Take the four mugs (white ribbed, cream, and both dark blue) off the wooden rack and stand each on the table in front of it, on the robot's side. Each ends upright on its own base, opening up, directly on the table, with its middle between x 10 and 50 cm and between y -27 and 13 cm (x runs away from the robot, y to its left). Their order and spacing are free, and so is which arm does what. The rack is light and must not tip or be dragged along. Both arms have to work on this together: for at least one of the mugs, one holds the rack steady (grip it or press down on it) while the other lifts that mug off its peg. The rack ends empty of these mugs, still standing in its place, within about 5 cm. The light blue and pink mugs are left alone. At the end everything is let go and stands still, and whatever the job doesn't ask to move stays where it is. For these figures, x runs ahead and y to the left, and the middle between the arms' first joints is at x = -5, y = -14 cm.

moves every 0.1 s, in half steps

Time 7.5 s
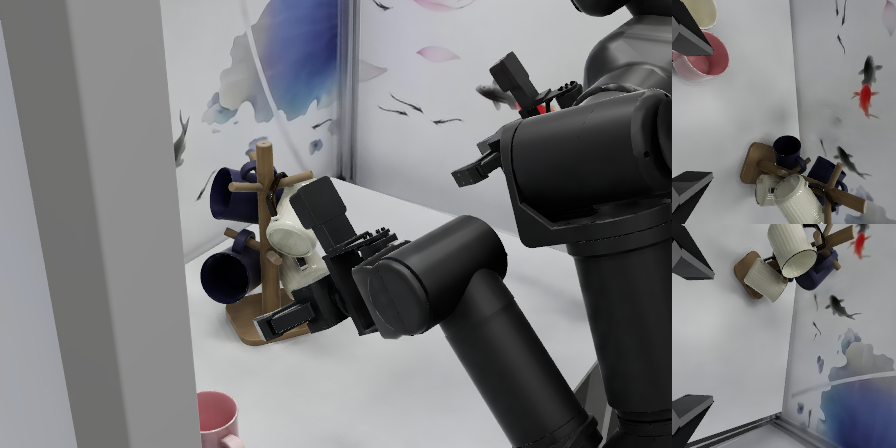C529 R547651574427556538545499589107e649648519 L484657483444560558571498570106e566649402

R484512499492494503500 L499492520504502502500
R470522496483490509500 L495484540506504506500
R452538499471484514500 L491472572509508509460
R436550495461478517500e483504545 L491464594513512511460e438512522
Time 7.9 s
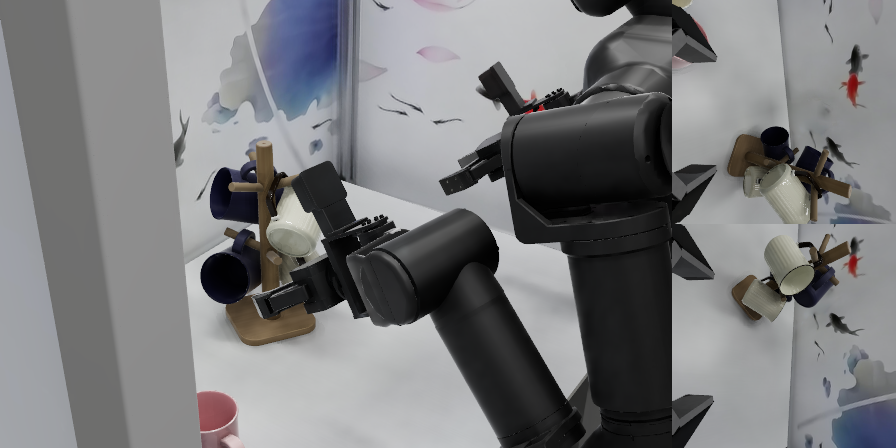C529 R540656571420556523536513592107e647648520 L484654491444555562573497568098e563650405

R430554503457478519487e477502563 L490454610515512513460e425512533
R431558507457476517487 L488456613511514511480
R428558501455476517490 L491450620511514511493
R424556497453476517500 L489448620511512511500
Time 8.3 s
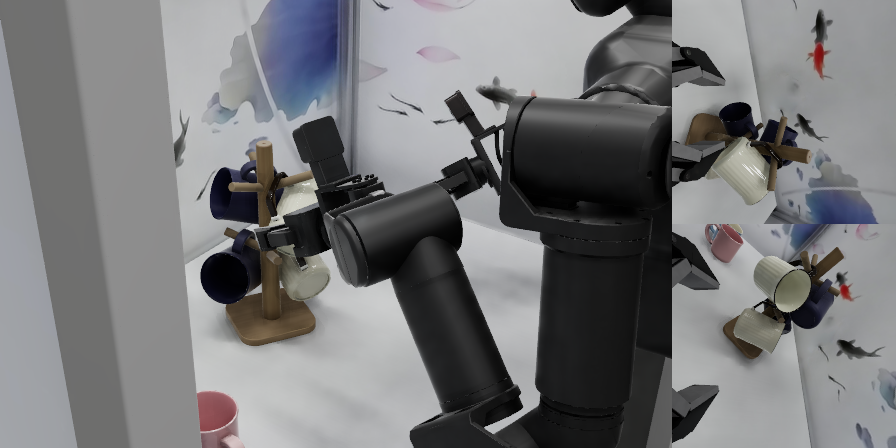C529 R523669569411544486512552585094e638649534 L481644517446544572580498560059e547652417

R422554494451476517500 L492448618511512509500e421494571
R420554492451478517500e429490571 L492448614509512509500e419486566
R422552490453480515500e421484569 L491458596505510510500
R428554491453480511500 L494462582505508508500
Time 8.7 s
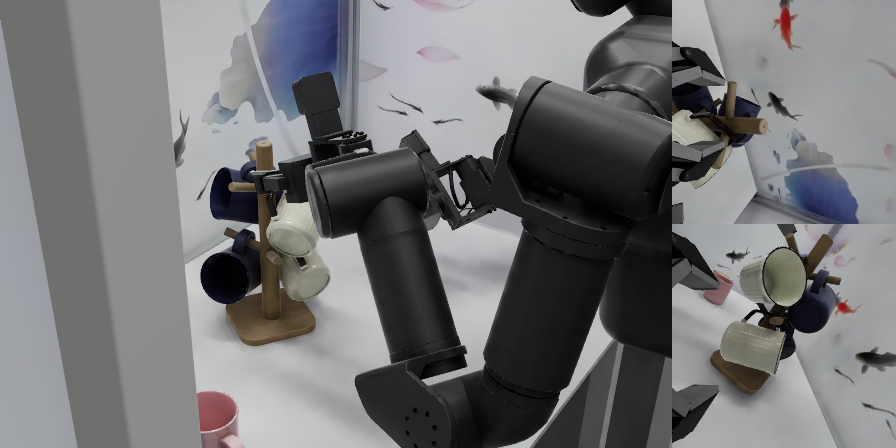C529 R510678567411525461493577564094e626648545 L480636536449537578584499555059e534651429

R431544489457484511500 L496474556504506504500
R433538489461488509500 L497480540502504504500e465486518
R449528488470492506500 L499490520e470488500
R459518491478494502500 L498496506
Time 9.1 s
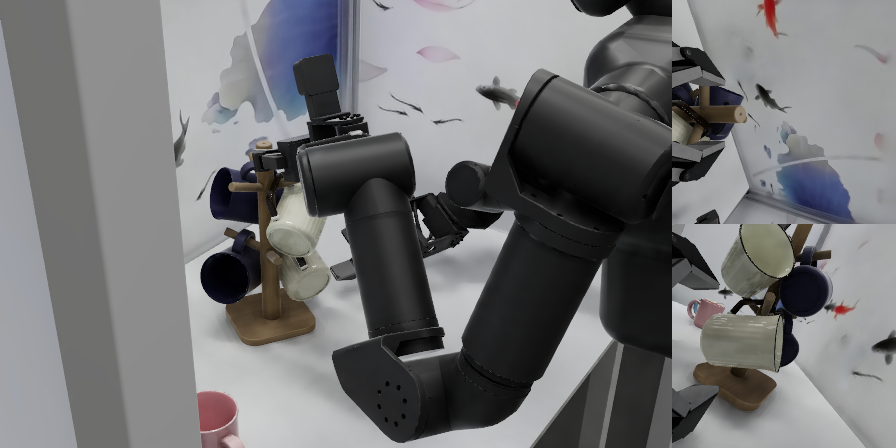C529 R497687564415503447481591536094e603642553 L479632545451534580585500552059e528648434

R474512494486496501500
R480506497492498501500
R490502499 Le487496489
R496500500e499496508 Le487496489
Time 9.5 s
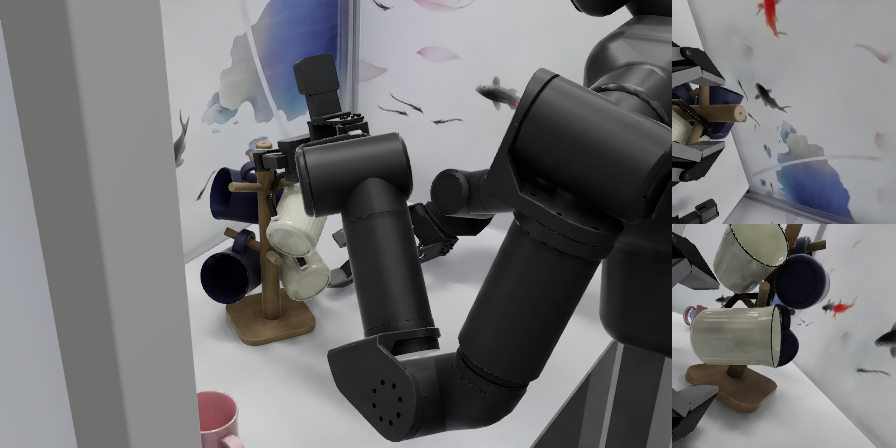C529 R494688563416499446480593531094e595638555 L479632545451534580585500552059e527648433

hold
R502504500
hold
hold
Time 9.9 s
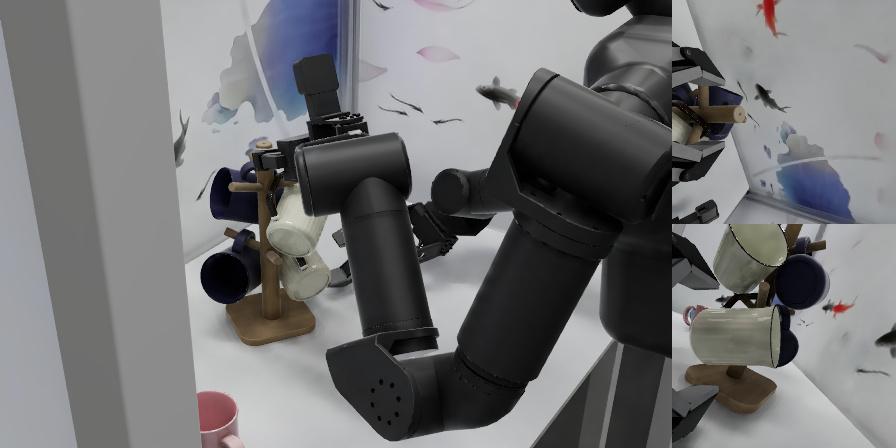C529 R494688563416500446480593531094e595637555 L479632545451534580585501552059e526647433

hold
hold
hold
hold
R481500489 L489508517
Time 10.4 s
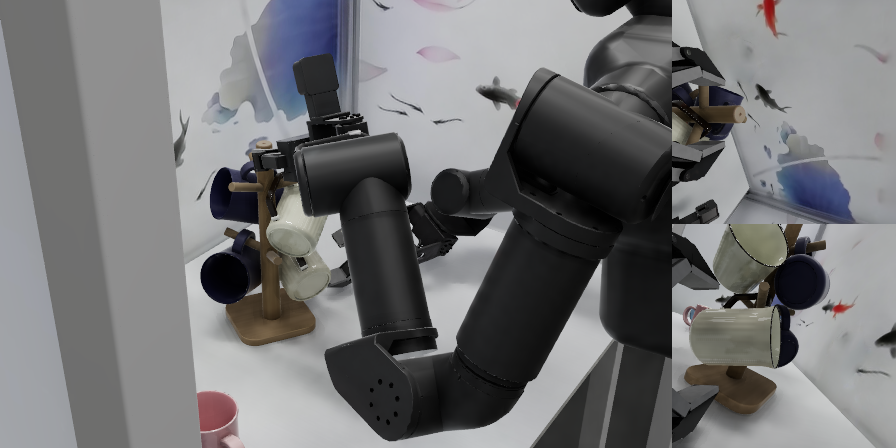C529 R493688563416500446480593531094e594637555 L479632546451534580585501552059e525647433

R464500477 L477516534
R452496469 L473518540
R452498471 L475518542
R462498477 L481514535e471484510
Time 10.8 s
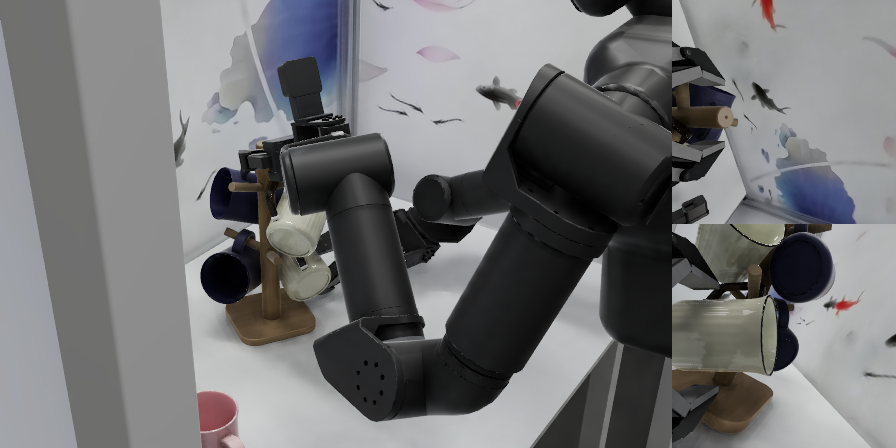C529 R485688558416500446480593531094e587634553 L474635554451534580585500552059e522645437

R471496482e474486496 L488510525e472484504
R486498493500502500468e492494499 L489504511500500500460
R494500496500502500468e502502502 L498502504500500500460
R504506498502498498477 L500500502500500500464
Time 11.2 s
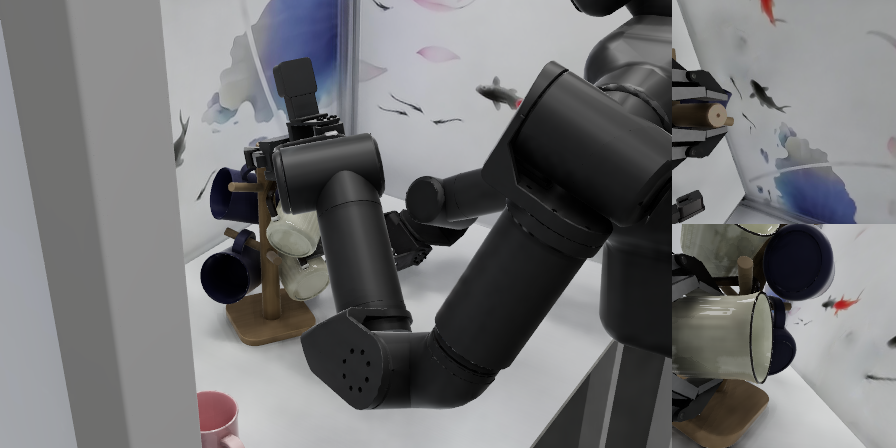C529 R482688556415500447480593531077e584633553 L473636556451534580585500552026e519643437

R502502498502498500485 L498500500500500500483e484492493
R502502500500500500485 L496500498500498500487e481490491
R502500500500500500485 L496500498500500502487
R502494504 L496500500500500502487
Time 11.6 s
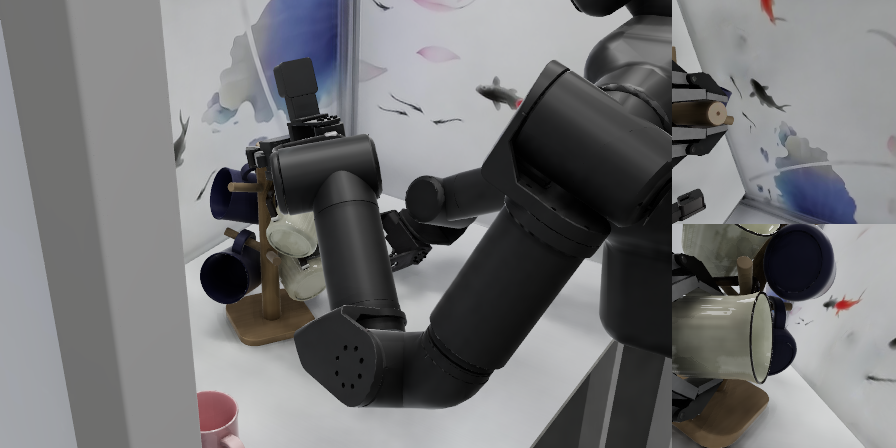C529 R482688556415500447480593532077e585633553 L473636556451534581586500552025e517643436

R501488508 L496500500
R505484514
R509480521
R516478527 Le485490491
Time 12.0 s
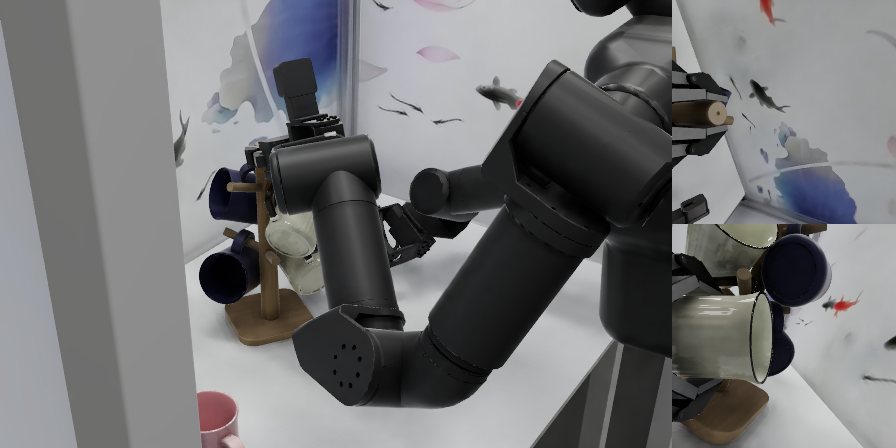C529 R484686559416501446481593531077e589634555 L472636556451534580585500552025e517642436

R524478532 Le483490491
R530482532e540504525
R532484530e540502527
R530494522
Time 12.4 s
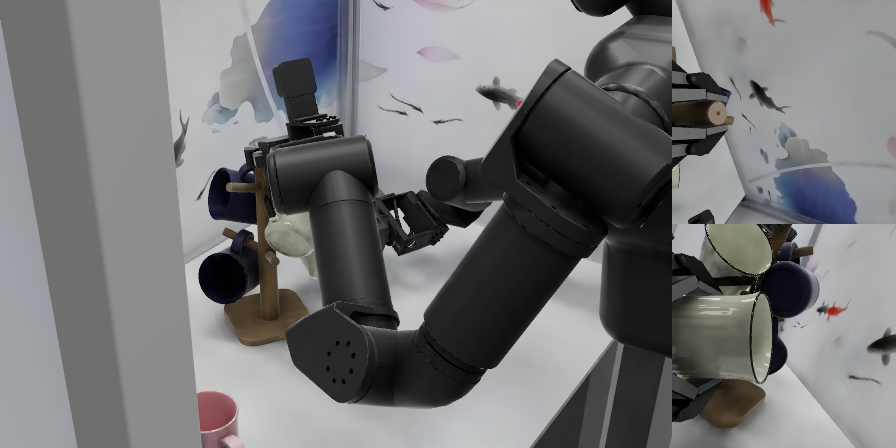C529 R490683565415500447481593531077e596636559 L472636556451534580585501552025e515641435

R523494520
R511492511
R502492504
R496492502
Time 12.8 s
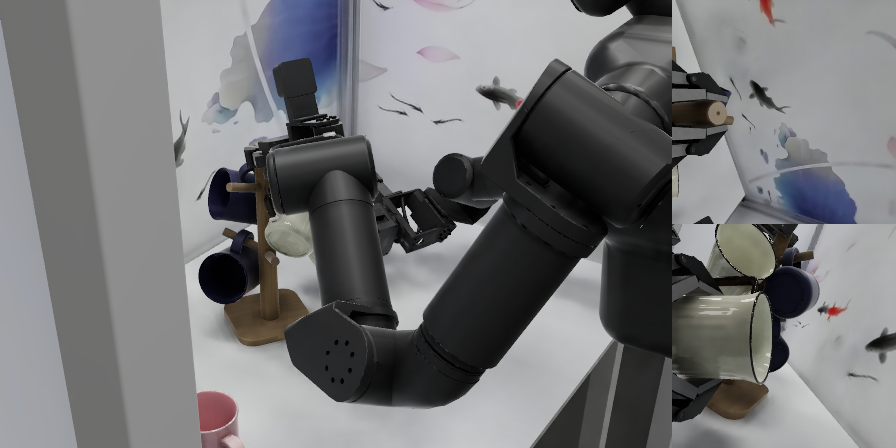C529 R493683566415501447481593532077e599636560 L472636556451534580585501552025e515641435

R496492504
R496492504
R496492502
R498496502
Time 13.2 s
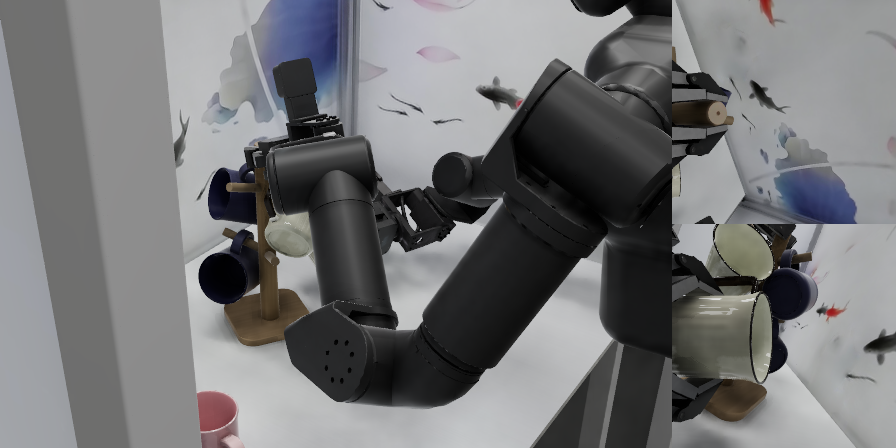C529 R492683567415500447481593531077e599636560 L472636556451534580585501552025e515641435

hold
hold
hold
hold
R516498495503500508490 L500500500500500500534
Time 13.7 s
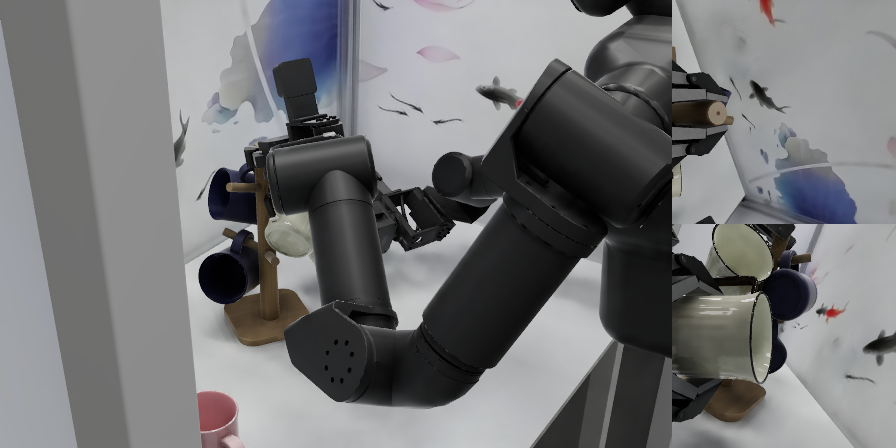C529 R492682567415500447480593531077e599636560 L472636556451534580585501552025e515641435

R533498488509502519490 L500500500500500500534
R550514468520504524490 L500500500500500500526
R558524450530502524490 L500500500500500500508
R546532423539500519490 L511492481
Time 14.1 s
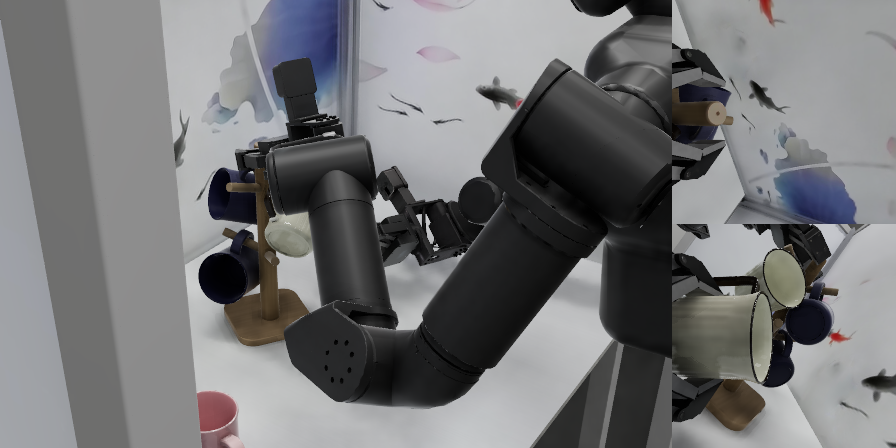C529 R501684560415494448465580549077e613643554 L473636555451534580585501552057e515641434

R527532408547502515490 L523484464
R508520392547500511490 L529482452498504500500
R496512389548500507490 L532482450496506498500
R484498389548500507490 L521494453484522497500
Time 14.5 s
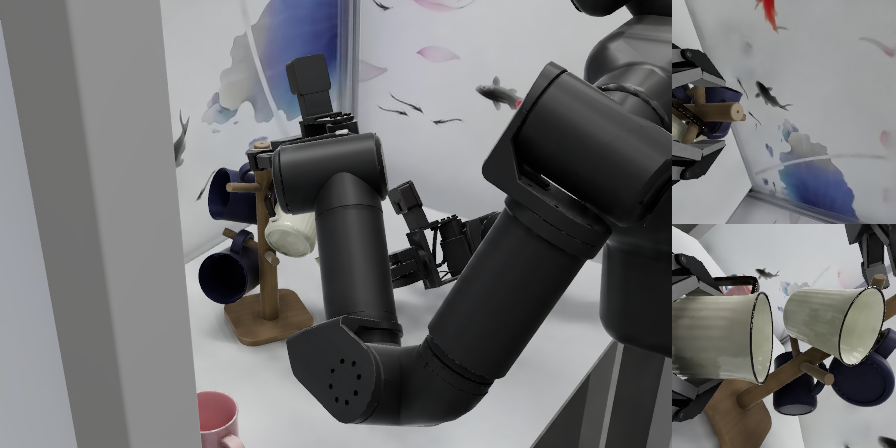C529 R501688541414508450461553576077e624648546 L479634547456538582588501547057e514640428

R480492386546500507490 L515508459472538496500e434450463
R476484388545500509490 L495518452466540498474
R474478392545500509490 L493532451464542495474
R476476410539498511490 L494548447463540491483
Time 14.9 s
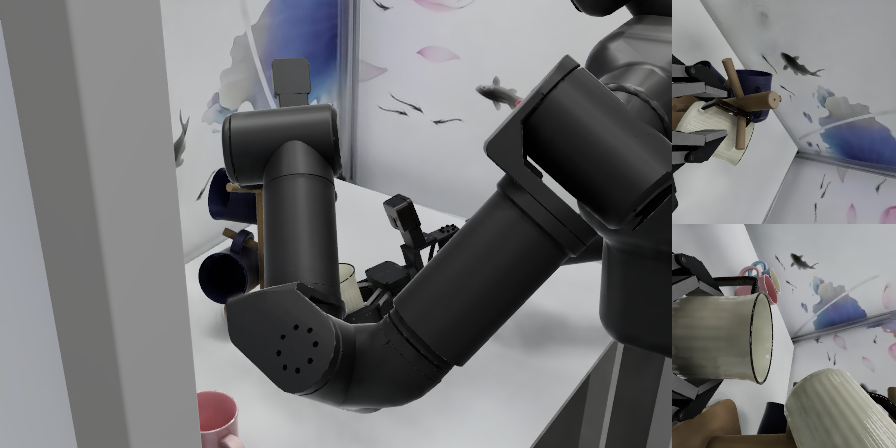C529 R496686520412520456460521589077e627649540 L482640537486560579599503516034e500628421

R481478424531496510490 L496554446459538491495
R488484449524498508490 L496558444457534491500
R493484463516498507490 L498556444457532489500
R497492484508500505490 L502554440455530487500e457416509
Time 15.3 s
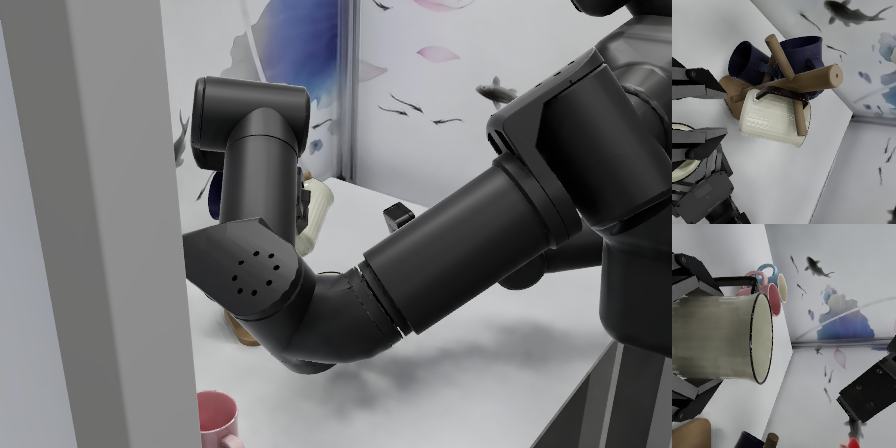C529 R494683512412523458458505591077e626650539 L483651526509579561600495492031e490614419

R499496492e497496514 L504550438455528489500e463420517
R498496496e497496516 L500542444461522491500
L504538450467518492500
L502528466476512494500
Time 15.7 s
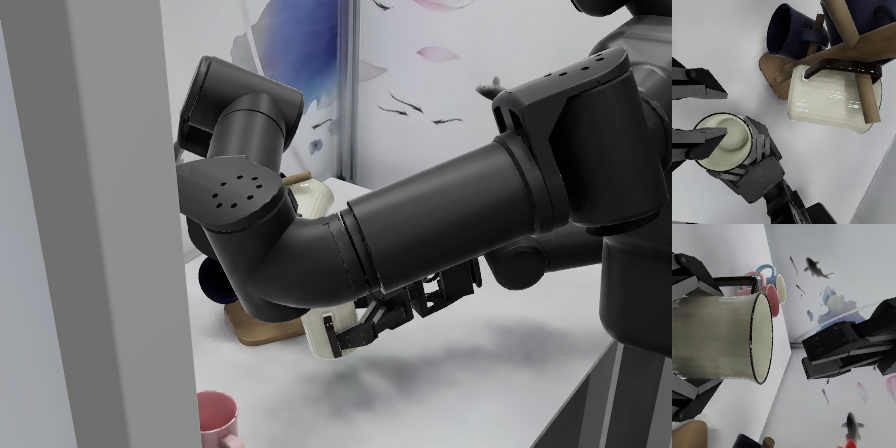C529 R494683511412522458458504591077e626649541 L484660514526591531595481477031e484600423

L504518478484508497500
L503508490492504497500
Le496488502
Le498490500
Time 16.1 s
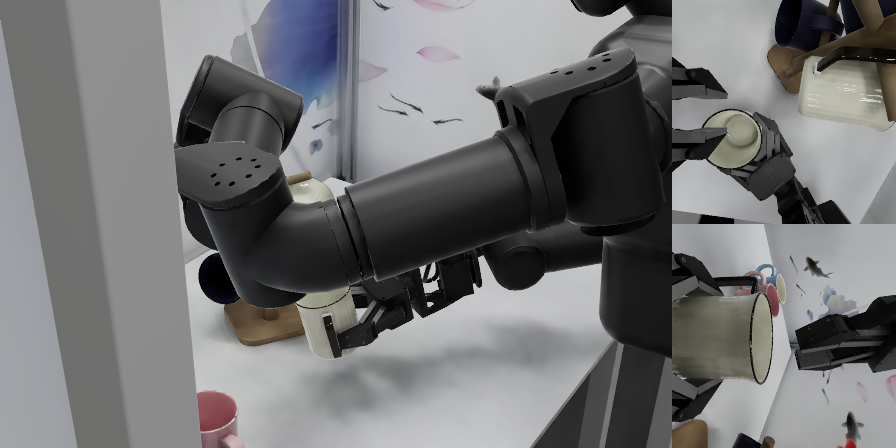C529 R493683511412522459458504591077e626649541 L485662512528592526594478476031e484598425

hold
hold
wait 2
L508522507500502502500
L515542513
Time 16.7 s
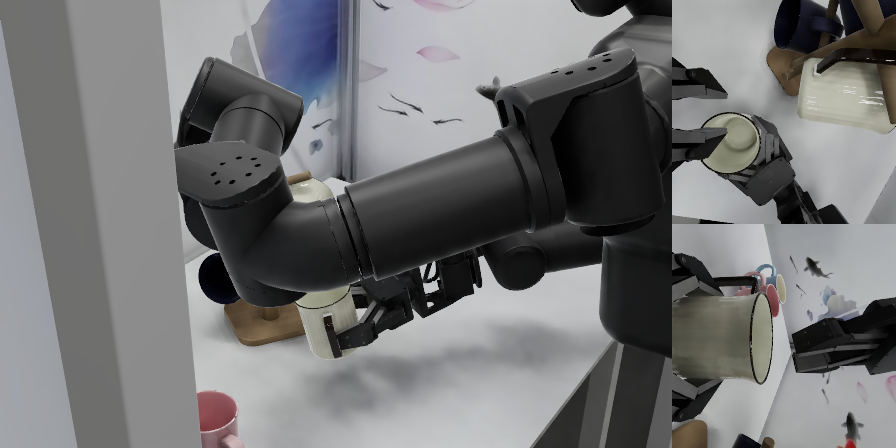C529 R494683511412522459458504591077e626649541 L485664513527593526595479475031e484598425

L521552514
L519552513
L515542509
L514534507
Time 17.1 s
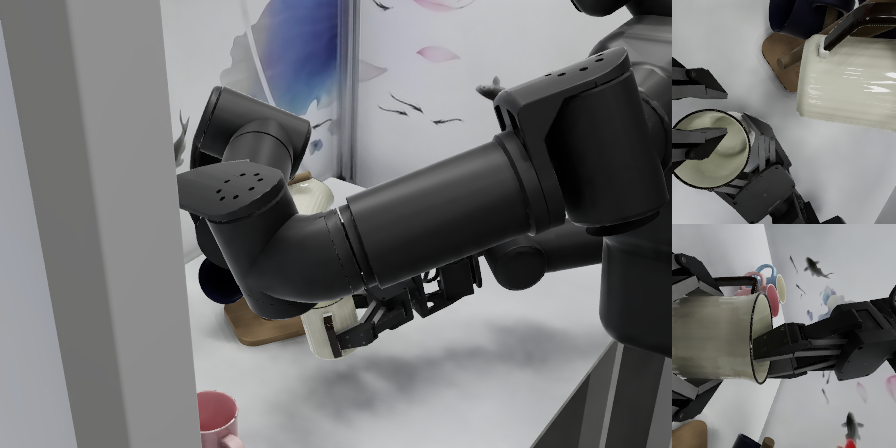C529 R494683511412522459458504591077e626649541 L488673515527593526595479475031e485603428

L506518504498500502469
L504508500498500500469e498490506
L502502500500500500482e496488502
L496500500500500502493
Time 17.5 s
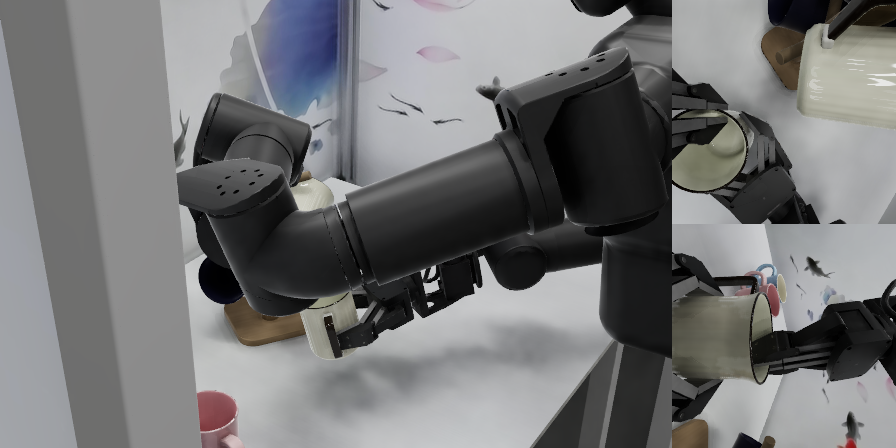C529 R494683511412522459459504591077e626649541 L489675516527593525594479475008e485603429

L496500500500500502493
L496500500500500500493
R500500500500500500517
R500500500500500500517
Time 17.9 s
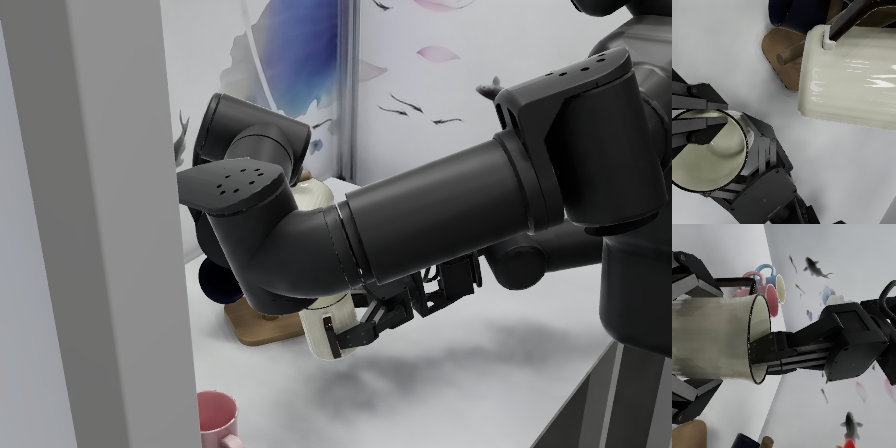C529 R494682511412522459458504591079e626649541 L489675515527593525595479475008e485603429

R500502500500500500514
R500506502 L504496502
R502506502 L504498502
R502504502 L504498502
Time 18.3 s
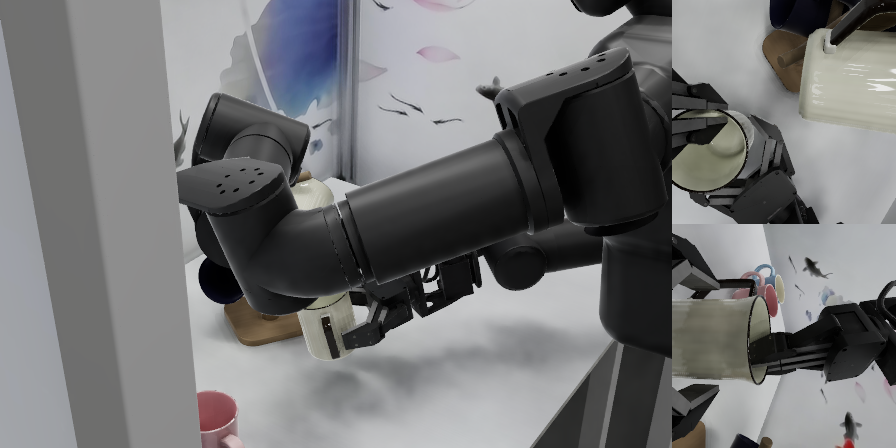C529 R493682511412521458458504591093e626649541 L488675515527593525595479475008e485603429

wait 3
R521498512
R543492521
R560486524492496501500 L508504503498510504493
R571480523484490503500 L514508507495522508493
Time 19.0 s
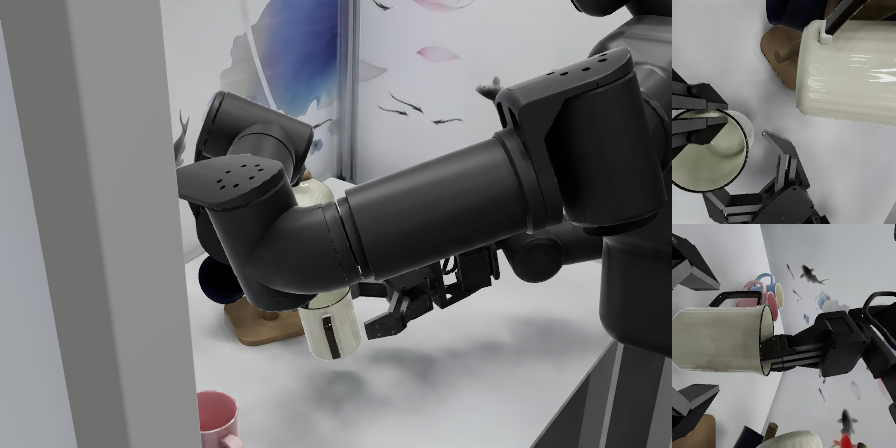C529 R501680514412520456457506590093e633648544 L489675516527593524594479473008e485602430

R584486536470488506500 L535520519493538514493
R591488547459486507500 L552530526493548518493
R573510569454496503500 L583530518499542518493
R550512582448504500500 L598526507505532520493
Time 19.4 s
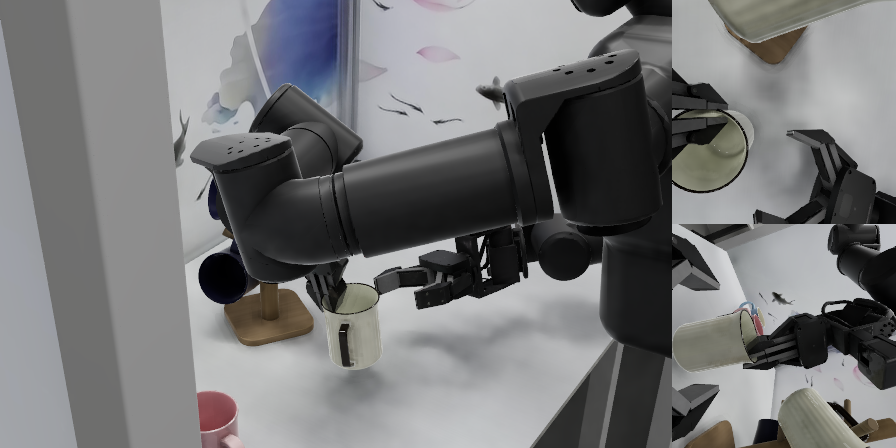C529 R519678525416498446448533579093e642645546 L502680521520597514583491446008e485601439

R506508585448514496500 L583528494505520518493
R468502586450520492500 L563530488505508514493
R437482574453522489500 L529536490503502508493
R421470569457524487500 L516540497
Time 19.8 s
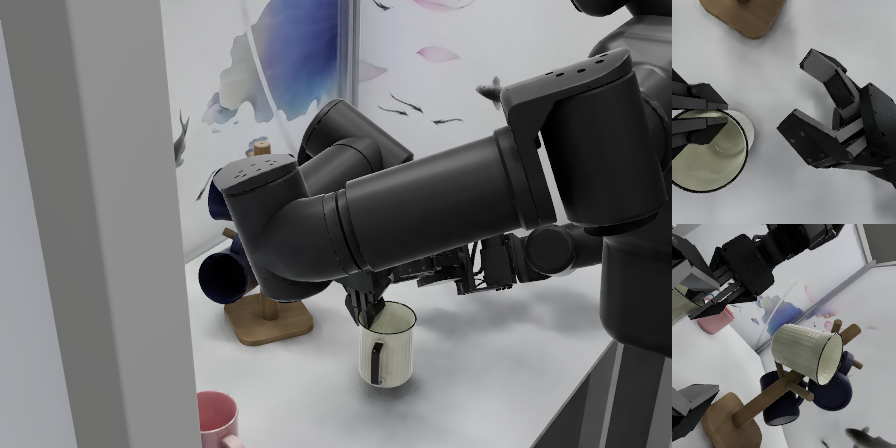C529 R512678542408488462464564567093e638647544 L512687520512598516580500440008e488607440

R416448550461524489500e460516477 L500532498
R417440540461524487500e462516473 L500524496
R434432525465520489500 L500512500500500502524
R451434515471516490500 L500506498500500502524
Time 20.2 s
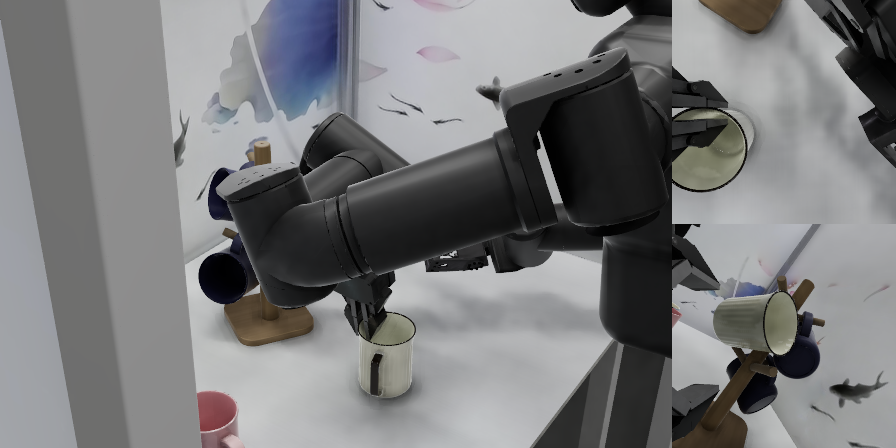C529 R498669549403490479480582553093e632649540 L512690519512598516580500440012e488608441

R470448504478512494500 L498504498500500500519e496490504
R484460497486508497500 L498504498500498500505e496490504
R496482496492504497500 L492504497
R500490498 L494504496
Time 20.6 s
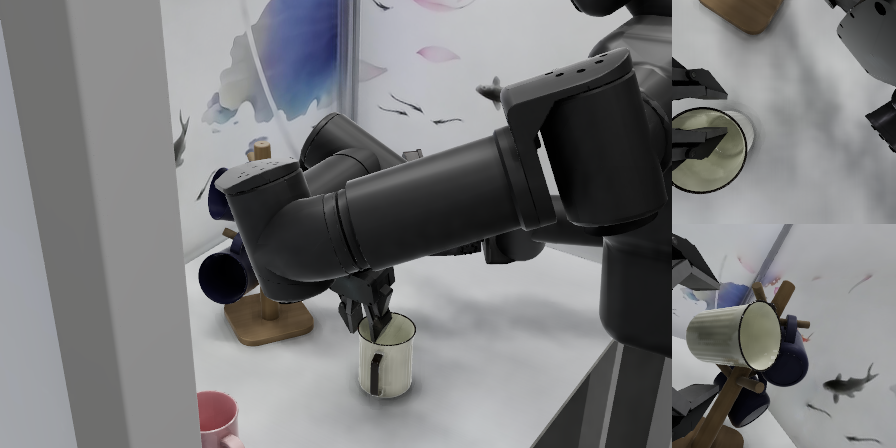C529 R494661549401492486487588545093e631650538 L512690519512598517580500440030e488607441

R500500500
hold
hold
hold
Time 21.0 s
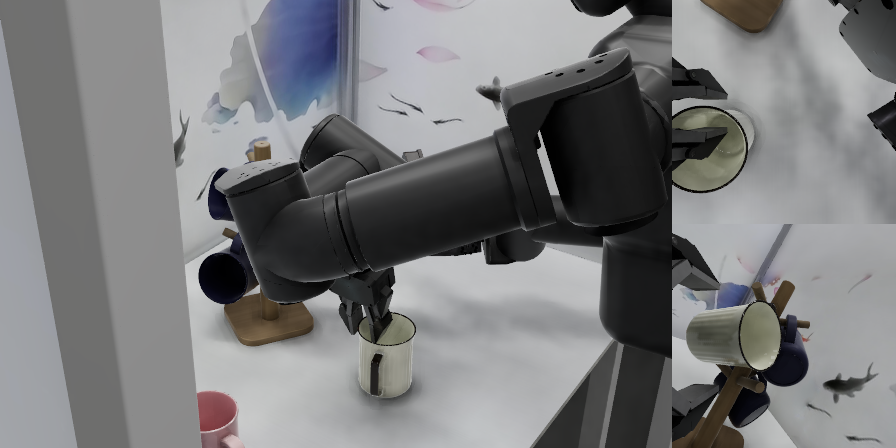C529 R494661549401492487487589545093e631650537 L512691519512598516580500440030e488607441

hold
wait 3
L498476496
L494450494
L488426497504498498500
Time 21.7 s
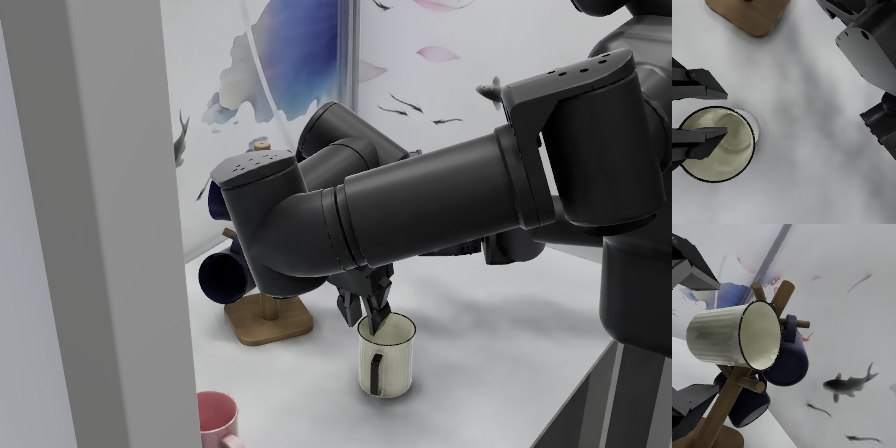C529 R494661549401492487487589544093e631650537 L511684518512598516581500441030e486604439

L484418497506496494500
L463404509515488489528
L446392524523484484528
L429390539529484484518
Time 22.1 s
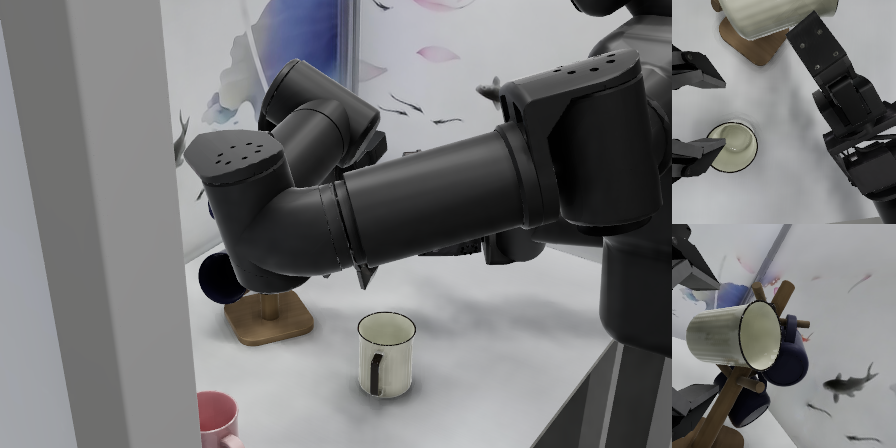C529 R494661549401492487487589544093e631650537 L503665521520594529585498448055e483597430

L421394544531484488500
L416400548533484488500
L416404552533486486500
L416410554533486486500
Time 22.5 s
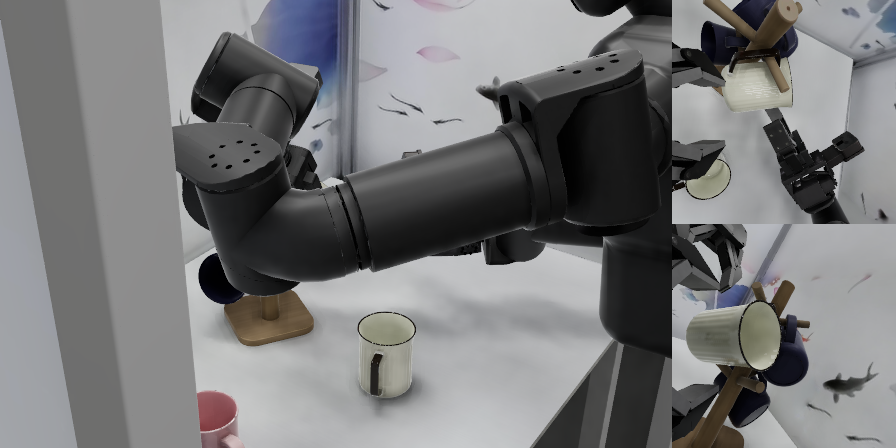C529 R494661549401492487487589544093e631650537 L489647530525583549589500455058e483593423

L417412560535488488500
L430430557529490488500
L442446554523490488500
L463466541517494489500
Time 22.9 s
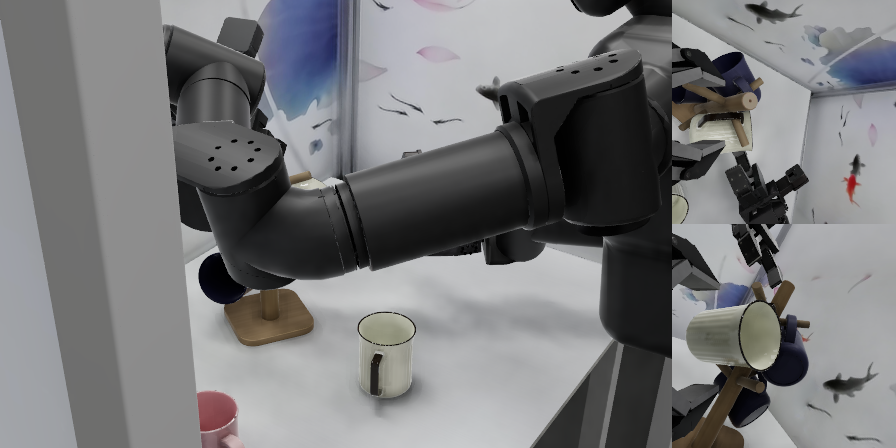C529 R494661549401492487487589544093e631650537 L474631542526568568593502463058e482593425

L474478530511496493500e502516522
L489492515504498496500
L500498506
hold
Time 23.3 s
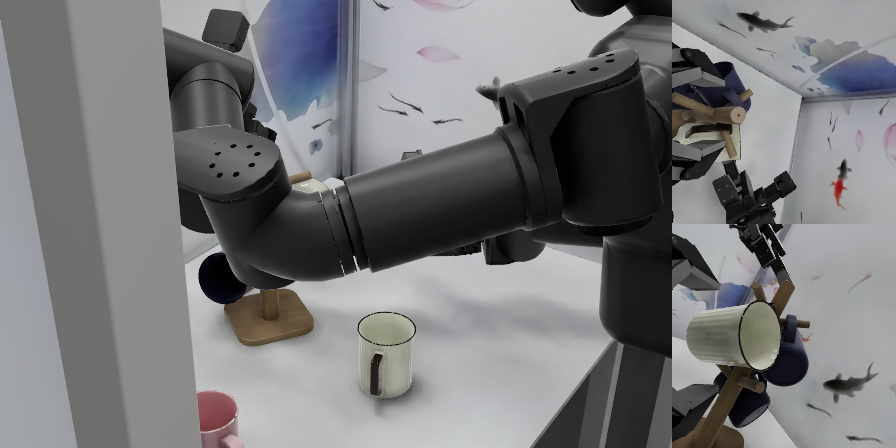C529 R494661549401492487487589544093e630650537 L471628545527564572594501465058e483595428

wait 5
R478496496 L507514517
R456494495502500498500 L514528531
R444492492 L519536537
R446492492 L515538537
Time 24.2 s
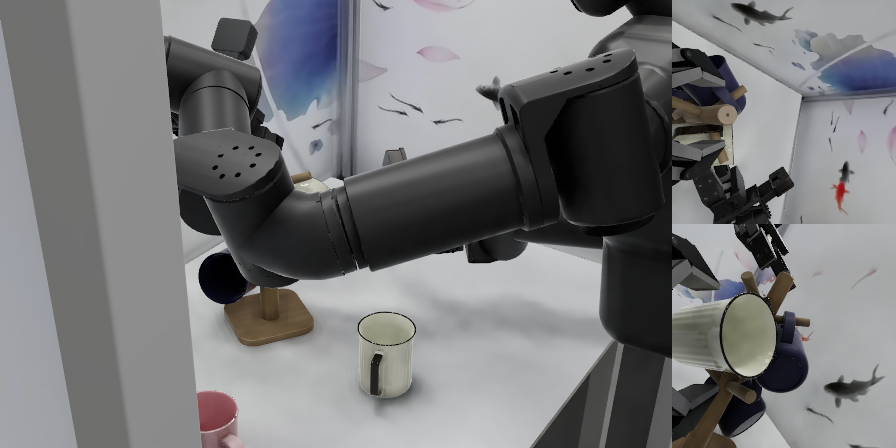C529 R485660548401493487488588545093e624650538 L473634552527564572594501465058e484598433

R457494491e465494520 L512530531
R468496494e474492524 L510522523
R484502497502500498469 L503512510500500500460
R494502500500500498469 L502506502500500500460
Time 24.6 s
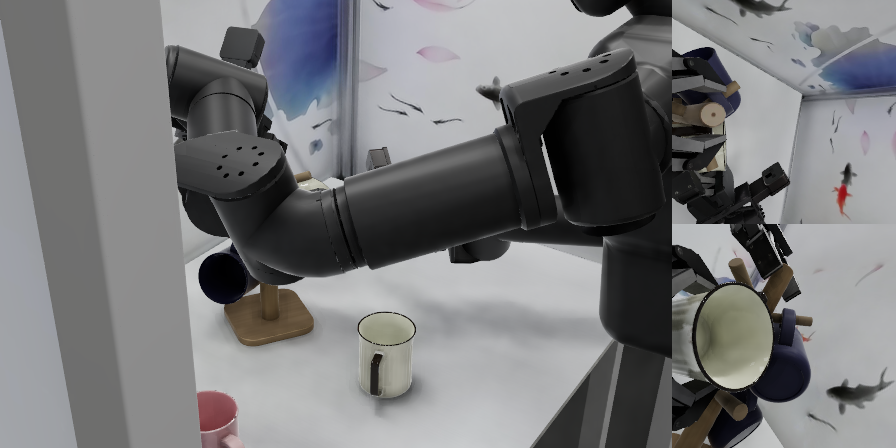C529 R480659547401493487488589545081e619649540 L475637555527564572593500464037e484600436

R498500500500500500478 L498502500500500500465
R500500500500500500485e503494520 L500502500500500500484
R500500500500500500485e504494522 L498502500500500502487
R500500500502500498485 L498502500500500502487
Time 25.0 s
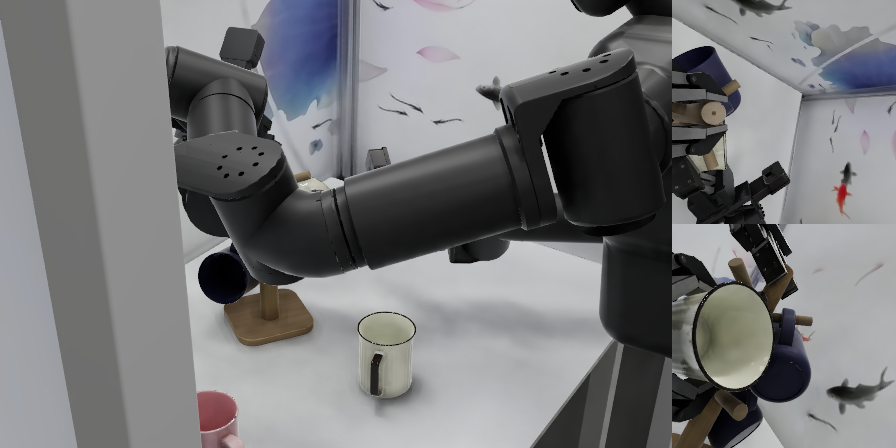C529 R480660548401493487488589545077e619649543 L475637555528564572593500464025e484600436

R504492502 L498502500500500502487
R508484507
R520480503
R530480502
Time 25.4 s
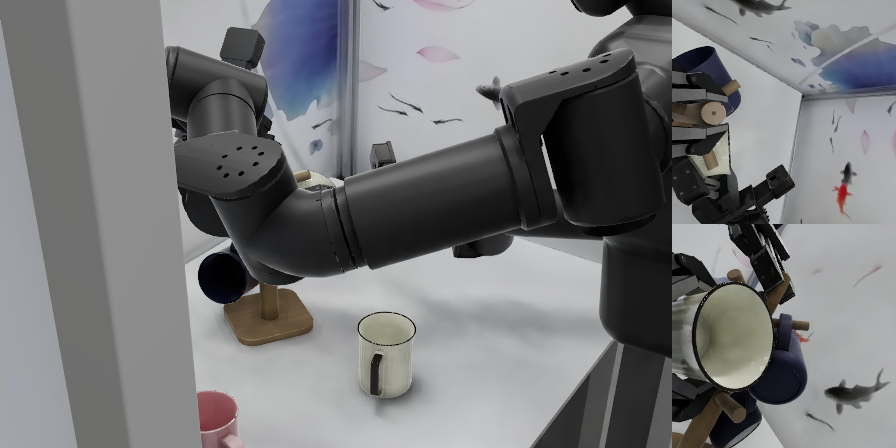C529 R483657548401494487489589545077e622649543 L475637555527564572593500464025e484600436

R538480497e543492519
R543478493e549492518
R545478487
R547480487
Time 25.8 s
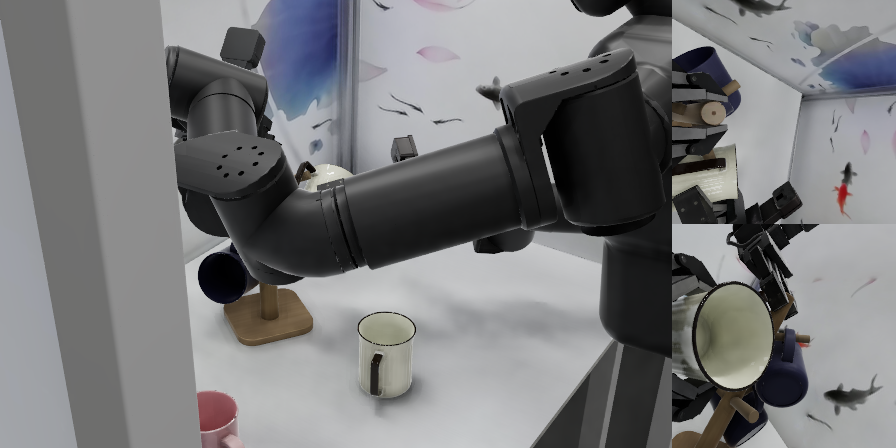C529 R491654546401495487489588545077e631648544 L475637555527564572593500464025e484600436

R543482493
R537486493
R520492495
R506494500
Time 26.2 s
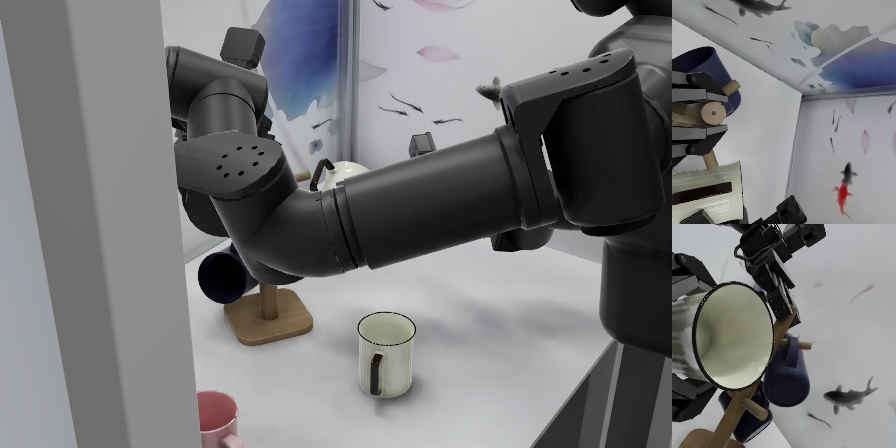C529 R497653545401495487489588545077e637647544 L475637555527564572593500464025e484600436

R500494502
R500494502
R500494500
R500494500
R500496498
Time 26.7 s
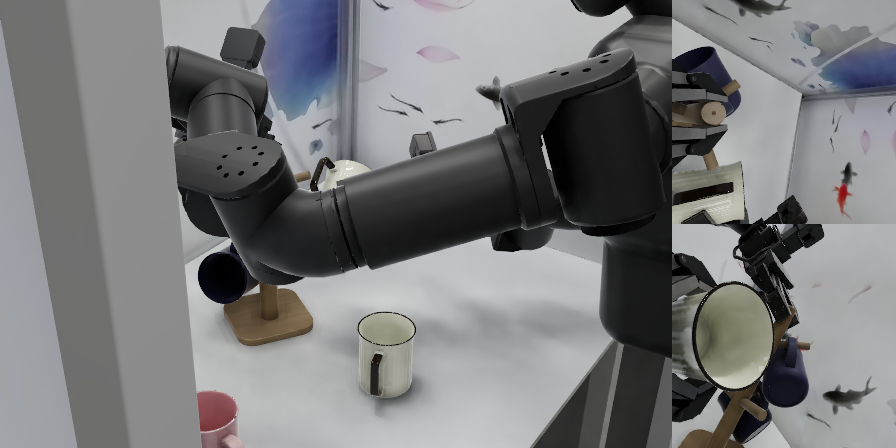C529 R497652545401494487489589545077e637646545 L475637555527564572593500464025e484600436

hold
hold
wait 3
R508510499510502497490
R518522497519504493490
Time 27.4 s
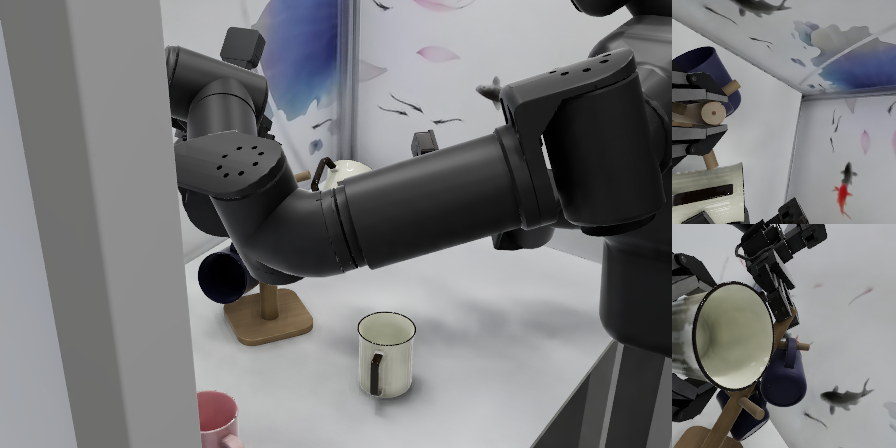C529 R498653545401496488491586550077e638646545 L475637555527564572593500464025e484600436

R526544498531506486490
R528560502542508479490
R526568508544510477490
R521570514546510475490
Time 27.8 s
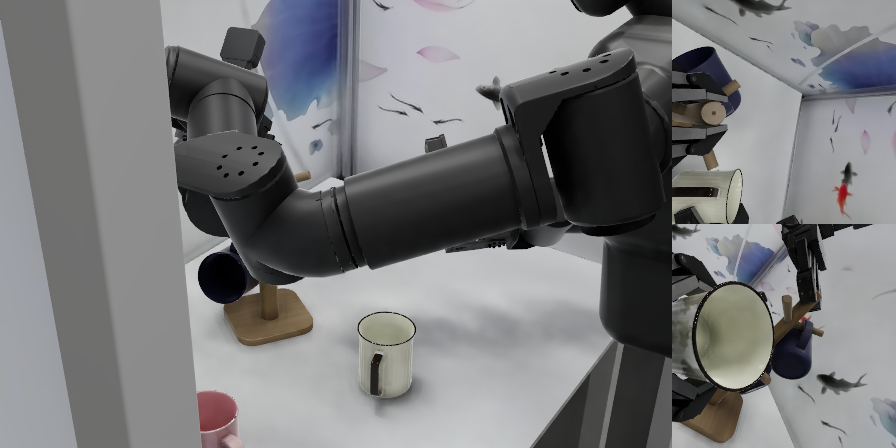C529 R503665547401514497507567574077e643644546 L475637555527564572593500464025e484600436

R519574515548512473490
R519574519548512475490e503502490
R521574518546512475490e501506486
R523576518546514473490
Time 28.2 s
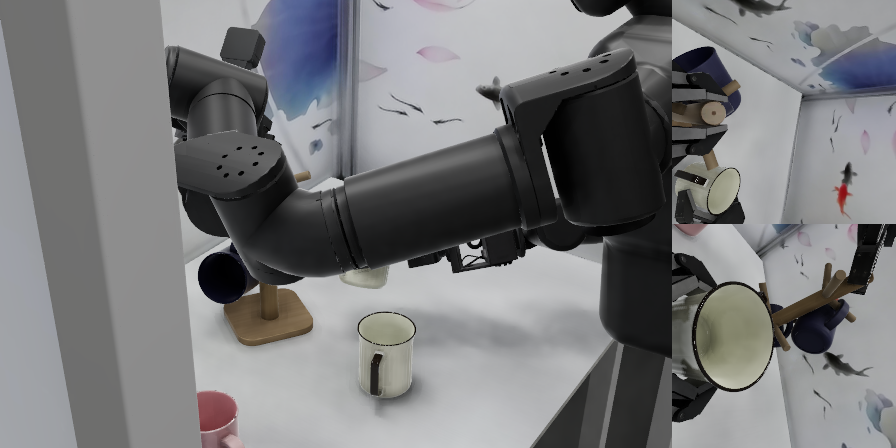C529 R506678551405528512523537590077e643644546 L475637555527564572593500464025e484600436

R519572509544512475490
R514566505540510479490
R508554501529506484490
R504546498521504489490
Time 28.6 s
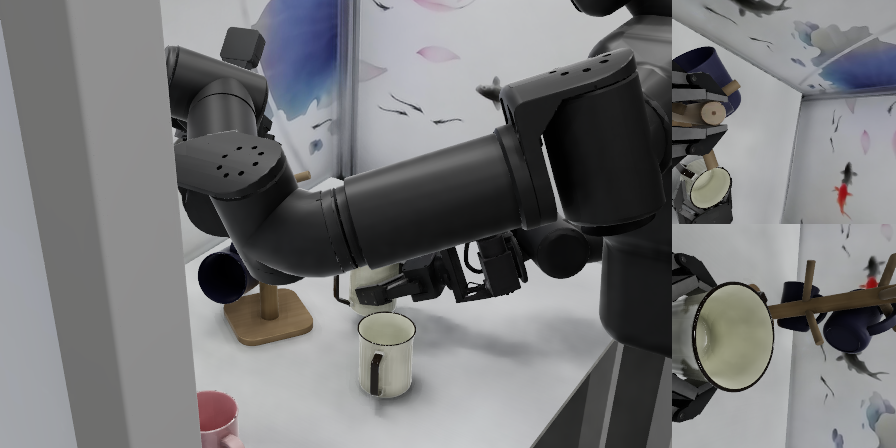C529 R510692553412537530533504594077e641646544 L475637555527564572593500464025e484600436

R500542500510502495490
R500540498
R500530502
R500520500
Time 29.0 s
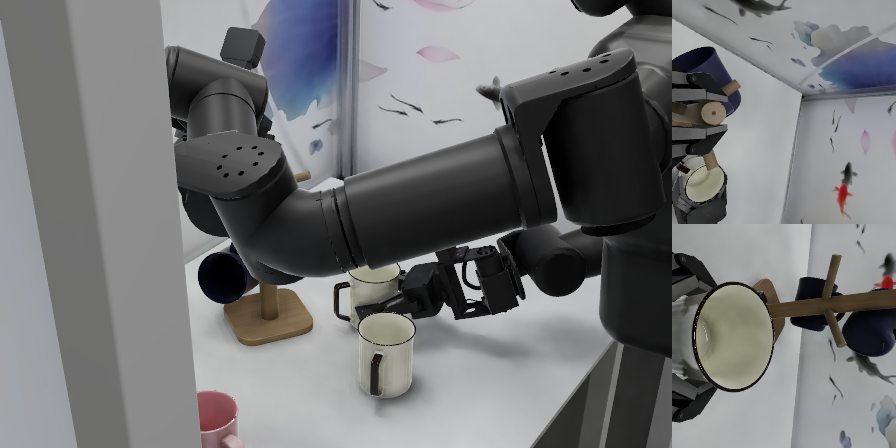C529 R510699553412537531534501594077e638647542 L475637555527564572593501464025e484600436

R500508500500502500517
R500504500500502500517
R500504500500500498513
R502506500
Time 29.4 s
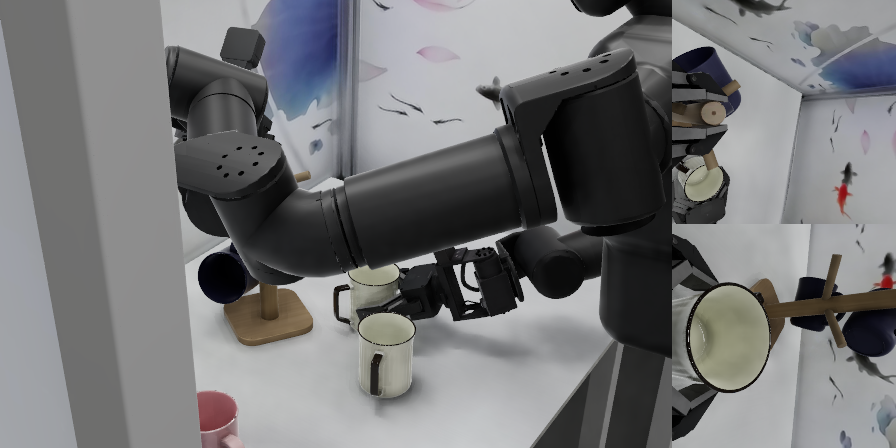C529 R509699553412537531534502594093e638647542 L475637555527564572593501464025e484599436

R504506500
R504506502
R504506500
R504506500e503502490
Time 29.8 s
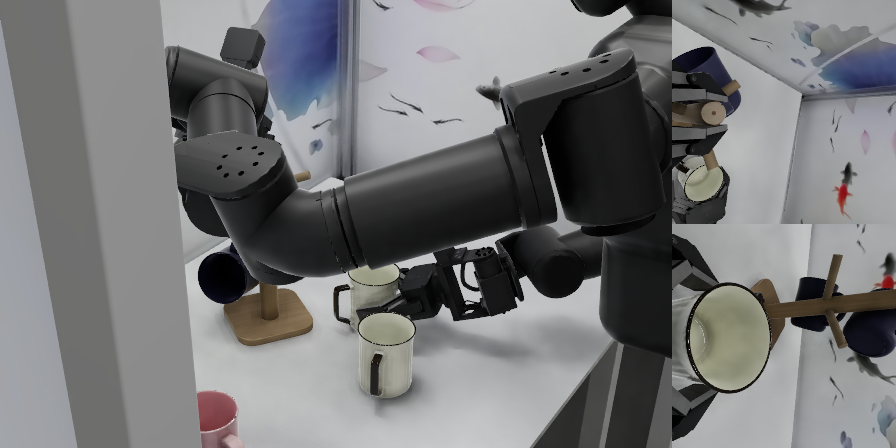C529 R510699553413537531534501594093e638647542 L475637555527564572593501464025e484599436

R502504500
hold
hold
hold
R519488493
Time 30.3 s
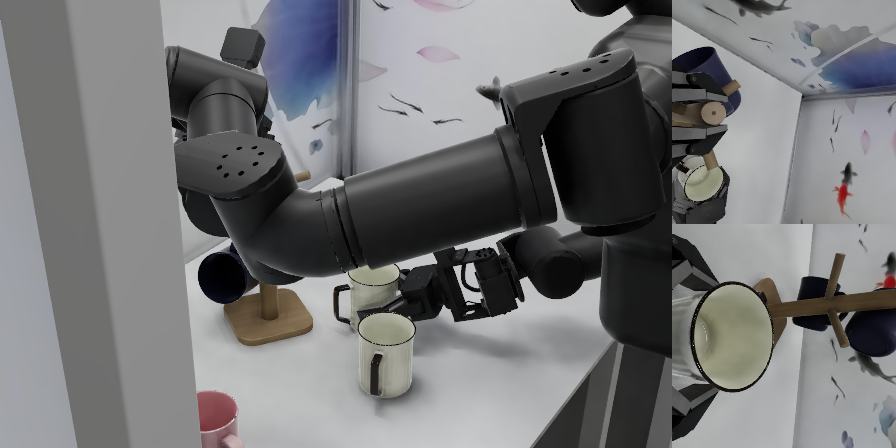C529 R510699553413538531534501594093e639647541 L475637555527564572593501464025e484599436

R537474487
R549464483500500504500
R552458480500500506500
R541442485504498524500
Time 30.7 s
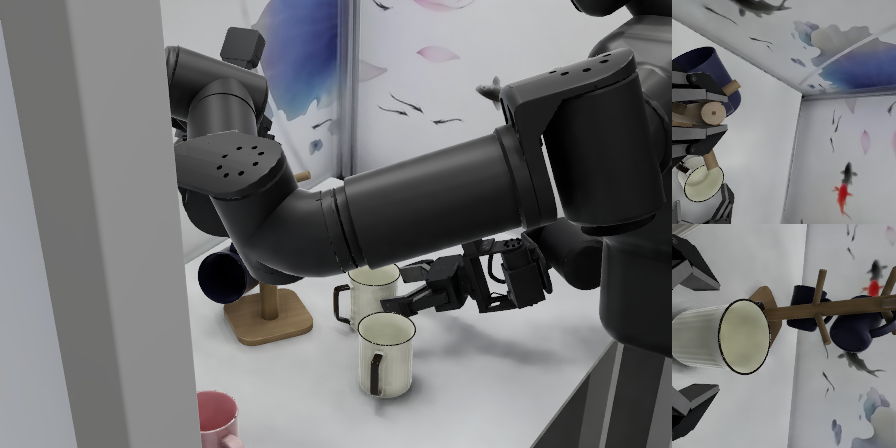C529 R519690550411532531534503594093e648644542 L475637555527564572593501464025e484599436

R529424492507496543500
R503424510513490541500
R478418525521484540500
R449416542528480534460e458510521
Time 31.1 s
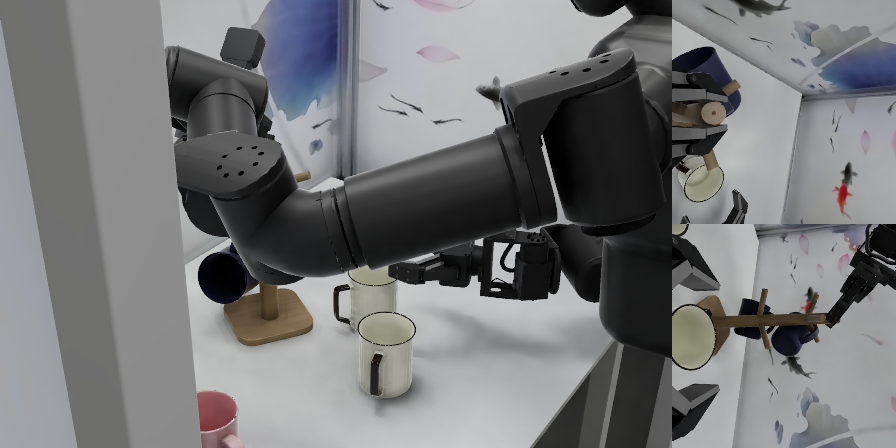C529 R517673551403500523523501597087e648643543 L475637555527564572593501464025e484599436

R435428545530476526460e440510530
R420432548530470524460
R414442548533466518467
R415448546529462514478
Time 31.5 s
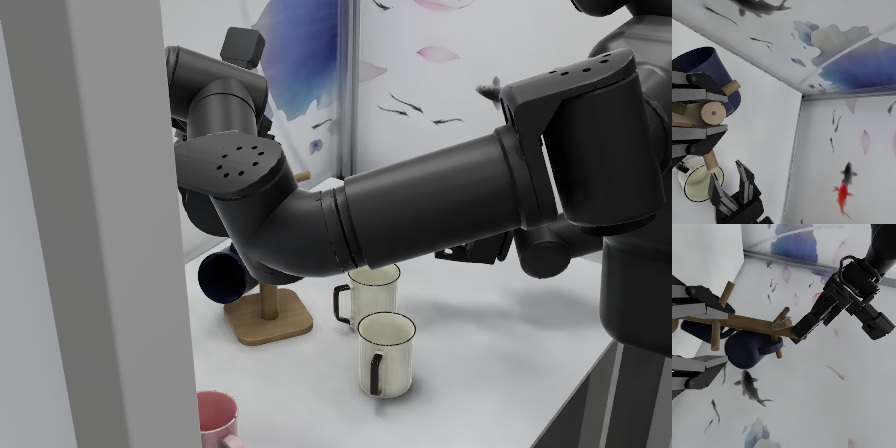C529 R502661559402483496500482598036e633644552 L475637555527564572593501464025e484599436

R417450542523456510489
R431454539516462507500
R445452536508470505500
R464468522504478500500
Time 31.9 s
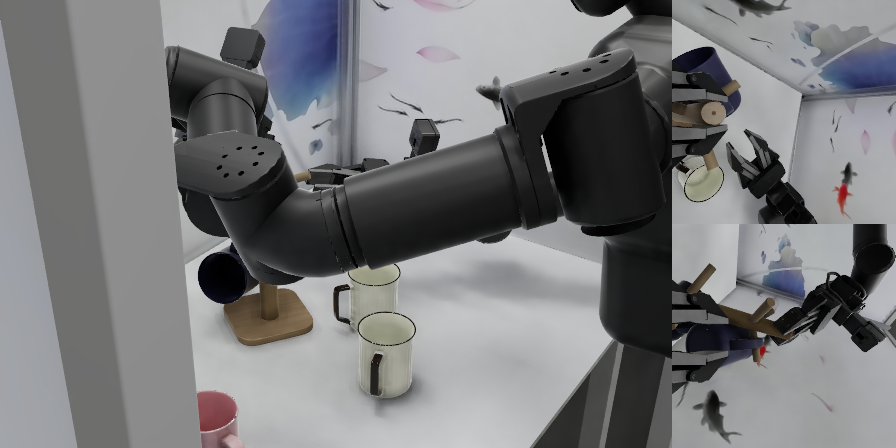C529 R490652566407481469475473593030e614640560 L475637555527564572593501464025e484599436

R477472516502486502500
R490488505500492502500
R496496500
hold
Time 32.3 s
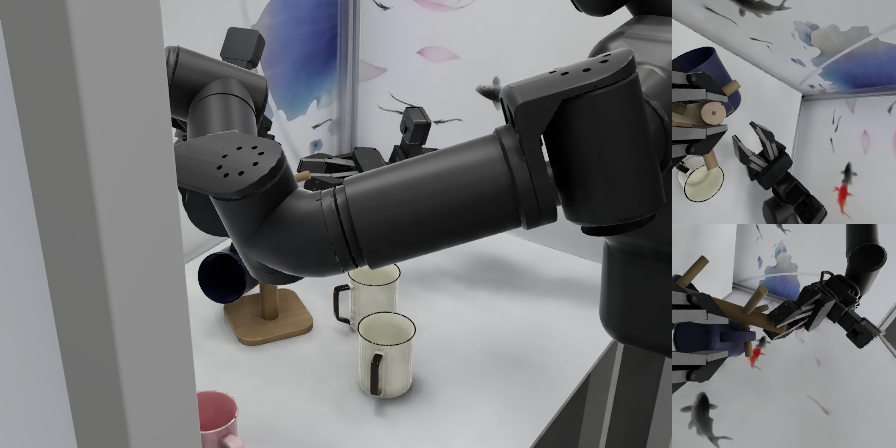C529 R487650568409480465471472591030e609639561 L475637555527564572593501464025e484599436

hold
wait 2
R481496491
R459492483
R449488480
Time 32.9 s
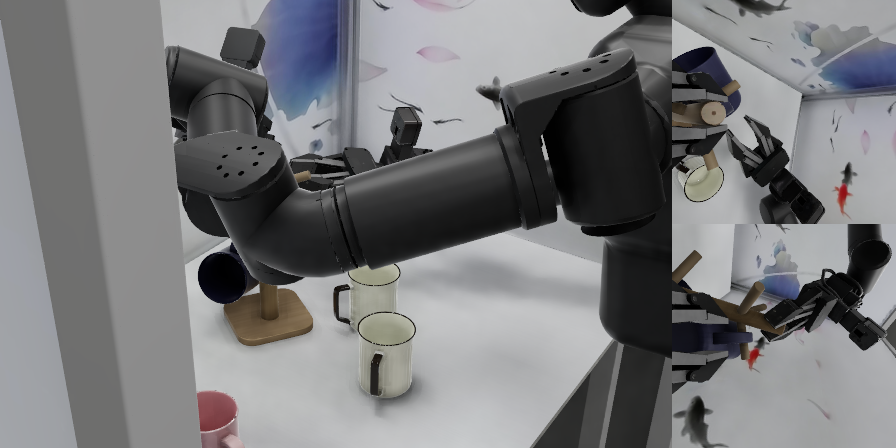C529 R482649565409480464470472591030e605638560 L475637555527564572593501464025e484599436

R451488482
R463490487
R471492490
R484498497500502498471
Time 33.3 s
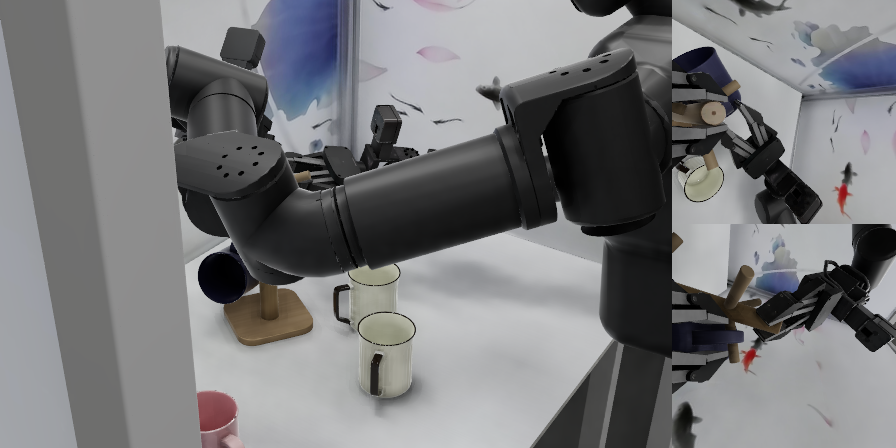C529 R475647563409480465471473592023e599637558 L475637555527564572593501464025e484599436

R494500498500500498471
R500500500502500500483
R500502500502500500490
R500502500500500500490
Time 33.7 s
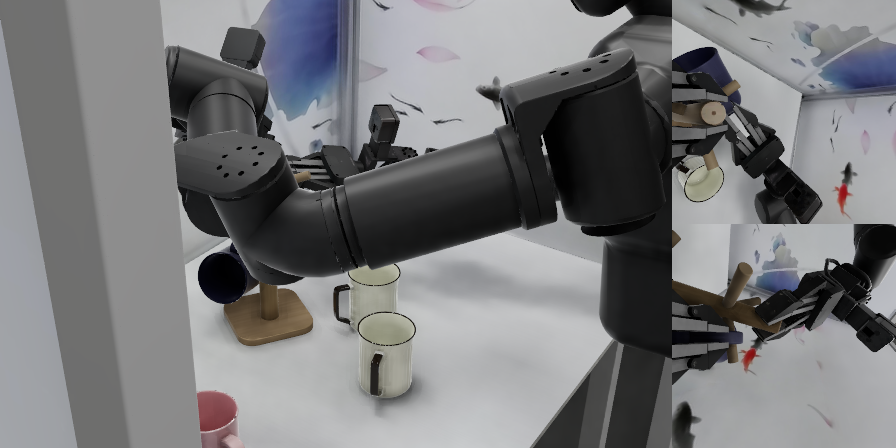C529 R475647563409480465471472591011e599637558 L475637555527564572593501464025e484599436

R500502500500500500490
R498494504
R497486508
R492480522
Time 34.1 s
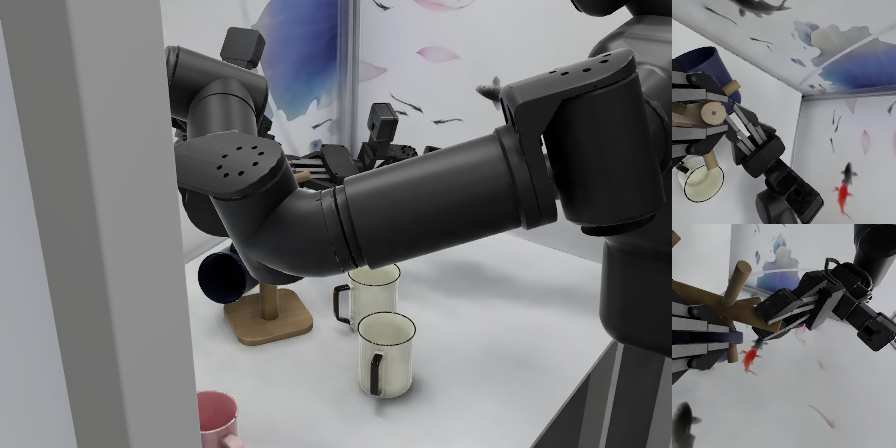C529 R475646563409481464470472591011e599637559 L475637555527564572593501464025e484599436

R488476531
R485472543
R485472547e469474516
R485474545
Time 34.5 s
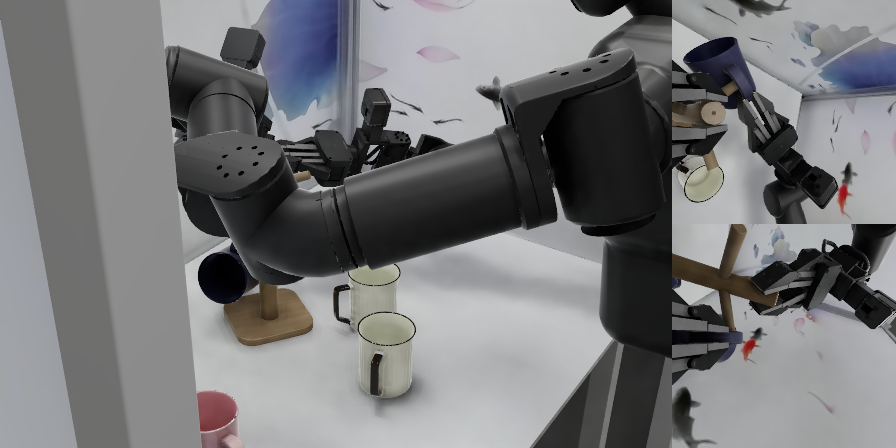C529 R472643571408481465470473592011e594633561 L475637555527564572593501464025e484599436

R485480535
R491484517
R495484508
R498488504
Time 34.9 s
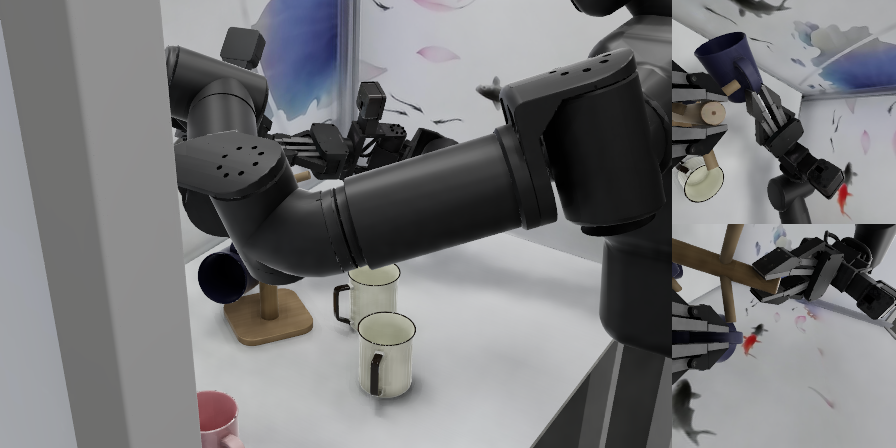C529 R471643574408482464470472591011e591631561 L475637555527564572593501464025e484599436

R498488504
R498488502
R500488502
R500490502
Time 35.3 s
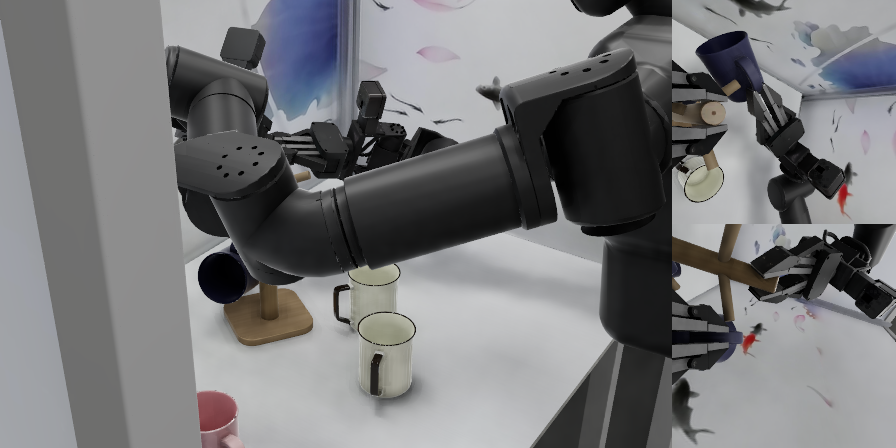C529 R471642574409481464470472591011e591631561 L475637555527564572593501464025e484599436

R500494502
hold
hold
hold
hold
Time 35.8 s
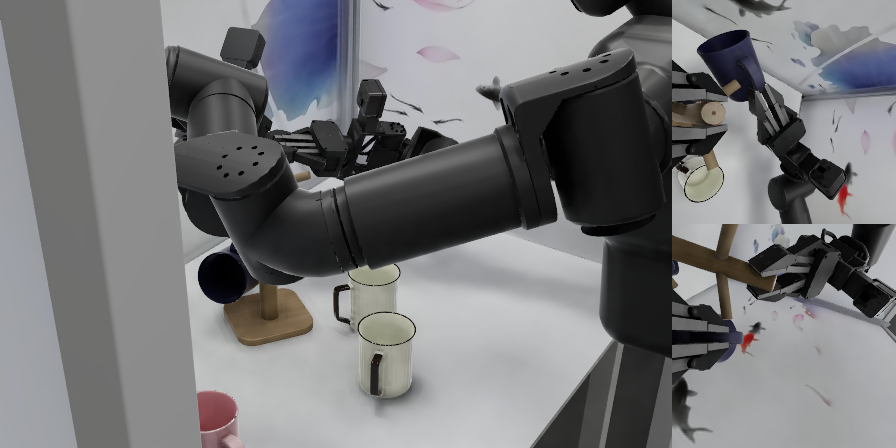C529 R471641575409480465471472591011e591631561 L475637555527564572593501464025e484599436

R515510517502506502490 L498500500500500500534
R532518532502510506490 L498500500500500500534
R571534539501514508490 L502498500500500498525
R602538537501516512490 L504496500500500498508
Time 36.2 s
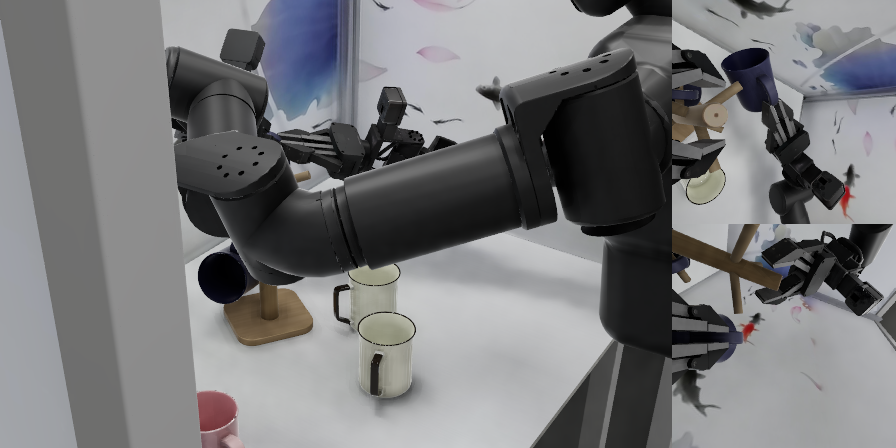C529 R481644581408474471480469593011e597634561 L474638555526565571593501464056e484599436

R624536501499506514490 L497482484
R629526467495498514490 L490466469
R619520432491488513490 L483456455500502496500
R606518413489480511490 L487454451498506494500
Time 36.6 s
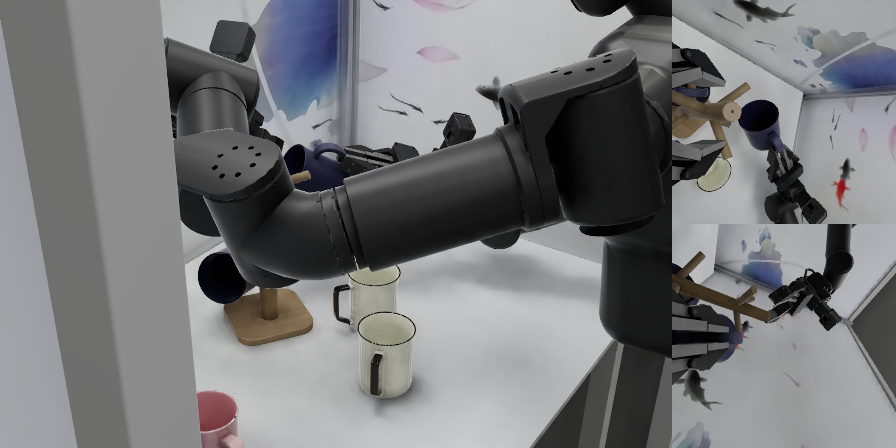C529 R505647573412463470480471593011e615641558 L472632548529565571593498463057e483597430

R582518390489474511490 L515480433493512487472
R567520380489470509490e537528453 L544502417487520481472
R529512372487470507490 L557522406484522477482
R499498376485472507490 L563526402484522477500
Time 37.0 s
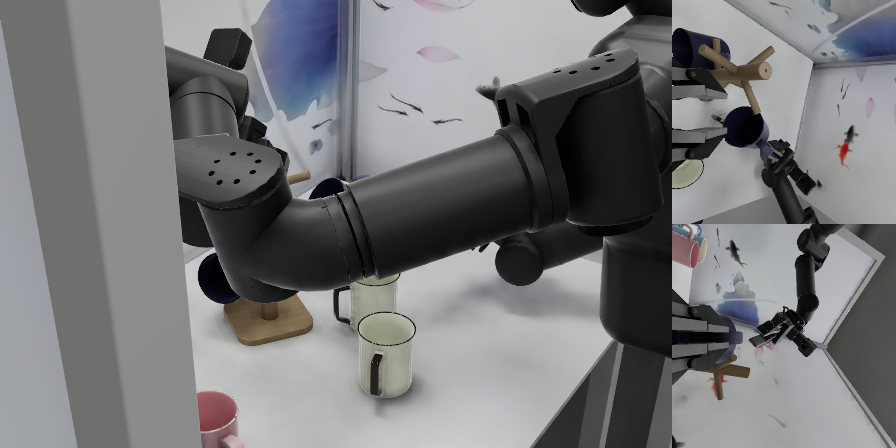C529 R515649549423454456463476590011e621645551 L481632530548565559585482451031e483595421

R469480396492476503490 L556524414485520479500
R450470418496484500490 L545520429487516481500e508514467
R457466453498492500490 L534514450491512487500e508514476
R470474468 L522508468495506492500
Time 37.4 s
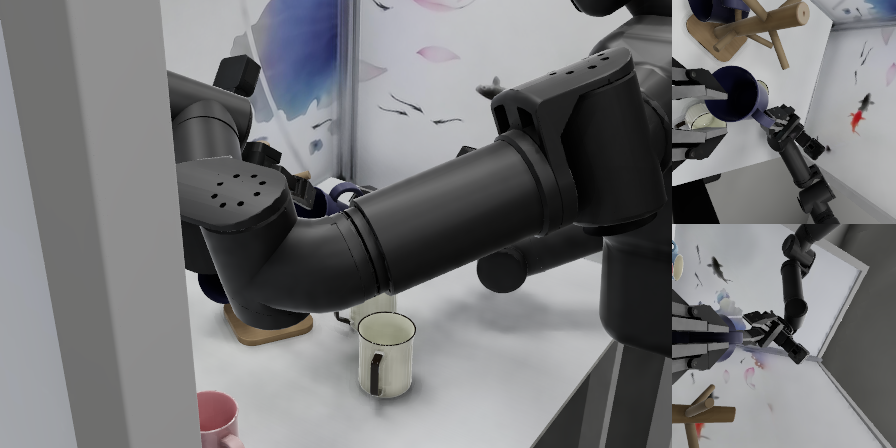C529 R507644535428452450455479586011e617647548 L489636517561563548577468445031e484596414

R487490485 L511502485
R497498490 L506500494
R498502494 L504500498
R498502494
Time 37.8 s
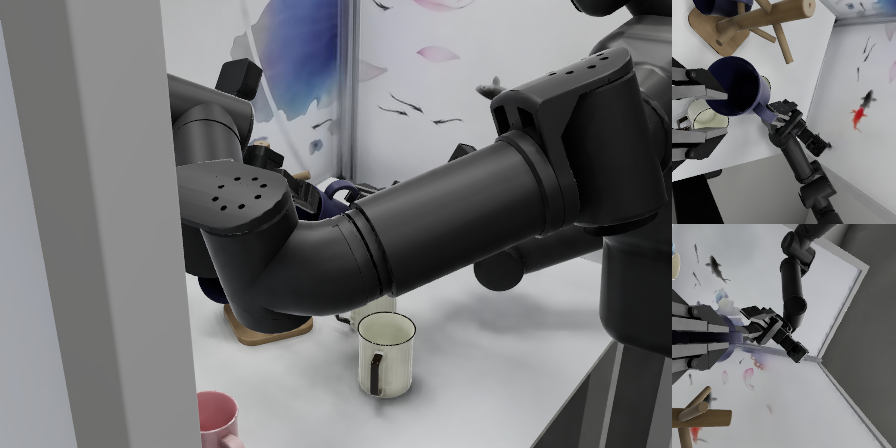C529 R506643534428452450454479586011e617647548 L490636516562563548576467445031e485596413

R500502496
R500502496
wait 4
L515514511
L528528522502502500500
L536534527
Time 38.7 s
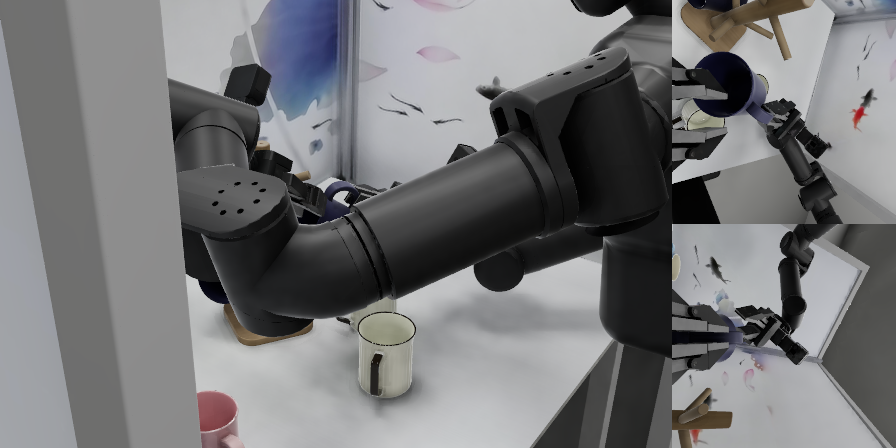C529 R506643533428452450454479586011e617647548 L494640519562562548576467444031e485598414

L534536525
L529528520
L523522514
L513512509500500500469
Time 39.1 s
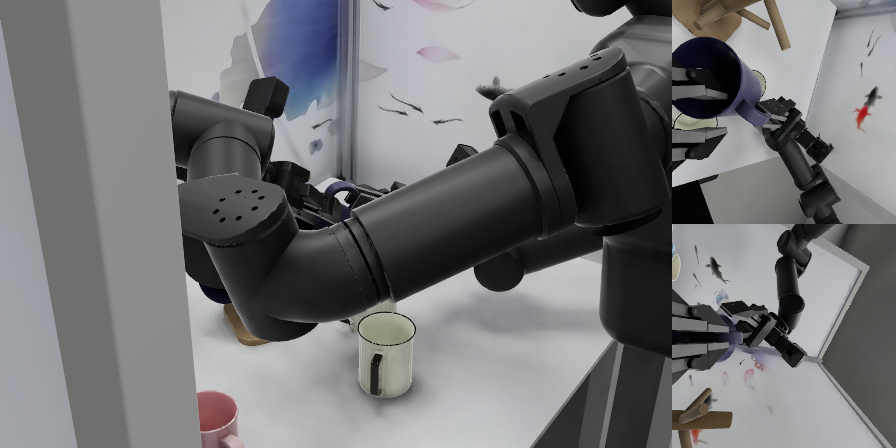C529 R506643533428452450454479586011e617647548 L498644522562562548576467444024e485601416

L508506503500500500469
L502502500500500500482
L502500500500500500494
L502500500500500500494
L502500500500500500494
R500500500500500500519
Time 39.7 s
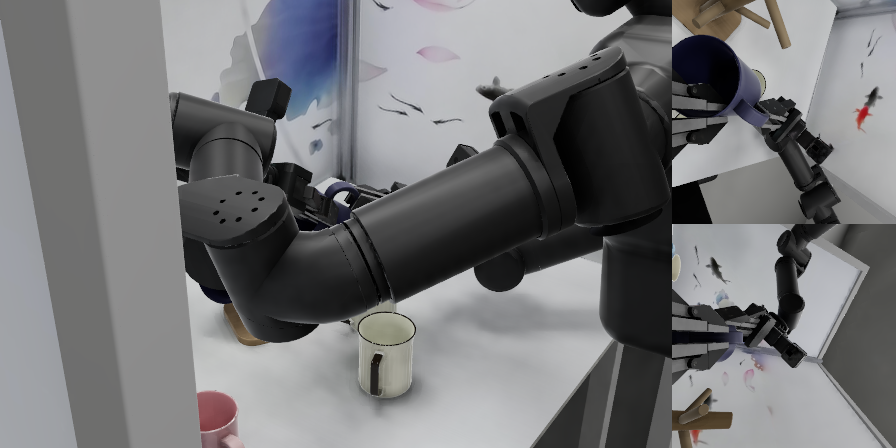C529 R506643533428452450454479586012e617647548 L499645522562562548576467444007e485601416

R500500500500500500519
R500500500500500500515
hold
hold
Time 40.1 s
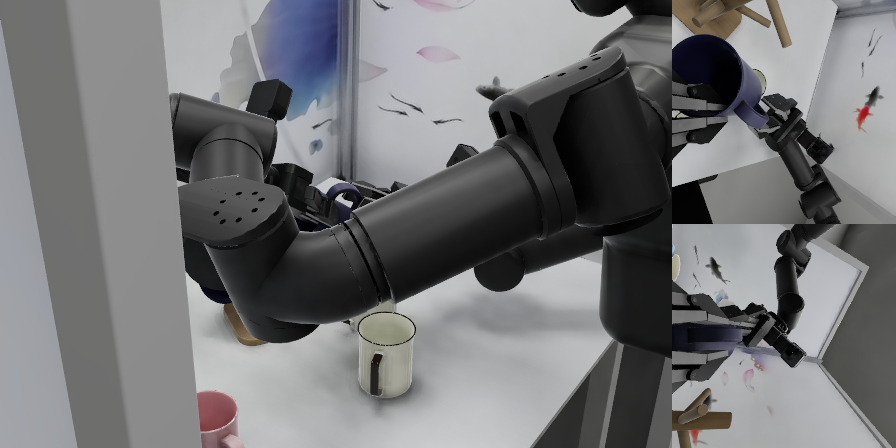C529 R506643533428452450454479586028e617647548 L499645522562562548576467444006e485601416

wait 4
R515512511
R530522522
R536532531502496496500 L495514492493502508495
R536532533507492492500 L491530481489502515495
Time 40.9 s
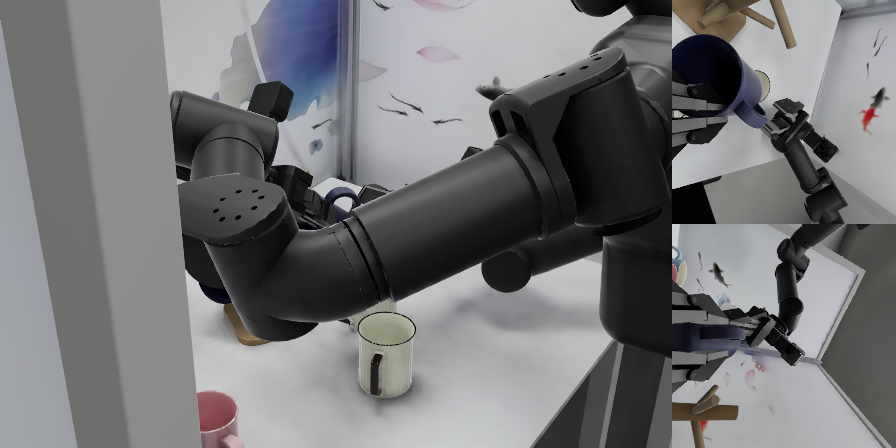C529 R511646537429452448452478585028e619646549 L499646522561564547577468445006e485601417

R499514546515482483500 L488550465480504527495
R464496562520474473500 L483568455473506536495
R437470572522474473530 L482574449471508540495
R425466569522474473530 L482578443469508542495
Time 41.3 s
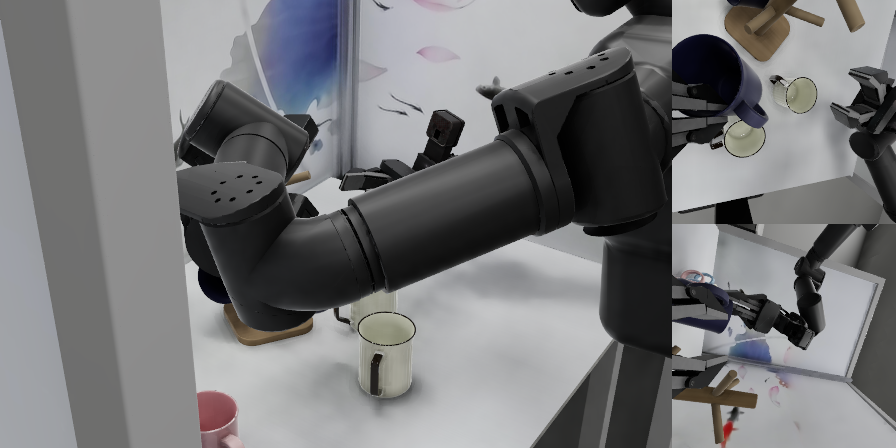C529 R504647550433475430433479571046e614637563 L494661511541587529582479447006e484598417

R419462562522478470519 L482578441471508542495
R418458558525482466505 L480578440471510542495
R425458543529484462500 L482576445473510540495
R428456531531488460500e437424540 L485572453475512538495
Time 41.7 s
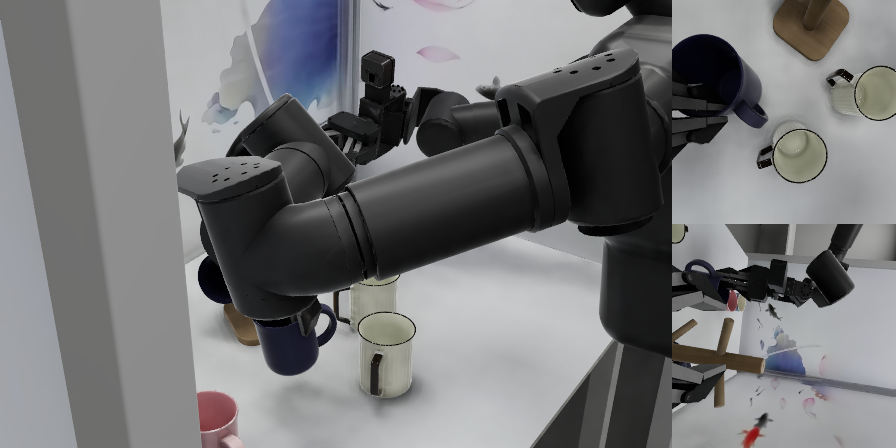C529 R488640560441507420420489558058e600622575 L490677500513599509583494444006e484598421

R445456512533494460500e459428537 L492560469480510529495
R454450499535500460500 L497552484484508521495
R472460494532500466500 L496544494493504512495
R478462492528502476500 L496542496
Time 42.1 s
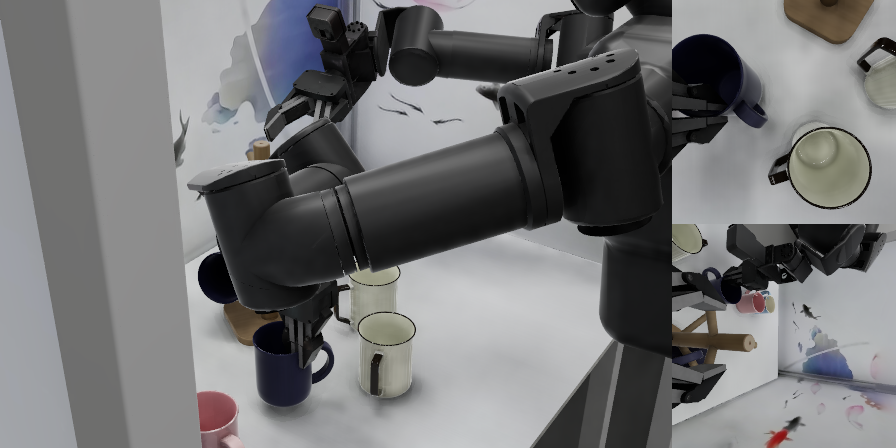C529 R480633560447540425418499557058e593609581 L489687497501600500580499440006e484601427

R488478495521504483500 L494532496
R492480497515502489500 L498520496
R498494500507502492500 L496510500500500502525
L496506500500500502524
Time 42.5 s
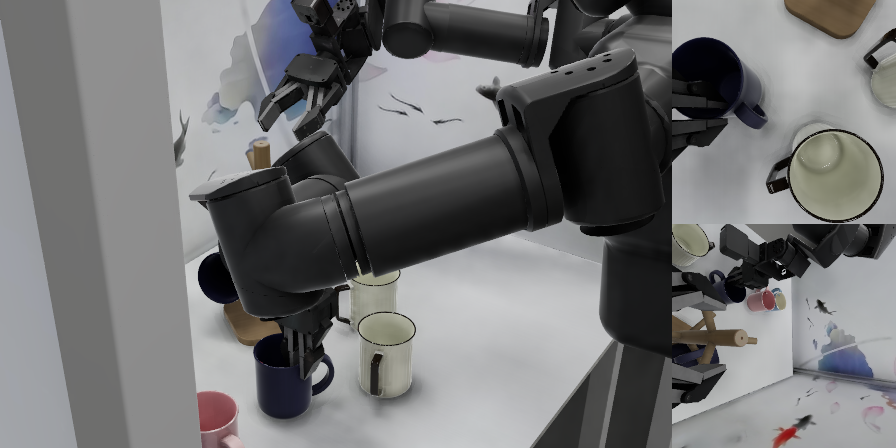C529 R479630560449550430419500559058e591603583 L489690497501600500580499440018e485602427

L496504498500498502518
L498504496498498502505
L498504496
L498504498
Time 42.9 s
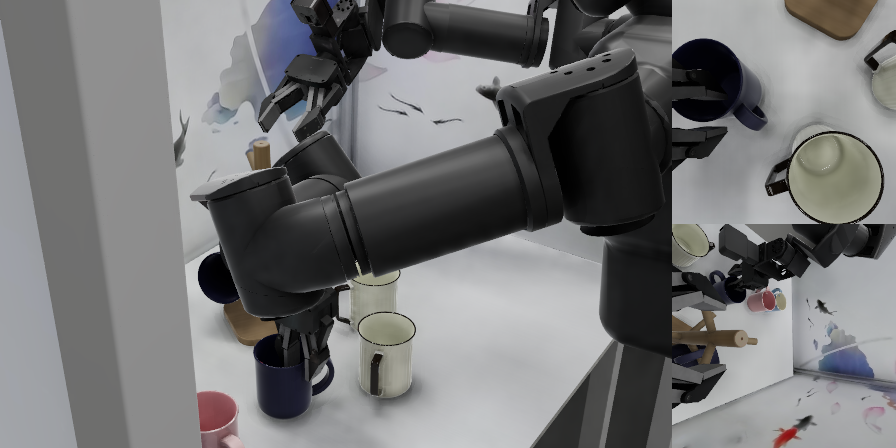C529 R479630560449550430419500559058e591603583 L489691497500600500581500441029e485603427

L498502496
hold
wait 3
R489512485 L500476500
R476522470 L500450500
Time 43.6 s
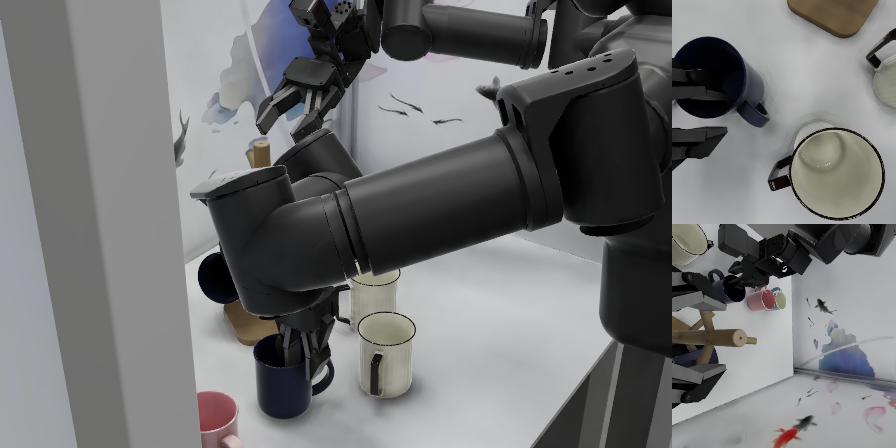C529 R477631558449550430419500559058e590604582 L490688496500600499581499441029e485602426

R473528460 L493436508510500497500
R473528462 L491434515518498495500
R480522472 L469452542535494490500
R485516479 L453470575551494486500
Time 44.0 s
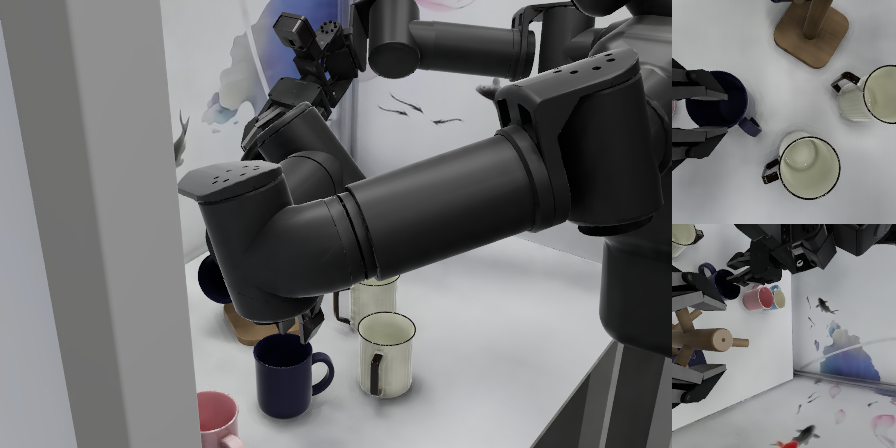C529 R472636551449550430419501559058e586606578 L486677504506598519581506442029e484599419

R491508491502500500460 L436492580551490486500
R496504496502498500460 L434502585549490485500
R498500500500500500466 L434508585549488485500
R498498500500500500484 L432510583551488488500
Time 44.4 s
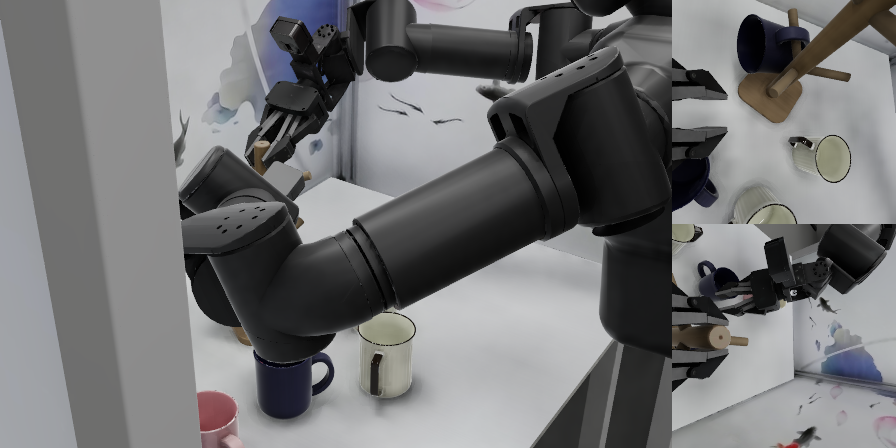C529 R472637550450550430419500559025e585606578 L473677523514583554585518451029e487606415

R500498500500500500487 L445510570545490489500
R500498500500500500487 L452510557539488489500
R500498500500500500487 L467506542529492492500
L476506524518494495500
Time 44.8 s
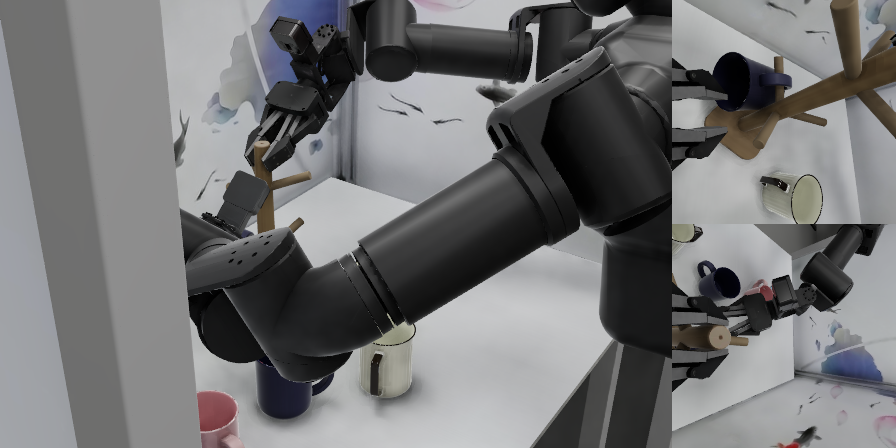C529 R472637550450551430419501559025e585606578 L466678533515566574589524461029e490613418

L485500513510496499500
L492500503
L496496504
L496496504
L496496502
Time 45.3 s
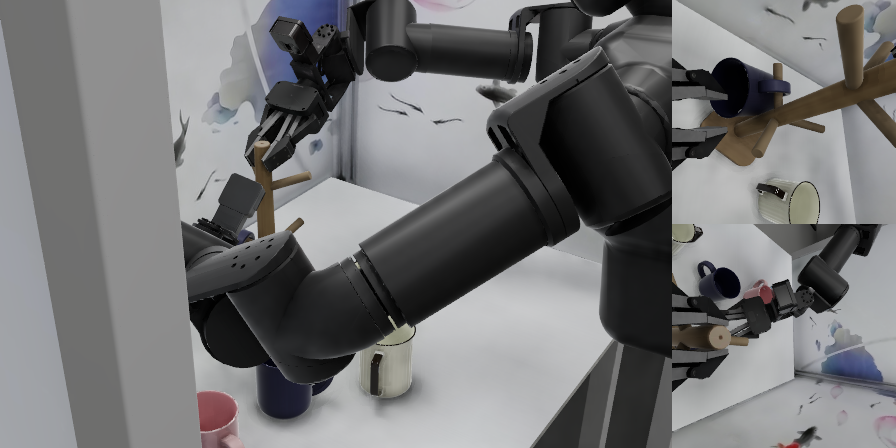C529 R472637550450551430419501559025e585606578 L465679534514564576589524463029e491615419

hold
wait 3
L505514516500500498500
L510528533502498496500
L515536541
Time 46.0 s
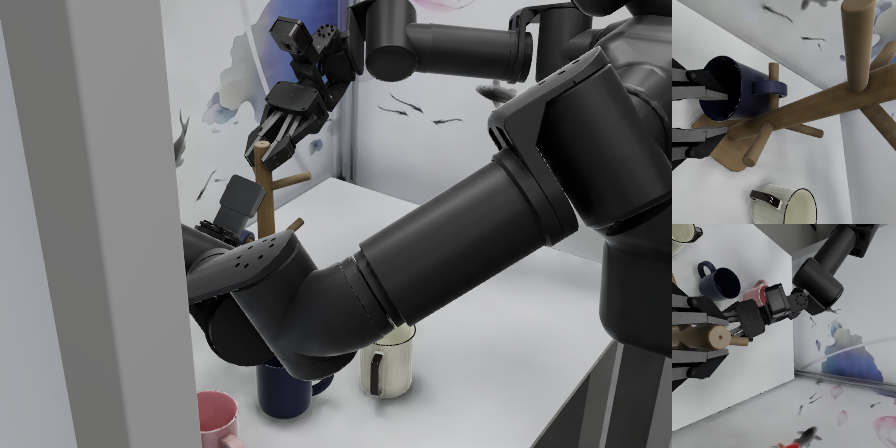C529 R472637550450551430419501559025e585606578 L465681539514562577590524464029e492617424

L511540539
L510532531
L508526523
L503516510498500500471
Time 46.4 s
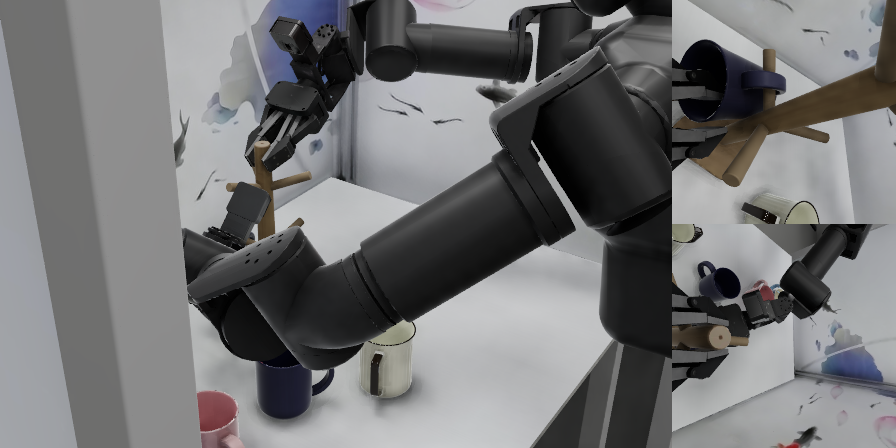C529 R472637550450551430419501559025e585606578 L466686545514562577590523464029e493620431

L504508502498502500471
L500504498498502500483
L500502500500500500493
L500502500500500502493
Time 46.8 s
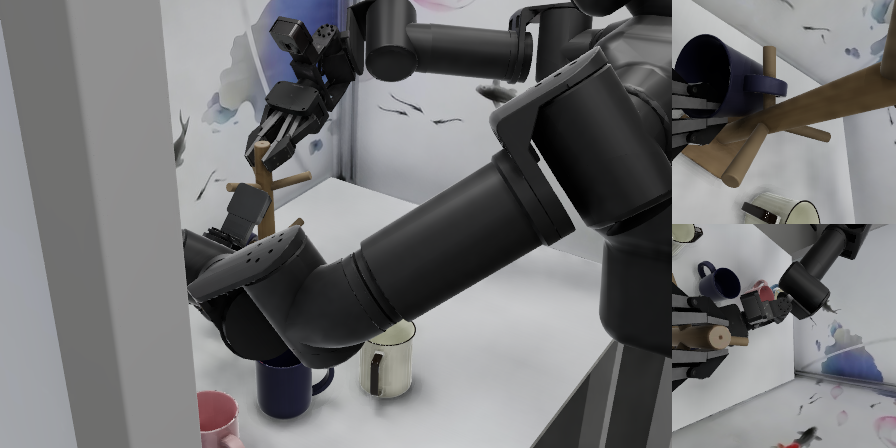C529 R472637550450551430419501559025e585606578 L467687545515562577590523464008e494620431

L500502500500500502493
L498494500
L492484501
L478480504
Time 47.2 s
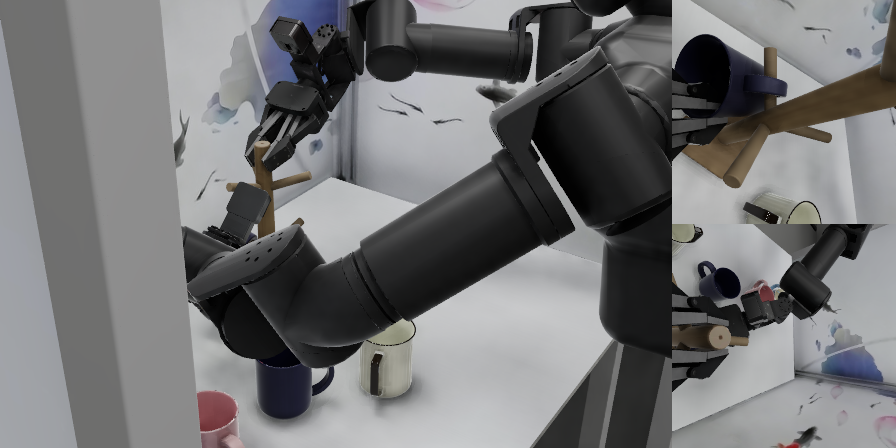C529 R472637550450551430419501559025e585606578 L466687545515563576590523464008e493620431

L465476510
L455474517
L451474519
L455478515
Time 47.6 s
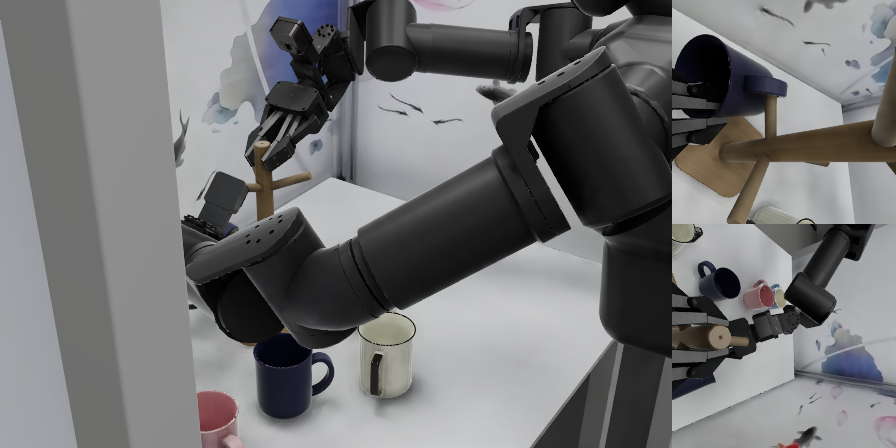C529 R472637550450551430419501559025e585606578 L458683547515563576590523463008e493618437

L461484511
L477488506
L490490505
L498490506
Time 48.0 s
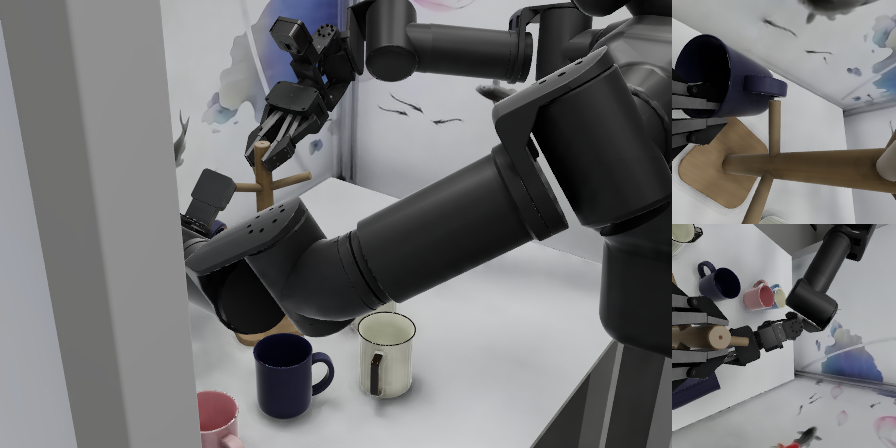C529 R472637550450551430419501559025e585606578 L454683547515563576590523464008e493617440

L500490506
L500490506
L500490506
L500492504
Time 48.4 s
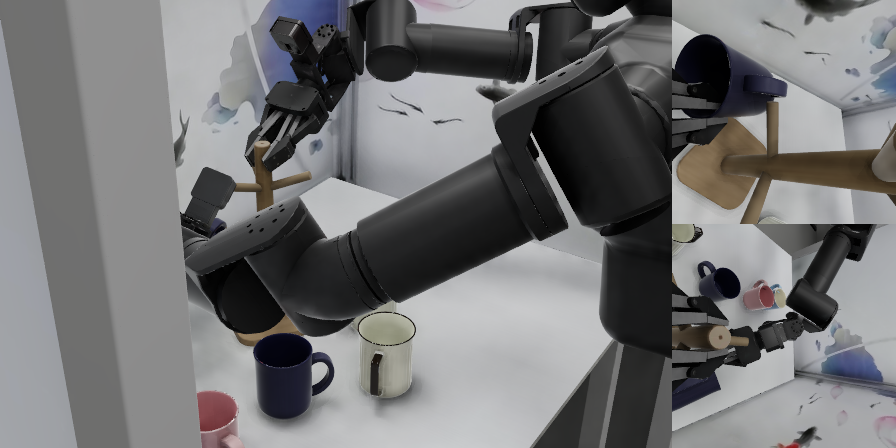C529 R472637550450551430419501559025e585606578 L454682548515563576590523464008e493617441

L500494502
hold
hold
hold
hold
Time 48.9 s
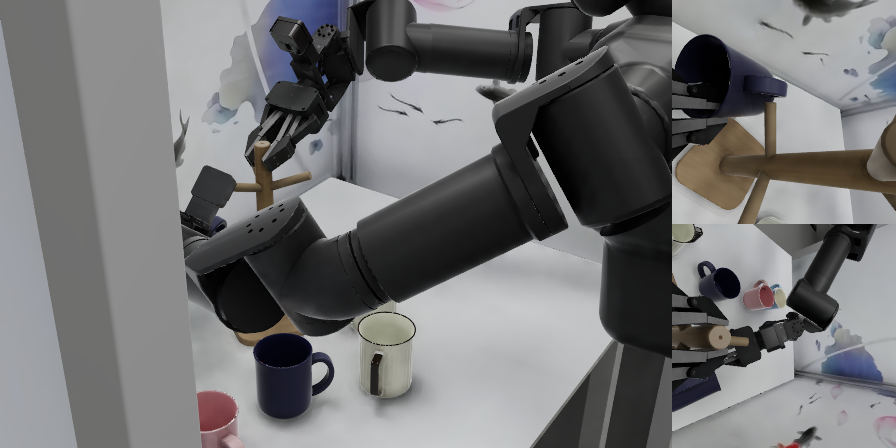C529 R472637550450551430419501559025e585606578 L454682548515563577590523464008e493617440

R500500500500500500534 L487486489494496504493
R500500500500500500534 L472474478489492509493
R500504500500500500526 L470462444483492517493
R502508498500500500508 L480462414474494520493
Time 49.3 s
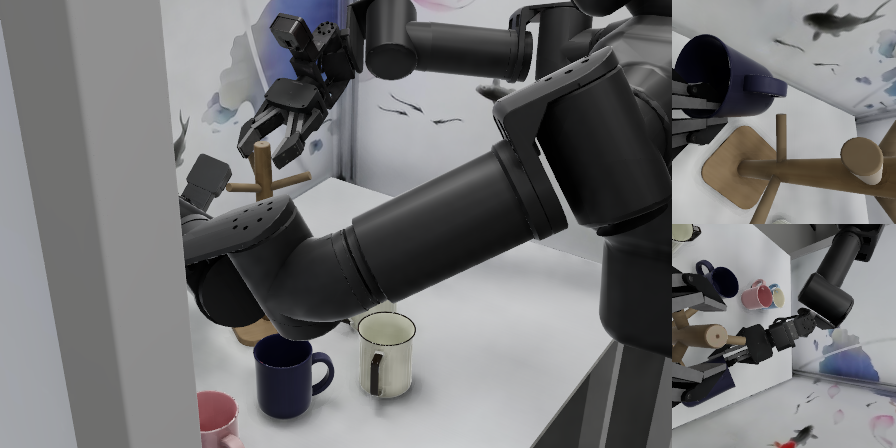C529 R471636550449550430419500559057e585606578 L449676539505571570590527466008e489611430

R513498515 L498464392472500522493
R524482534 L516468385471506520493
R531464548 L532476382469510518493
R531452546 L542476385469512516493
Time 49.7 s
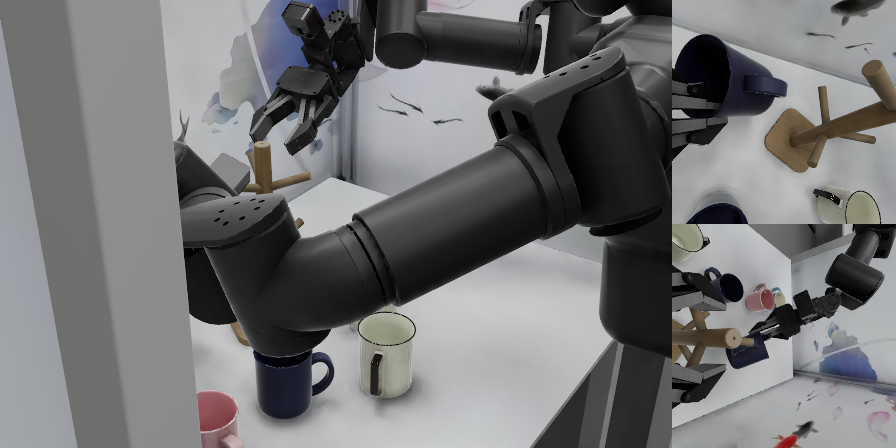C529 R477632557450550429419500558057e589604581 L452670515496585553584531456008e487601411

R527438540 L554480388469514516493e514468421
R522426534 L558482390469514516493e517472427
R514438525 L569486399471516512493
R509456519 L573486401469520514493
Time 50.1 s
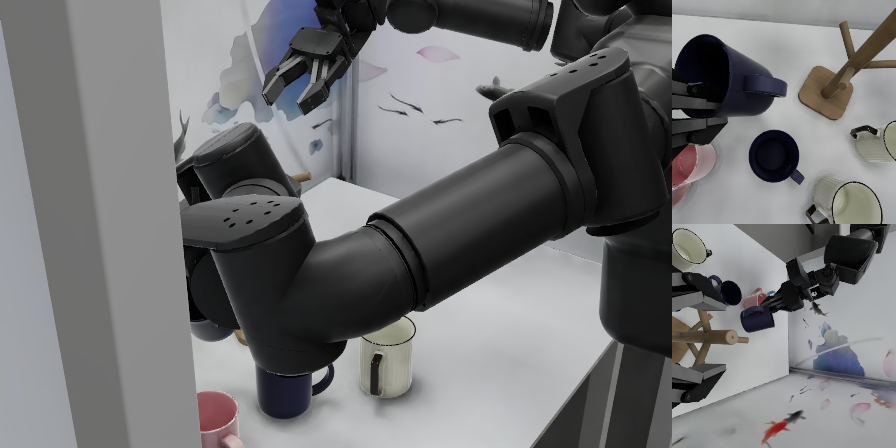C529 R481619563449550430419500558057e592599585 L464666492491594533575528440008e490594396

R505480508 L579490407467522514493
R502492504 L584494414467522514493
L590502422467524514493
L593510428465526514493
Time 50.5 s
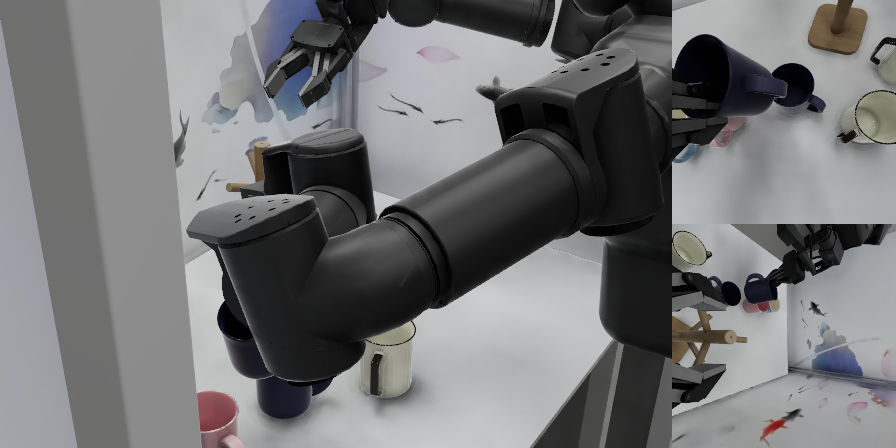C529 R481617563449550430419500559057e593598585 L481665475483598511560519422008e492592391

L592528440465530514493
L590544452467530512493e492536528
L579568464469528510493e489548543
L570588473471528508493
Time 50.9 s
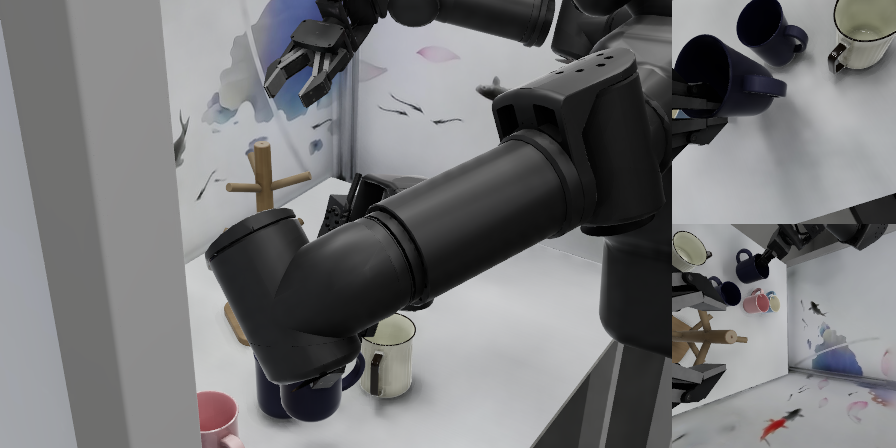C529 R481617563449550430419500559057e593598585 L495671468473596496542508410008e491597396

L545586481479522507493
L527578488486514503493
L511560491492506501493
L505548492
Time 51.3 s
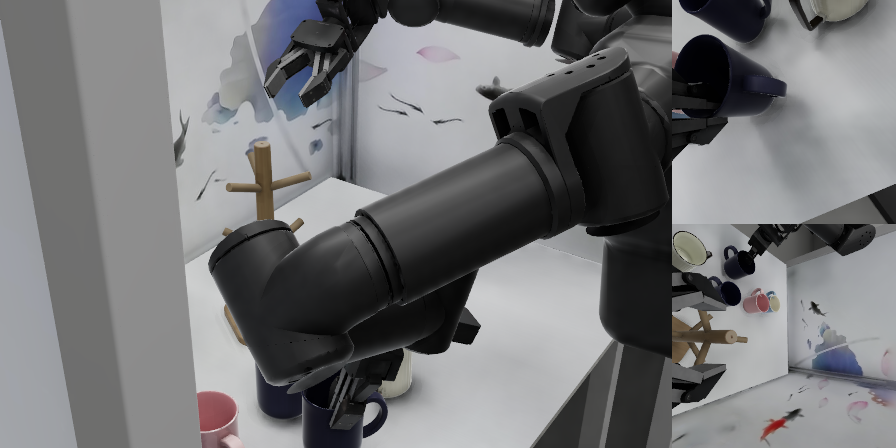C529 R481617563449550430419500559057e593598585 L501687466469594490531500405008e490605405

L503534492
L504524494
L502514496498498500526
L500508494500498500526
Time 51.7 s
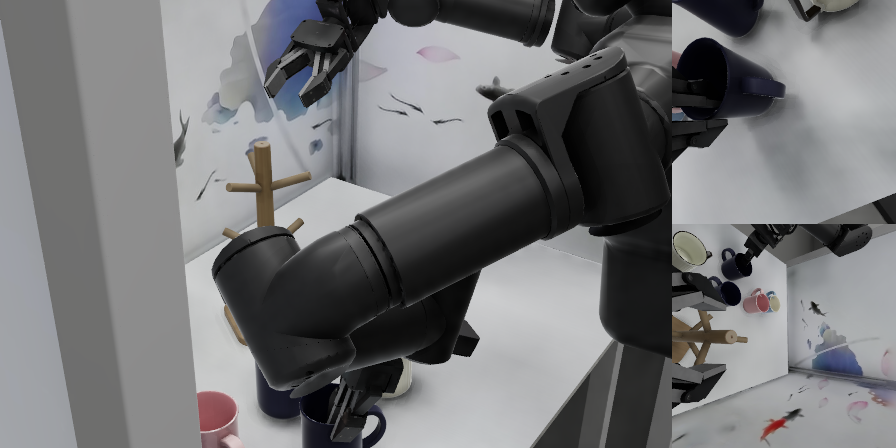C529 R481617563449550430419500559057e593598585 L501690466469594490531500405020e490606406

L502504494500498500520
L502504494498498500505e496496506
L504504494e495496508
L502504496
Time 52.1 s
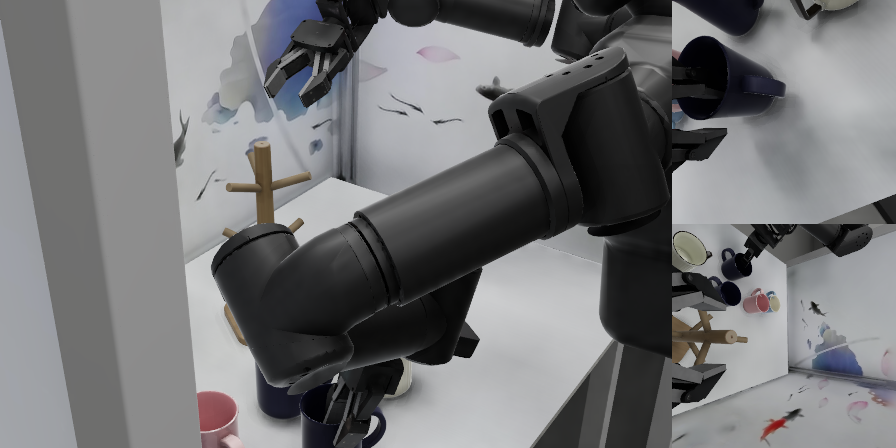C529 R481617563449550430419500559057e593598585 L501691466469594489531500405032e490606406

L502502496
L502502496
hold
hold
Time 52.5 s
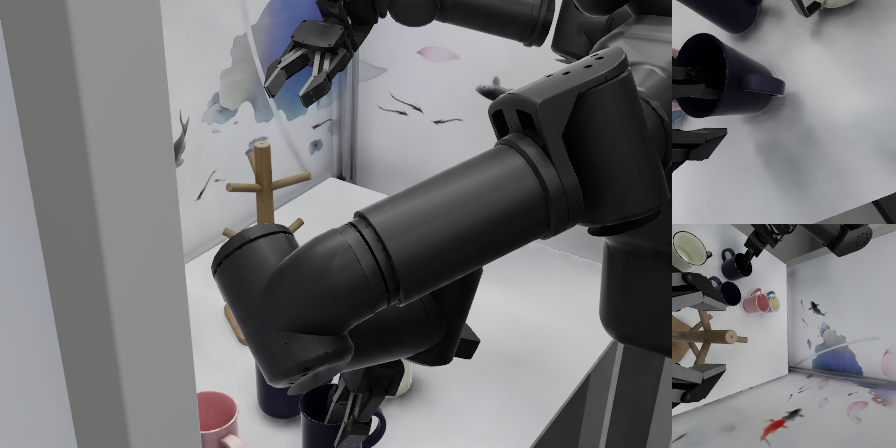C529 R481617563449550430419500559057e593598585 L501691465469594489532499405032e490606406

hold
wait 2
L506478502
L514458505
L517442509
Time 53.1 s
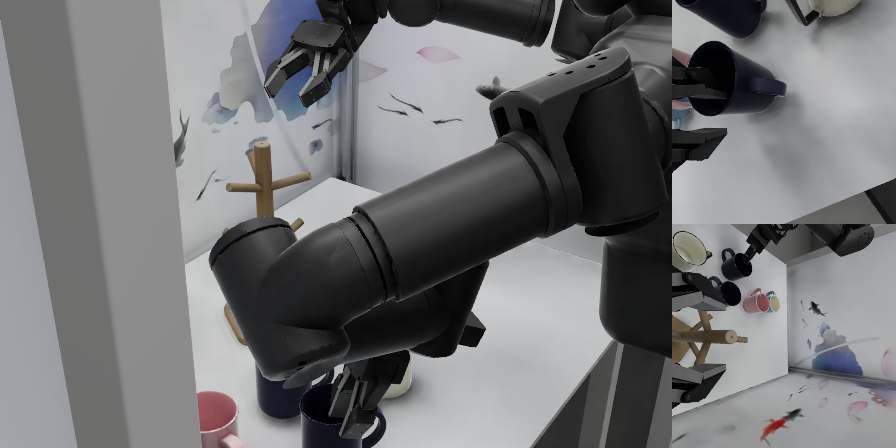C529 R481617563449550430419500559057e593598585 L503685466469594488532499405032e489604407

L519434509
L519426511
L517424511e480460527
L511442509502502500528e482462529
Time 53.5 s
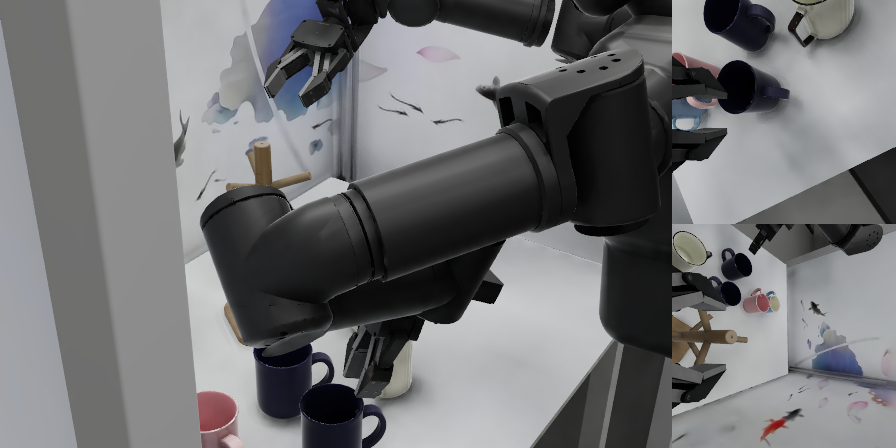C529 R481617563449550430419500559057e593598585 L507671467469595489532499405037e486599411

L506458506502502502528
L504480502500500500518
L500494502
hold
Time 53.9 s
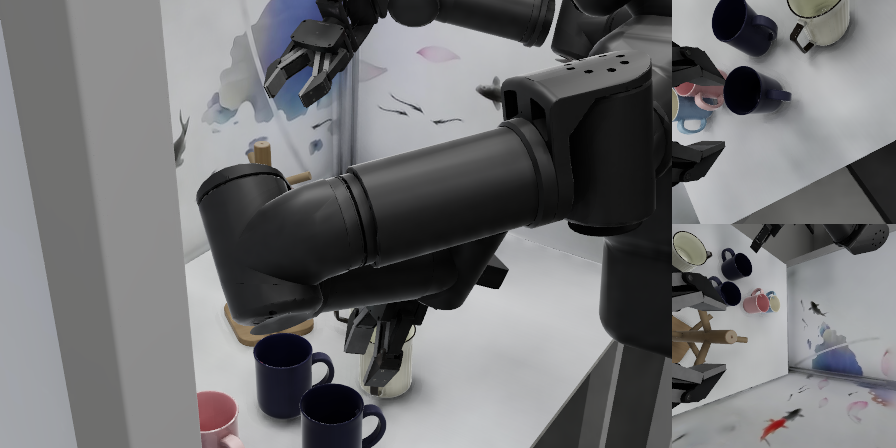C529 R481617563449550430419500559057e593598585 L508667467469595489532499405060e485596413

hold
hold
hold
hold
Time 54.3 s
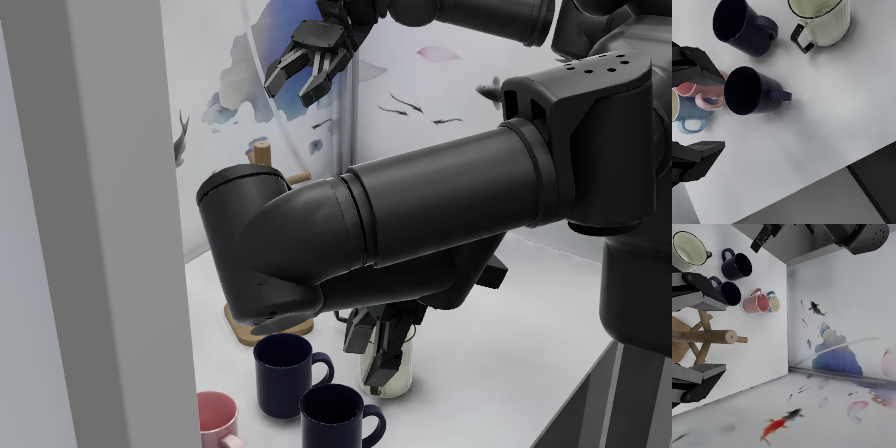C529 R481617563449550430419500559057e593598585 L508667468469595489532499405060e485596413

hold
hold
hold
hold
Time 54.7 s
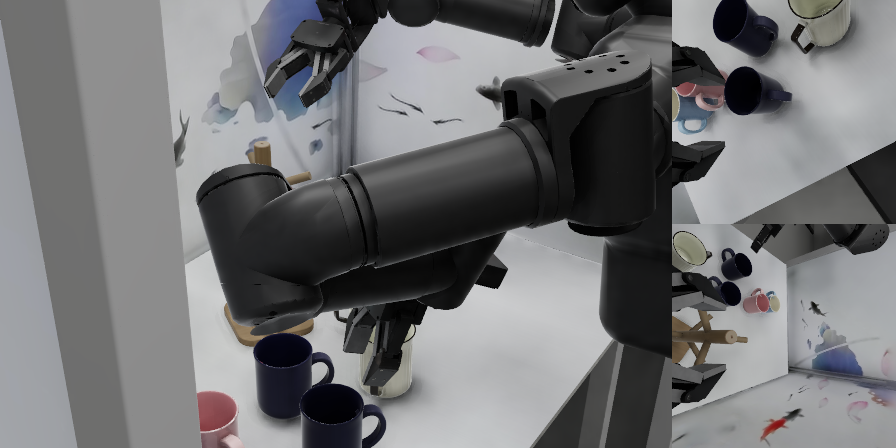C529 R481617563449550430419500559057e593598585 L508667468469595489532499405060e485596413

hold
hold
hold
hold
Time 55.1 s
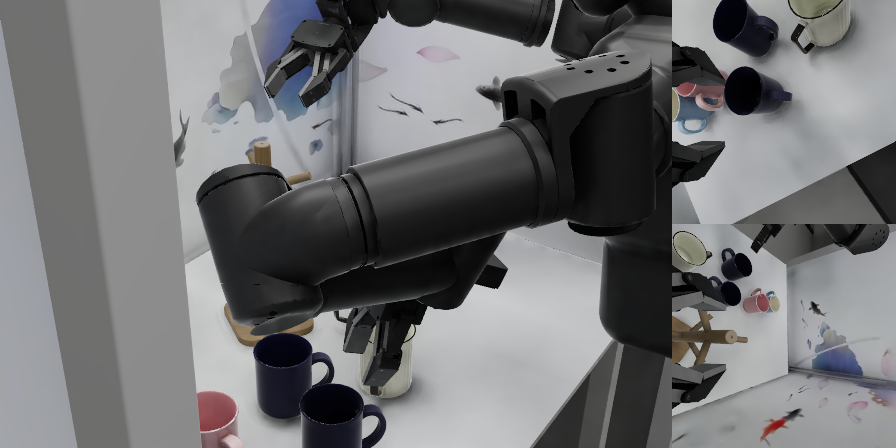C529 R481617563449550430419500559057e593598585 L508667468469595489532499405060e485596413

done
